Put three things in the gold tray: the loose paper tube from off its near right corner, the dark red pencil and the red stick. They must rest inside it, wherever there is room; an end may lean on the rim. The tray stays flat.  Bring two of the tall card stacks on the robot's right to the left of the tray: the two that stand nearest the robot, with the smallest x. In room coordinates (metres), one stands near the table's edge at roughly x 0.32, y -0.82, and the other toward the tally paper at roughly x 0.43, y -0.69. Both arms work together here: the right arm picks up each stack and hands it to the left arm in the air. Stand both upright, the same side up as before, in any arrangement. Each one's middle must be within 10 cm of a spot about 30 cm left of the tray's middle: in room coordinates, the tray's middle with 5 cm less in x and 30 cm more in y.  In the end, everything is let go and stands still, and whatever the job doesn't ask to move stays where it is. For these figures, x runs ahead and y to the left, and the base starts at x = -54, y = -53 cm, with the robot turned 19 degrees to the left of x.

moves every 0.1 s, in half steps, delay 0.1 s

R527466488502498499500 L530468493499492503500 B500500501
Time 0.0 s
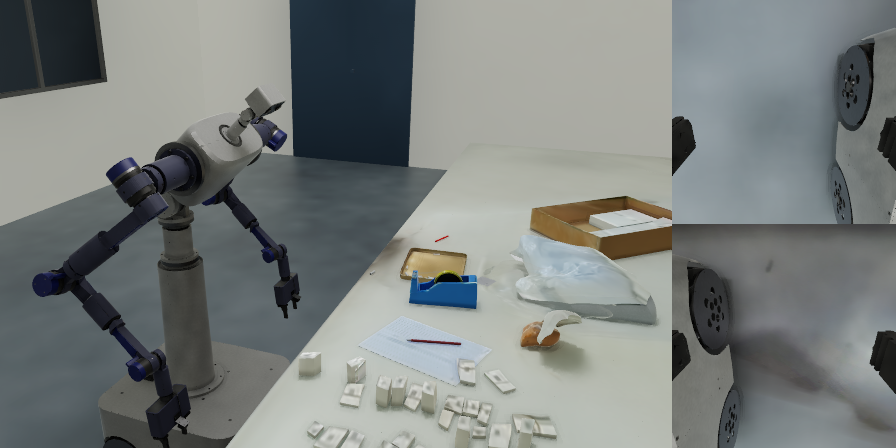C520 R377814623510599495464499407082e303688647 L451812825511599496463501407082e379687855

R553436476503498501500 L553436493500484504500
R563426468503496501491 L568424488498482505491
R563424468503496501491 L564426489498480507491
R559426470503496503491 L563428492500480504491
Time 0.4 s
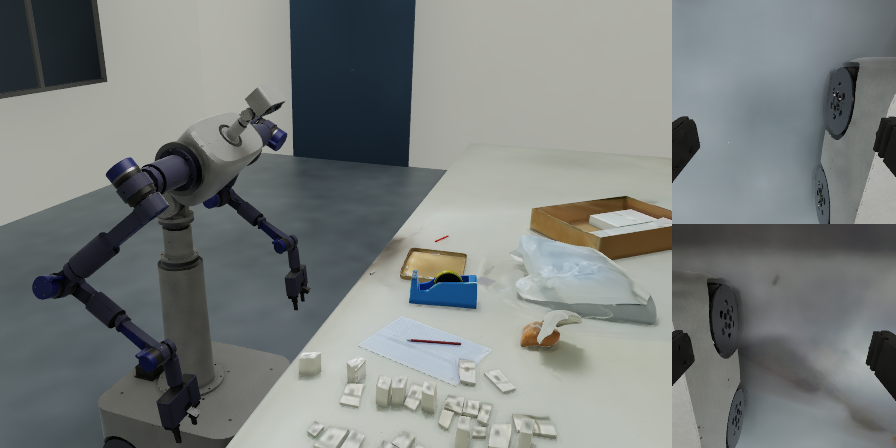C520 R388801620511599498467502406077e305690643 L463800822508600496473498404077e383690854

R562428471503496503494 L564426489498482505494
R566424470503498501492 L566424489498482505492
R566424470504498500494 L566424489498482505494
R564422470504496500492 L564424487498480505492
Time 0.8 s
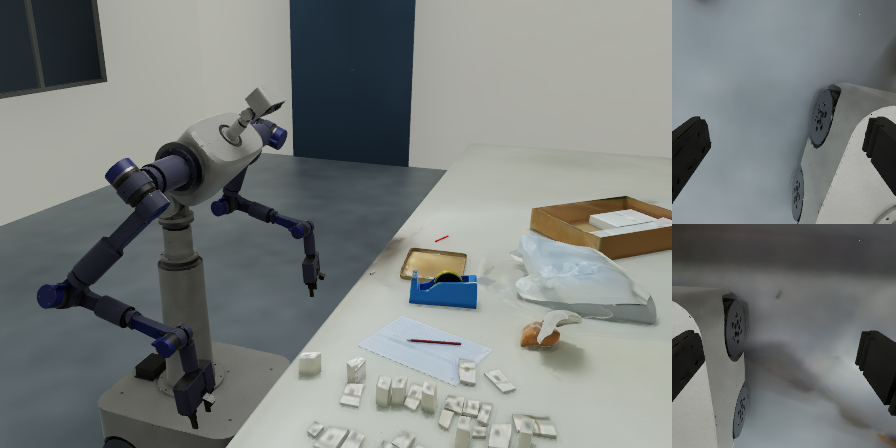C520 R402784614509600501470504405068e312695634 L478783819506600495487496401067e392697851

R562422471503496501493 L563422485498480505494
R561420474503498501491 L558420485498482507492
R561418475503498501494 L558420483500482504494
R559420481503496501493 L554420480500480504493
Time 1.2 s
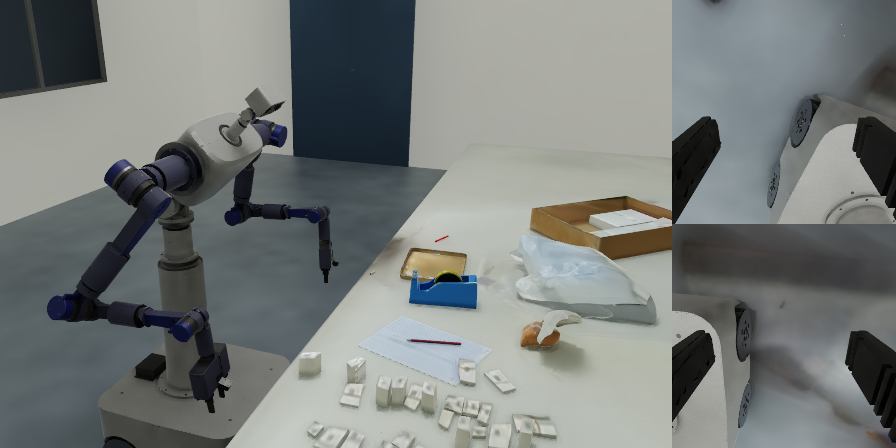C520 R415767609509600504473506404059e324701624 L491766815503600494502494400058e407704844

R559416481504496500494 L553416481498480505494
R556416484504498501494 L550418480498480505494
R556412484502496499495 L549414478498480505500
R555410486503496501494 L547412476498480505494
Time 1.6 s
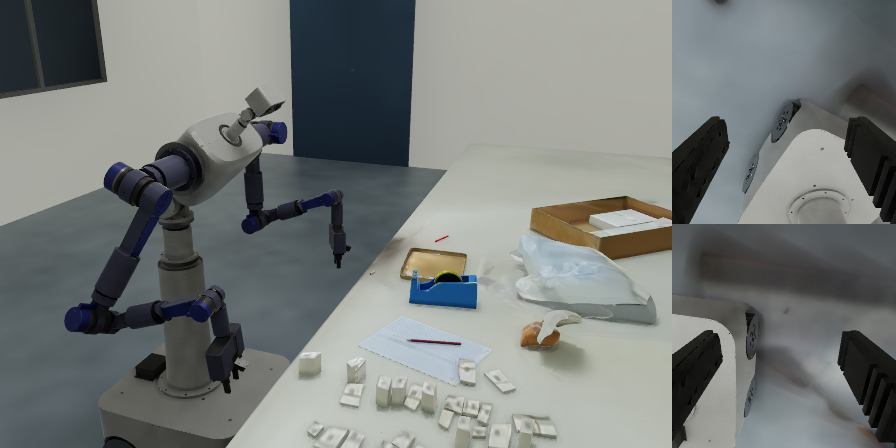C520 R427748606508599507477509403052e341705614 L503747810500600492518492402051e425709835

R553410489504498500495 L544410475498480505495
R552410491504496500494 L540412477498480505495
R553408493e597478433 L542408474498480505500
R551408494503498501494e591468428 L539410473498480505494e623472561
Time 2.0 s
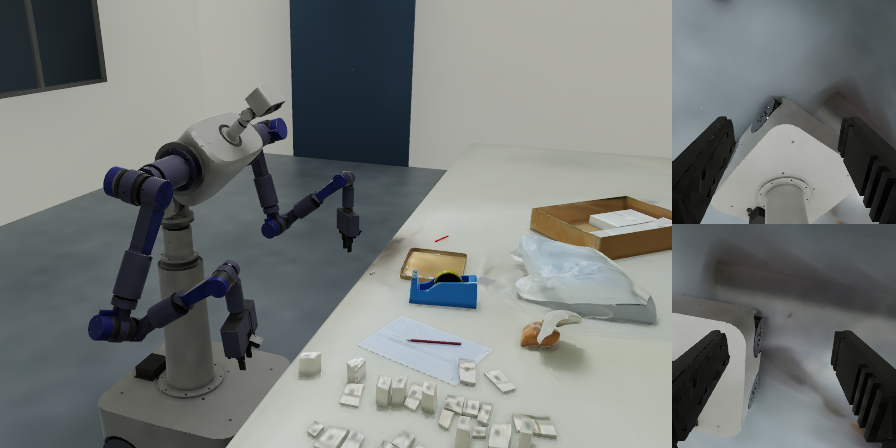C520 R439728604508599510480511403045e362704604 L512728804498599490533491406045e447708826

R550406492504494501500 L538408471498480505495e639452634
R551408494504496500495 L534410483500484506495
R550408497504496500500e578430412 L538410488500480504500
R549406495503496501494e566410395 L542406480499480503494e613424548
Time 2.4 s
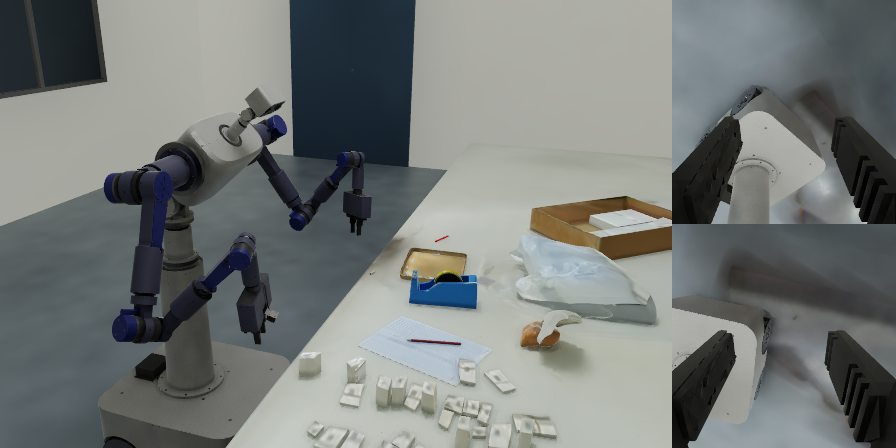C520 R449708604507599513484514402040e382696591 L520707797496599486549490413040e473699840

R548404491503496501495 L539406477499482504495e607418538
R530444494 L524448491499490503500
R509486497e508480480 L507488502
Re496492489 L498504505
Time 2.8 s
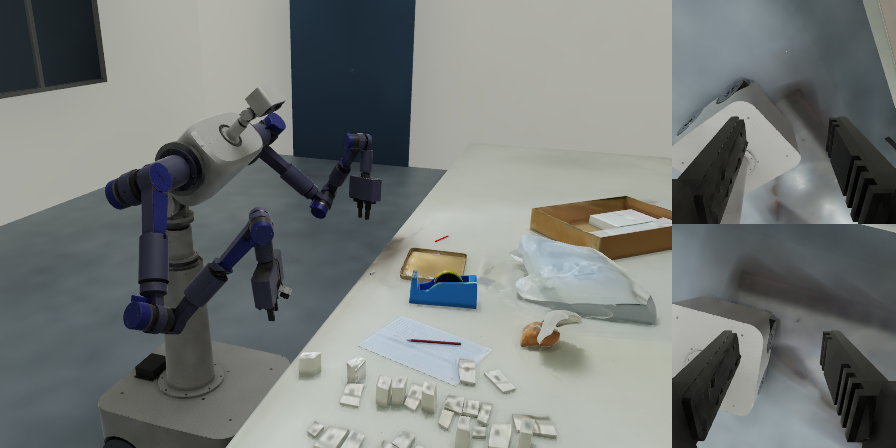C520 R457693603507599515487516402036e393683578 L526692793496599484558489419035e491686846

L498506505
L498506505
L498504505
L499504503
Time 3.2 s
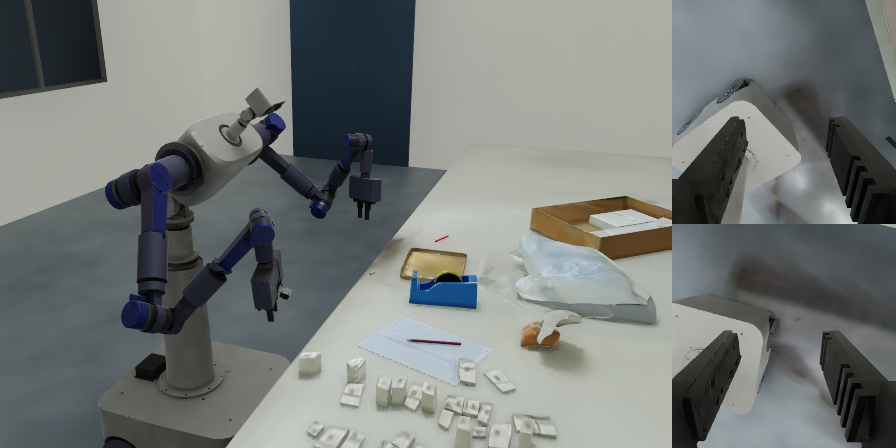C520 R457694603506599515487516402036e393682576 L526693793496599484558489419035e490686846

hold
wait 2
B505502500
B509503500
B514505500
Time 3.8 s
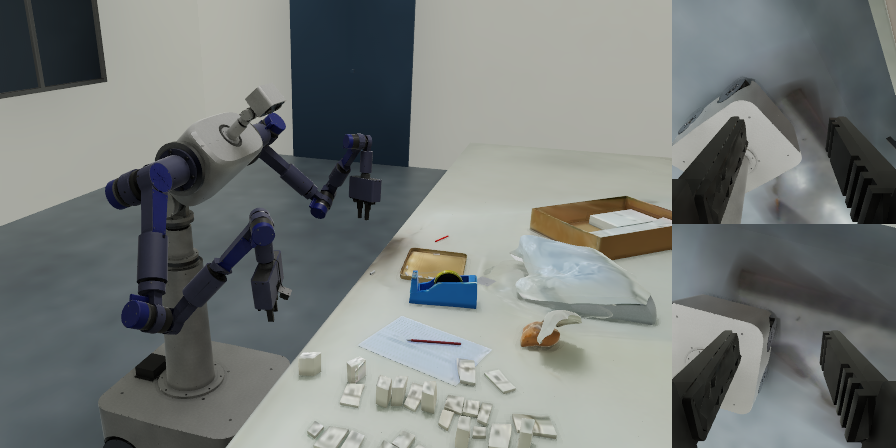C520 R457694603506599515486516402036e393682576 L526693793496599484558490419035e491686846

B517506500
B518507500
B518508500
B518508500
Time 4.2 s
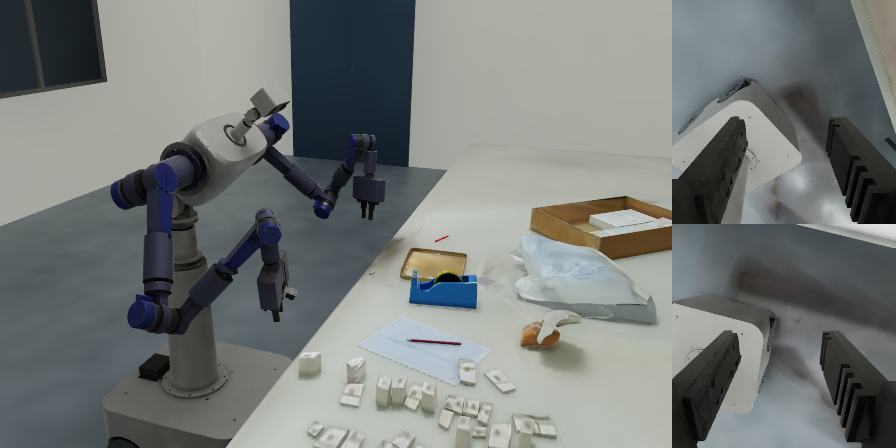C520 R461694602506599515486516402036e397682576 L530693793496599484558490419035e494686846

B518508500
B518508500
B518507500
B518507500
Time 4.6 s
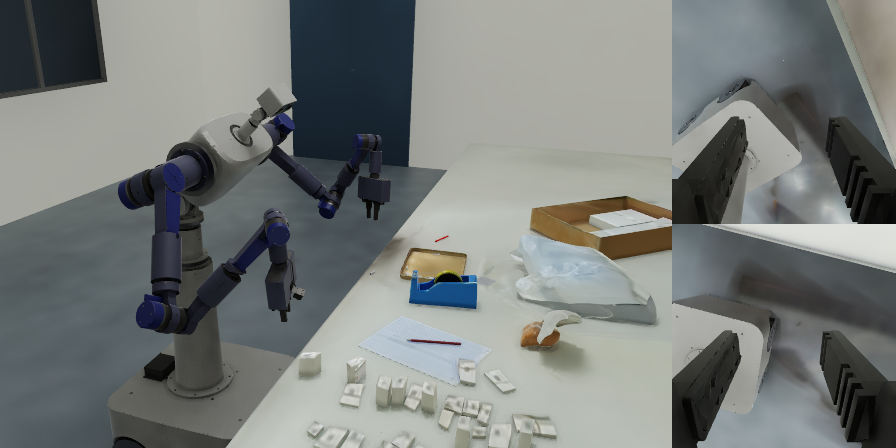C520 R466694603506599515486516402036e402682576 L535693793496599484558490419035e499686846

B518507500
B518508500
B518508500
B518508500
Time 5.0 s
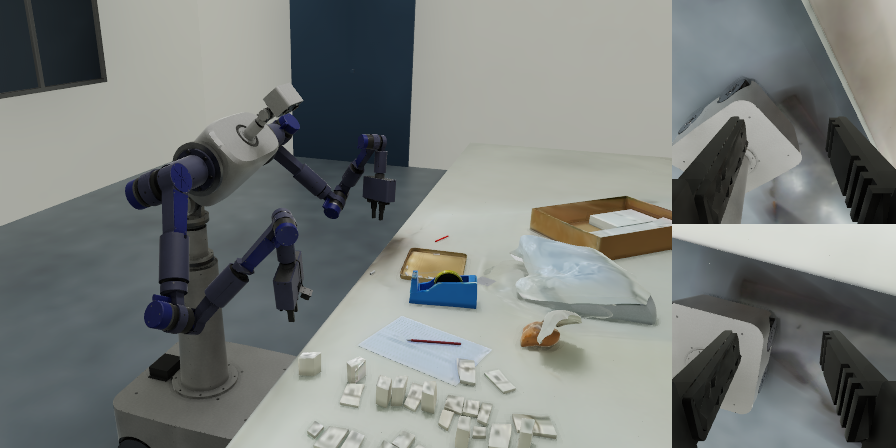C520 R471694602506599515486516402036e407682576 L540693793496599484558490419035e504686846

B518508500
B518508500
B518507500
B518507500
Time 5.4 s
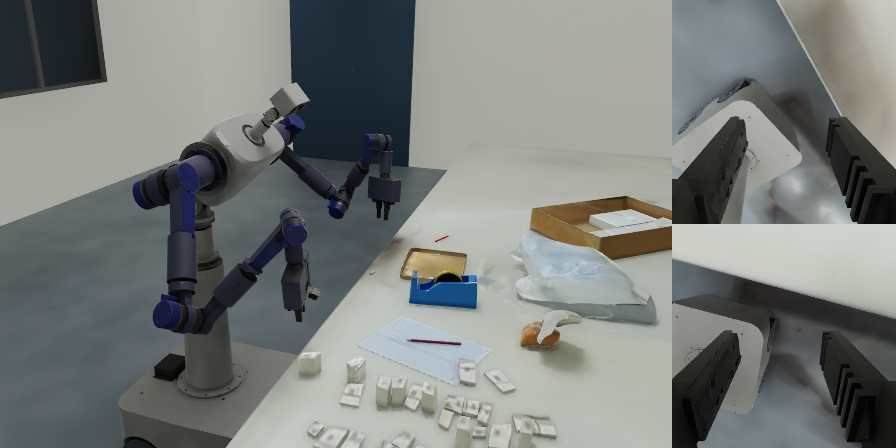C520 R476694603506599515486516402036e412682576 L545693793496599484558490419035e509686846

B518507500
B518508500
B518508500
B518508500
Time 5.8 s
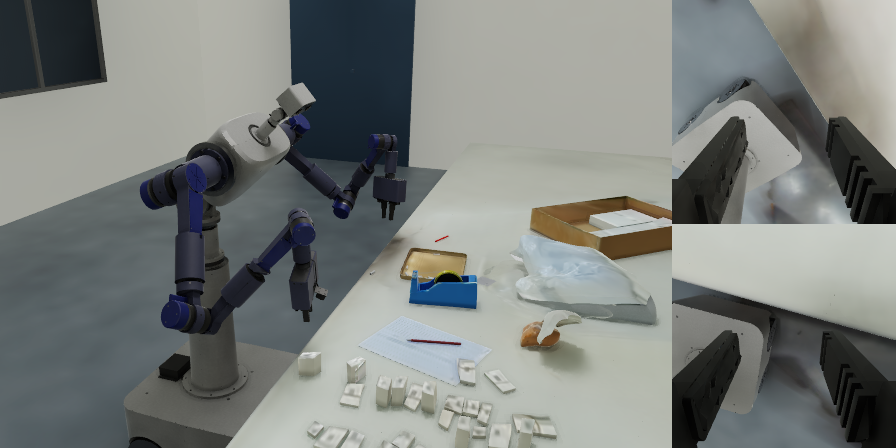C520 R481694602506599515486516402036e417682576 L550693793496599484558490419035e514686845

B518508500
B518507500
B518507500
B518507500
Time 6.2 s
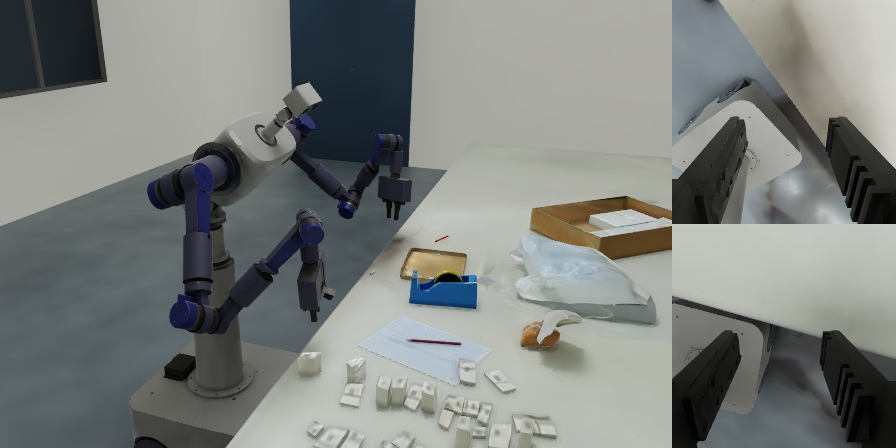C520 R486694602506599515486516402036e422682576 L555693793496599484558490419035e519686846

B518508500
B518508500
B518508500
B518508500
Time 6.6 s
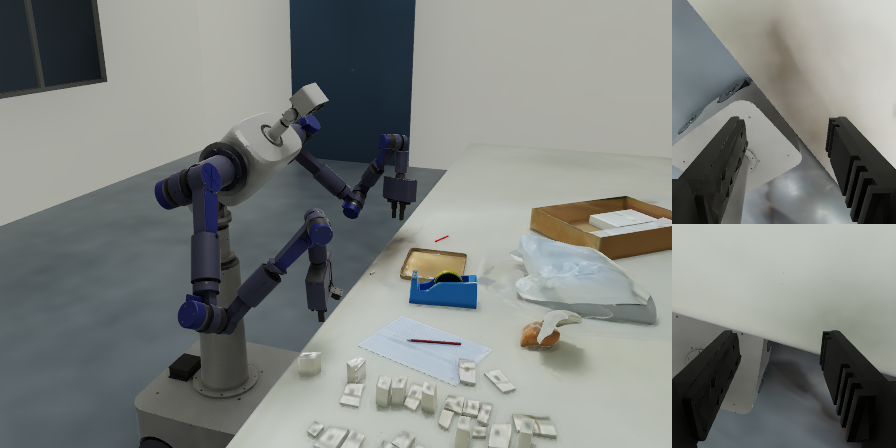C520 R491694602506599515486516402036e427682576 L560693793496599484558490419035e524686845

B518508500
B518507500
B518507500
B518507500
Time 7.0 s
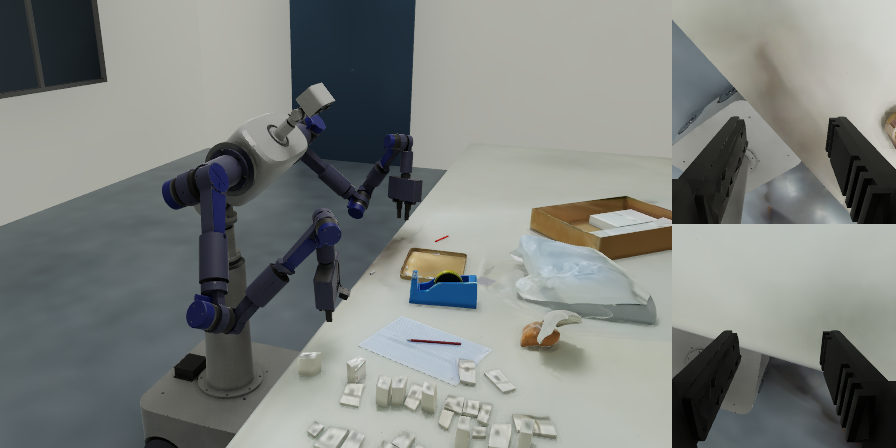C520 R496694602506599515486516402036e431682576 L565693793496599484558490419035e529686846

B518508500
B518508500
B518508500
B513506500
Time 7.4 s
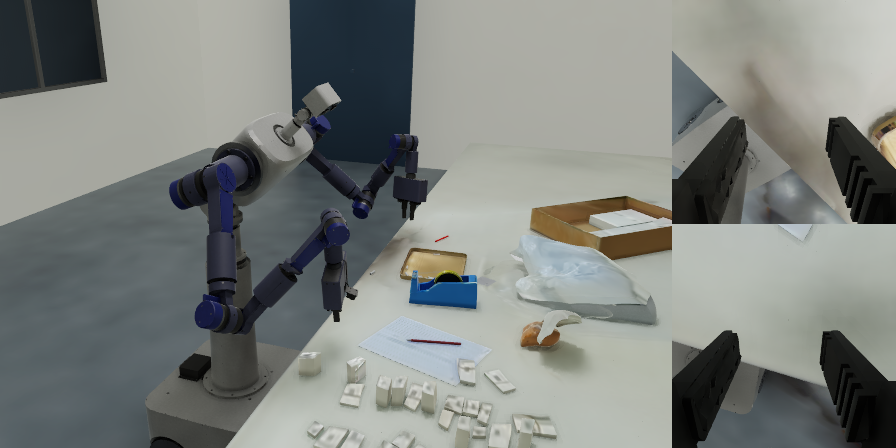C520 R501694602506599515486516402036e436682576 L570693793496599484558490419035e534686845

B509504500
B504502500
hold
hold
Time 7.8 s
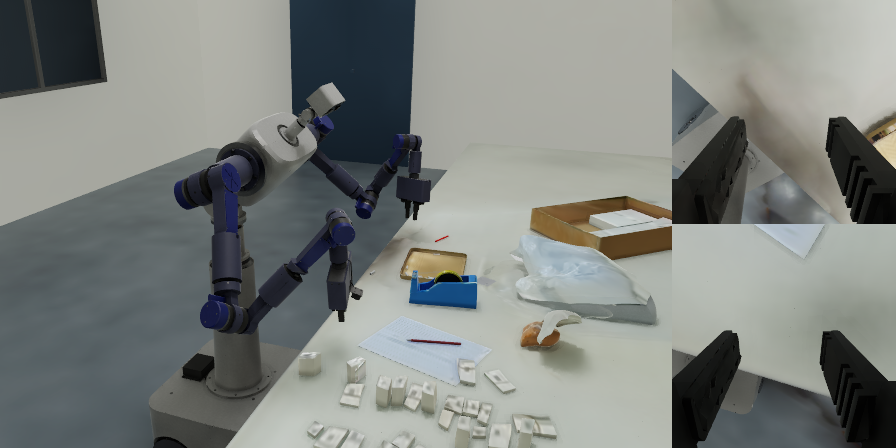C520 R503694602506599515486516402036e439682576 L572693793496599484558490419035e537686846

hold
L503502497502500499500e506496498
L516504490508498497500e515486501
L534508483514496491500e528472507
L550514480519494487500e536462510
L562520482522490484500e541454513
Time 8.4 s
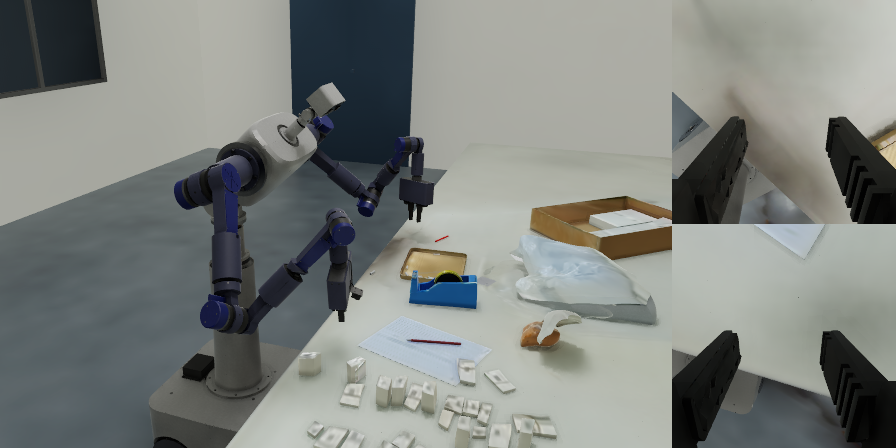C520 R503694602506599515486516402036e439682576 L577695790500600491559493419035e540682846

L568524488525490480500e542448515
L573530497526490478500e540446515
L576530509525488476500e537446514
L571528515522490479500e530452512
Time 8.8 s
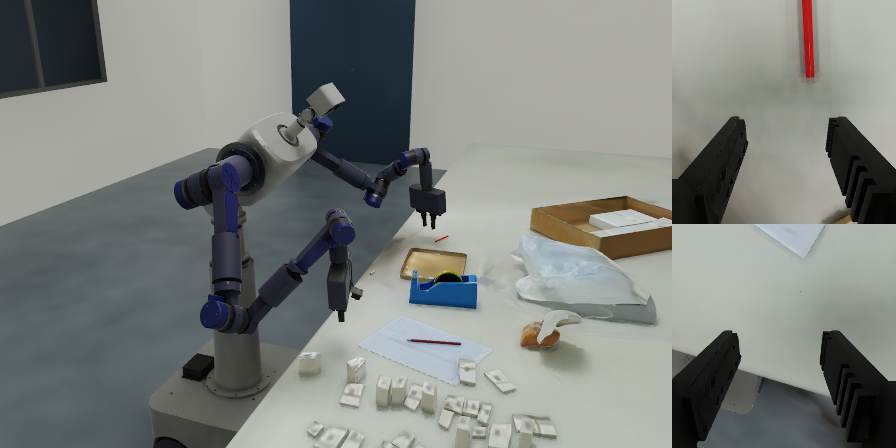C520 R503694602506599515486516402036e439682576 L592701788514598510564498423035e549672849

L563524520519492482500e525458510
L547518519514492484500e516470509
L531510514509496490500e509482507
L513504506e503492503
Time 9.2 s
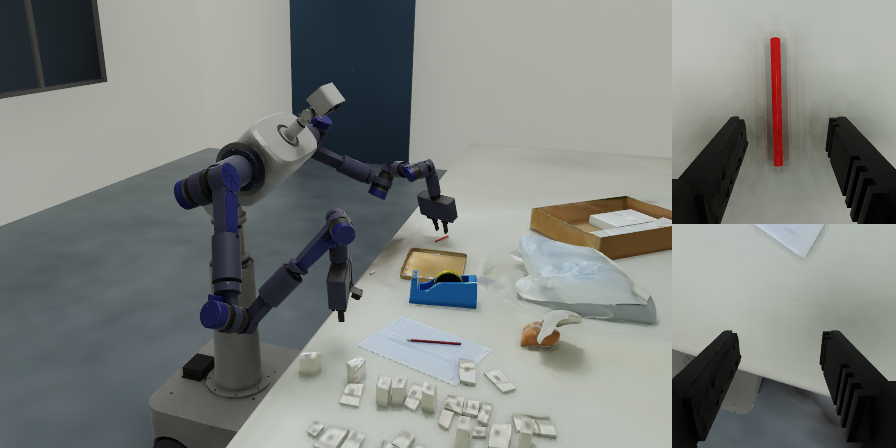C520 R503694602506599515486516402036e439682576 L603705792525594523569500427035e553664851

hold
hold
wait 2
L499510504489500510500
L499520509478498523500
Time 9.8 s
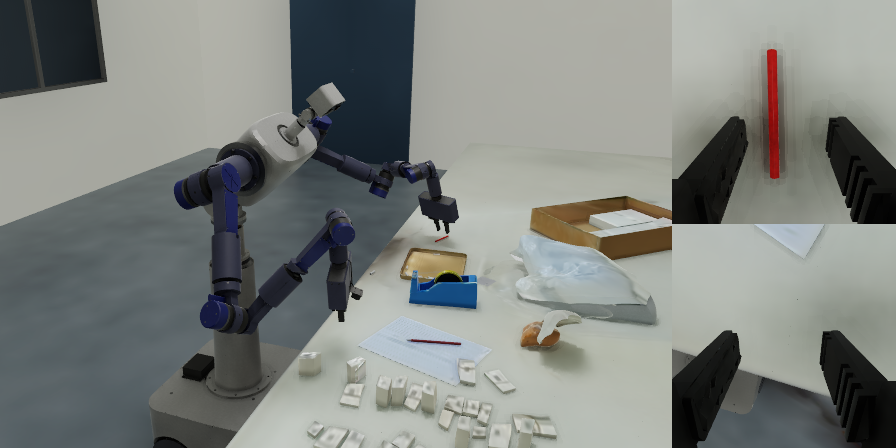C520 R503694602506599515486516402036e439682576 L604706792525594523569499427035e554663852

L497524510477498525500
L497524510477498523500
L499524509478500521500
L499526509480500520500
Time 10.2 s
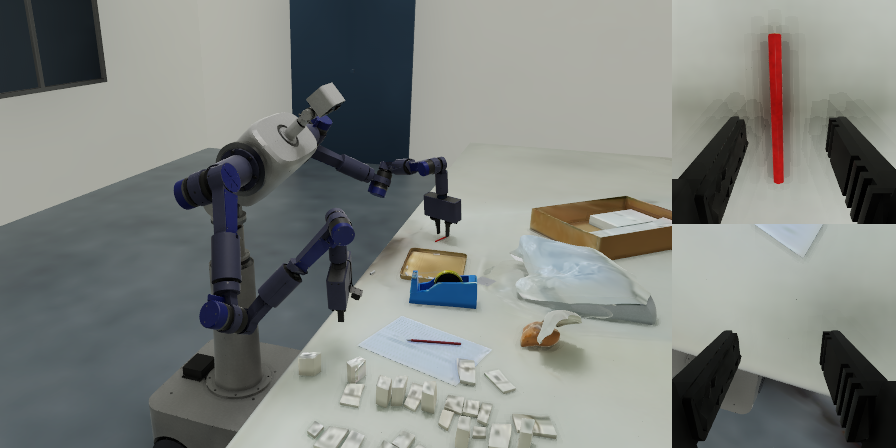C520 R503694602506599515486516402036e439682576 L605710794508599507569499428035e551664857

L498526505490498512500
L499526503
L500522500
L500518500
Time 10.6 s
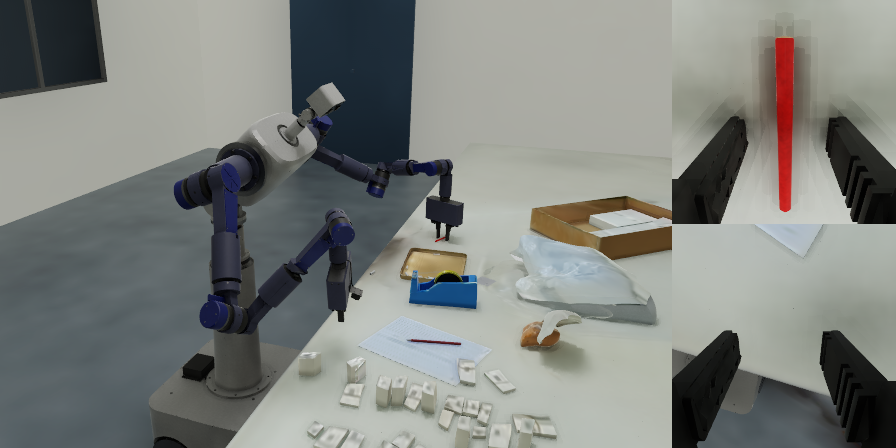C520 R503694602506599515486516402036e439682576 L605715795501600500570499429035e550665859

L500506500
L500500500
L498502501501502502465
L498504501498500501465
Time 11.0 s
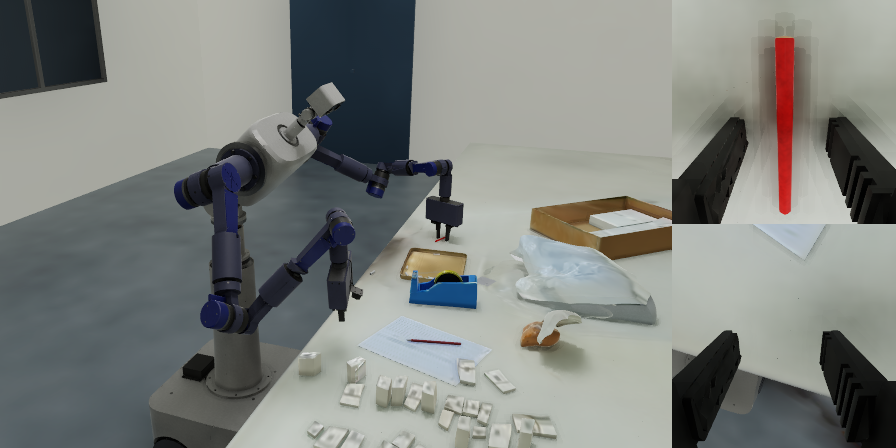C520 R503693602506599515486516402036e439682576 L604715795501600499570499429029e549665859

L498504501498500501478
L496500499501502502495
L491506503
L496502501
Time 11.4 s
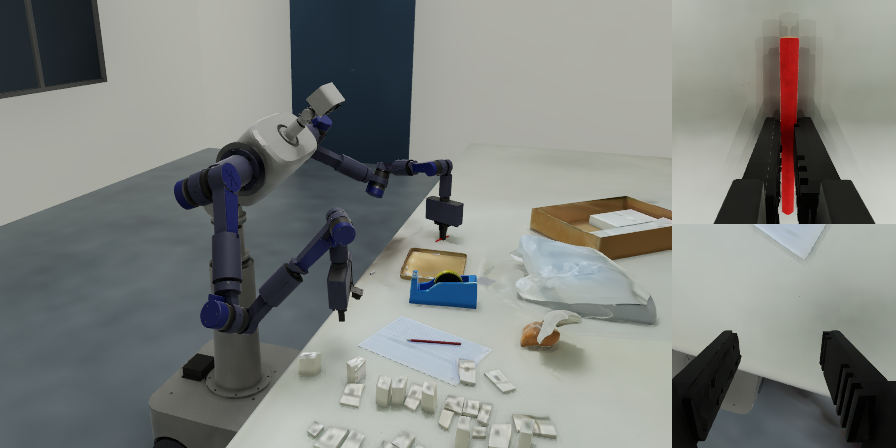C520 R503693602506599515486516402036e439682576 L604715795501600499570499428005e549665860

hold
L497460492500504500496
L495418485500506500496
L495416457499520498496
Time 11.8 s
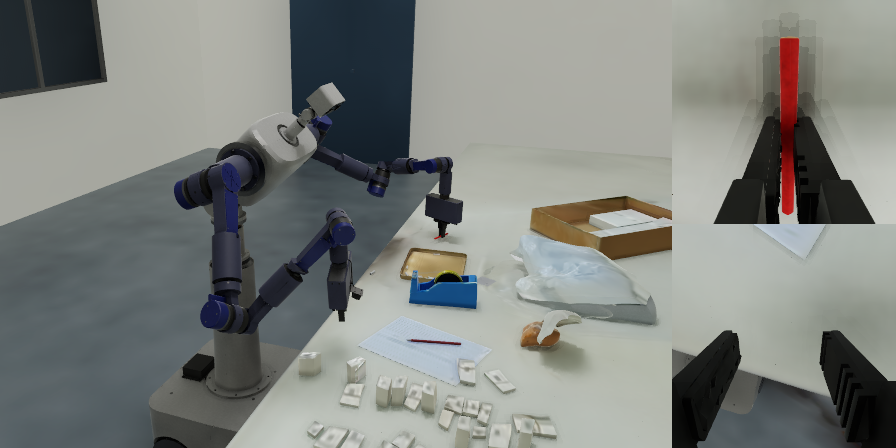C520 R503693602506599515486516402036e439682576 L604710795500600500568500427005e551663858

L491436433500534500496
L493468456500520500496
L500490487
hold
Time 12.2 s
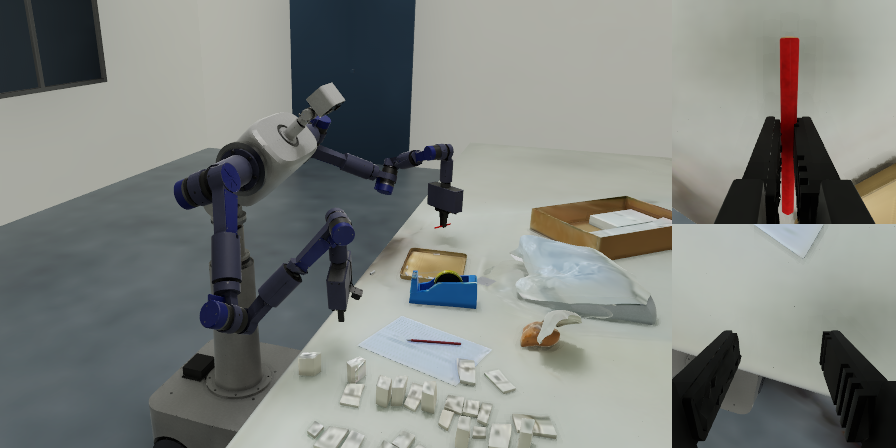C520 R503693602506599515486516402036e439682576 L602698785500600499556499417005e557659852

hold
hold
L499504496500504500496e501500497
L498506482500514500496e505498490
L496506465499526503496e509496478
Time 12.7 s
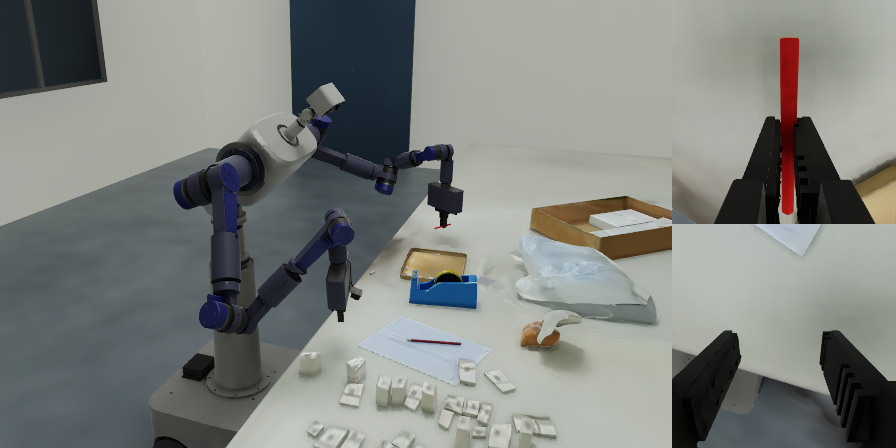C520 R503693602506599515486516402036e438682576 L602699784500600499554499416005e557659851

L496508448499536503496e514494467
L494510436498544501496e515490460
L490510427498552501496e518488455
L488510421498558501496e518486449
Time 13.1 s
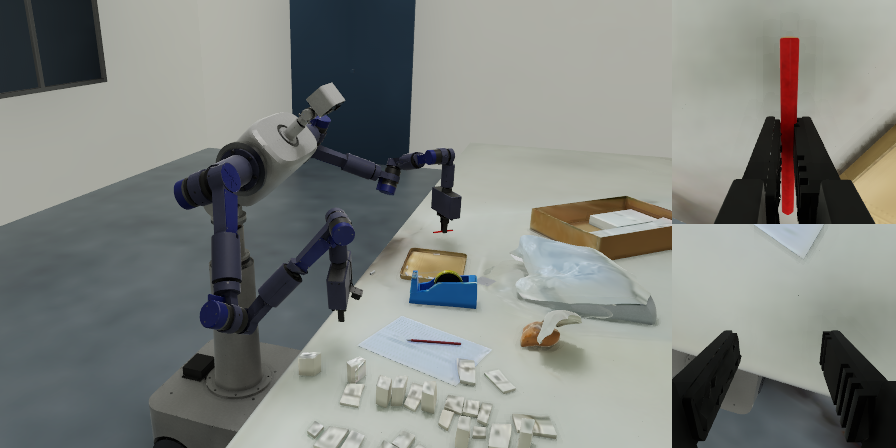C520 R503693602506599515486516402036e439682576 L601700774499600499527499404005e560657844

L486510416498560501496e518484444
L485510418500560500496e518482444
L486508422499560498496e516480445
L486508426499558498496e512480447
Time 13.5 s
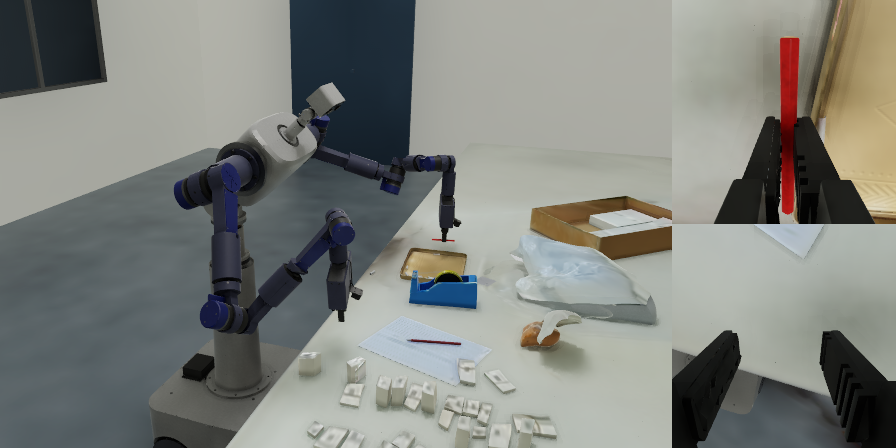C520 R503693602506599515486516402036e439682576 L598702756499600499480498402005e563653833

L486506433501552497496e511480449
L488506443501546497496e509482454
L489504453502538499496e506484464
L491504465500528500496e505488473
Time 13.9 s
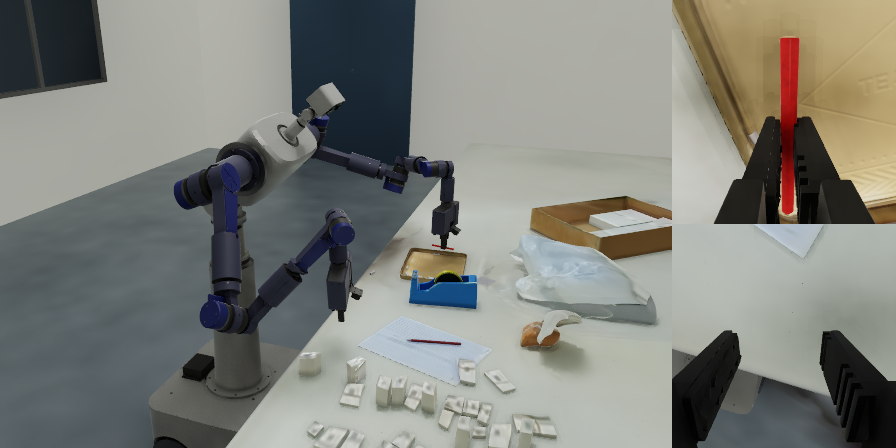C520 R503693602506599515486516402036e439682576 L596704743500600500445500416005e565649823

L495502481500516500496e502496487
L497502492e500500494
hold
hold
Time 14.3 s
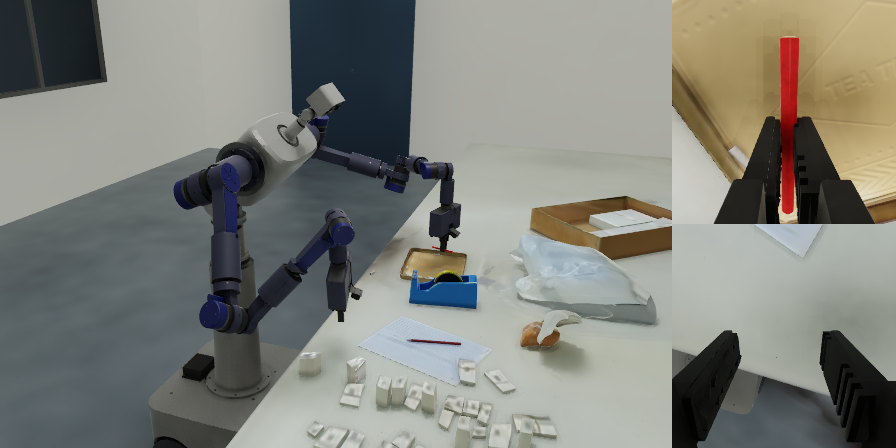C520 R503693602506599515486516402036e439682576 L595704739500600500437500422005e566648819

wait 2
L501512502
L501522504
L501526502
L501528502499498498496
L501528502
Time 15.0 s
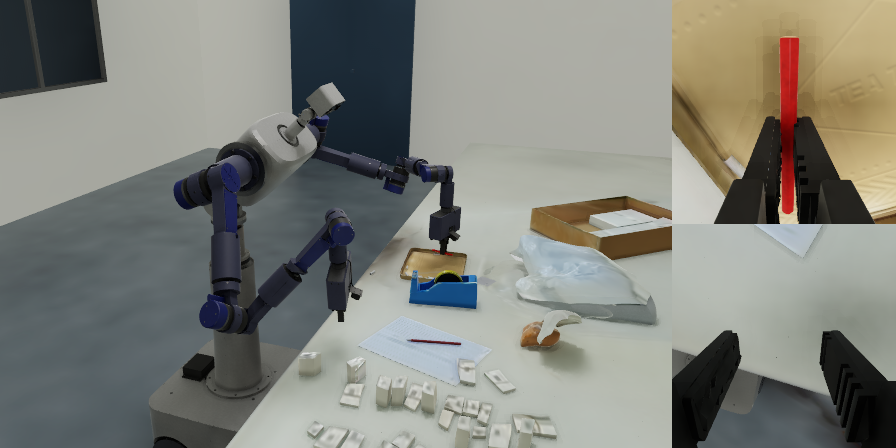C520 R503693602506599515486516402036e439682576 L595707739501600500437500422005e565649820

L498528501
L498528501
L498528501
L500518500501500502520
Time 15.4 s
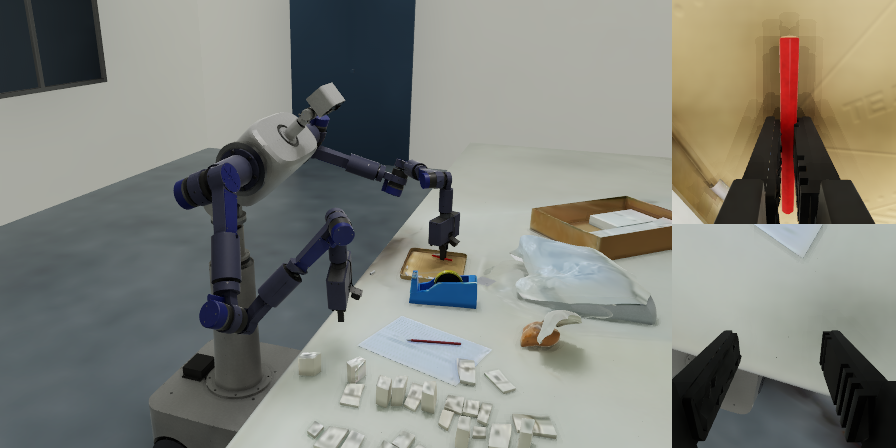C520 R503693602506599515486516402036e439682576 L595712739501600499437500422005e564651820

L500510500501502502520
L500506500500500500512
L498504501
L493462498500504500500
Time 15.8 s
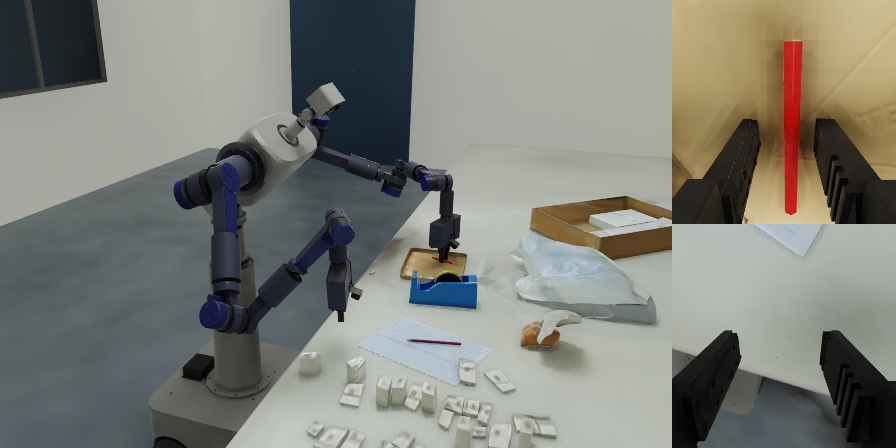C520 R503693602506599515486516402036e439682576 L595714739501600500437500422024e564652820

L488420496500510500500
L474426488500522500506
L460452485500532500506
L455460482500534500507
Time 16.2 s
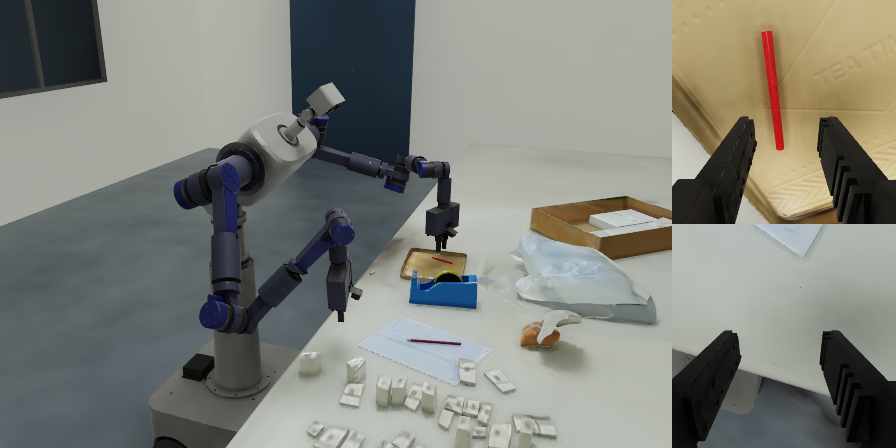C520 R503694602506599515486516402036e439682576 L591702738501600500429500430028e566647820

L453462483500536500505
L472480489500522500500
L492496496
hold
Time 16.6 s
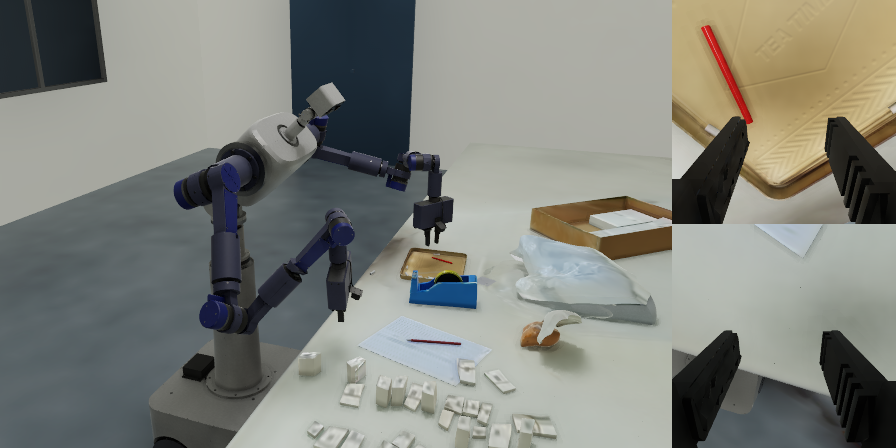C520 R503694602506599515486516402036e439682576 L583696735501600499416500446034e567645818

hold
L489504493500508500500e499502496
L459512475500528500500e498506482
L421520452500554500500e493508464
L388524439502574499500e490510450
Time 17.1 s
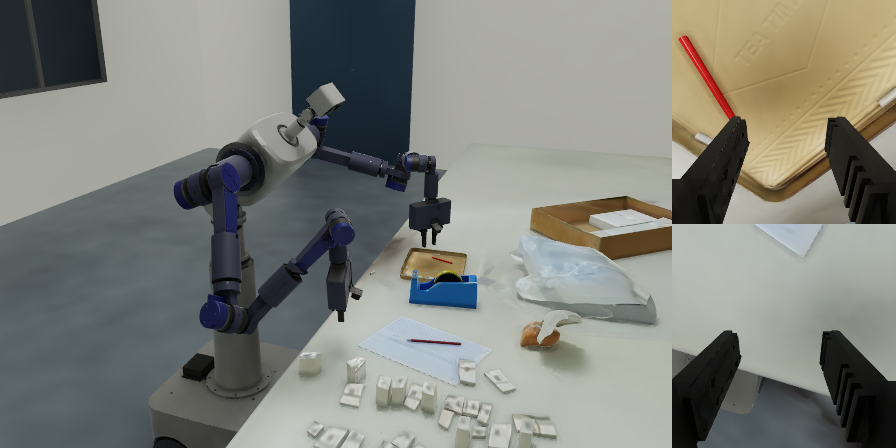C520 R503694602506599515486516402036e439682576 L578697732501600500409501459034e566645815

L364528437502584499500e487510441
L352528443501590502500e484510440
L352526456501588502500e483512440
L365524468501580502500e483510447
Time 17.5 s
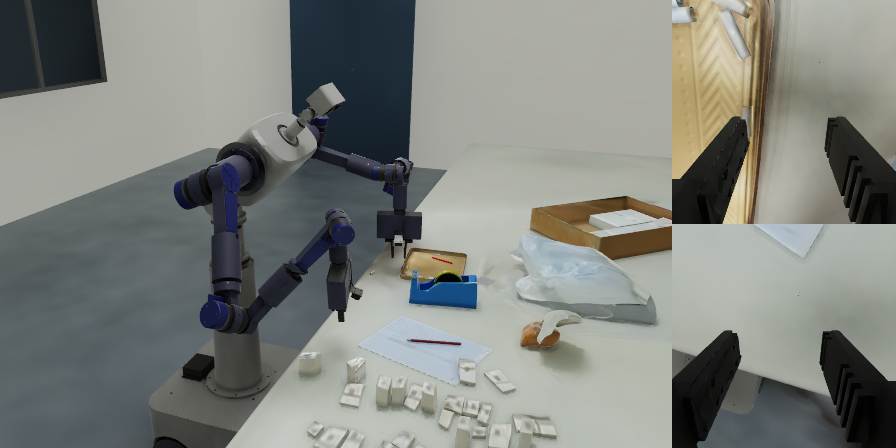C520 R503694602506599515486516402036e439682576 L549703720501600500403501523034e563647804

L398518482501560502500e486508461
L438510493500536500500e492506477
L475504496500514500500e497502491
L494502500
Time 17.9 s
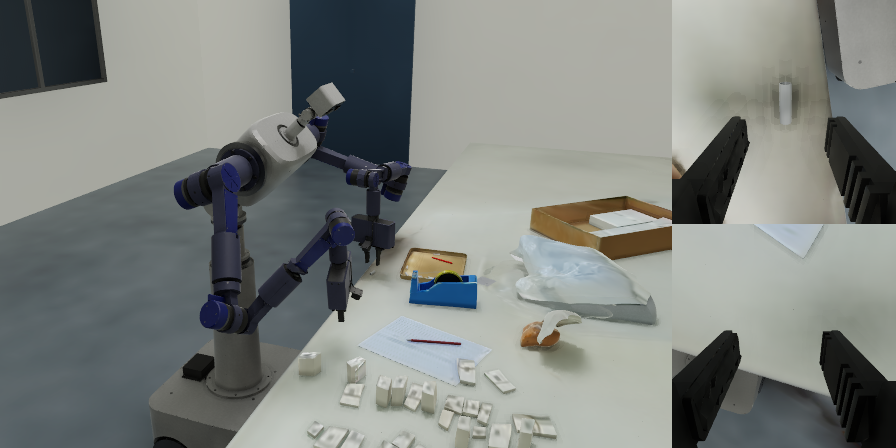C520 R503694602506599515486516402036e439682576 L530706716501600500418501558034e561648796

hold
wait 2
L502514499
L502526499
L500520500
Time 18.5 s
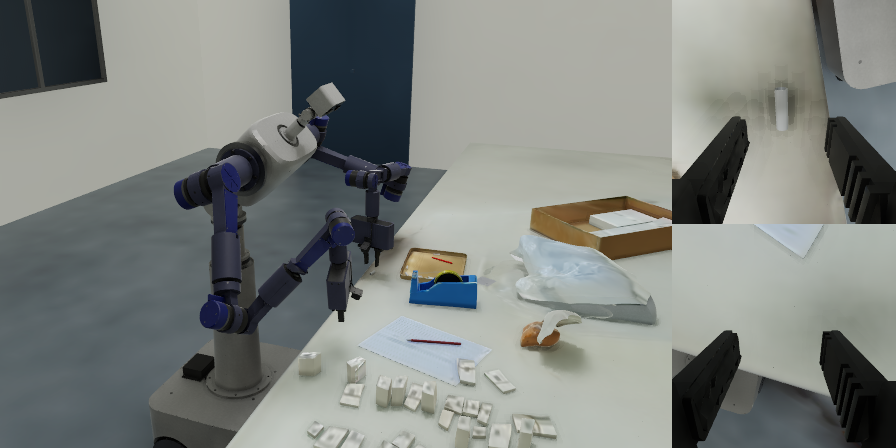C520 R503694602506599515486516402036e439682576 L530708716501600500419501558034e560649796

L500520500498498501500
L502524499
L501518502
L500520500
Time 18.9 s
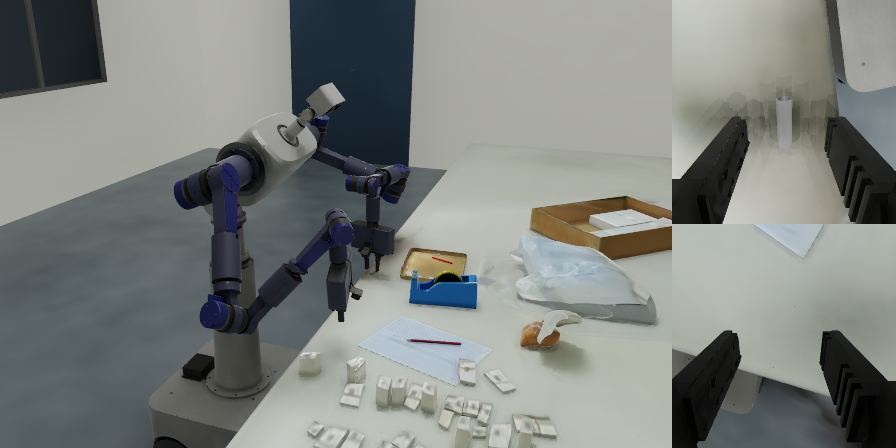C520 R503694602506599515486516402036e439682576 L530712716501600499418501558034e560651797

L500526500
L498518501
L498512501
L500514500
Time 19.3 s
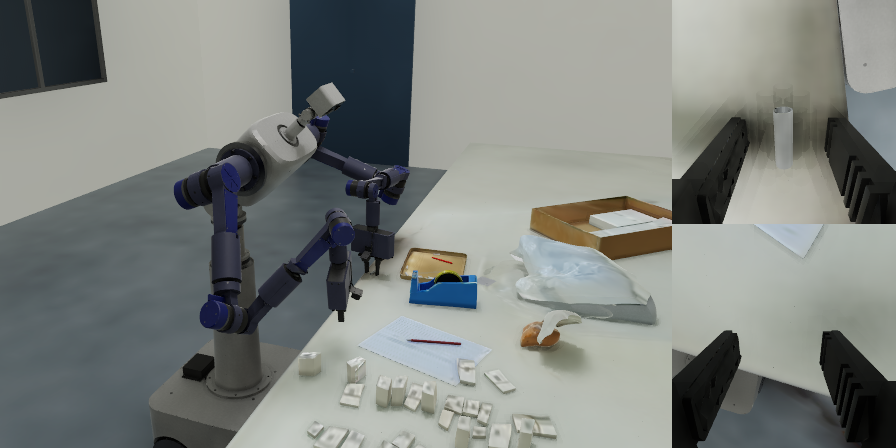C520 R503694602506599515486516402036e439682576 L530715716501600499418501558034e559653798

L500506500
L500500500
L498502501501500502466
L498504501501500502466
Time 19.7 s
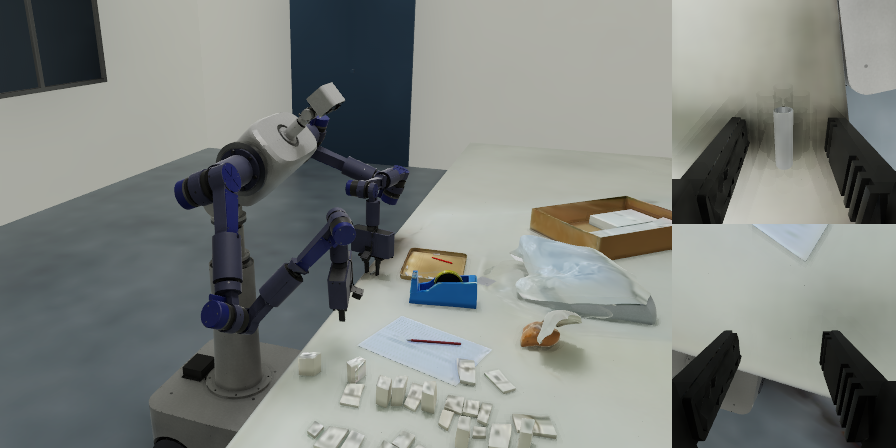C520 R504693603506599515487516402036e439682576 L531715716501600498418502558028e559653798

L494504502503500501479
L499502503502500499493
L500498500500500500495
L500502500500500500495
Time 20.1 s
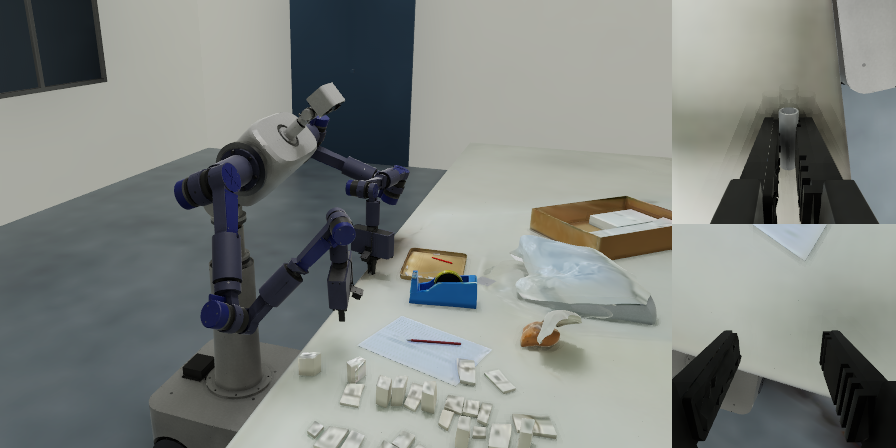C520 R504693602506599515486516402036e439682576 L530715716500600499418501558006e559652798

L500502500500500500495
L508458504500496500495
L513416506500492500495
L537416514500480500495
L558436526500468500495
L538468518500480500495
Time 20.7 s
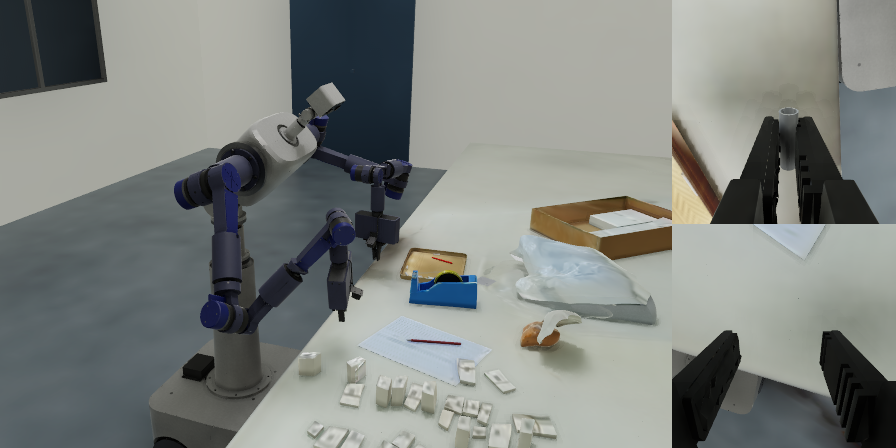C520 R503693602506599515486516402036e439682576 L536701719500600500412500548006e562647799

L510492505
hold
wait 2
L544510516500496500495e508496529
L639526556501484502495e525484587
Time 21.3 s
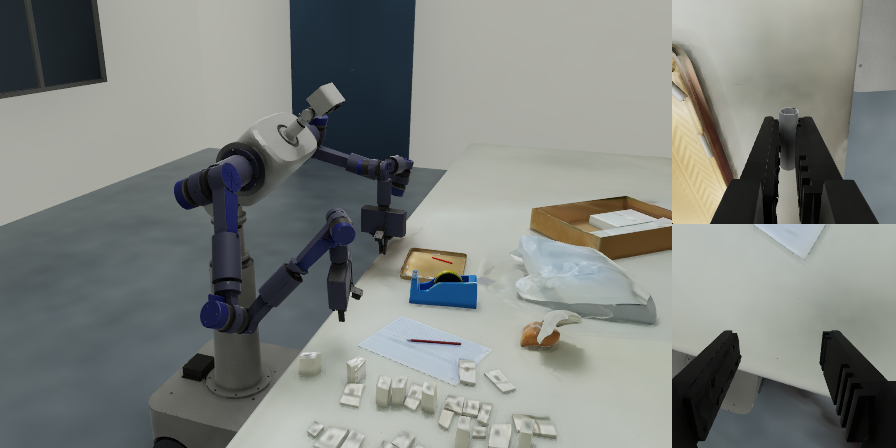C520 R503693602506599515486516402036e439682576 L541699721500600500409500543006e564645804

L707534595500474500495e527474626
L677524593499476498495e518476606
L579508548500488500495e507488548
L514502510
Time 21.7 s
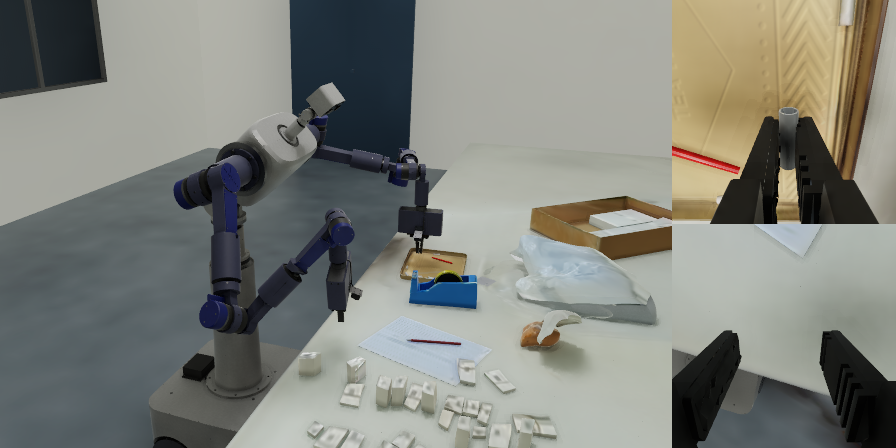C520 R503693602506599515486516402036e439682576 L574704736501600500404501529006e568641822

hold
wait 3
R511502500e504498499
R541504507500500494500e516490496
R578506514500502487500e526480495
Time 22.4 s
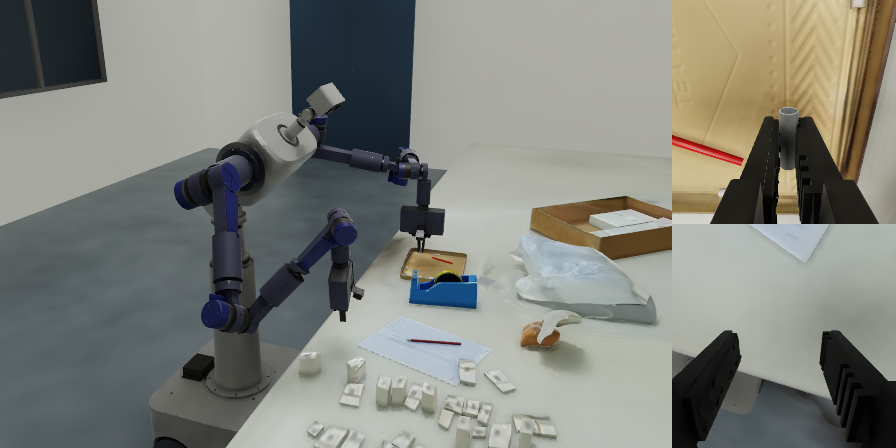C520 R506694603507599515487516402036e440681575 L574704737500600500404500529006e568641823

R609510518496504484500e539468490
R628514517493504481500e545460490
R640518515491502480500e549452488
R639522507488502479500e549448488
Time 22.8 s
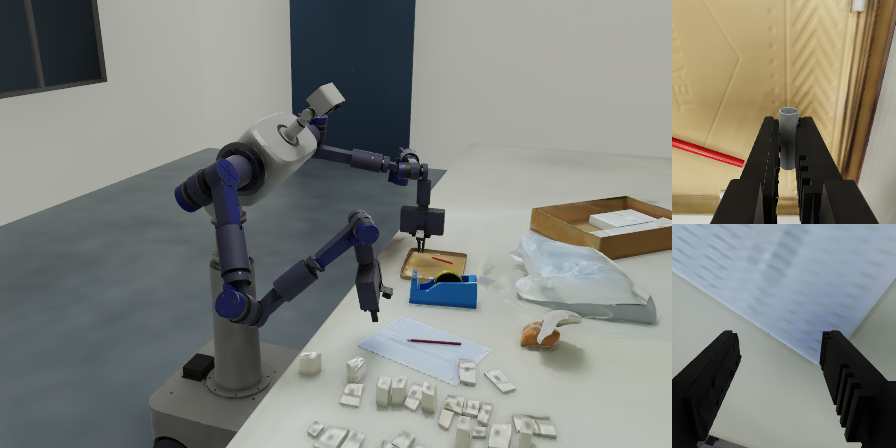C520 R530696606520597511486514402036e447674573 L574704736500600500404500529006e568641823

R628520496484502478500e542448487
R617518487481502477500e540446487
R596514482480500482500e532452488
R570512481484500487500e525462493
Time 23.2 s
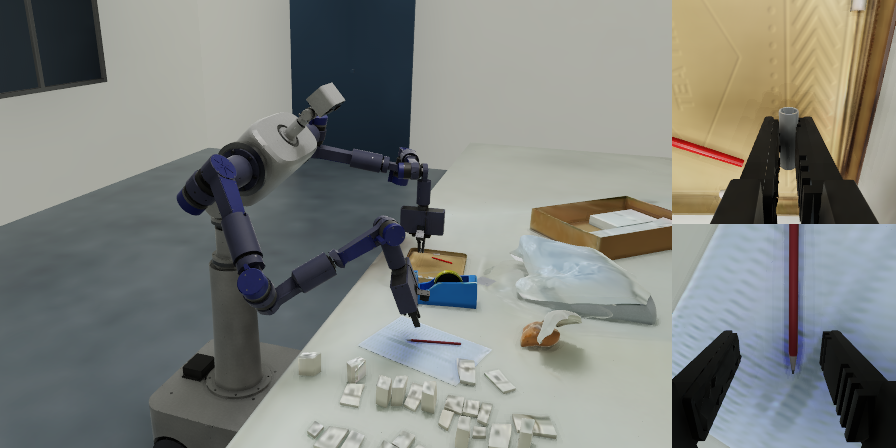C520 R556700604535594500486505401036e456663571 L574704736500600500404500529006e568641823

R542506487490500491500e513478495
R513504495e504494499
hold
hold
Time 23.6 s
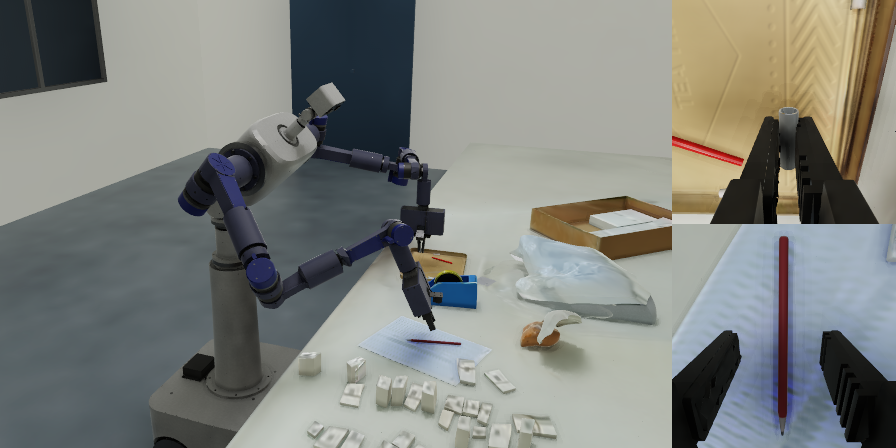C520 R564701603540591494486500401036e460658570 L574704737500600500404500529006e568641823

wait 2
R502514499502500512493 L501512502
R504524499504500524493 L501522504
R507526502506502528500 L501526502
R507528502506502528500 L501528502
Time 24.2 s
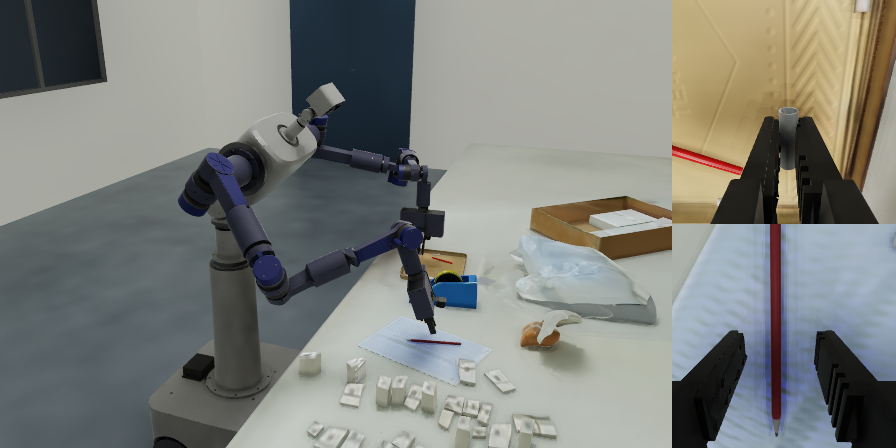C520 R564704601530595495485500401031e464657573 L574706736500600499404501530006e568642823

R507528502504500528500 L501528502
R507526502505500530500 L500528500
R507524502505500526500 L498526501
R507526502504500522500 L499526503
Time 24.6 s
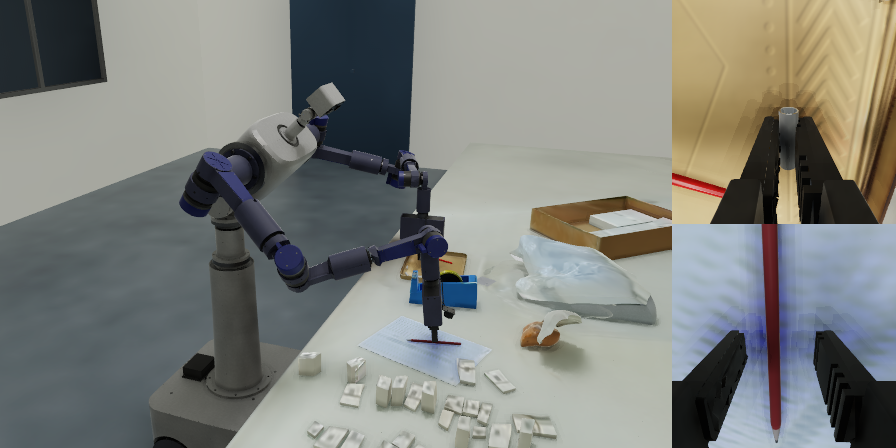C520 R566710601509600499485500401030e475653581 L575711736500600499404501530006e567644823

R503528503503500514500 L501518502500498500519
R501528504 L500510500502498499519
R501522502 L498504501502500499511
R500518500
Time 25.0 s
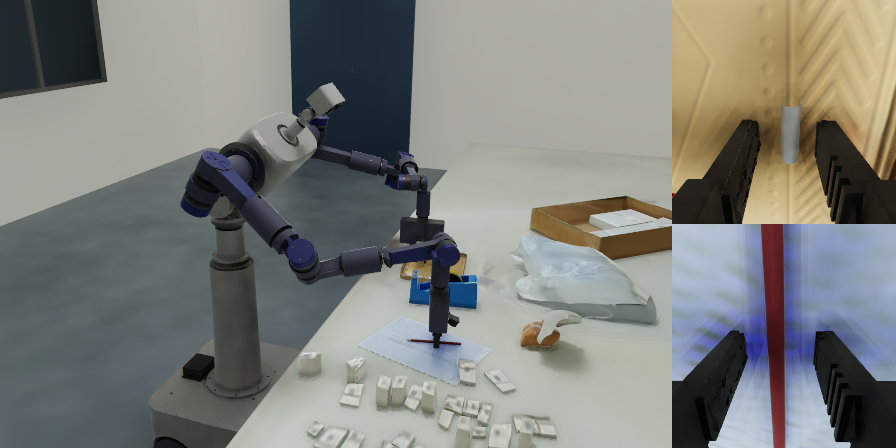C520 R567715602501600501485501401030e481651587 L575714737501600500404501529024e567645823

R500508500
R500500500
R498502501501500502471
R498504501501500502471
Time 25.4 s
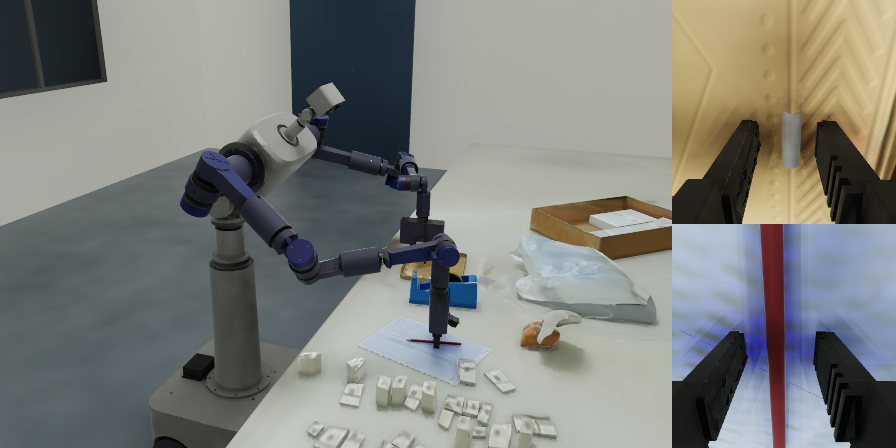C520 R567715601501600501484501401024e480651587 L575714736501600500404501529024e567645823

R498504501500500500483
R497506499
hold
R498504501
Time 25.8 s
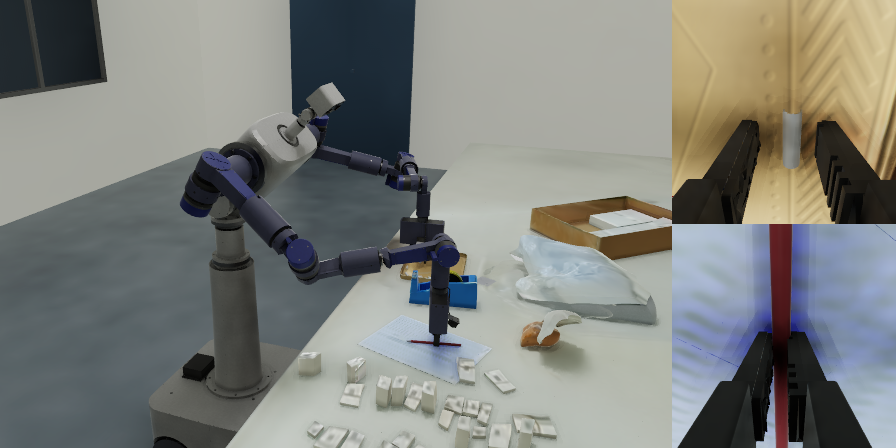C520 R567715601501600500484501401006e481651587 L575714736501600500404501529024e567645824

R498464507 L502460506496500501500
R500422511504502500496 L505416513492500503500
R508418540516504496496 L516416539479502508507
R512434568525504493496 L520436561470504511507
R513438581530504493496 L524444576466500512508
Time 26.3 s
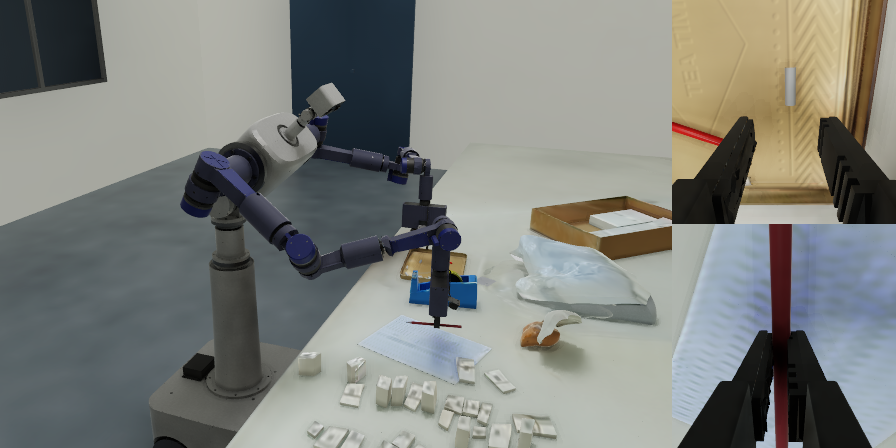C520 R567702607502600508482509402006e482648587 L577700741497599489405500531029e567642834

R513440582530506493496 L525446574464500513506
R514442584530506493496 L525448574464502513508
R515442586530506493496 L523444575464500513506
R513442582530506493496 L524446576466500512508
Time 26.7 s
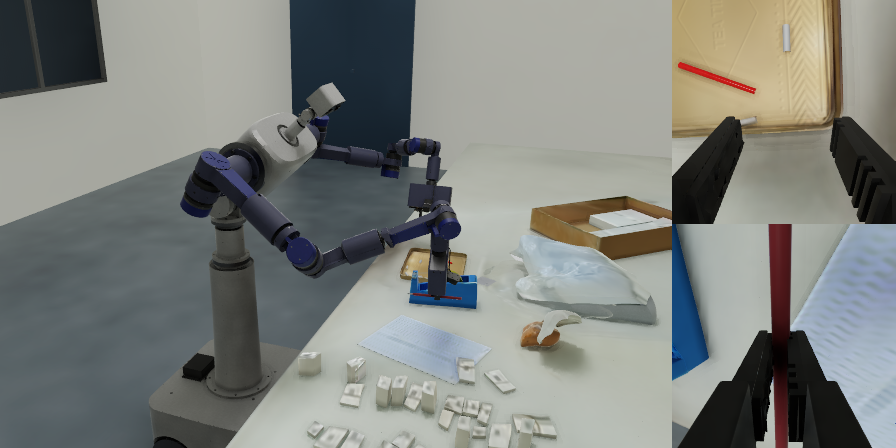C520 R570689624508595529479530407006e483649589 L581688757487592464406500533040e560643860

R514440584531506493496 L523446575466502512506
R513442582530506493496 L523446575467502514508
R511442583530504493496 L523446575465500515506
R507466549518502496496 L514468544480498509500
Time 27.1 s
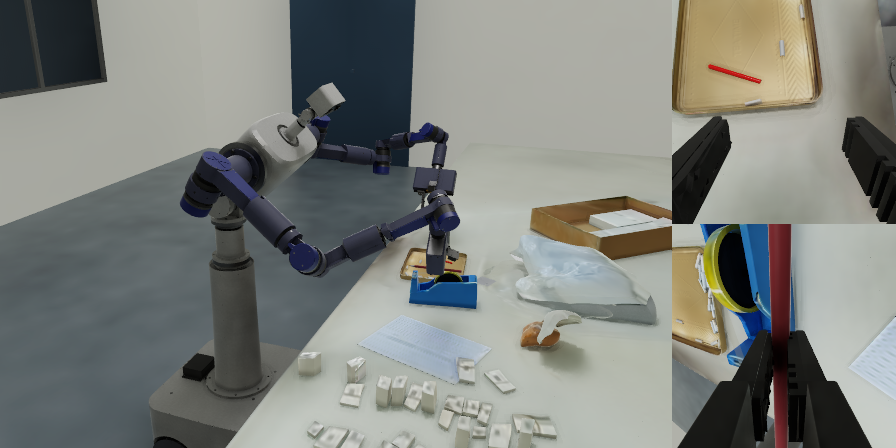C520 R572676642514586549477551418006e485652594 L586675772478578441407500536051e550644877

R502494510 L502496512
hold
hold
hold
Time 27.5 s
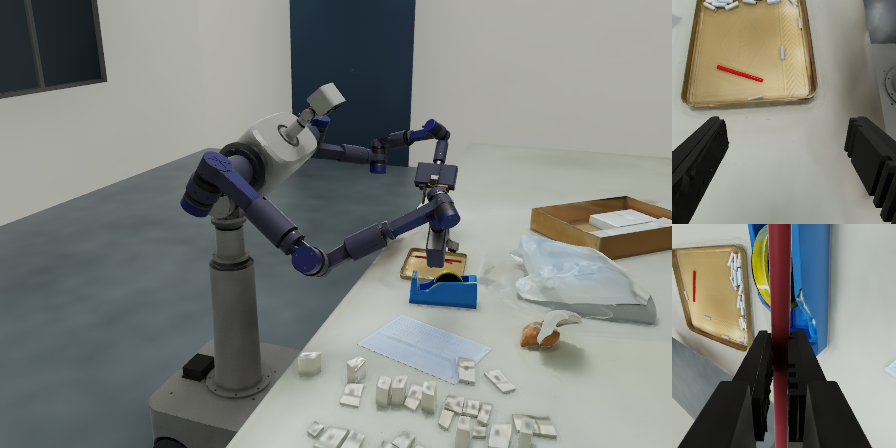C520 R573673647515583554477556420006e487653596 L588673777477574437406500534052e546645881

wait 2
R502504512e501500502
R506508545504496501496e509496512
R506516587507490502496e515490524
R505522626508486504496e524482536
R503530652508486505496e530474547
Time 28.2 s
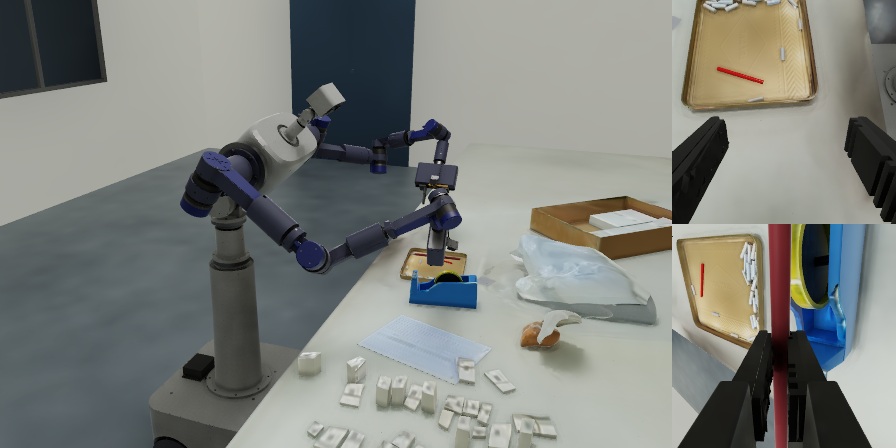C520 R574675660512581557480559421006e488651599 L588673776476574437406500534052e547645881

R500538662508488505496e532470552
R496548663507490506496e533464556
R495552653502494506496e533460560
R497560636498500505496e529458562
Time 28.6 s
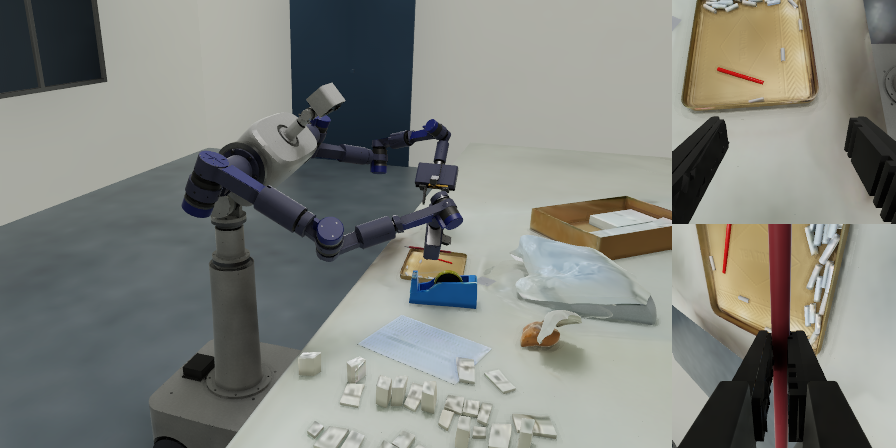C520 R574684693504578562483562423006e495644610 L588673776476574437406500535052e547645881

R504560609496504501496e527456561
R515556582493508498496e523454558
R528548558492510495496e519456557
R533538539491510493496e514460550
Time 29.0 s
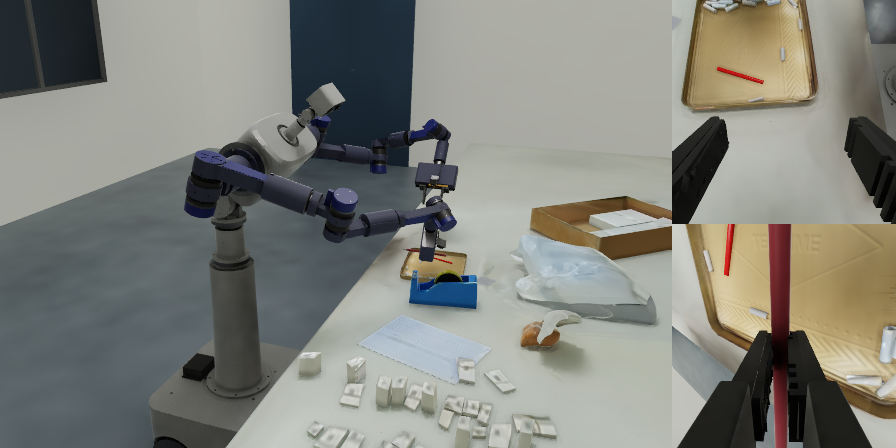C520 R577697715507580559479559422006e500635622 L588673776477574437406500534052e547645881

R536528523490510491496e511466543
R532516512493508492496e507474530
R521508505496504495496e504486518
R507502502e502494506
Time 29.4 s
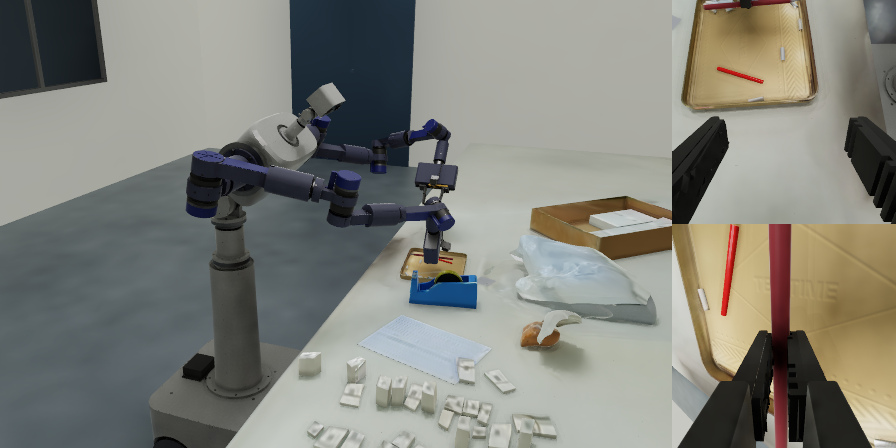C520 R583702719515583554477556420006e502628630 L588673776477574437406500534052e547645881

hold
hold
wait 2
R501512502
R501524504
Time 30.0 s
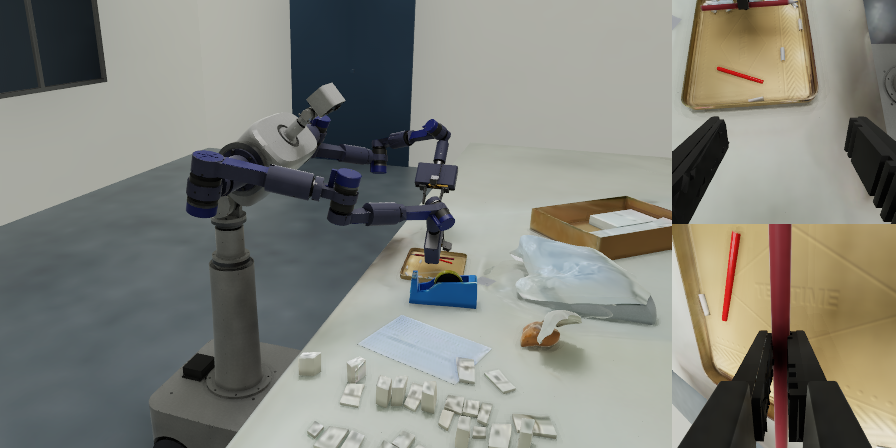C520 R584702719515583554477556420006e502628631 L588673776477574437406500534052e547645881

R501526502
R501524502
R501524502
R499526503
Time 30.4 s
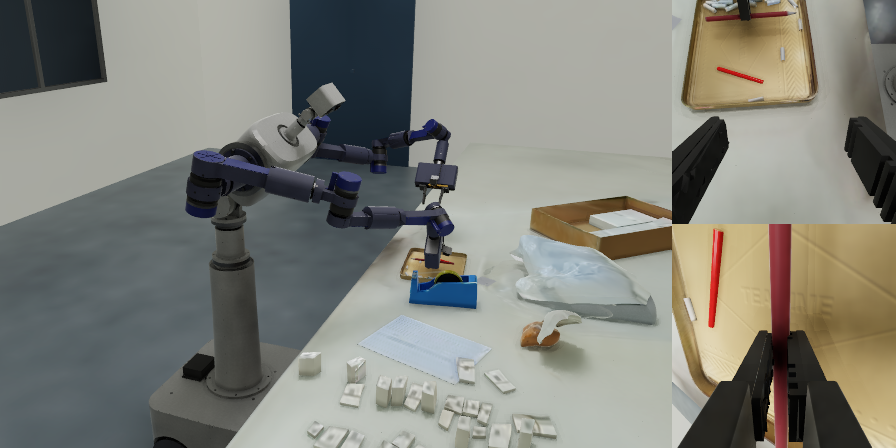C520 R584707720515583554477556420006e502631633 L588673776477574437406500534052e547645881

R498526501
R500526500
R500518500500502500515
R498510501500502500515
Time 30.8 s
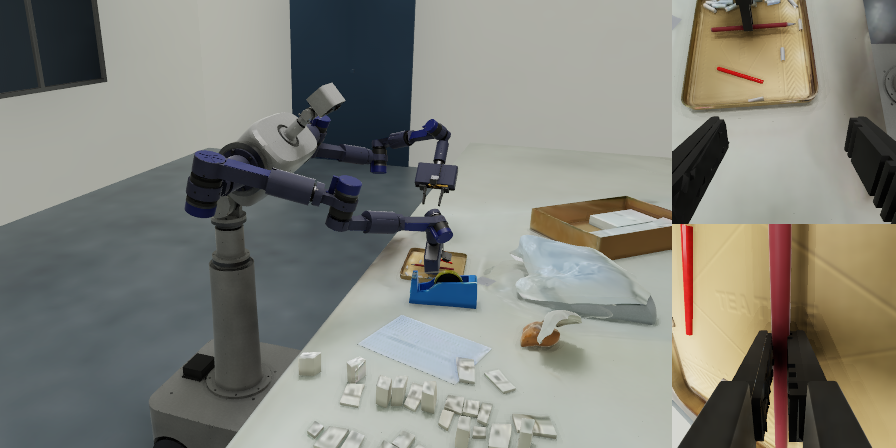C520 R584712720516583554477556421008e502633634 L588673776477574437406500534052e547645881

R500504500500500500508
hold
R496462495497500499500
R492420490495500498500
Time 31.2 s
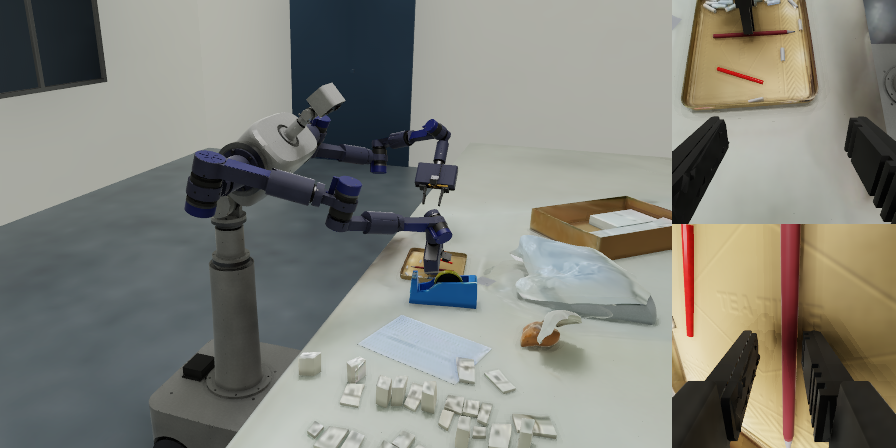C520 R584711721516583554477556420019e502632633 L588673776477574437406500534052e547645881

R480418463485502493506
R464434443474504488506
R459442430470504483508
R458442430469504484506
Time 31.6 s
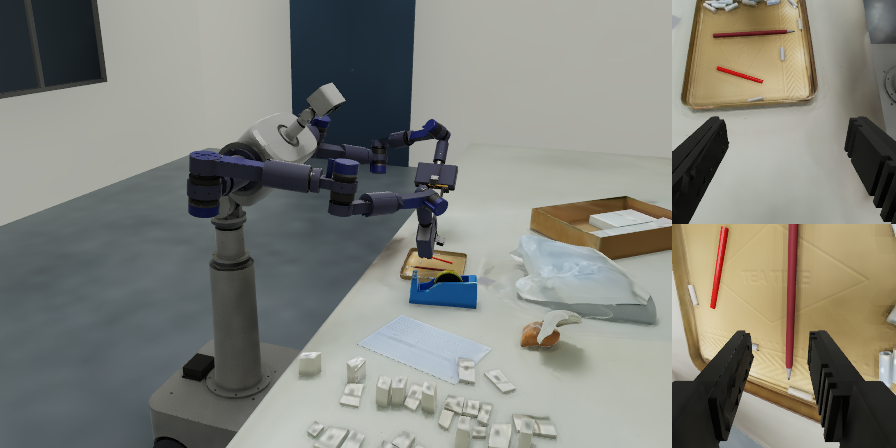C520 R578696713522588542478547414026e502616622 L588673777477574437406499534052e547645881

R457444428469504484508
R458440432470502483506
R458442430469502484508
R459442434469504486506
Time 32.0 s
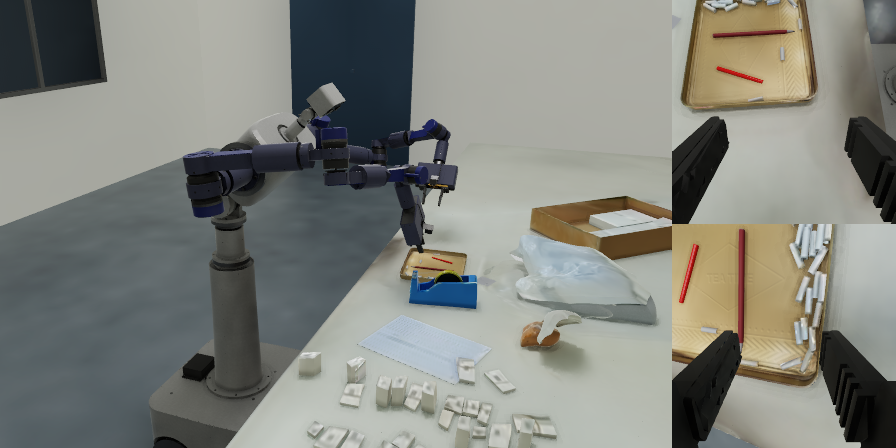C520 R568684699533592521479529407037e498594613 L588673777477574437406499534052e547645881

R456440431469504486508
R456440431469504486506
R457442435469504484508
R456440433469504484506
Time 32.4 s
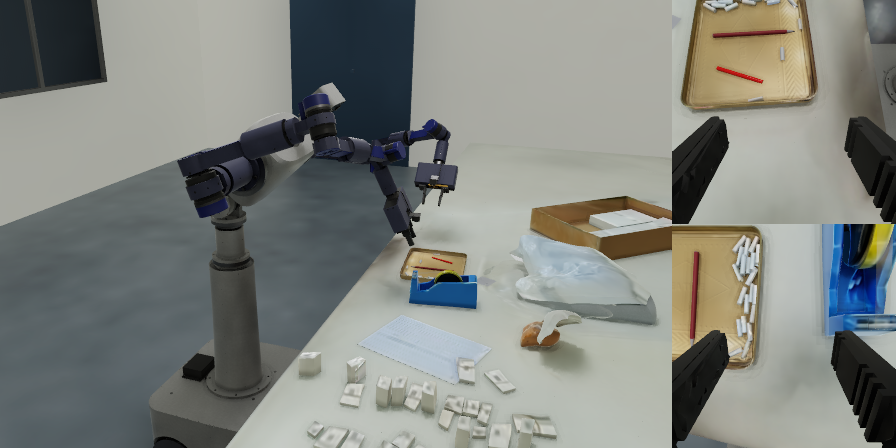C520 R558672684544590498478509403048e491575613 L588673777477574437406499534052e547645881

R476464462482502492500
R495490491
hold
hold
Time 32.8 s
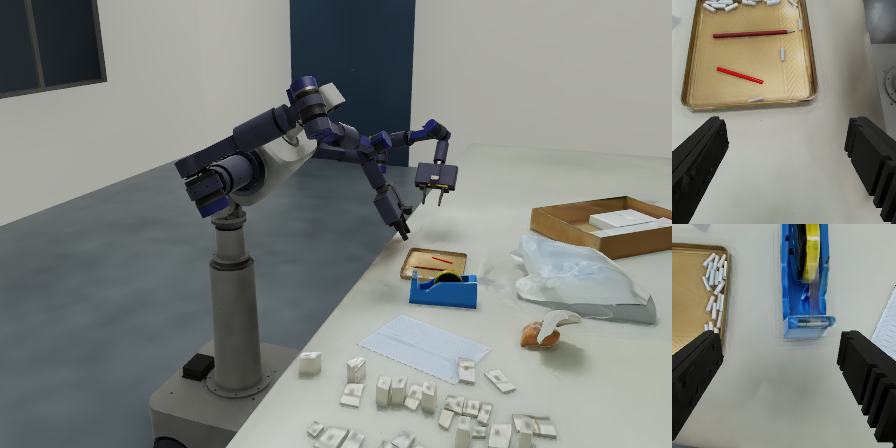C520 R554666677548587488477499403052e486566614 L588673776476574437406499534052e547645881

hold
R500502494e500502494
R503500480e494504479
R505500460503500501500e489506459
R505500438e482510439
R505502420503500501500e475514420
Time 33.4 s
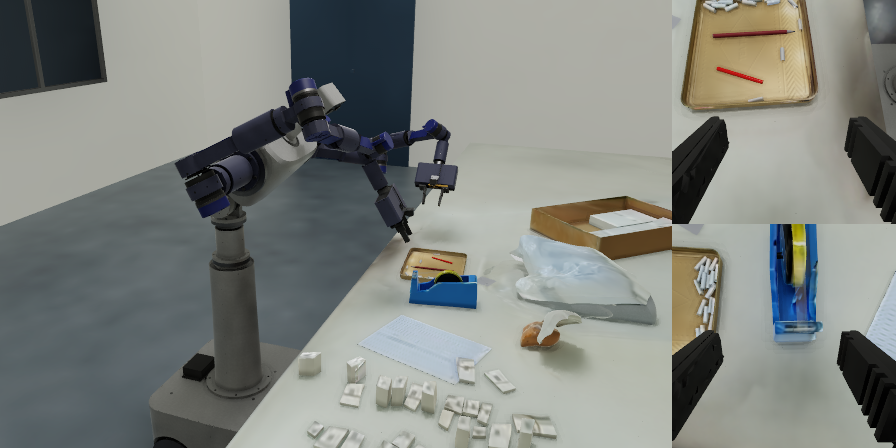C520 R555666671548587489477500403052e484567608 L588673777477574437406499534052e547645881

R502504406505498502500e464520407
R496508389e453526396
R488514373504500501500e440534388
R477520368505500502500e426540384
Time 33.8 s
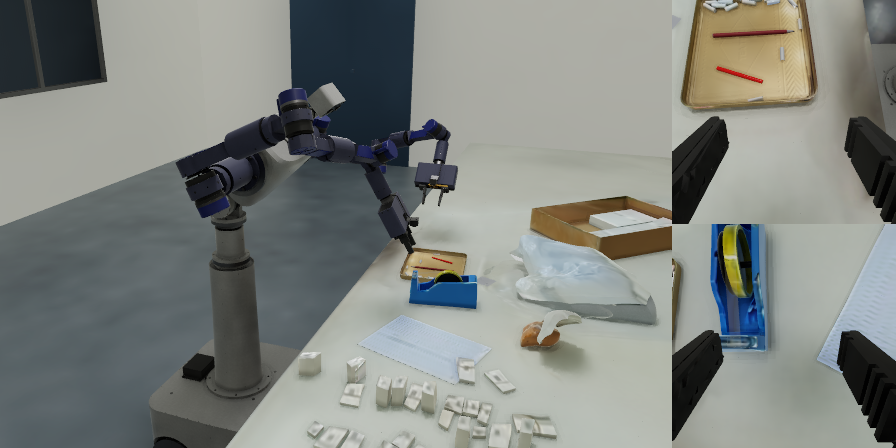C520 R555667650547588492479502402052e476572588 L588673777477574437406499534052e547645881

R464526360e412546385
R453532358504502501500e395552387
R440536358e380556392
R426540361504500501500e365558404
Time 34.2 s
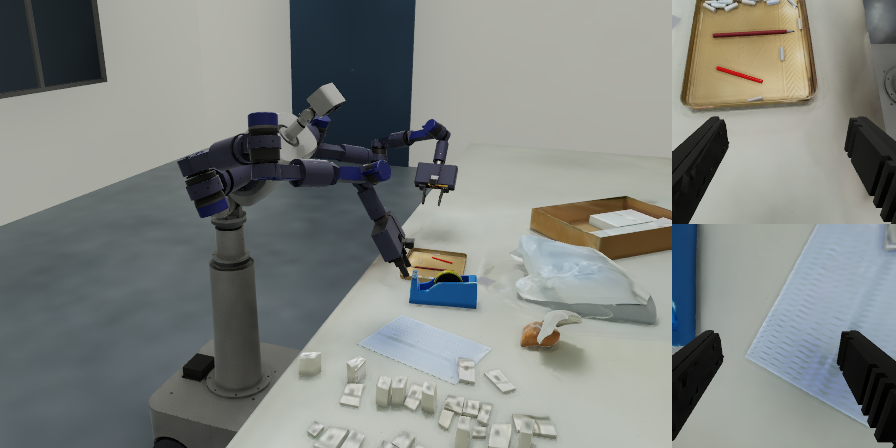C520 R547672621547588494479504402052e457581564 L588673777477574437406499534052e547645881

R414544367e353560417
R406544375e347560436
R395546387e341558454
R389544400501504497500e337554472
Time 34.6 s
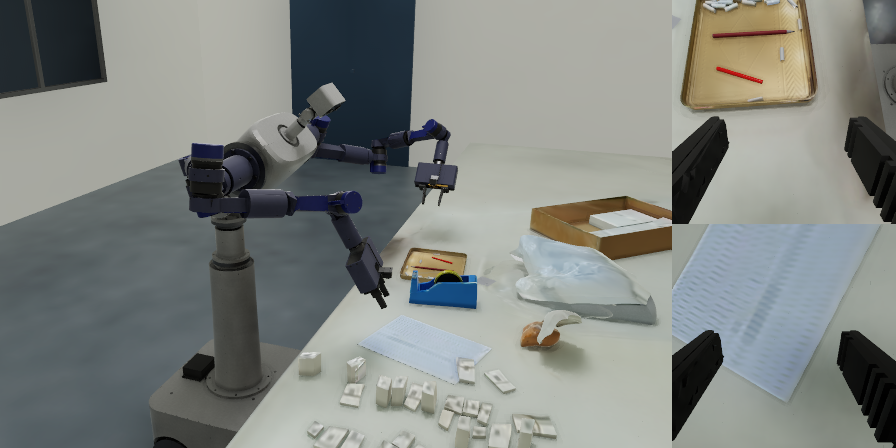C520 R528681594546588496481506402052e426593549 L588673777477574437406499534052e547645881

R387542411e336550489
R386540426497504499500e345546505
R388536438e352540520
R390532450497504499500e360534532
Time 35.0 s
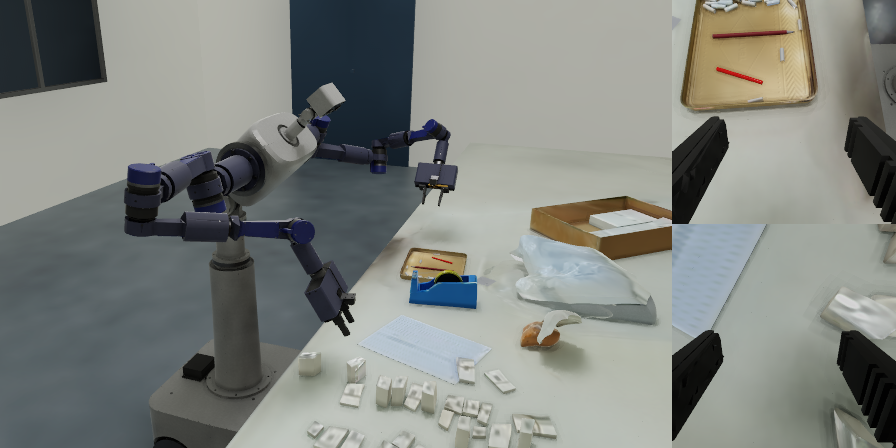C520 R504690577547588495479505402052e394603547 L588673776476574437406499534052e547645881

R401526462496504499500e376526539
R408522470496504499500e389518545
R420518478496504499500e404516546
R435512485e420514544
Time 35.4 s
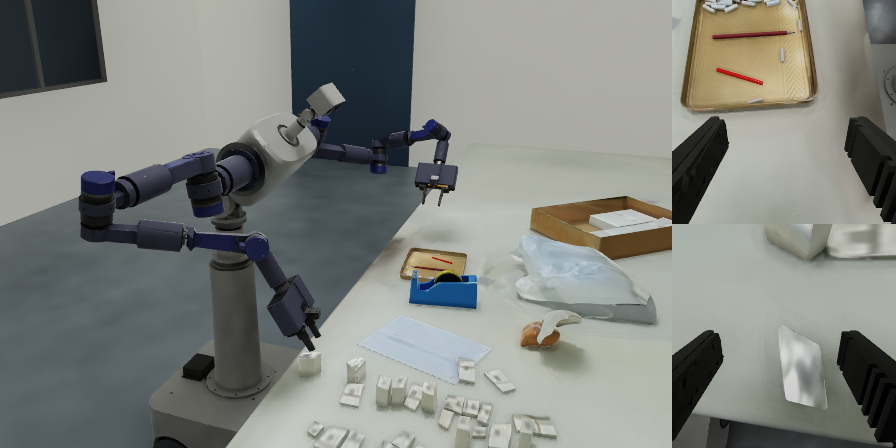C520 R484695570548587491477502403052e368609554 L588673776476574437406499535052e547645881

R447510490497502499500e439508537
R461506493e455504529
R477504496e476502517
R491502499e493502505
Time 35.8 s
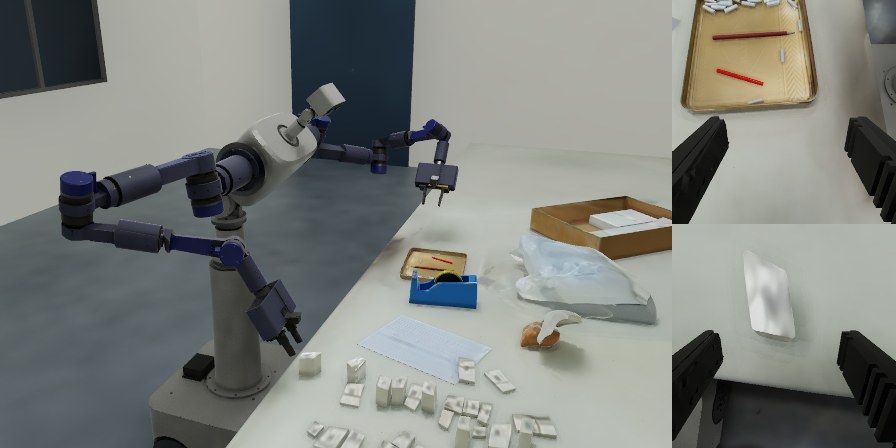C520 R474697568549587489476501403052e356610561 L588673776476574437406499535052e547645881

hold
hold
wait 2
R511506500498488501500
R520512503498476501500
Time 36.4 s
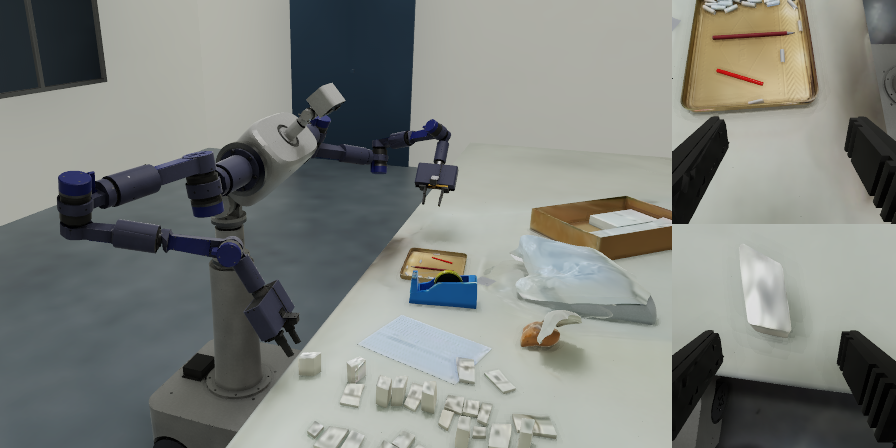C520 R474697567549587489478500402052e355610562 L588673776476574437406499535052e547645881

R513510501498484501500
R511512502500490500500
R518518502500486500500
R511512502501490502500
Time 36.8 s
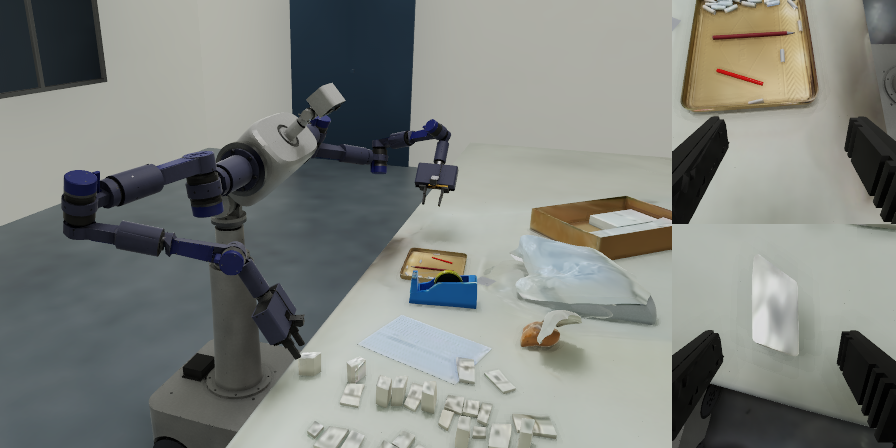C520 R477699568550586494491499400052e358609560 L588673776476574437406499535052e547645881

R509514501
R513520500
R509516501
R509516501
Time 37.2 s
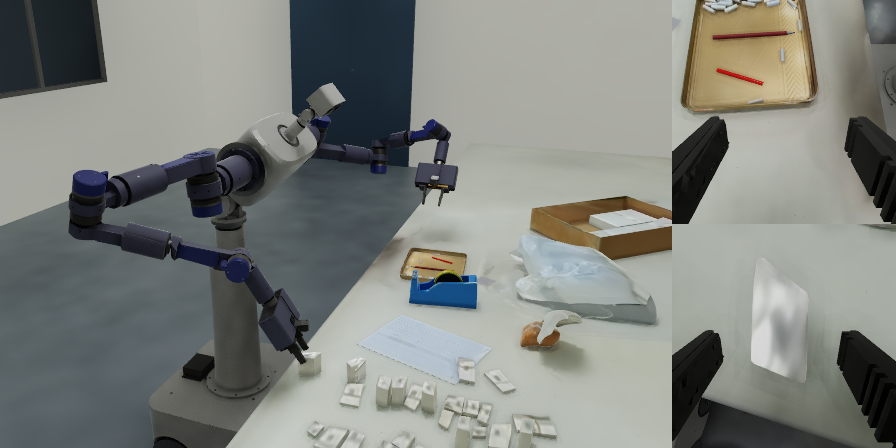C520 R480703568550587496494500400052e363608557 L588673776476574437406499535052e547645881

R513522500
R509516501
R504508501500500500460
R504508501500500500460
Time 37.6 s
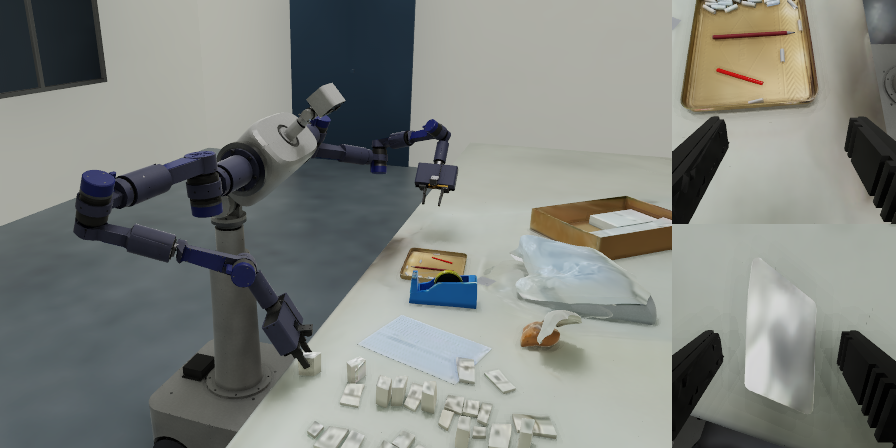C520 R482706568550587496494500400046e367608555 L588673776476574437406499535052e547645881

R502506499500500500461
R500502500500500500476
R500500500500500500476
R500500500500500500476
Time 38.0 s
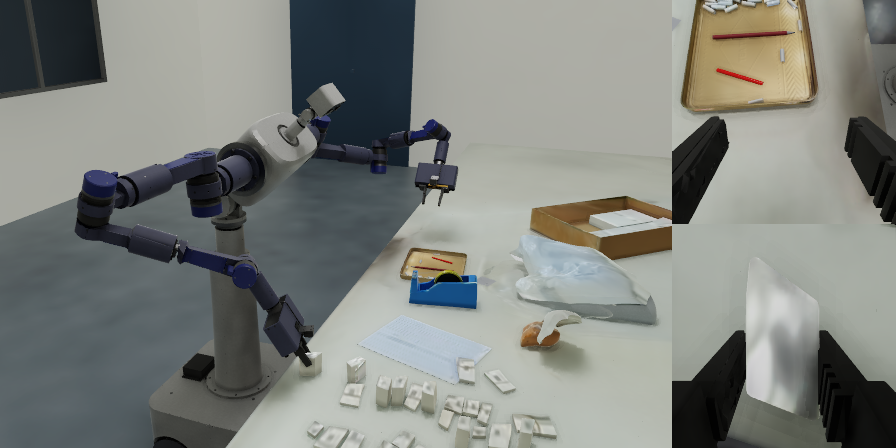C520 R482706568550586497494500400026e367608555 L588673776476574437406499535052e547645881

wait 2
R494452502
R487406505
R508404523499486498490
R526424542499474498490
R538434557502468499490
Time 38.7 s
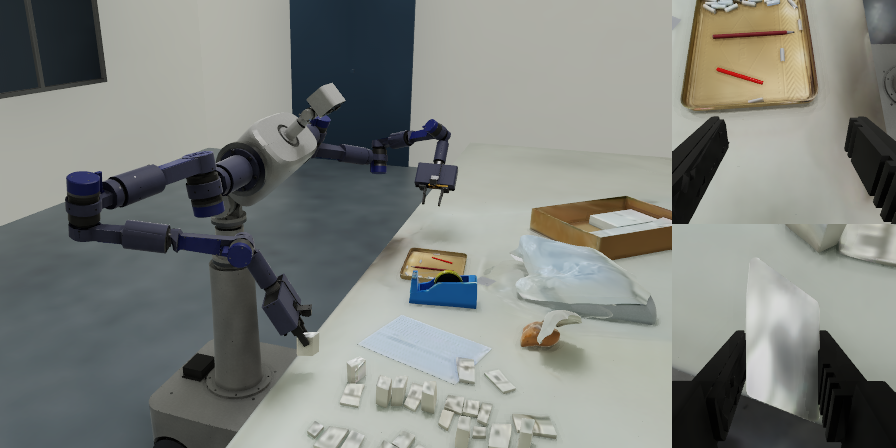C520 R482691571549587500501499400025e362610557 L588673776476574437406499535052e547645881

R544440563500464500490
R547442564500462500490
R548444566500462500490
R526468537500480500490
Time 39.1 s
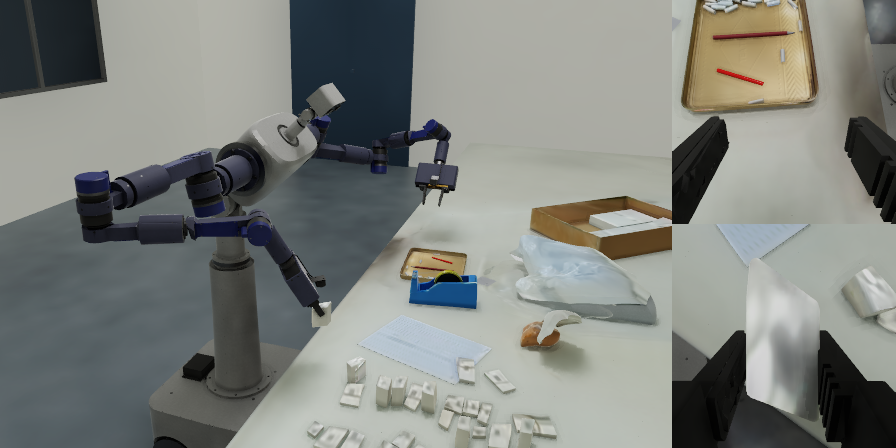C520 R490679585547587513528499404025e371609553 L588673776476574437406499535052e547645881

R508490510
hold
hold
hold
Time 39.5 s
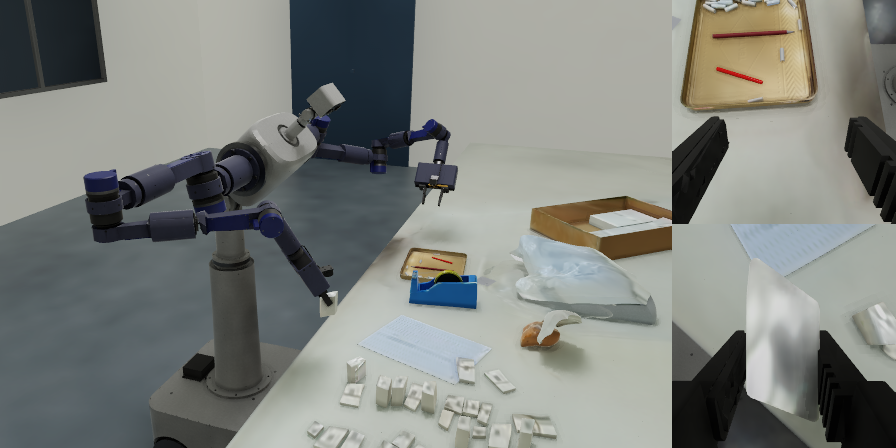C520 R494676588547587516534499406025e377608550 L588673776476574437406500534052e547645881

R505500502500498500490e504500499
R518498504498494501490e524494491
R538498510496486501490e551490483
R557496522494480502490e579486478
R574494534494476502490e606484476
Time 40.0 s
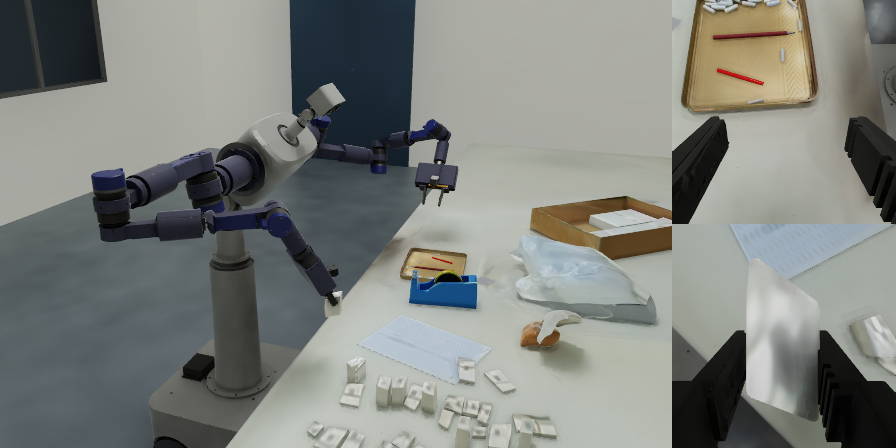C520 R498675589545588517540497408025e384607548 L588673776476574437406500535052e547645881

R586494549494472502490e625484480
R598494568494466502490e646488487
R604496592496464501490e661494498
R603498611499464503490e665500514
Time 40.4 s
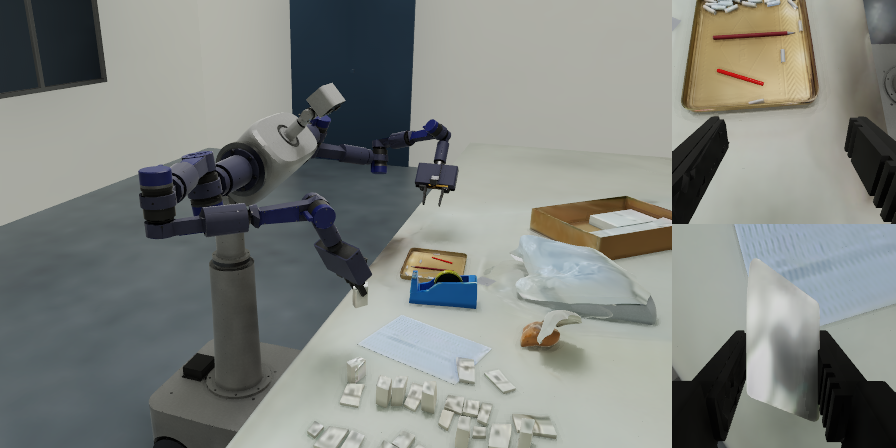C520 R518674600540589522559494419025e411604545 L588673776476574437406499535052e547645881

R597498630501462502490e667506530
R591498650503460501490e665514544
R576500660504462500490e656520558
R562500663507466502490e639522566
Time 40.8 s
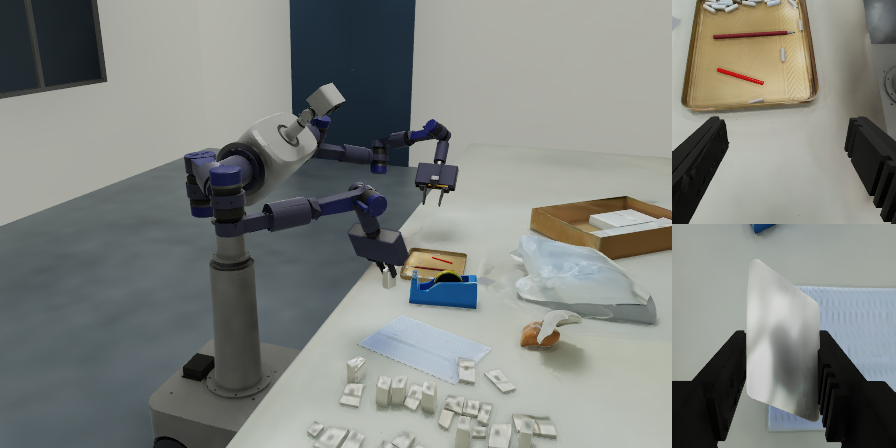C520 R538673628531589533579495439025e445606552 L588673776476574437406499535052e547645881

R546498656507468502490e622524570
R531498644507472502490e602524569
R519498621507478502490e578520561
R509496588504484501490e552514545
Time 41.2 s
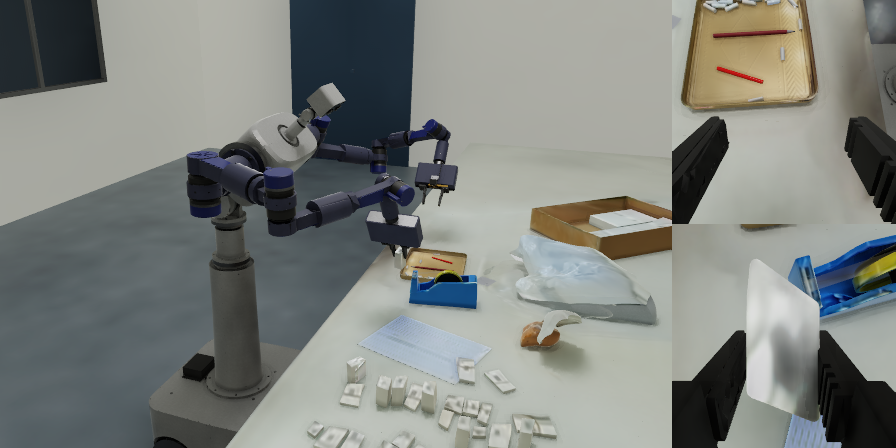C520 R547673659522587543591499458025e469610565 L588673777477574437406499534052e547645881

R504498552503490501490e532508529
R500500519e510504511
hold
hold
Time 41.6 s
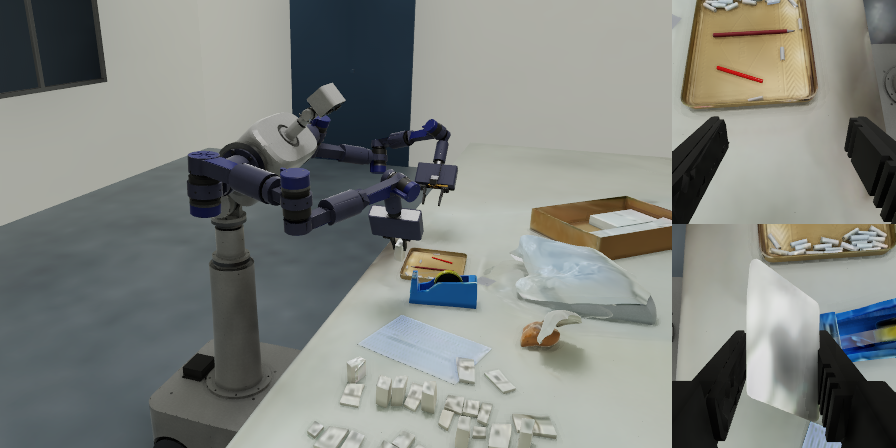C520 R548673670518587546593500464025e477612571 L588673777477574437406499534052e547645881

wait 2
L501502474e509504488
L500510411494500500500e529512456
L490516331486498503500e550522416
L470518269483498506500e562526378
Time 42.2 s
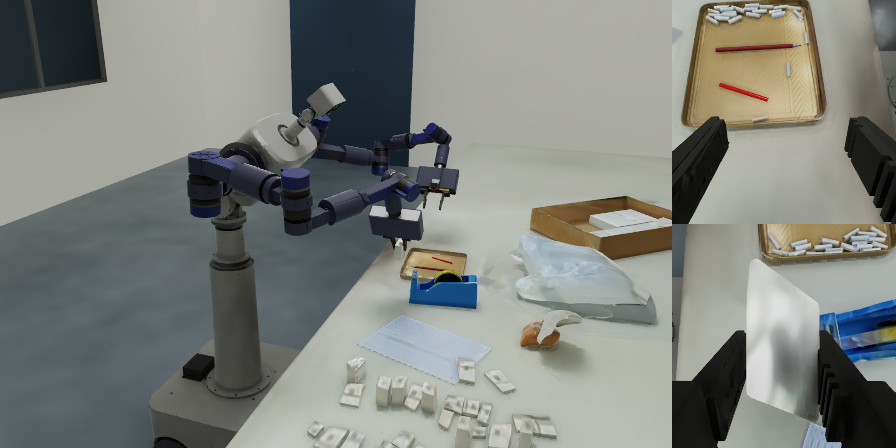C520 R548673670518587546593500464025e477612571 L587675764476572434406499533052e551647874

L441508230479502506500e564524347
L409494223476504504500e553518334
L376484232477506506500e538512329
L365476272479508507500e523504345
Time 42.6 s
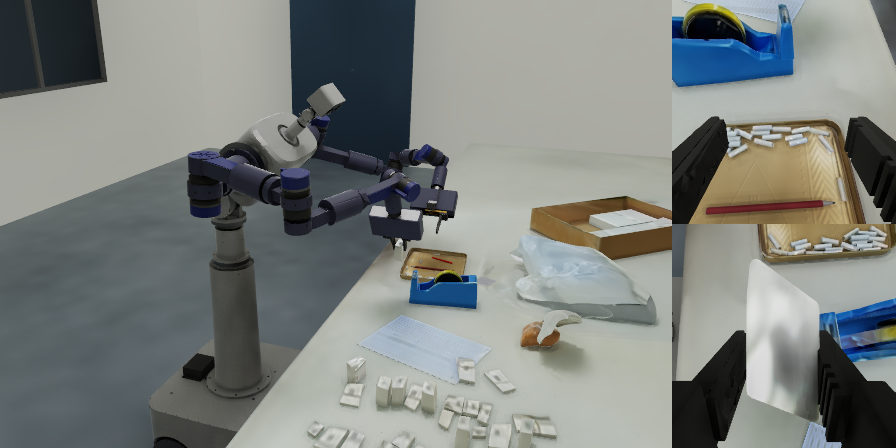C520 R548673670518587546593500464025e476612571 L572676708473559424406500534052e562651844

L378476329483508506500e509500378
L419482402488506502500e501500427
L468492465e499500475
L493500494
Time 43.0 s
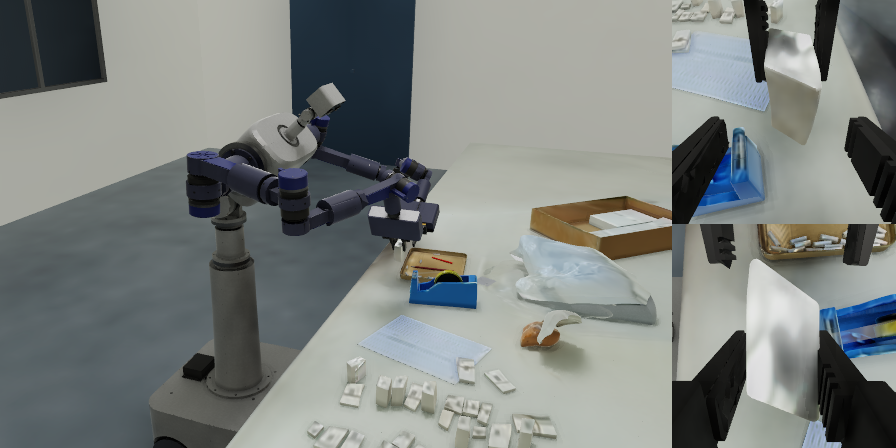C520 R547673669518587546593500463025e475612571 L551672677467550420408501538052e565651821

hold
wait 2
L499504492
L498510482
L494512479
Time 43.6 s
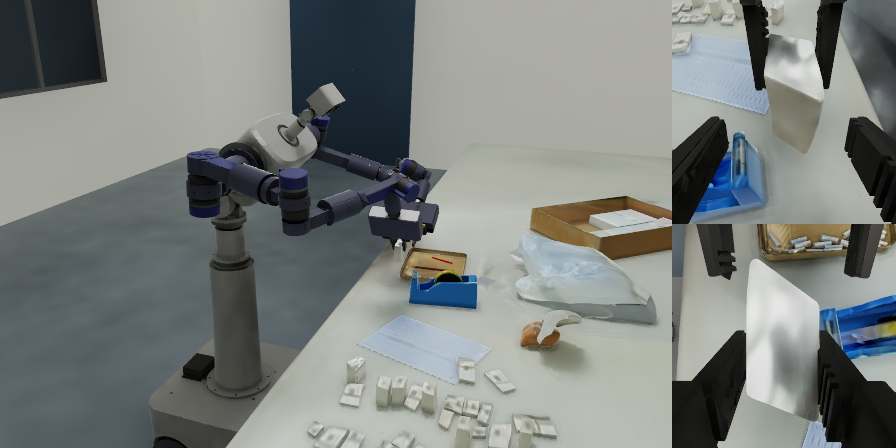C520 R547673669518587546593500463025e476612571 L551672676468550420407501538052e565651820

L492512479501498502500
L491512480
L491514480
L491512480
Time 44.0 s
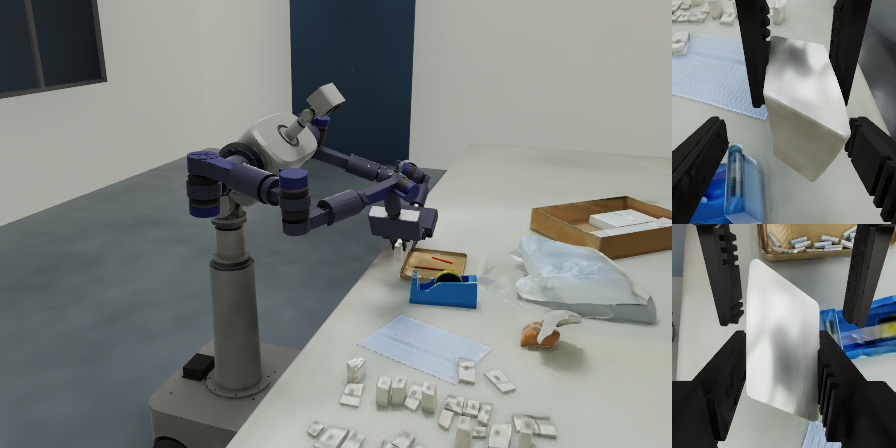C520 R547673669518587546593500463025e476612571 L550675671468550419407500537052e564652816

L491514480
L494510485500502500460
L497504492500502500460
L499502496500500500461
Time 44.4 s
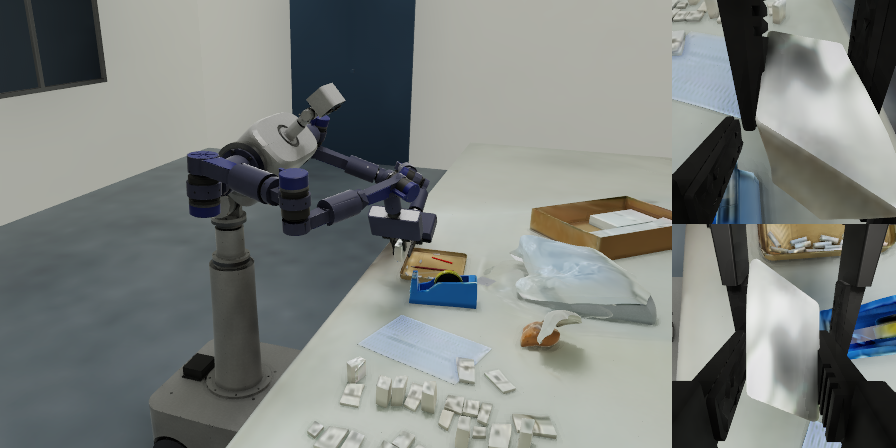C520 R548673669518587546593500463025e476612571 L548677668467550420407500538033e563653812

L500500500500498500474
L500500500500500500474
L500500500500500500475
hold
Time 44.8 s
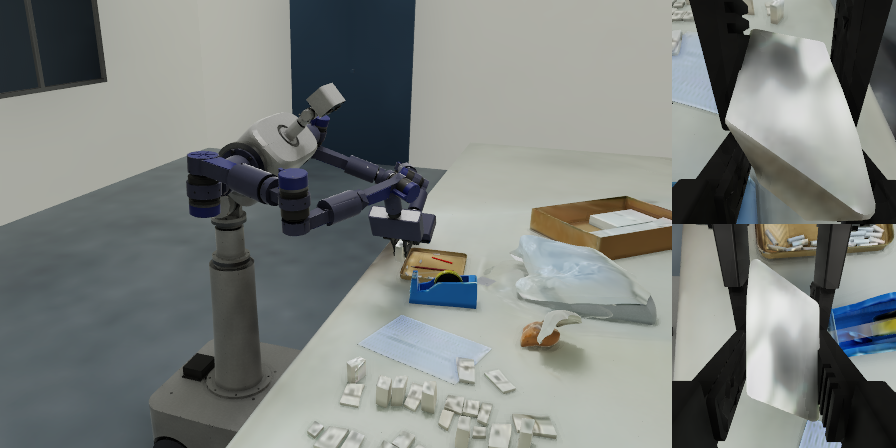C520 R548673668519587546593500463025e476612571 L548677667467550420407500538027e563653812

hold
R501498502500500500523
R500498500500500500523
R500500500500500500517
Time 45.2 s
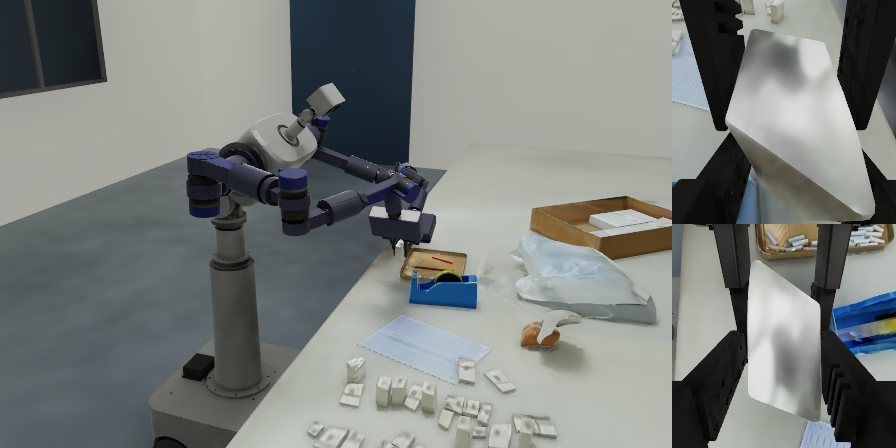C520 R548673668518587546593500463038e476612571 L548677667467550420407500538027e563653812

hold
hold
hold
R493468481 L512478527
R486434462 L523458556
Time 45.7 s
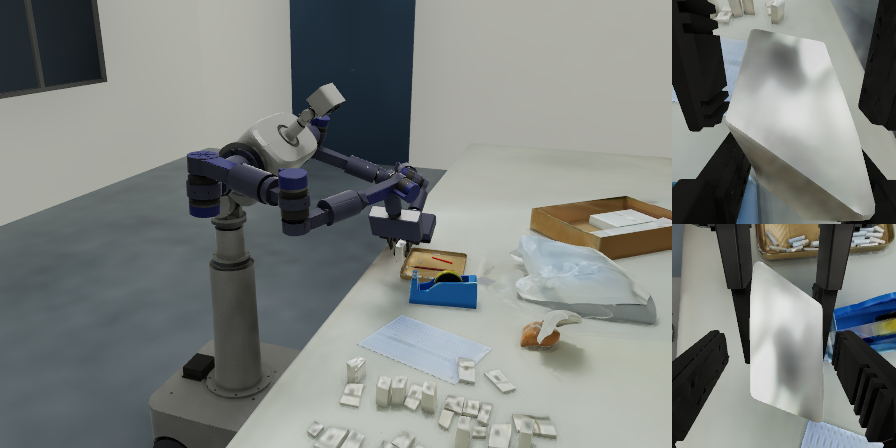C520 R547672668518587546593500463047e475611570 L548677668467550420407500538027e564652813

R482428451502500499516 L529450566
R479434444500500500516 L529450568
R478440440500500500526 L529450566
R478440440499500498520 L529448566
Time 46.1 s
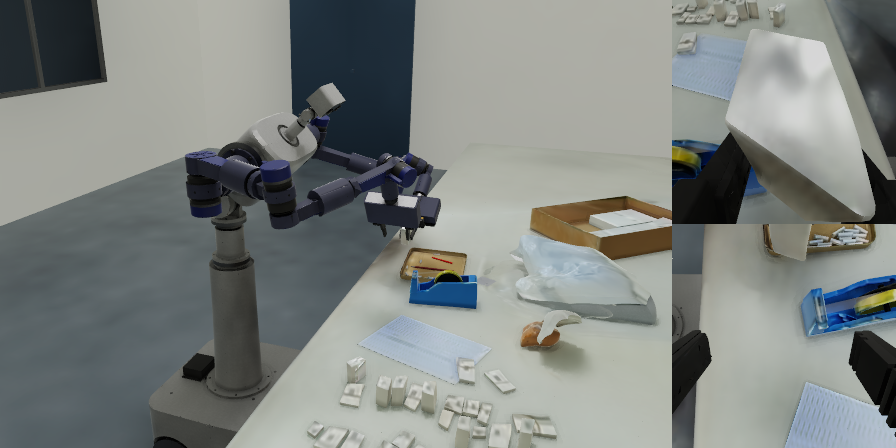C520 R543658658518587546593501464068e468605565 L554667682468550420407499537027e566649824

R487464464500502500509 L518470538
R497488491 L506492511
hold
hold
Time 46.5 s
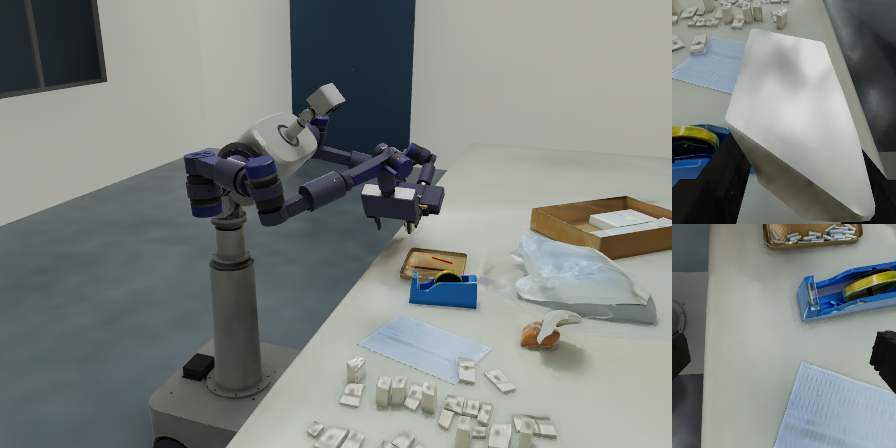C520 R541651651519587546593500463082e463602561 L557661689468550419407500537027e566647831

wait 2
L520504508500498500490e498504507
L569516530498490501490e491518529
L630534565496480501490e480532556
L681558610495472504490e468544582
L707580658498466505490e457548599
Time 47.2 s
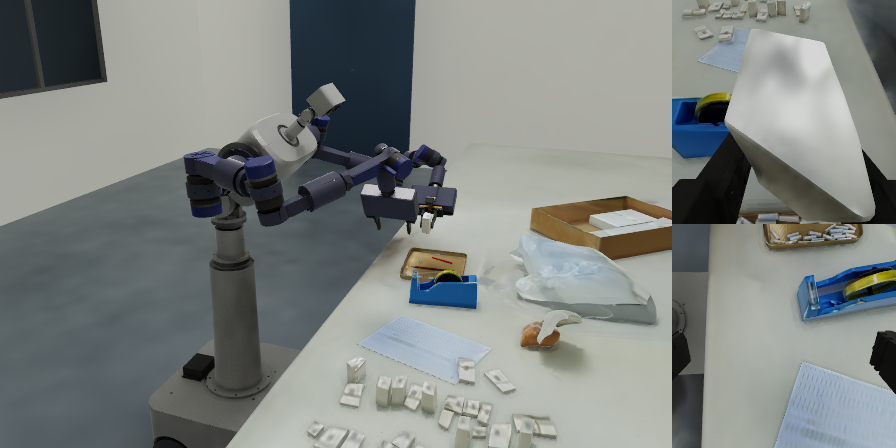C520 R541651651519587546593500463082e463602561 L577666698476548416404501528027e563652839

L710600706500462504490e446544609
L686610738501462504490e438538610
L655612758503462503490e433528608
L620604763504464500490e432518600
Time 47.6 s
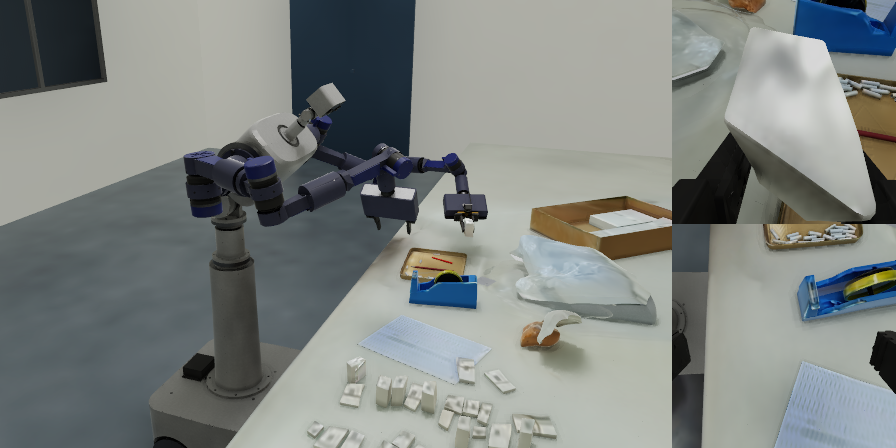C520 R541651651519587546593500463082e463602561 L619687743498547412400499502027e552660860

L581588739506470500490e441508583
L550562688504478499490e453502562
L527536614502486499490e473500536
L508512544e488500513
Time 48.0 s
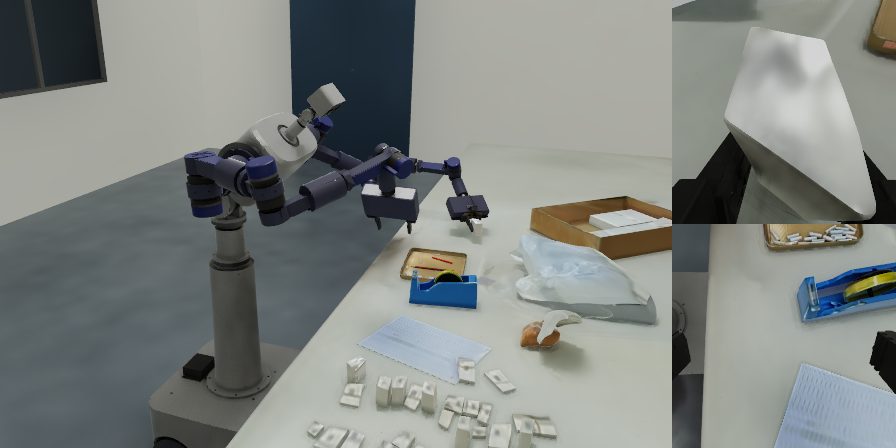C520 R541651651518587546593500463082e463602561 L635703789516550415402501481027e541662876

L500502506
hold
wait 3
R499502498e497506499
R497510497503504501500e496520495
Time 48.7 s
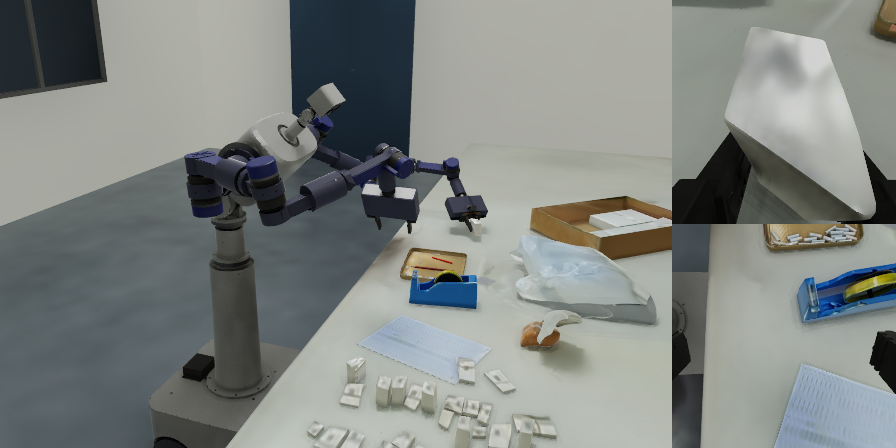C520 R541651652518587546593500463082e464603561 L635704792518550415402500480027e540662878

R495518493506512504500e492536490
R493526488507518508500e489554487
R493534481508524510500e482570485
R492538473510530509500e475580484
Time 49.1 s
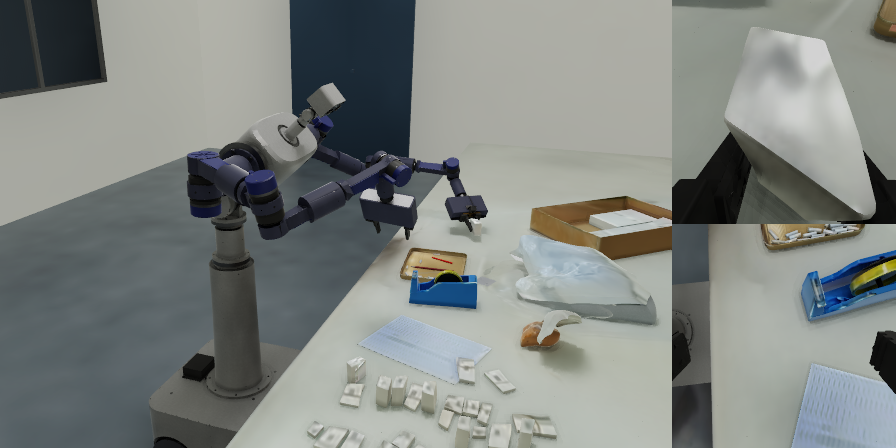C520 R540655651519585548589506454082e462612560 L635704792518550415402500480027e540662878

R492548460510538511500e463588481
R491556446509544512500e453594483
R489562434507550512500e443596484
R485568418505556513500e434592488
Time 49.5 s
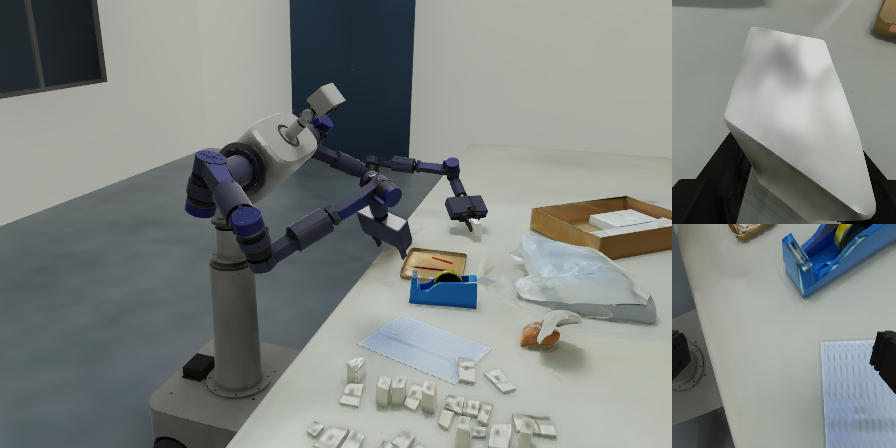C520 R539666642527584547570517430082e454630556 L635704792517550415402500480027e540662878

R482572402503560514500e424586489
R476574394500562513500e418578491
R466574383496564512500e414564493
R454572374491568512500e408556493
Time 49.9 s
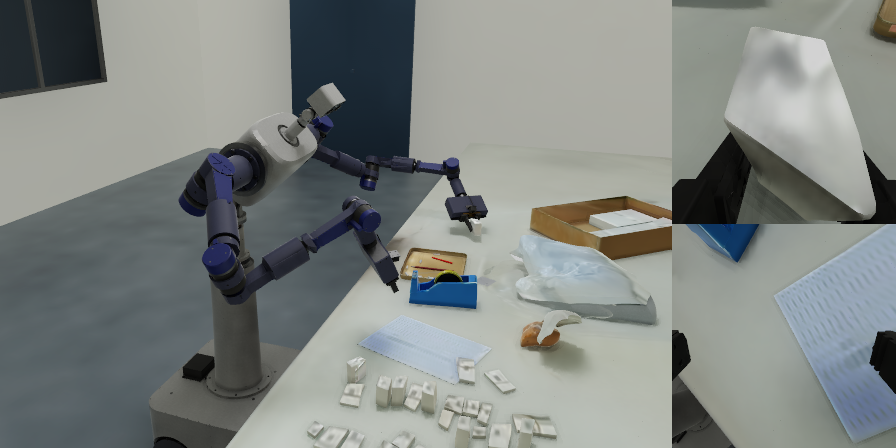C520 R535680621537586534529524407082e438648554 L635704792517550415402500480027e540662878

R447568370488568509500e409544495
R441560372485562505500e411530496
R439544379484558504500e420518495
R436536389484554502500e427510497
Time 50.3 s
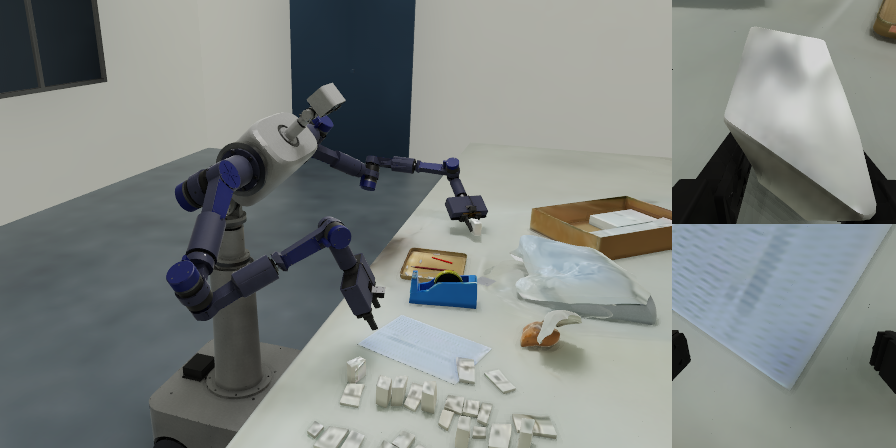C520 R524694594542590506480516403082e420656553 L635704792517550415402500480027e540662878

R438526399481548500500e433502497
R443516412480542499500e445496496
R451508429482534496500e454494497
R459504445486526497500e463494497
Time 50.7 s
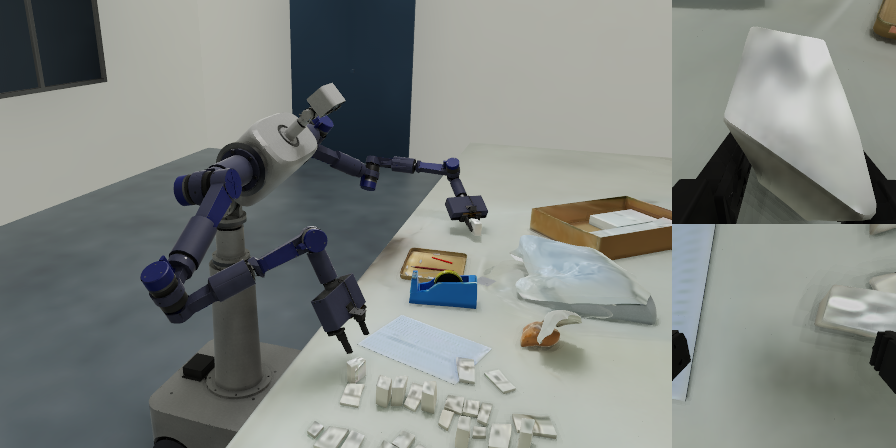C520 R512698574541589480448505415082e407657552 L635704791517550415402500480027e540662877

R470500460490518497500e474494499
R483500476493510498500e487496498
R492500490e496498499
hold
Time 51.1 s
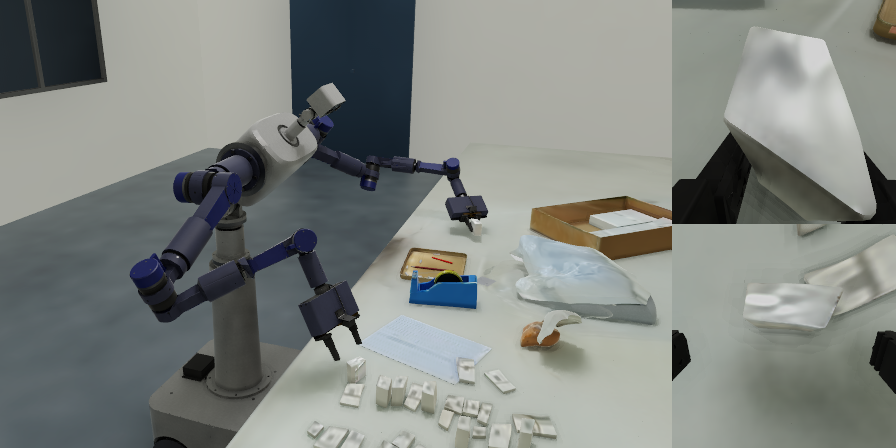C520 R506699567539587470438501421082e402656552 L635704791517550415402500480027e540662877

hold
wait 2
R504506492500512500500 L500508500
R510514486500522500500 L503516501
R512516487500516500500 L503520501
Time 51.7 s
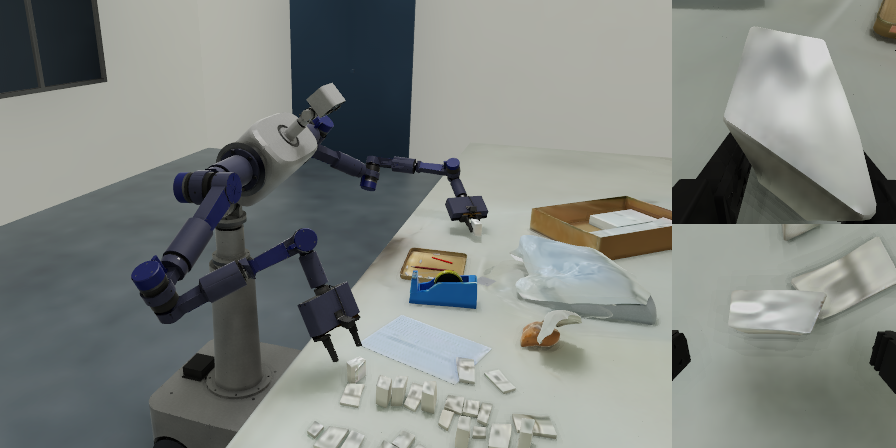C520 R506699565537587466433500426082e403658553 L636705791517550415402501481027e540663877

R512518491500510500500 L500520500
R510520492 L500520500
R510522492 L500520500
R509522490 L500512500
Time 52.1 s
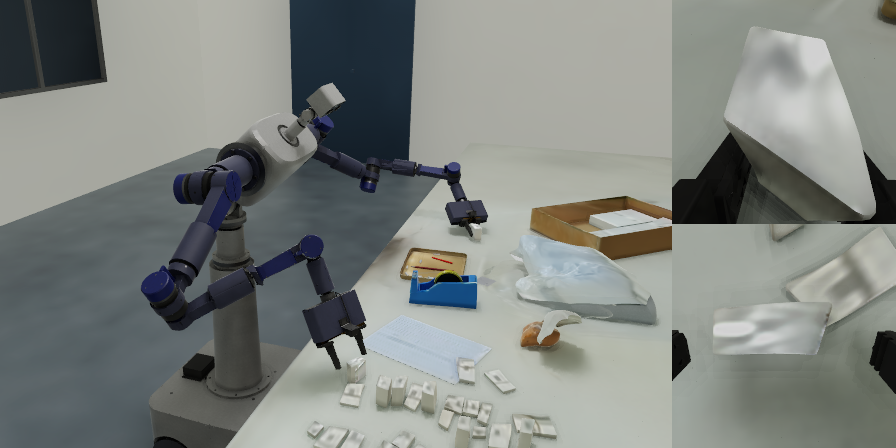C520 R508704563535587464428500431082e406664556 L636710791517550415402501481027e540664876

R509522490
R506516493500500500460 L499500498500502500526
R503510497500500500460 L500502500500500500526
R501504497500500500460 L500504500500500500519
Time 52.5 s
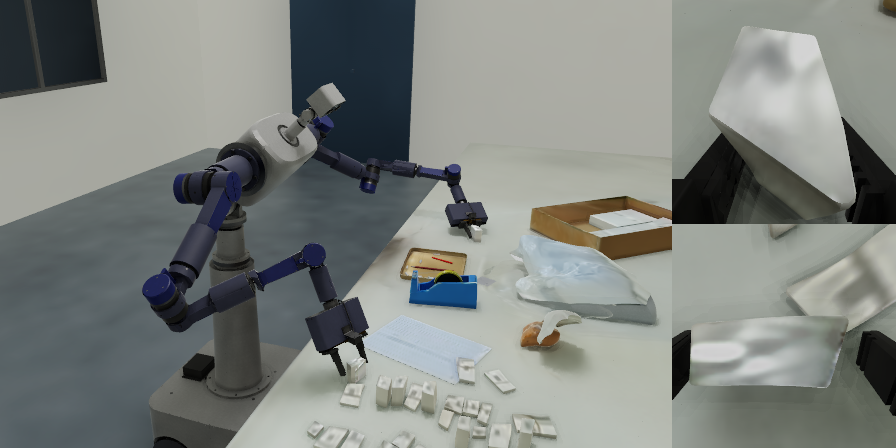C520 R510707561535587464428500431061e406666557 L636711791517550415402500481040e540665875

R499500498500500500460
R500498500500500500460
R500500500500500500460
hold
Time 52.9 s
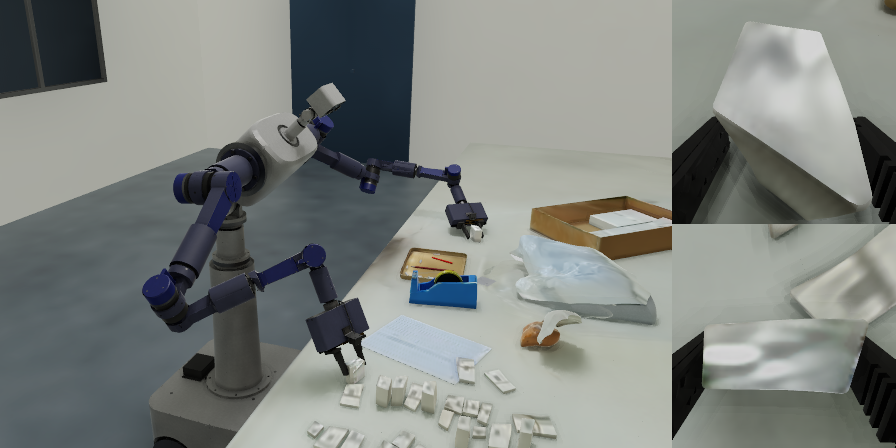C520 R510708561535587464428500431053e406665557 L636712791517550415402500481051e540664875

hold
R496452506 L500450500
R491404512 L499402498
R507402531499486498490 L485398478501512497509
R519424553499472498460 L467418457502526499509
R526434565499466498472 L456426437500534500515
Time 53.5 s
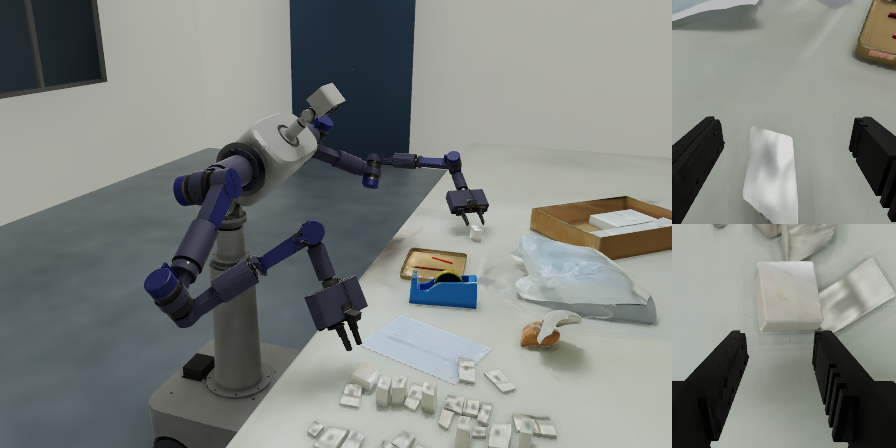C520 R510692566537587467433500425021e411661554 L633695788511550414401500487058e542659877

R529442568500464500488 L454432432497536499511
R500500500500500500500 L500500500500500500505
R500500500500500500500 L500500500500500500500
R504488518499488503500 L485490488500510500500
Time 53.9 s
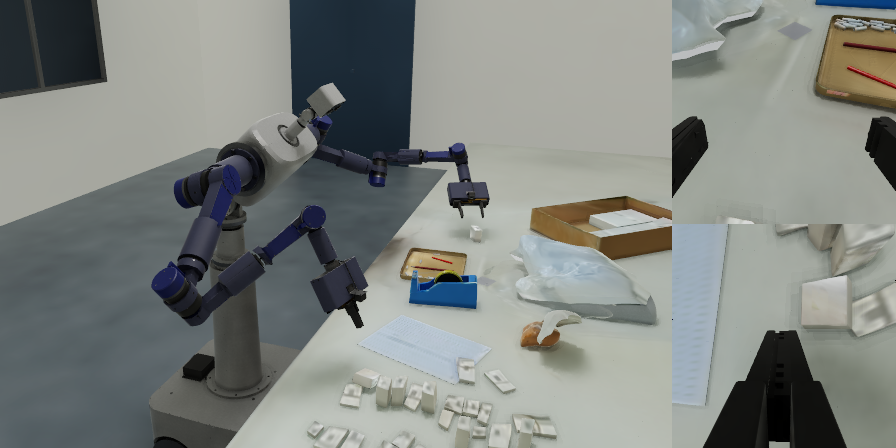C520 R513686574541587472444500417000e416660554 L628687780499550414400500501071e547657873

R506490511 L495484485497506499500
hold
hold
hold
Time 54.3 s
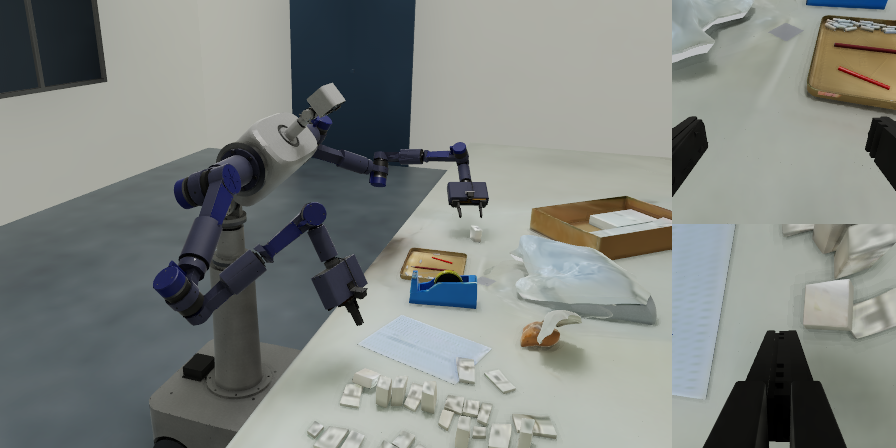C520 R514684575542587473447499415000e417659553 L627686779496550413400500504071e548656872

hold
R504506492504502505518 L500500500500500500511
R505514483507502512518 L500500500500500500511
R506518481507502514511 L500500500500500500505
R504512488505502509500
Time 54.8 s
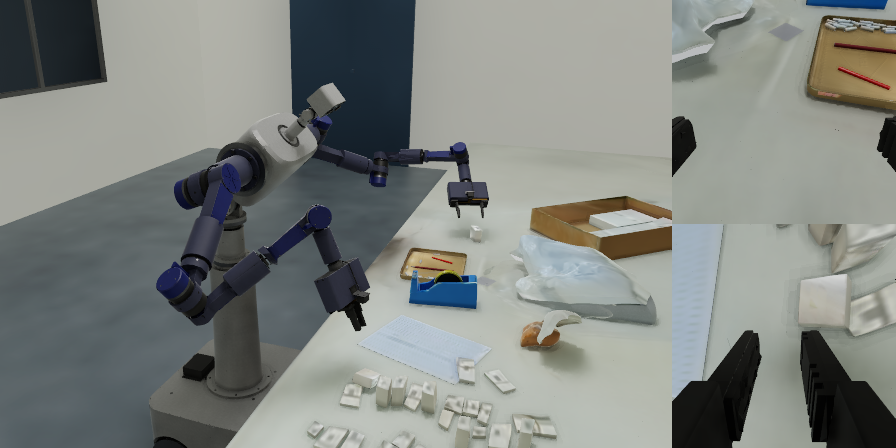C520 R514686572536590475446498416018e419660554 L627686779496550413400500504082e548656872

R503512486506502511518
R504516482507502514518
R506516481507502514508
R506512487505502509500
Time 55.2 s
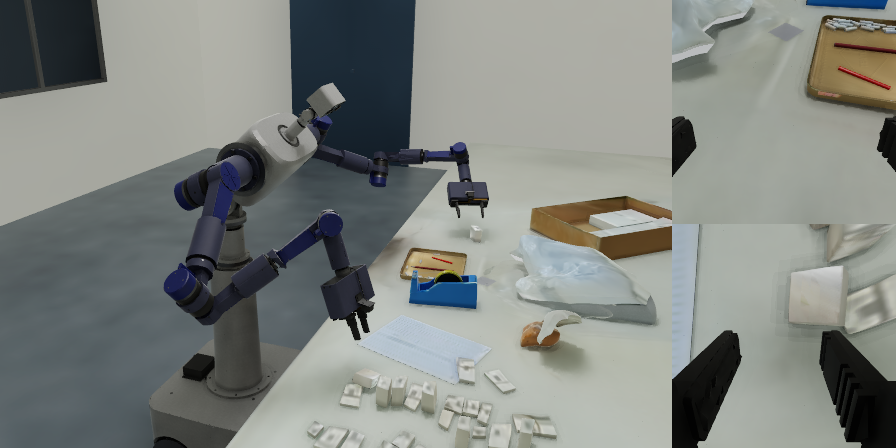C520 R515690569527594479445498416036e423660555 L627686779496550413400500504082e548656872

R506512487506502511519
R504516482507502514519
R506516481507502514508
R504512488505502509500
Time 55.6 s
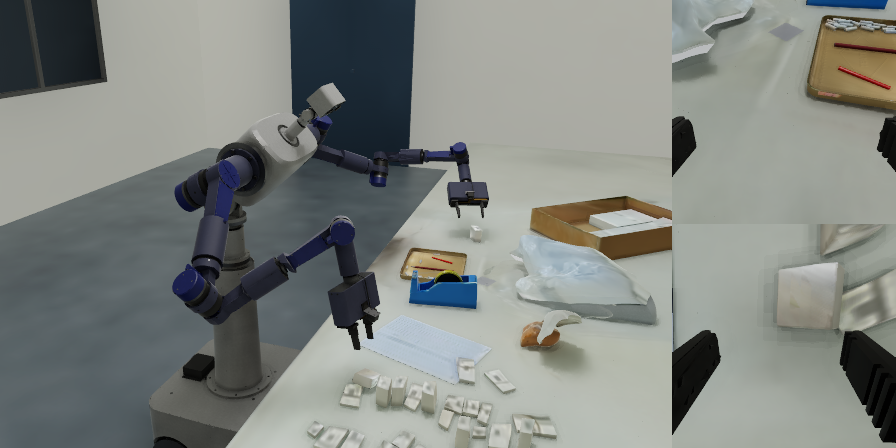C520 R516693565518597484444497417054e428661556 L627686779496550413400500504082e548656872

R504510488505502509518
R505514483507502512518
R506514483507502512508
R505512485506502511500
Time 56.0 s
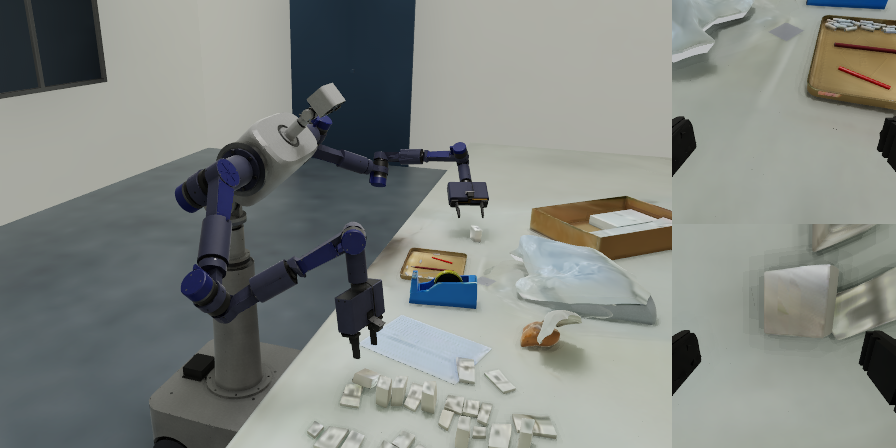C520 R517696562510599488444496418072e432660557 L627686779496550413400500504082e548656872

R504510488505502509508e514484497
R504510488505502509508e513482495
R504510488505500509500
R503508490505500507500
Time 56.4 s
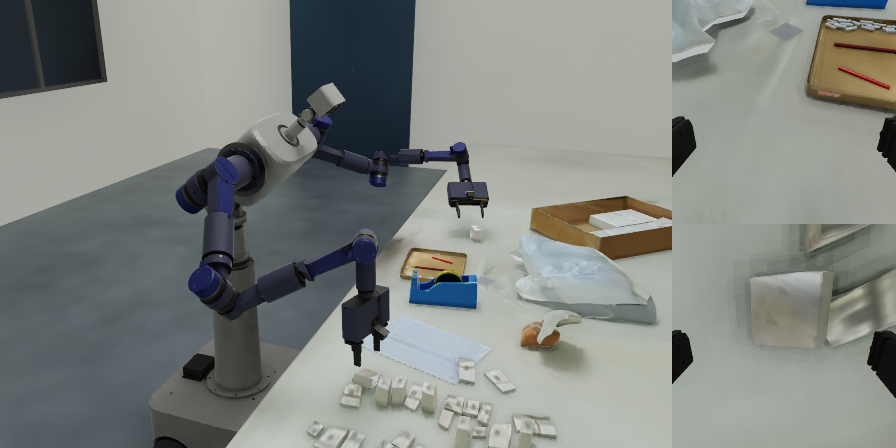C520 R517699559502600492443495418080e436659557 L627686779496550413400500504082e548656872

R504508492503502508500
R503506490503502508500
R502504495e507486495
R502504495501500504500e504484492
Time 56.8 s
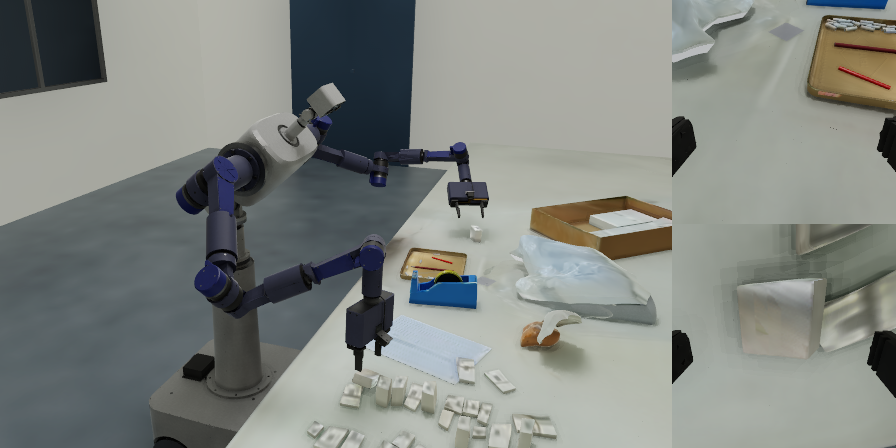C520 R518701558497600495443494418080e439658558 L627686779496550413400500504082e548656872

R502506495502500506500
R502504493
R502504493503502503500
R502502495
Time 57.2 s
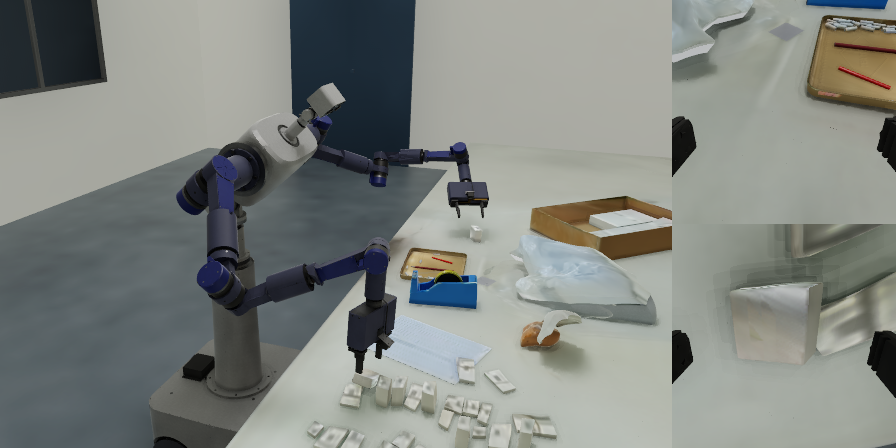C520 R518701556494600496442493419080e440656557 L627686779496550413400500504082e548656872

R501502497501500502500
R501504497501500504500
R501502497e504484494
R501502497501500502500e502482493
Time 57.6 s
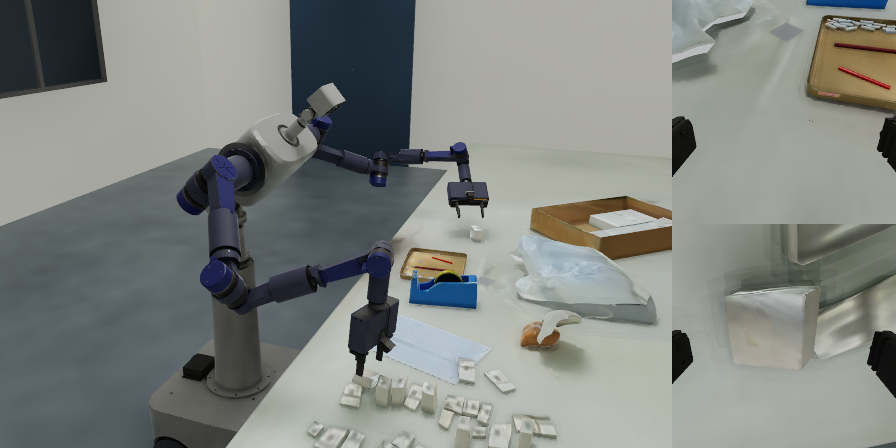C520 R519702556492600498442493419080e442655558 L627686779496550413400500504082e548656872

R501504496501500504500
R501502496
R501502497
R501502496501500502500
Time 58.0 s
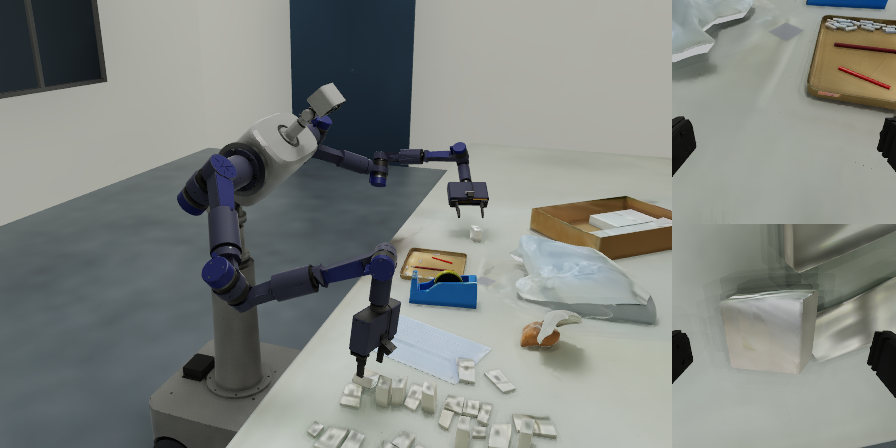C520 R519703555490599498442493419080e442653557 L627686779496550413400500504082e548656872

R501502496501500504500
R501502497
R501502497503500501500e503486497
R501502497e502484495
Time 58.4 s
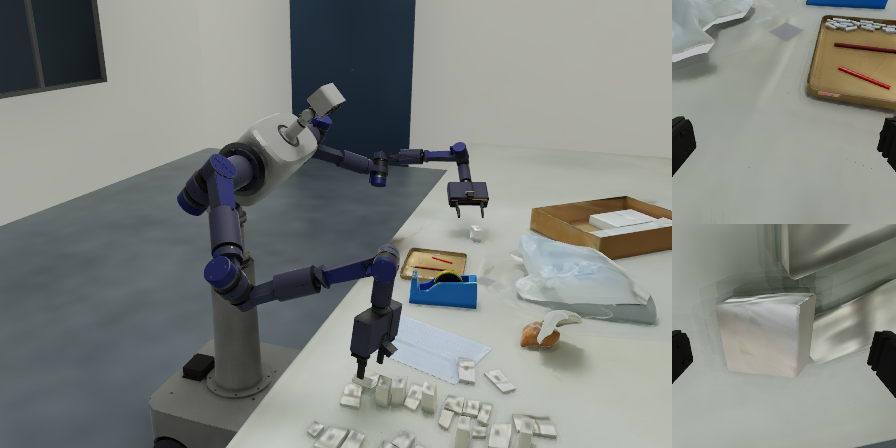C520 R519704554488599499442493419080e443653557 L627686779496550413400500504082e548656872

hold
hold
hold
hold
R500502500499500503493
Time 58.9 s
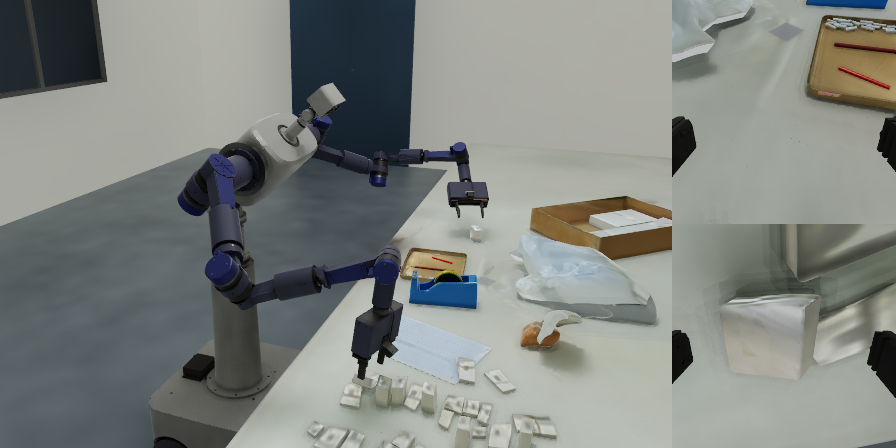C520 R519704554488599500443493418080e444652557 L627686779496550413400500504082e548656872

R500504500499500503493
R502504499
R500504500
R500504500499502503500
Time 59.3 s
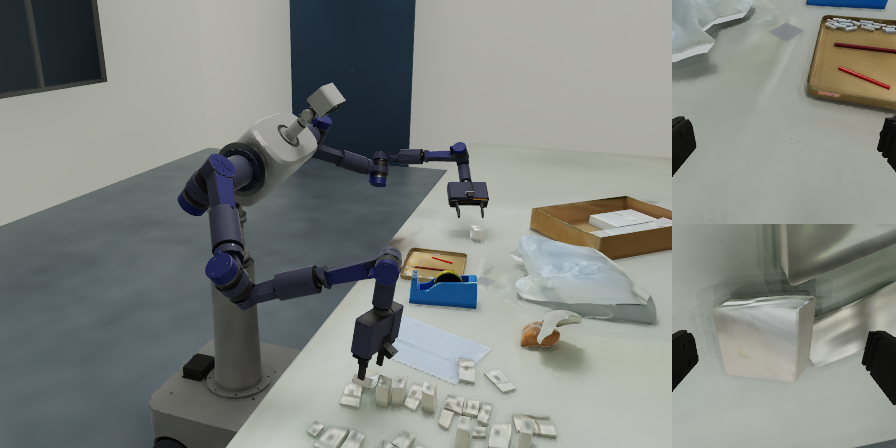C520 R519704554487599500442492419074e444652557 L627686779496550413400500504082e548656872

R500506500
R501506502
R500504500498500501500e499490496
R498504501e501488496
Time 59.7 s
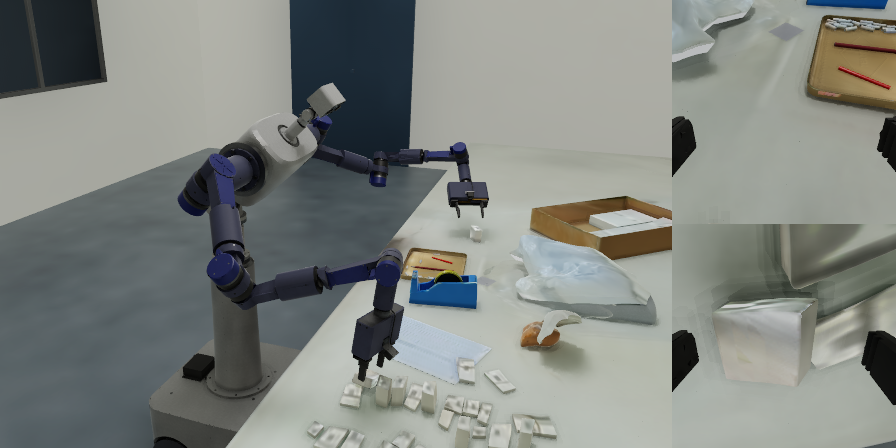C520 R519705554486599499442491419074e444652557 L627686779496550413400500504082e548656872

R500502500498500501500
R500504500
R500504500497500503500
R500504500
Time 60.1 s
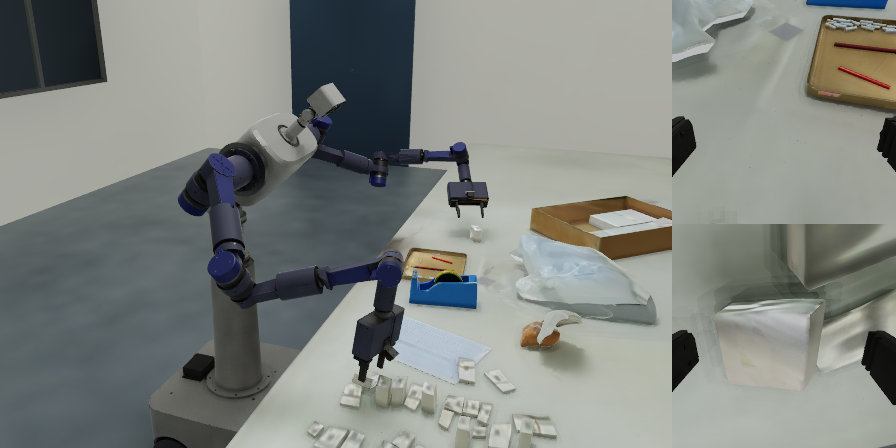C520 R519706554486599498442490419074e444651557 L627686779496550413400500504082e548656872

R501504502
R500506500
R500506500499500503500
R500504500
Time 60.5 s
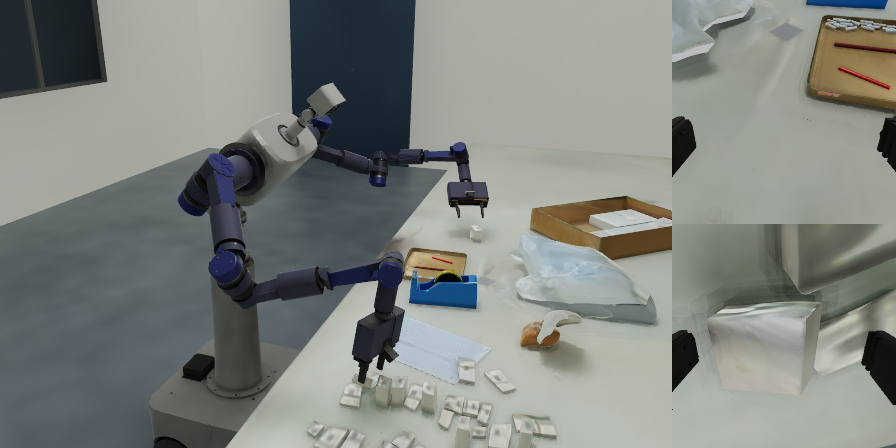C520 R519707554485599497442488419074e445651557 L627686779496550413400500504082e548656872

R498504501496500501500
hold
R500504500
R500504500e501490496
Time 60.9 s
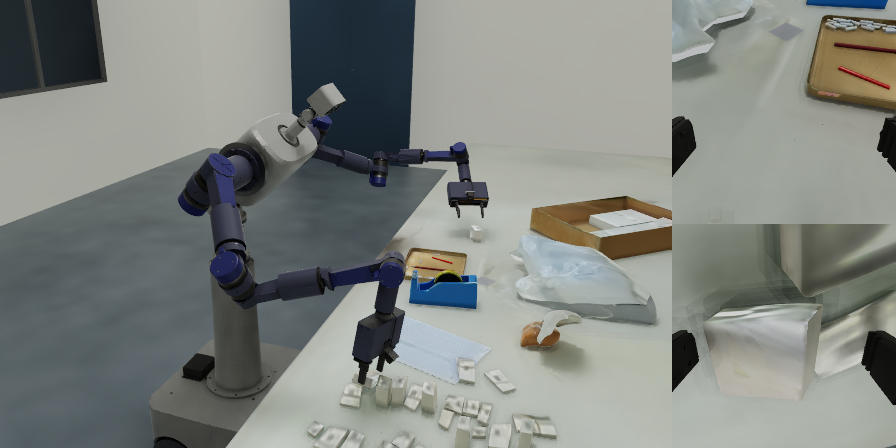C520 R519708554484599495442487419074e445651558 L627686779496550413400500504082e548656872

R500504500e501490496
R499504498
R500506500
R500504500
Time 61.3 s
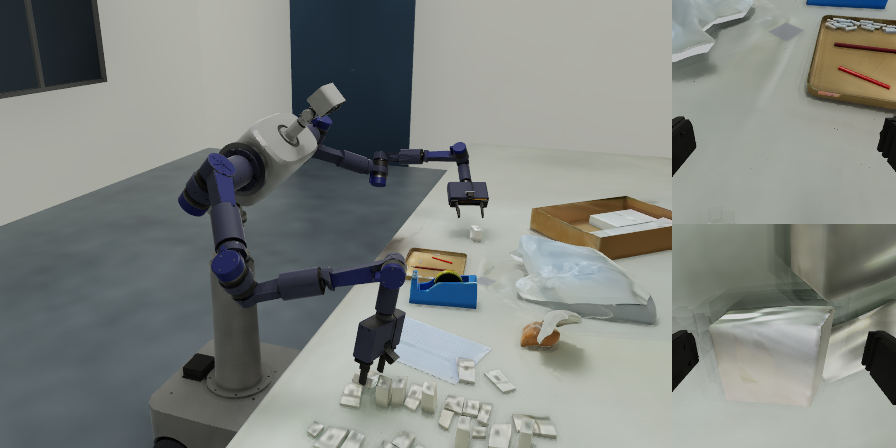C520 R520709555484599495443487419074e445651557 L627686779496550413400500504082e548656872

R500504500
R500506500
R500506500
R498504501
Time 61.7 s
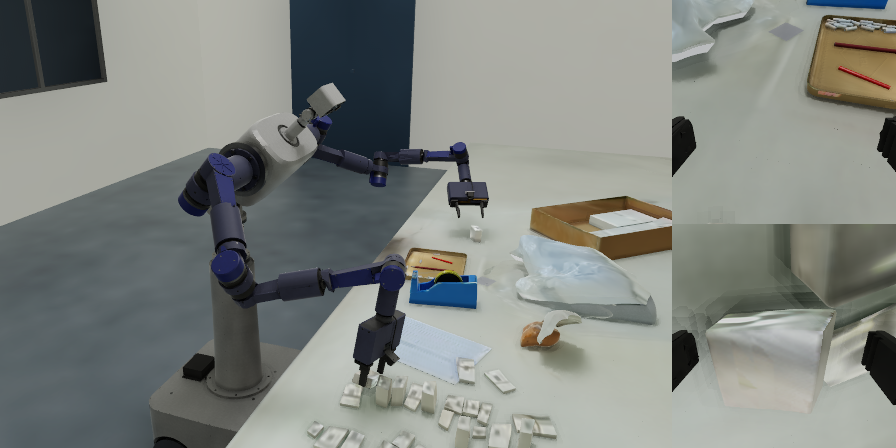C520 R520710555484599495442487419074e445651557 L627686779496550413400500504082e548656872

R498504501
R500504500
R500506500
R500506500
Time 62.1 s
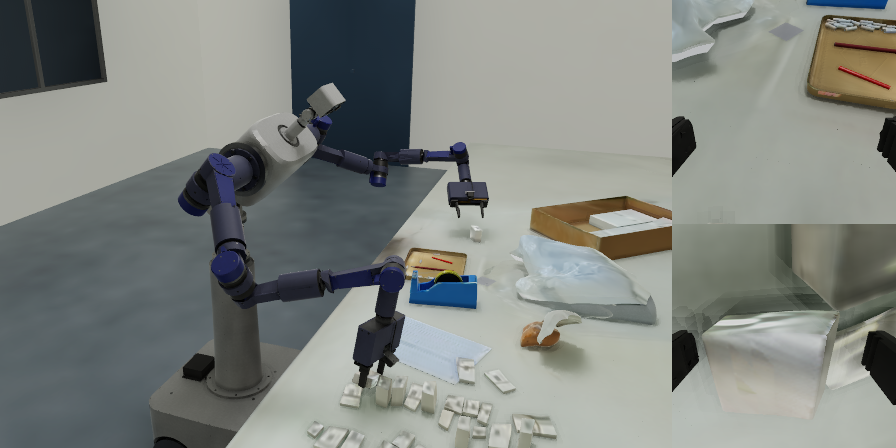C520 R519711555484599495443487419074e445651558 L627686779496550413400500504082e548656872

R500504500
R499504498
R499504498
R500506500
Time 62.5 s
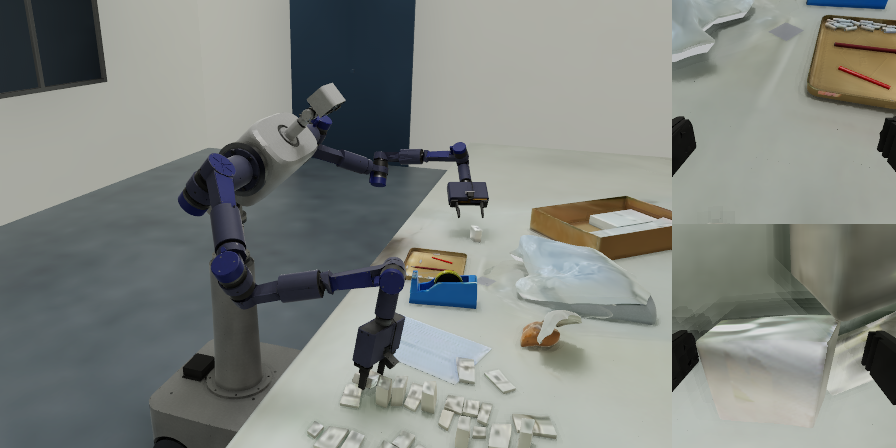C520 R519712554484599495442487419074e445651558 L627686779496550413400500504082e548656872

R500506500
R498504501
R498504501
R500506500
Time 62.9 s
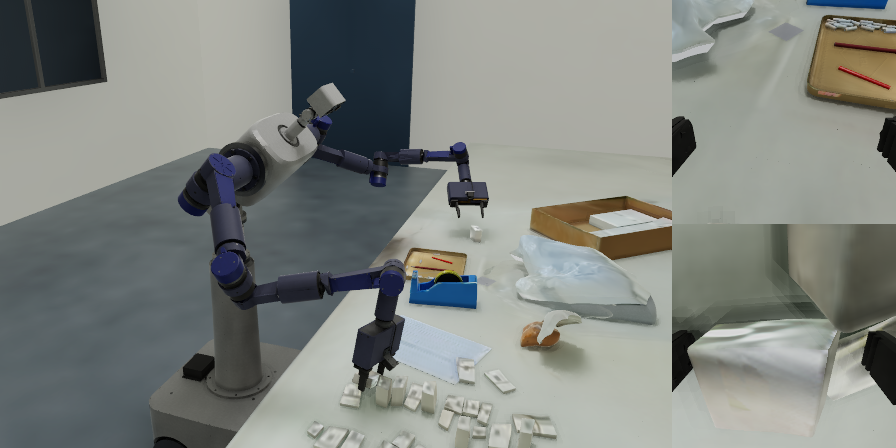C520 R519713554484599495442487420074e445652558 L627686779496550413400500504082e548656872

hold
hold
R500504500
R500506500
R500504500
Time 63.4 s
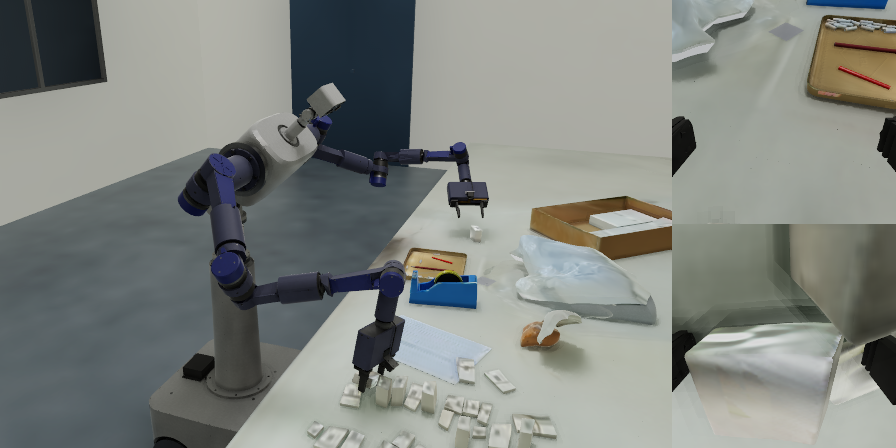C520 R519713554484599495442487419074e445652558 L627686779496550413400500504082e548656872

R500500500
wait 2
R500498500
R498496501
hold
R501502502
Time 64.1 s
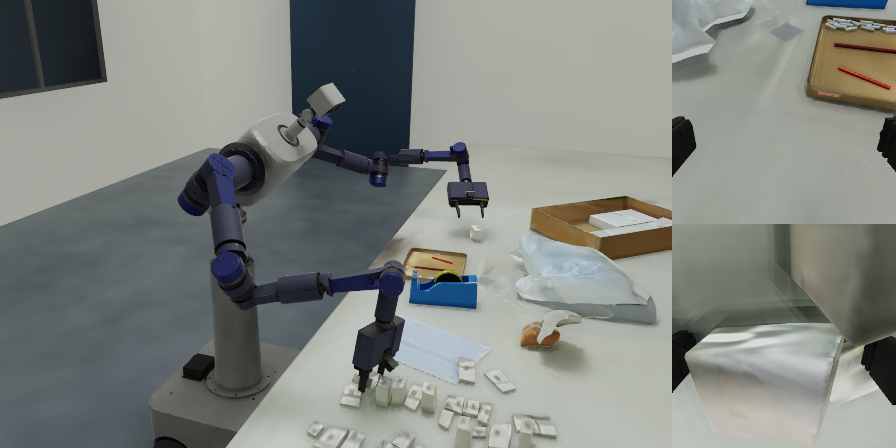C520 R519713554484599495442487419074e445652558 L627686779496550413400500504082e548656872

R503506503
R501504502
R500502500
R500502500500500500494
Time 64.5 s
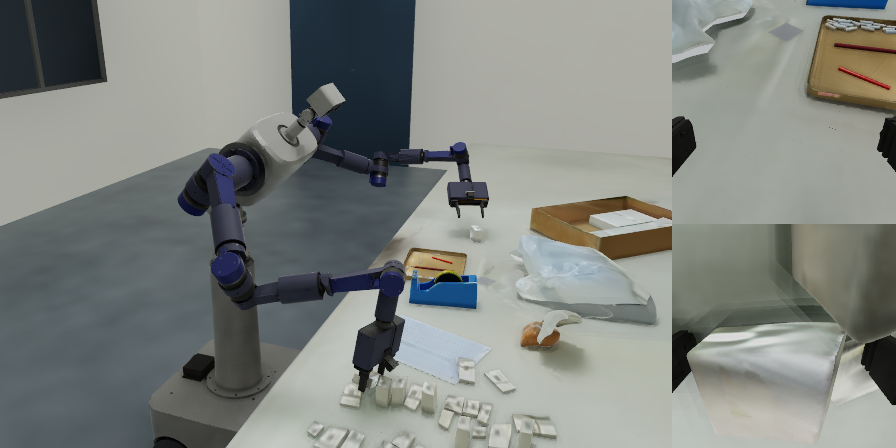C520 R519713554484599495442487420074e445652558 L627686779496550413400500504082e548656872

R501500502500500500494
R500500500500500500489
R500502500500500500489
R500502500500500500489
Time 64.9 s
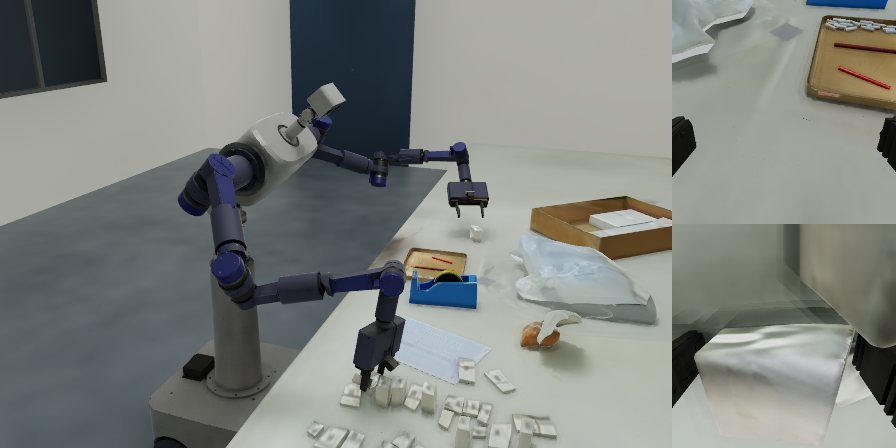C520 R520714555485599495443487419064e445652558 L627686779496550413400500504082e548656872

R500500500500500500489
R500500500500500500489
R500500500500500500489
R498490501500500500494
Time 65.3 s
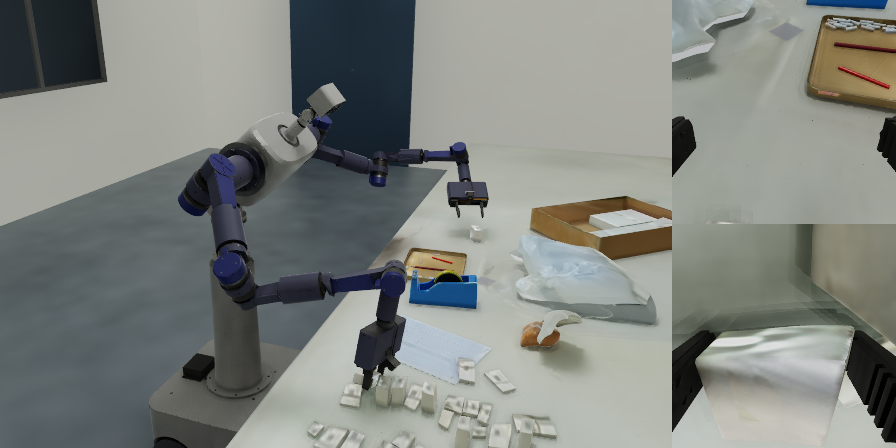C520 R520714555485599496443487419055e445652558 L627686779497550413400500504082e548656872

R498480501500500500494
R497466503500500500494
R497452503500500500504
R501470502
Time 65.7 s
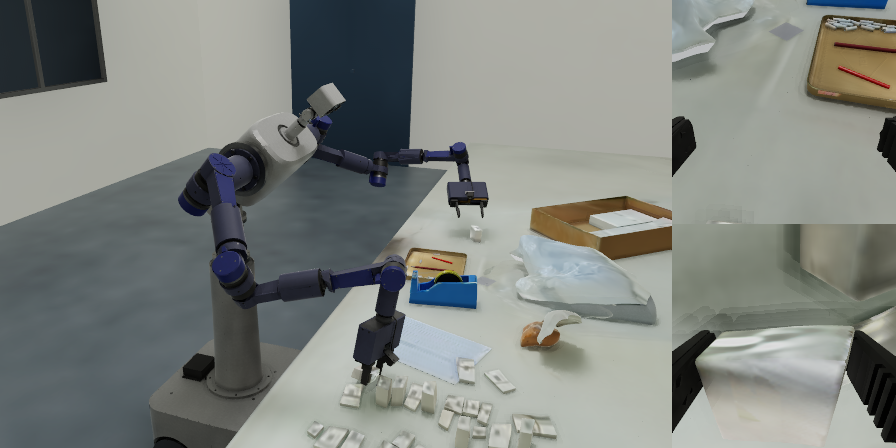C520 R519709556484599495443486419055e445651558 L627686779497550413400500504082e548656872

R500492500
hold
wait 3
R504460511502496495500
R509422524503492490500
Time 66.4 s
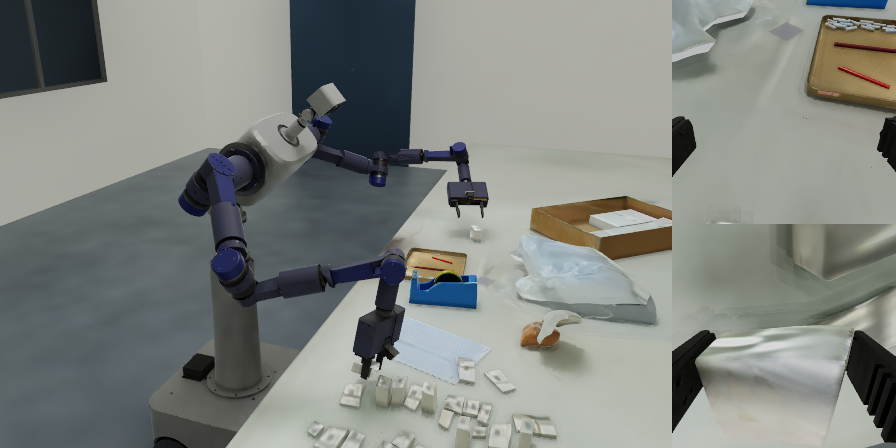C520 R519705556484599495443487419055e445649557 L627686779497550413400500504082e548656872

R514426546507484483500
R519440565510478475500
R519446570509476473500
R519446570509476473500
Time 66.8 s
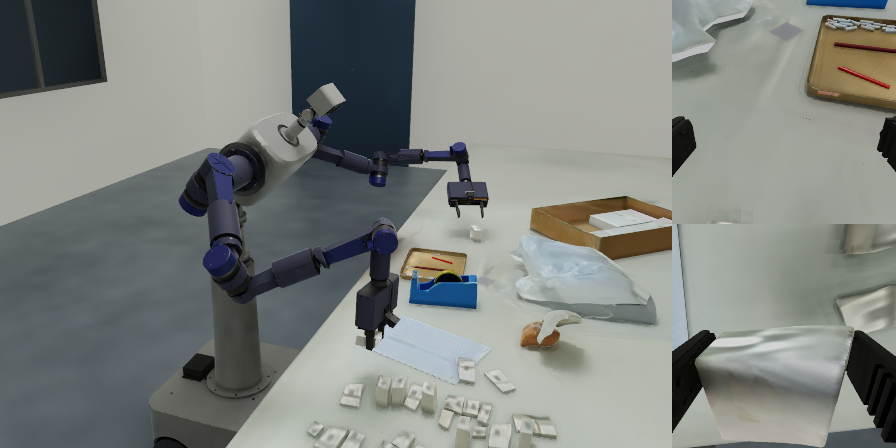C520 R523691567499600500453499412055e443647555 L627686779497550413400500504082e548656872

R510470539505486483500
R501494508
hold
hold
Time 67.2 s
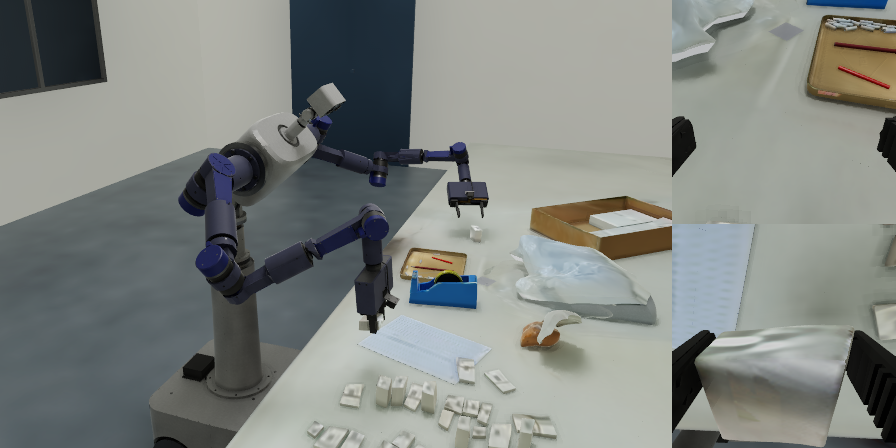C520 R524685575509600504461507408055e440646553 L627686779497550413400500504082e548656872

R501502504502498499500e503500501
R507504512504492499500e503502501
R511508526506484498500e503502503
R515510541511476494500e503504503
R518512555514470491500e501508504
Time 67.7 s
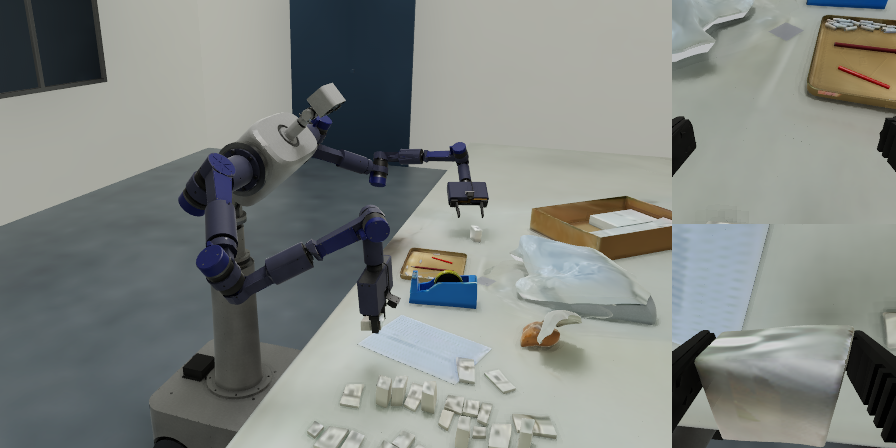C520 R526686578510599507469510405055e440647554 L627686779497550413400500504082e548656872

R521514565515464488500e504508505
R522514577517458488500e504510505
R521510588520456484500e505510507
R520506597523454481500e503512508
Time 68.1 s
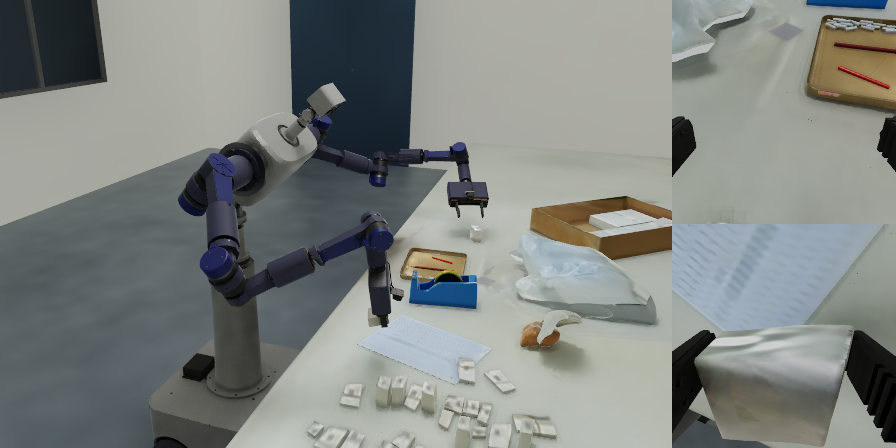C520 R531689593515596523499523403055e441648555 L627686779497550413400500504082e548656872

R519502606526452478500e503512508
R517498606527452475500e503512508
R516492609528454471500e503514508
R513484612529458468500e503514509
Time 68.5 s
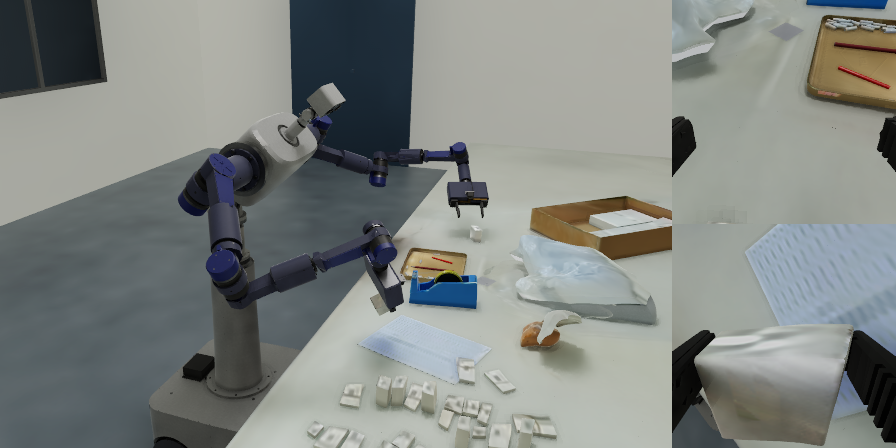C520 R535689615519586547540537416055e442651556 L627686779497550413400500504082e548656872

R511478613531460468500e505514509
R511472607530462466500e506514511
R510468598529468464500e505514509
R511464594531474463500e503514509
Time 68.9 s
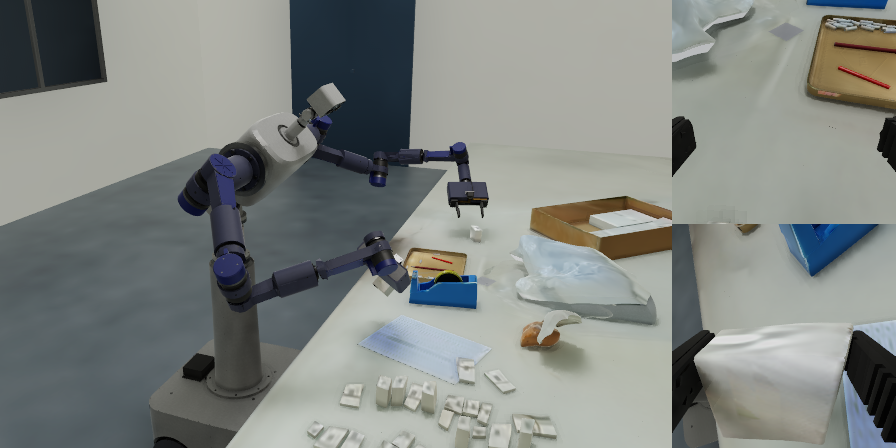C520 R538683639521567571572538442055e443654558 L627686779497550413400500504082e548656872

R512462585529478464500e503514509
R513460576528482464500e506514511
R513460565526488467500e505512509
R516462556523492470500e503512509
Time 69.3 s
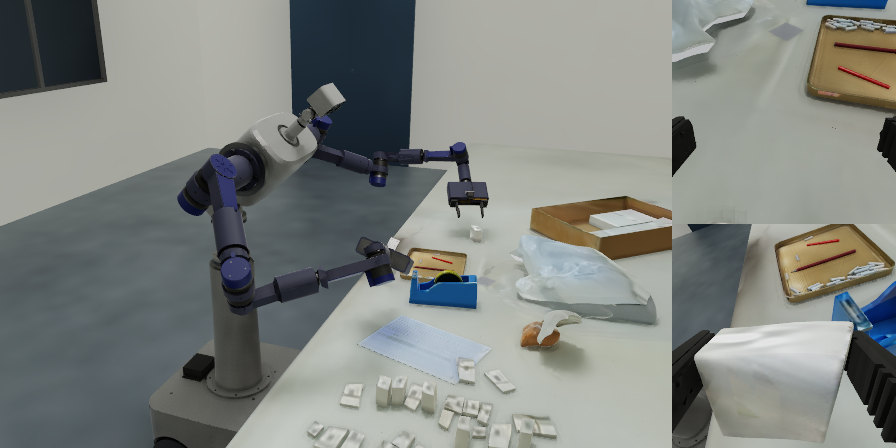C520 R540675656524544586589525462055e444657560 L627686779497550413400500504082e548656872

R517466547521496471500e503512509
R518470538520500474500e501512508
R518476532517502477500e502510506
R517480524512504481500e502508506
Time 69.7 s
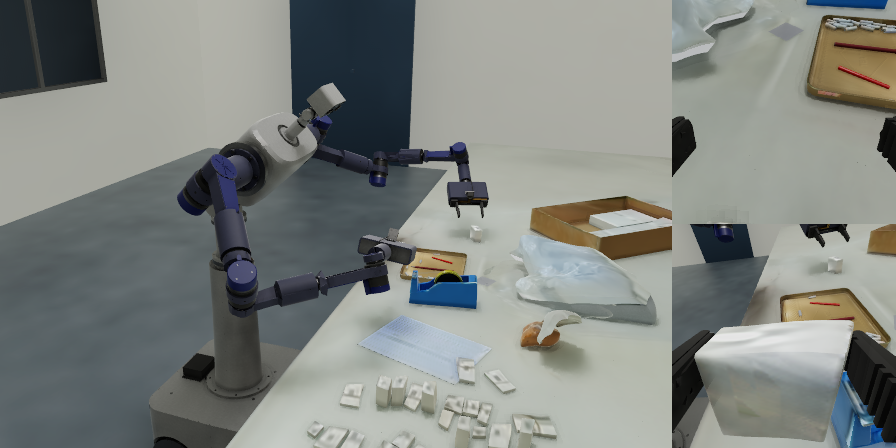C520 R544668666530524592594510467055e444659562 L627686779497550413400500504082e548656872

R517484517511504483500e502508506
R516488514508504487500e502506506
R510492511505504492500e501504504
R509494507504504492500e501504502
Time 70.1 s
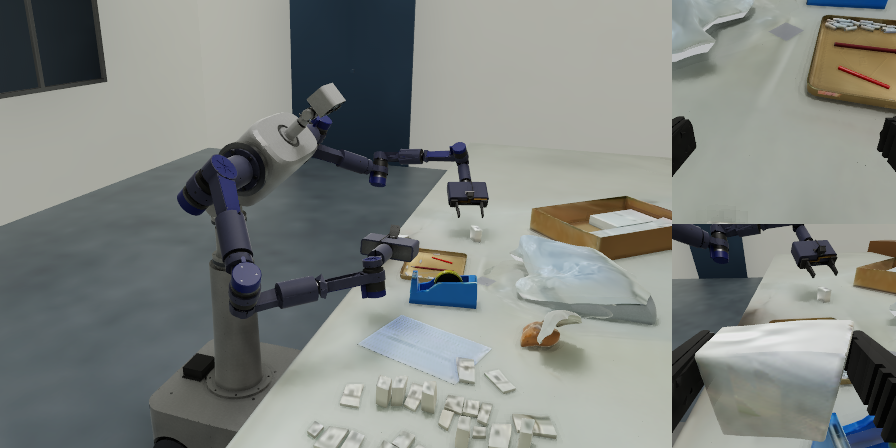C520 R548664669535514593593502464055e445660563 L627686779497550413400500504082e548656872

R506498504e501502502
Re500502500
hold
hold
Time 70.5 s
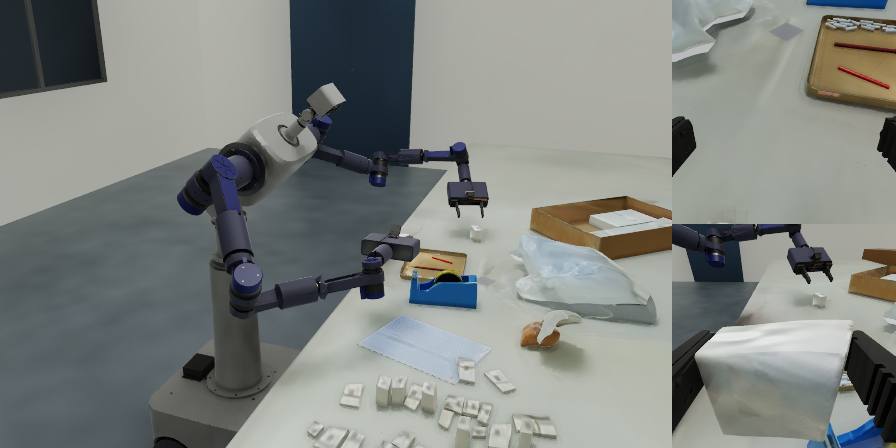C520 R549664670537512592593500463055e445661563 L627686779497550413400500504082e549656871

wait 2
L491496465500504500500e510500486
L467486369499512503500e531502446
L427468256499522503500e556498397
L371444181498534501500e570488352
L406460298497524499500e543490402
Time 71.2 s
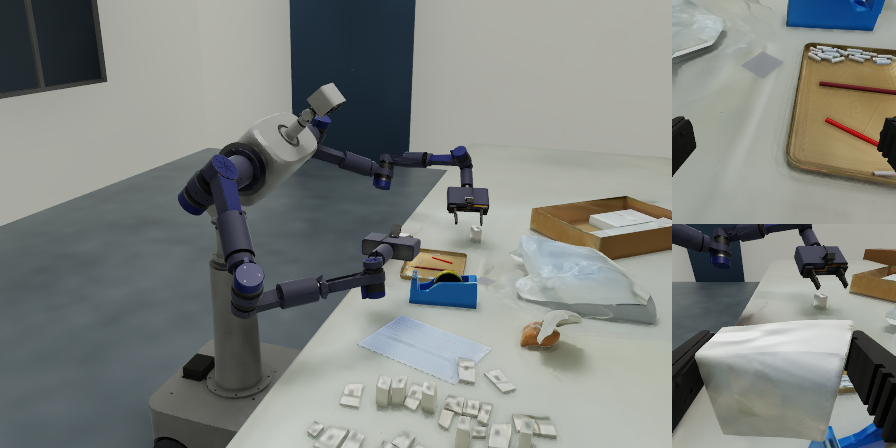C520 R549664671536512593593500464055e446661563 L615682744486550414401498515082e555656858

L375454305497524497500e535480396
L285440236499534498500e541462346
L350456333499526498500e524472397
L346466368501524496500e516470403
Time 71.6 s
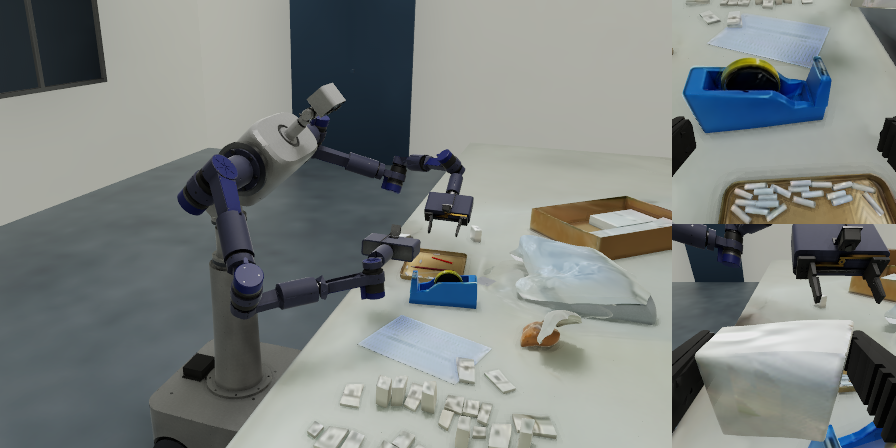C520 R549664670537512592593500463055e445661564 L582671696468548419407499536082e564651831

L313466362501526497500e511462391
L350472404499522498500e504470418
L442490464501508497500e500488466
L492496495
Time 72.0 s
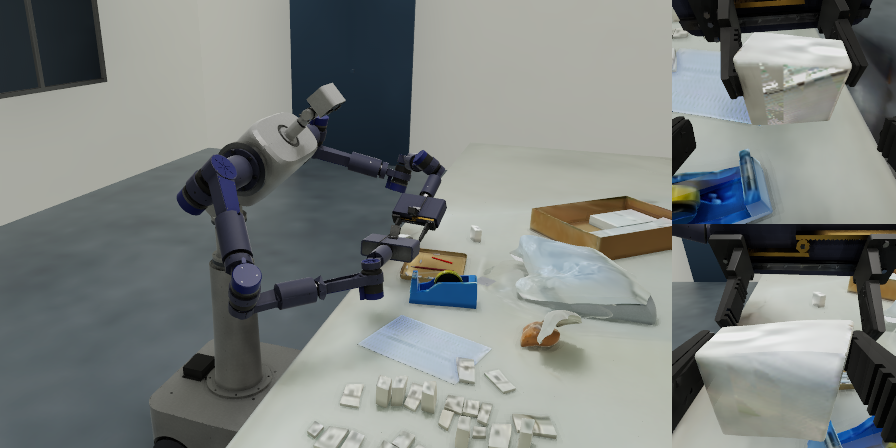C520 R548665670537512592593500463055e444661563 L552666674457550425413500550082e567645814

hold
hold
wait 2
L497508497491500505500
L493514492482500509500
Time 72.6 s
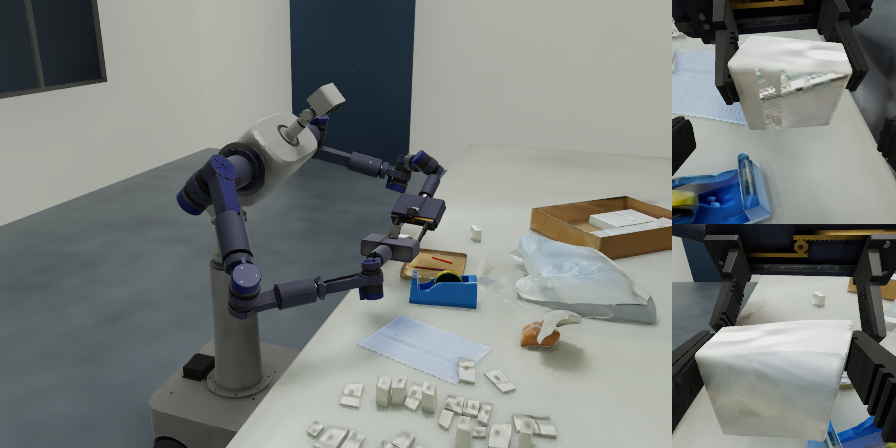C520 R548665670537512592593500463055e444661563 L552666674457549424413501550082e566646813

L493514494486500509500
L495512493490498508500
L493512492489498506500
L491512493489500506500
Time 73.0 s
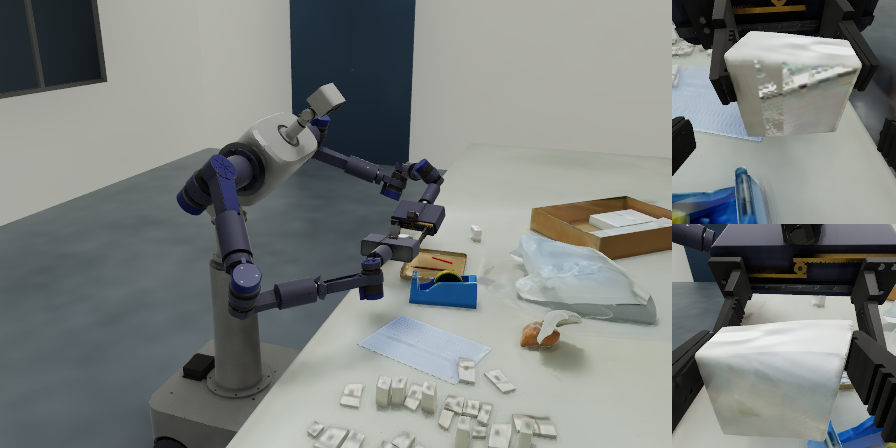C520 R548665670537512592593500463055e444661563 L551669672455539419413501549082e563654814

L497506497495500504500
L496504495
L495504491
L495504491
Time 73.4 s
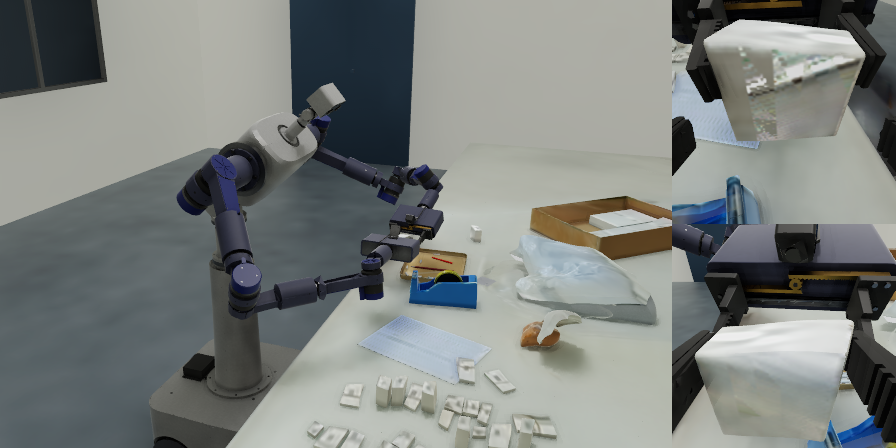C520 R548665670537512592593500463055e444661563 L550670671454535418413501549082e561658814

L495504493498500501500
L496504495
L496504495
L498502494
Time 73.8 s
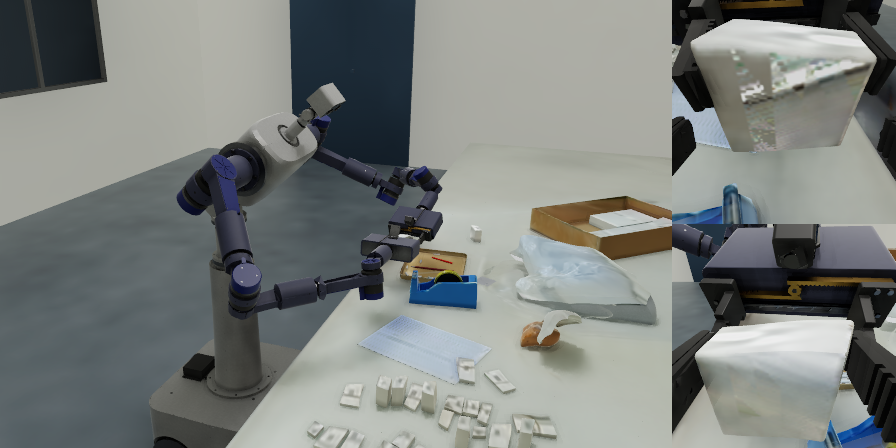C520 R548665670537512592593500463055e444661563 L549671670454534418413501549082e561659813

L498502494
L496502495
L497502497
L499502496
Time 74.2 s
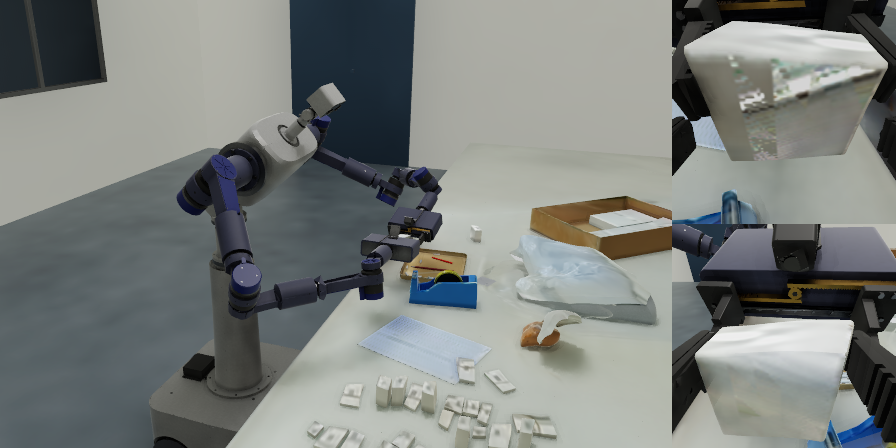C520 R548665670537512592593500463055e444661563 L548671668454534418413501549082e561659812

L499502496
L497502497
L497500497
L499500496500500500460
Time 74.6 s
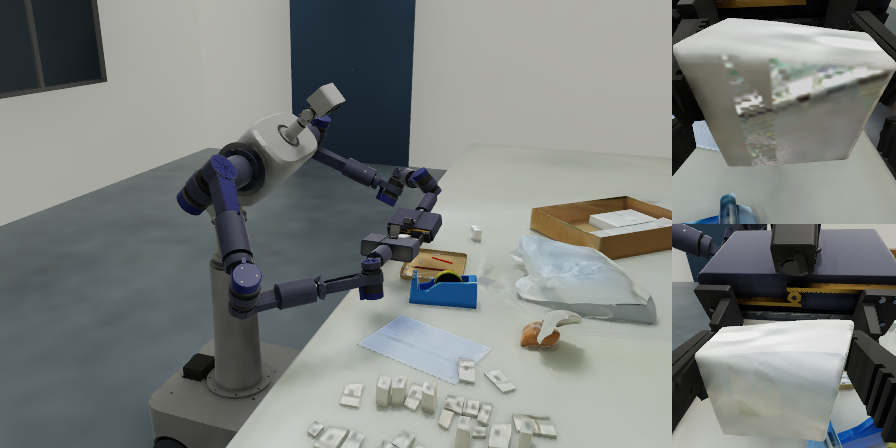C520 R548665670537512592593500463055e444661563 L548671668454534418413501549082e560659811

L499502496500500500460
L499502496500500500460
L499500498500500500460
L498500501500500500460
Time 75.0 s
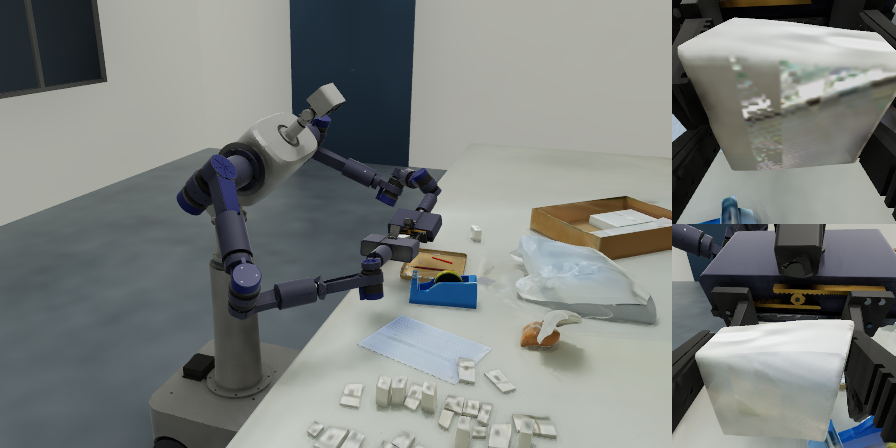C520 R548665670537512592593500463055e444661563 L548672667455534418413501549059e560659810

L498500501500500500460
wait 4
R500496500 L500498500
R500492500 L500494500
R500496500
hold
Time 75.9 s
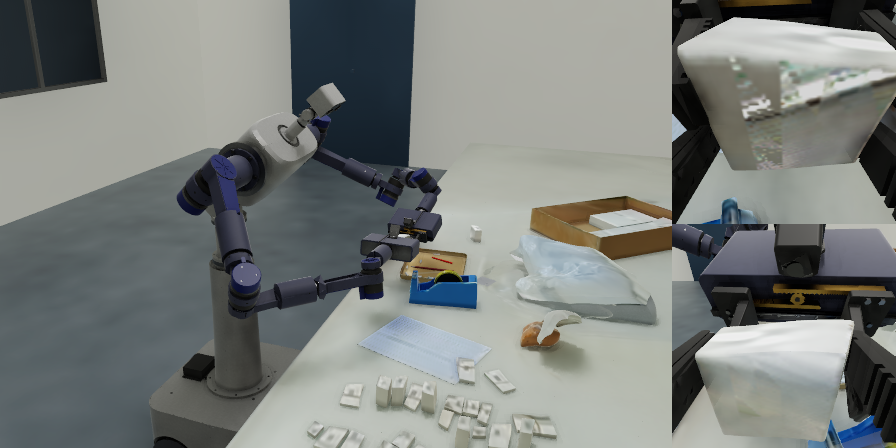C520 R548664670537512592593500463055e444661563 L548671667455534418413501549059e560659810

hold
hold
L502500499500500500514
L500502500500500500510
L501504502500500500506
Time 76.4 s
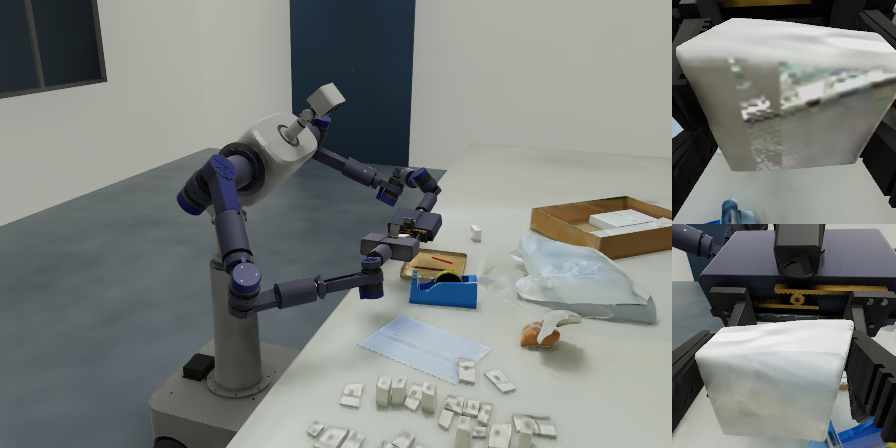C520 R548664670537512592593500463055e444661563 L548671667454534418413501549066e560659810

L503504503
hold
L501504502
L501504502
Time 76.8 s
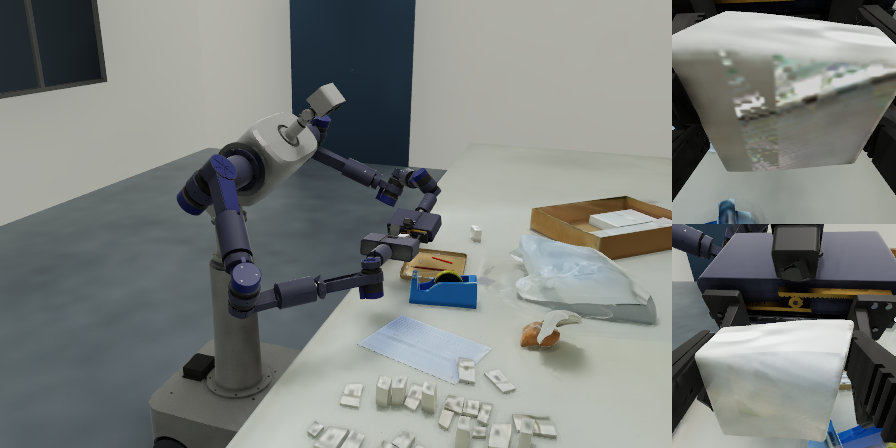C520 R548664670537512592593500463055e444661563 L548672667454534418413501549069e560659810

L503504501
L503506501
L501504502
hold
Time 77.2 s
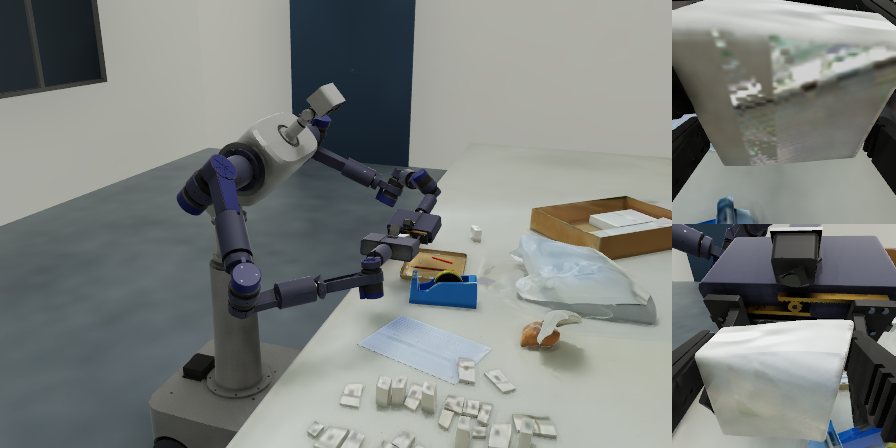C520 R548664670537512592593500463055e444661563 L548672667454534418413501549069e560659810

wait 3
L499500498500500500493
L499500496500500500493
L499500498500500500460
L500500500500500500460
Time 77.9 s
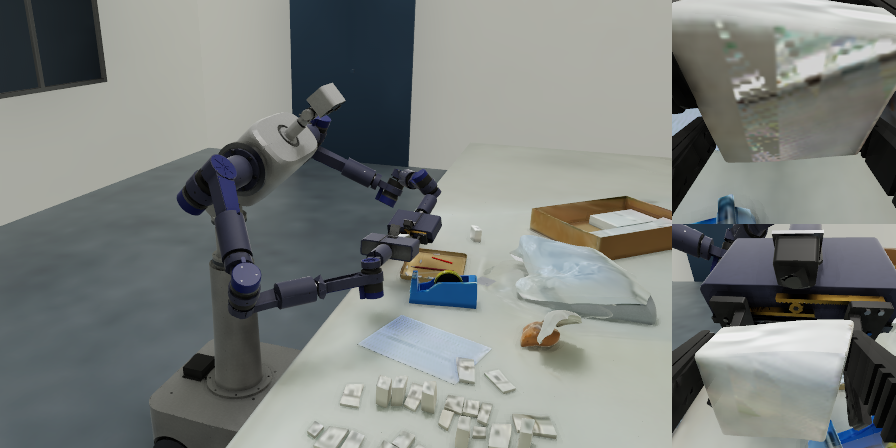C520 R548664670537512592593500463055e444661563 L548673667454534418413501549059e560659810

L500500500500500500460
L500500500500500500460
L500500500500500500460
hold
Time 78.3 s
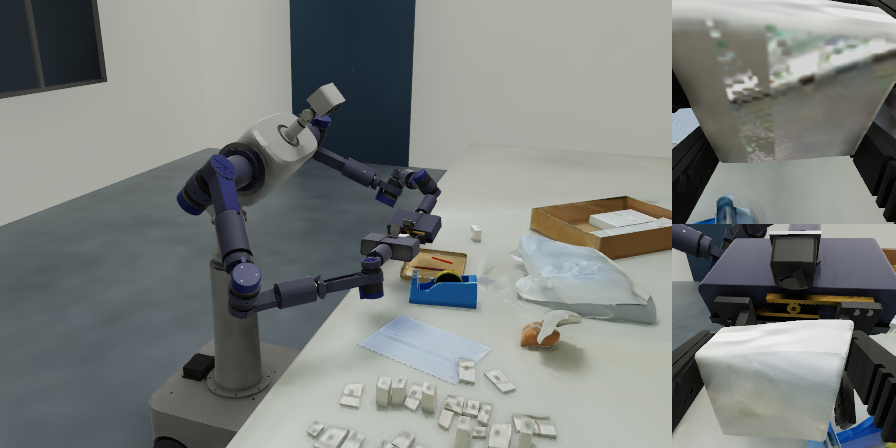C520 R548664670537512592593500463055e444661563 L548673667454534418413501549054e560659810

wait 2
R500500500502500499524
R499500498502500499524
R500500500500500500514
hold
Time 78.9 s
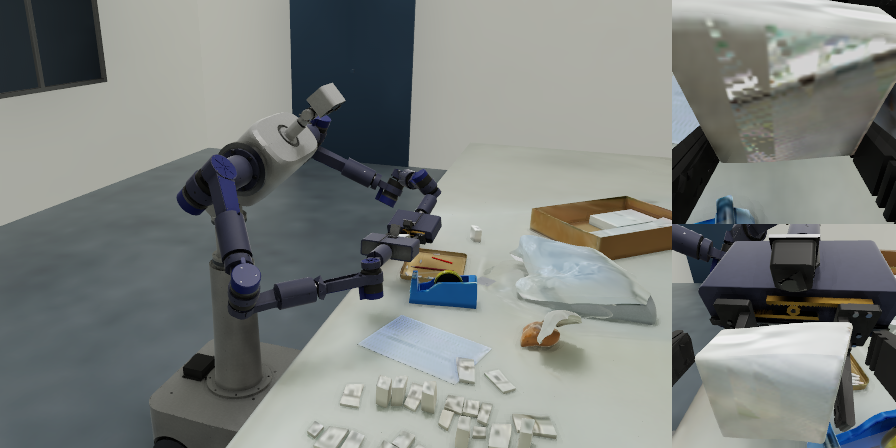C520 R548664669537511592593500463078e444661563 L548673667454534418413501549054e560659810

hold
hold
R496496489 L505494509
R492494477 L511486517
R489494476 L512486521
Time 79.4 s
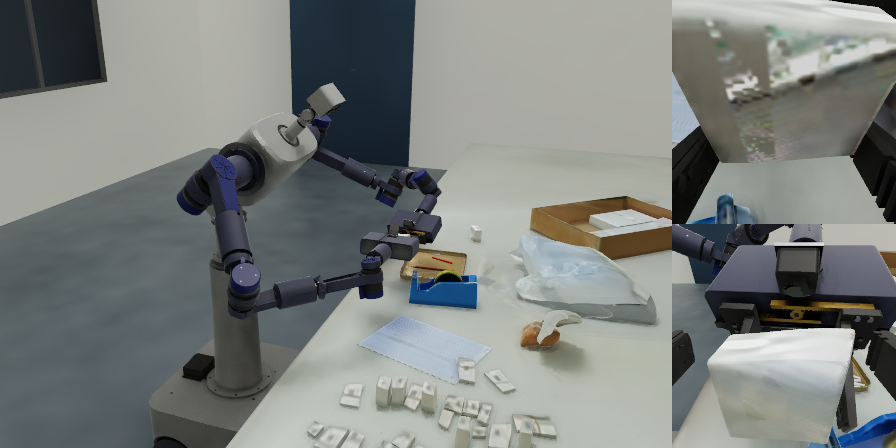C520 R548663669537511592593500463078e443661563 L548673668454534418413500549054e560659811

R490492474 L512484521
R491492476 L512486521
R491494476 L512486521
R491494480 L511486517
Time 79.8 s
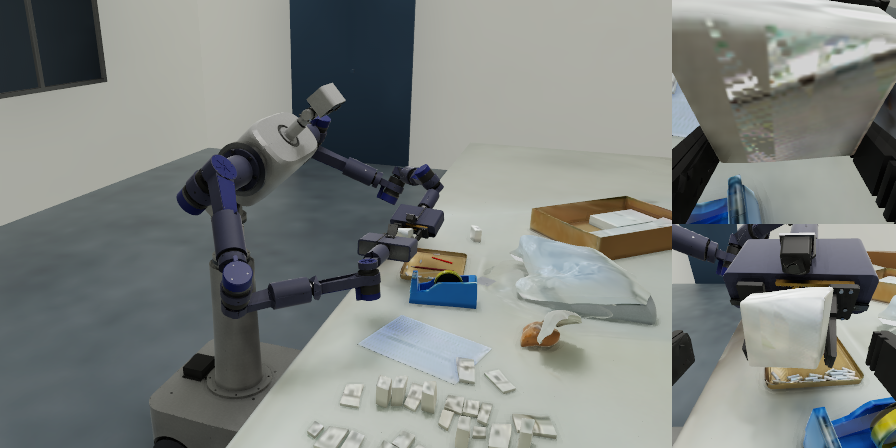C520 R546661663537511592593500463078e440658560 L551669672454534418413501549054e561658815

R487462471 L522472537
R485432459 L535456560
R491446469 L527466545
R495472487 L512484521
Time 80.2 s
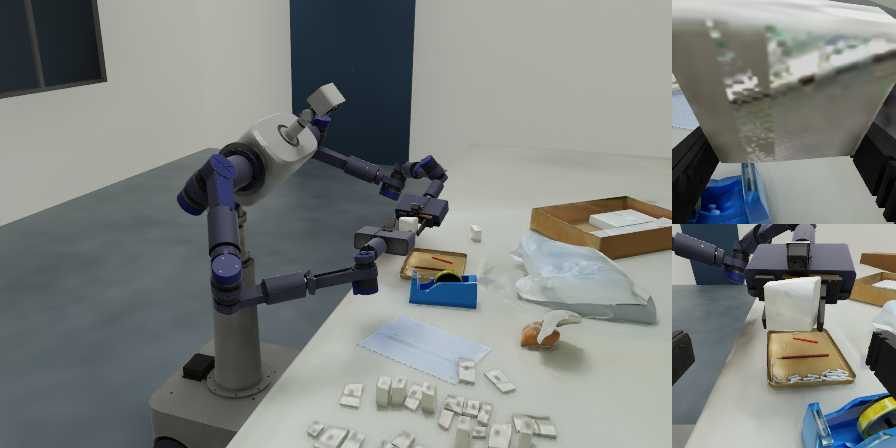C520 R543653656537511592593500463078e437654556 L556663681454534418413501549054e563656821

R498484494 L507490512
R498486494 L506492511
R498486494 L506492511
R499488496 L505492509
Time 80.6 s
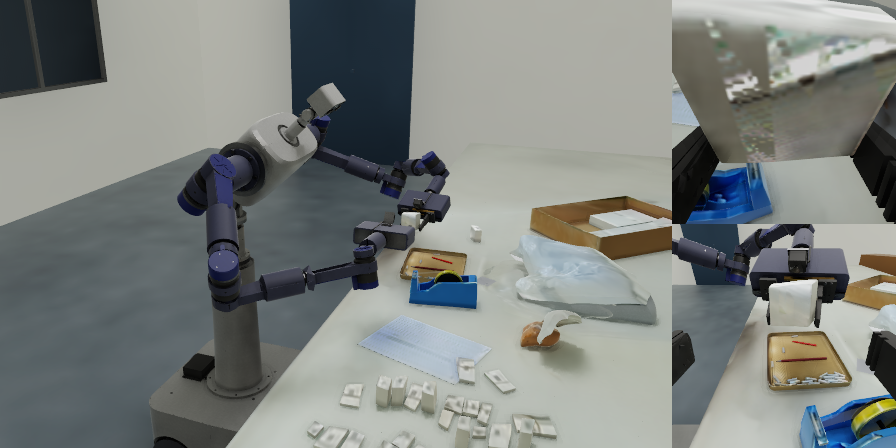C520 R542649655537511592593500463078e436651555 L557661683454534418413501549054e563655824

R499488496 L505494509
R499490496 L503494508
R499492496 L505494507
R499492498 L504494505
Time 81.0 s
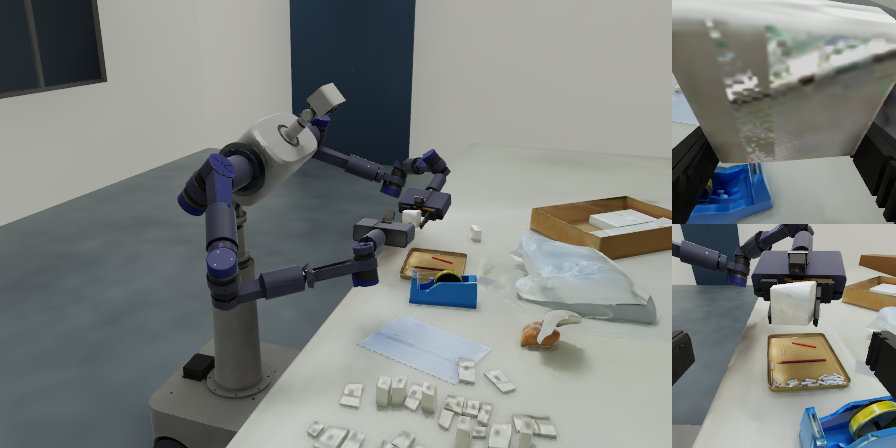C520 R542647654537511592593500463078e436650554 L558660685454534418413501549054e564654825

R499492498 L504496505
R499492498 L502496506
R499494498 L501496504
R497496499 L501498504
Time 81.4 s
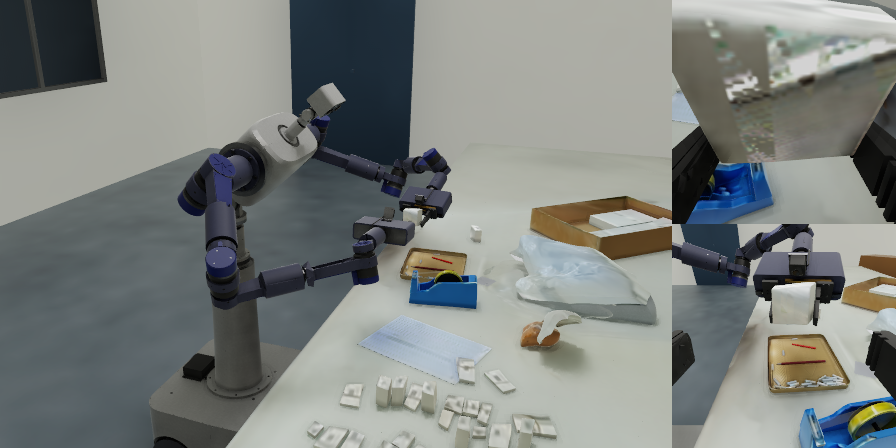C520 R542645654537511592593500463078e436649554 L559659686454534418413501549054e564654826

R499496498 L501498504
R499494498 L501498504
R499494498 L501498504
R499496498 L503496503
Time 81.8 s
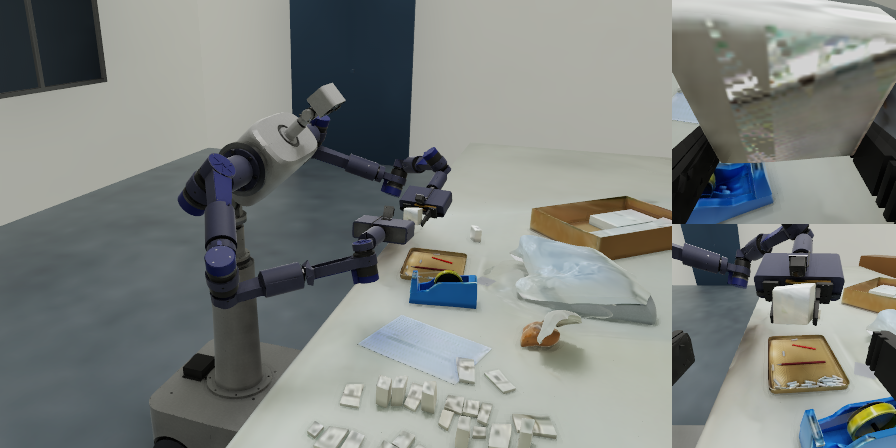C520 R542644654537511592593500463078e436649554 L559659687454534418413501549054e564654826

R499496498 L501496504
R499496498 L501498504
R500496500 L503498503
R500496500 L501496504
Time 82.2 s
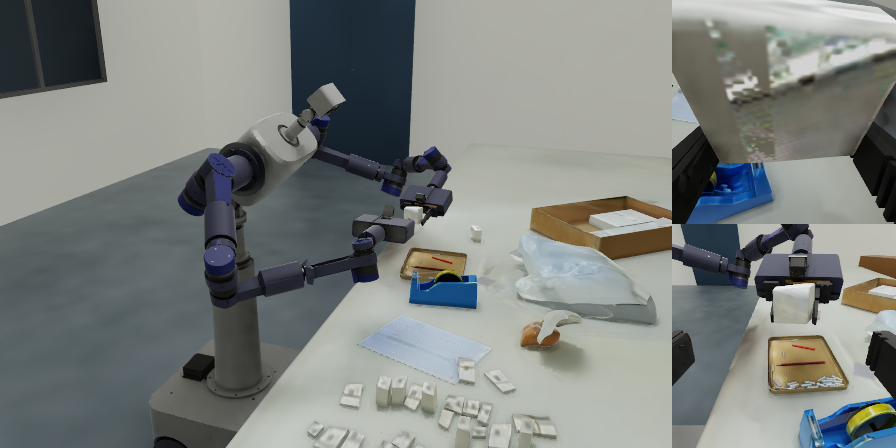C520 R542643653537511592593500463078e436648553 L559658688454534418413501549054e564653827

R499494498 L501496504
R499496498
hold
hold
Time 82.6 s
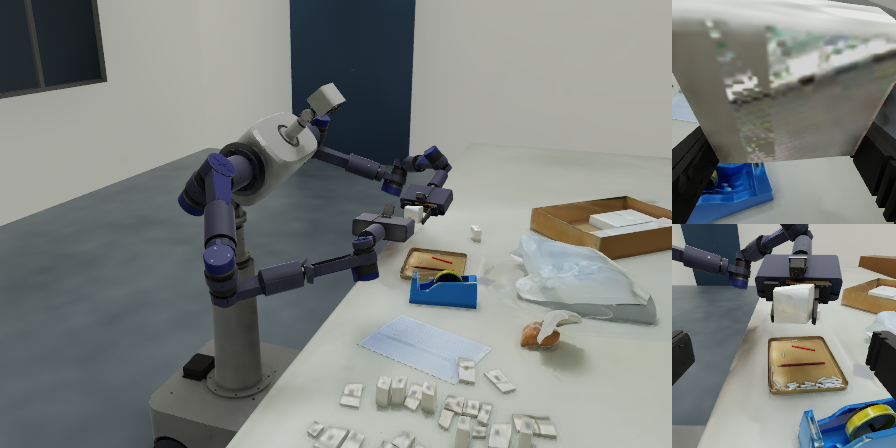C520 R542643653537511592593500463078e435648553 L560658688454534418413501549054e564654829

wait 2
L518510515497496503490e494512517
L563538556493484509490e477536560
L619578614490468512490e453560615
L652616674490456514490e426566657
L663648734494446513490e396556686
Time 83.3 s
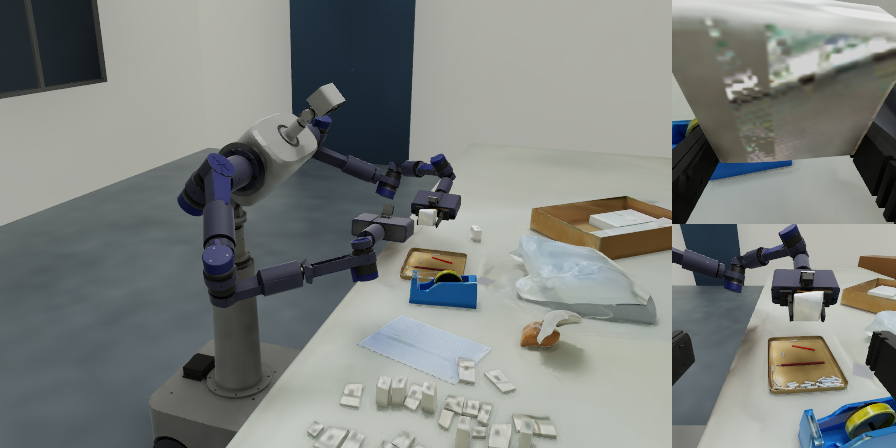C520 R541643653537511592593500463078e435648553 L577668705466526410406498535054e557661844

L644658773502442506490e378528690
L572592665505466502490e425506609
L554582674508468499490e424488601
L559592730513460493490e403472620
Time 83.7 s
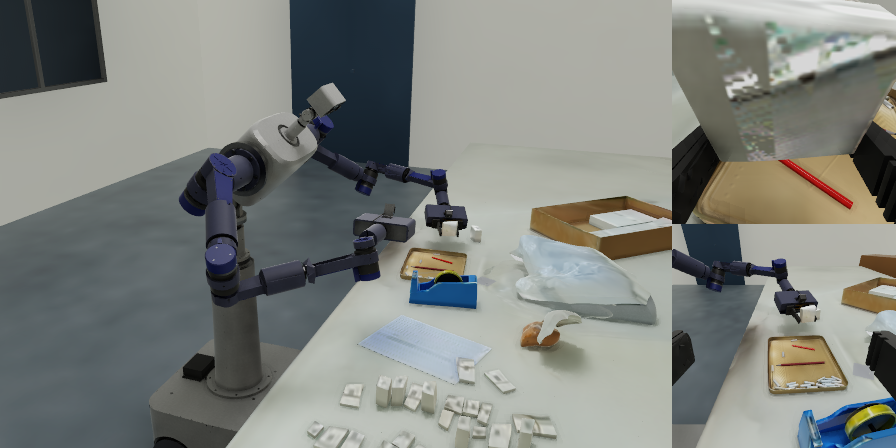C520 R542643653536511593593500464078e436647553 L602693751497525403400496501054e537666876

L550590731519462495490e408460610
L518548636514480497490e446470561
L505518554506494498490e480486522
L502504510
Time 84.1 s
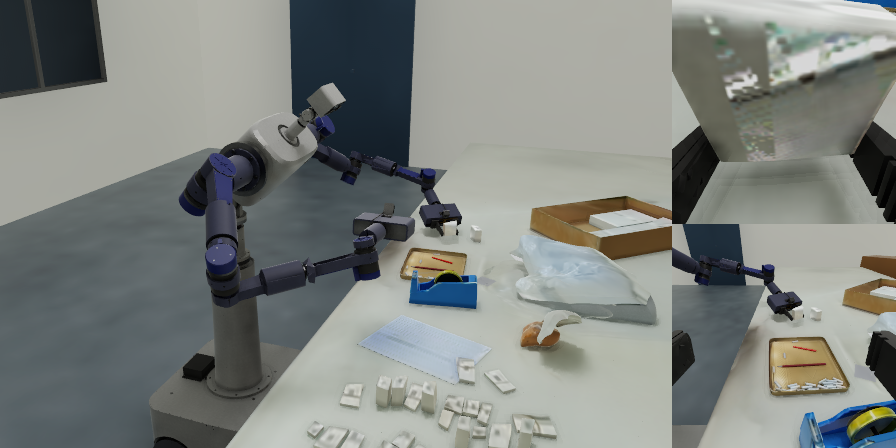C520 R542642654536511593593500464078e436648553 L610707788518534408402500480054e522661894

hold
hold
hold
hold
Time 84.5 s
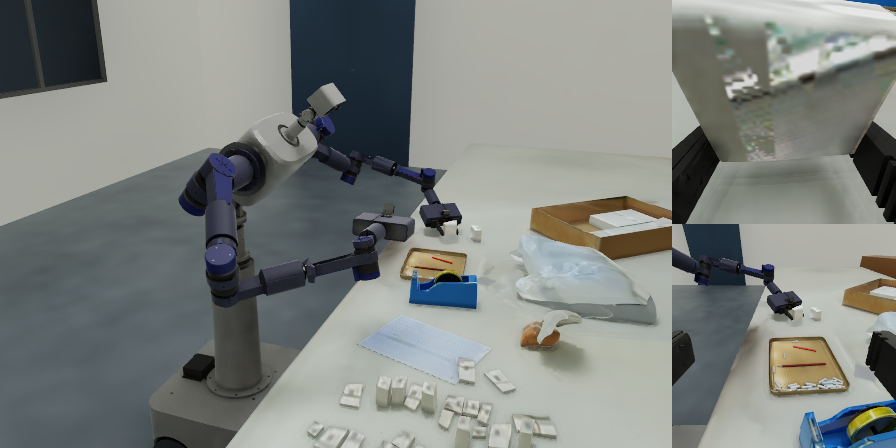C520 R542642654536511593593500464078e436648553 L610707788518534408402501481054e522661894

hold
L499508498
L499518498501498502490
L502520499
L500522500
L499522498
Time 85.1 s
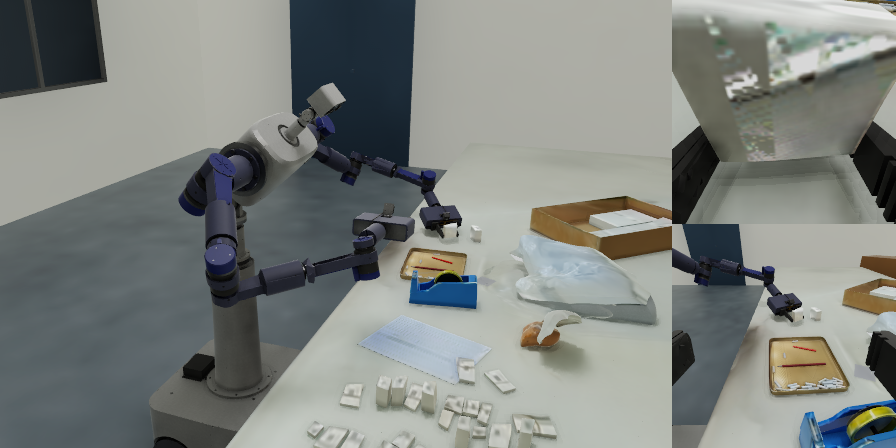C520 R542642654536511593593500464078e436648553 L610710787519535408402500480054e522662893

L501520497
L500512500500500500526
L500506500500500500526
L502504499500500500520
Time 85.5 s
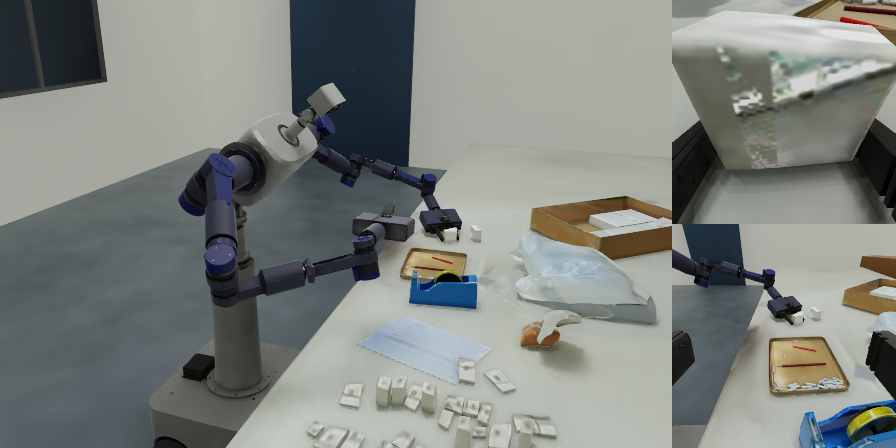C520 R542642654536511593593500464078e436648553 L611712787519534408402500479067e522664892

hold
hold
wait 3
L494468525
L489434553
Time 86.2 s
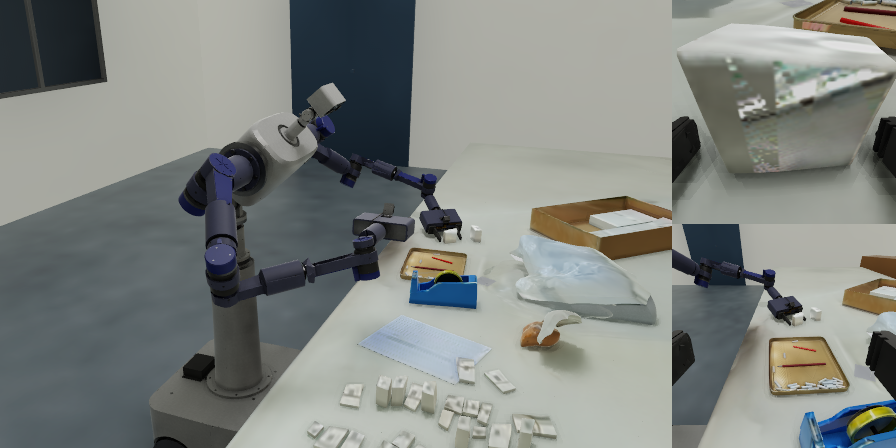C520 R542642654536511593593500464078e436648553 L610712788519534408402500480078e522662893

L490416559
L491410550
L492406541
L494402536
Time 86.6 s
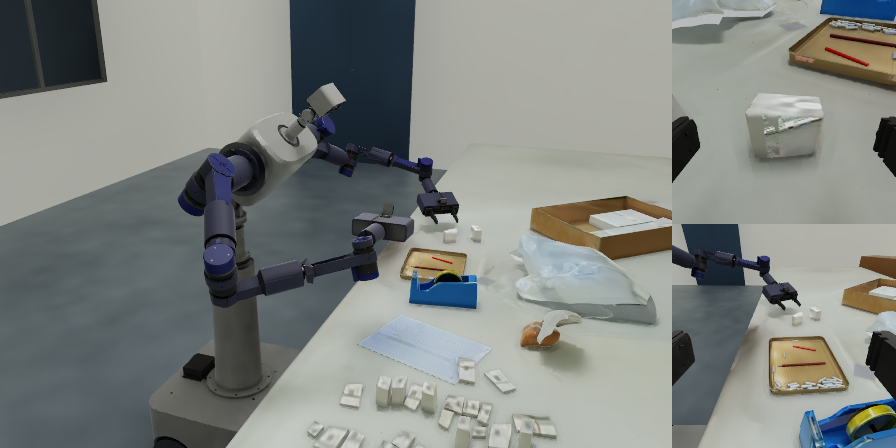C520 R541642653536511592593500463078e435648553 L608695798518535408402500480078e518653901

L499444520
L502488506
hold
hold
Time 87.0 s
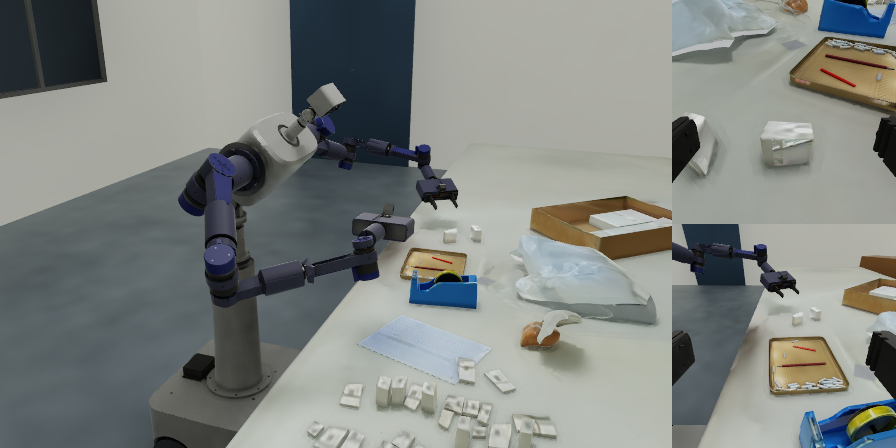C520 R541642653536511593593500464078e436648553 L608685802519534408402500480078e516647905

hold
hold
hold
hold
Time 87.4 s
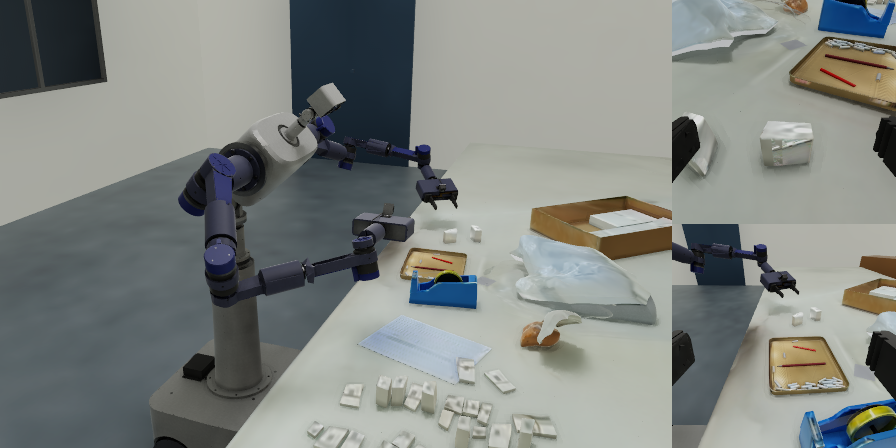C520 R541642653536511593593500464078e436648553 L608685802519534408402500480078e516647905

hold
hold
hold
hold
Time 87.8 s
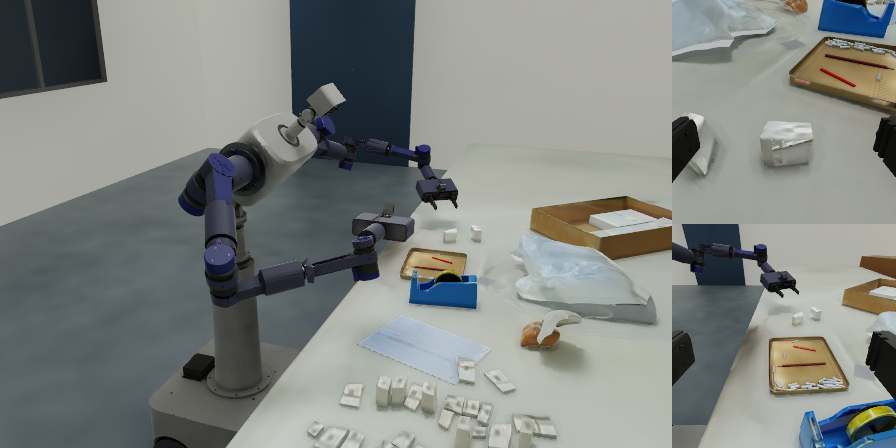C520 R541642653536511593593500464078e436648553 L608685802519534408402500480078e516647905

hold
hold
hold
hold
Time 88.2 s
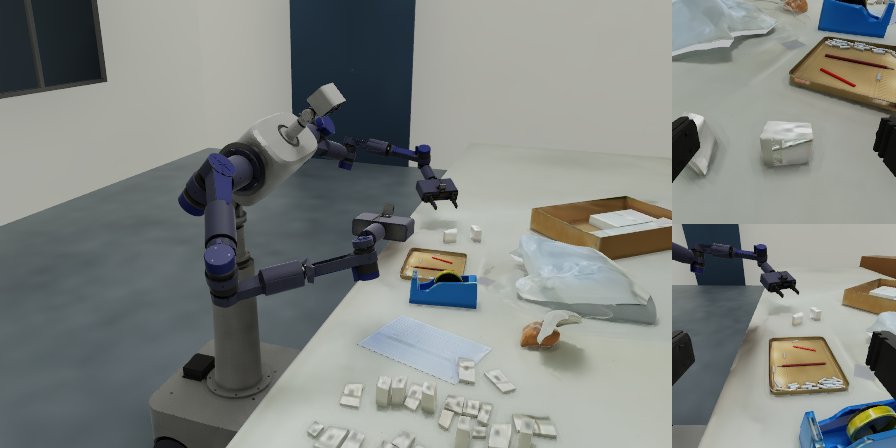C520 R541642653536511593593500464078e436648553 L608685802519534408402500480078e516647905

done
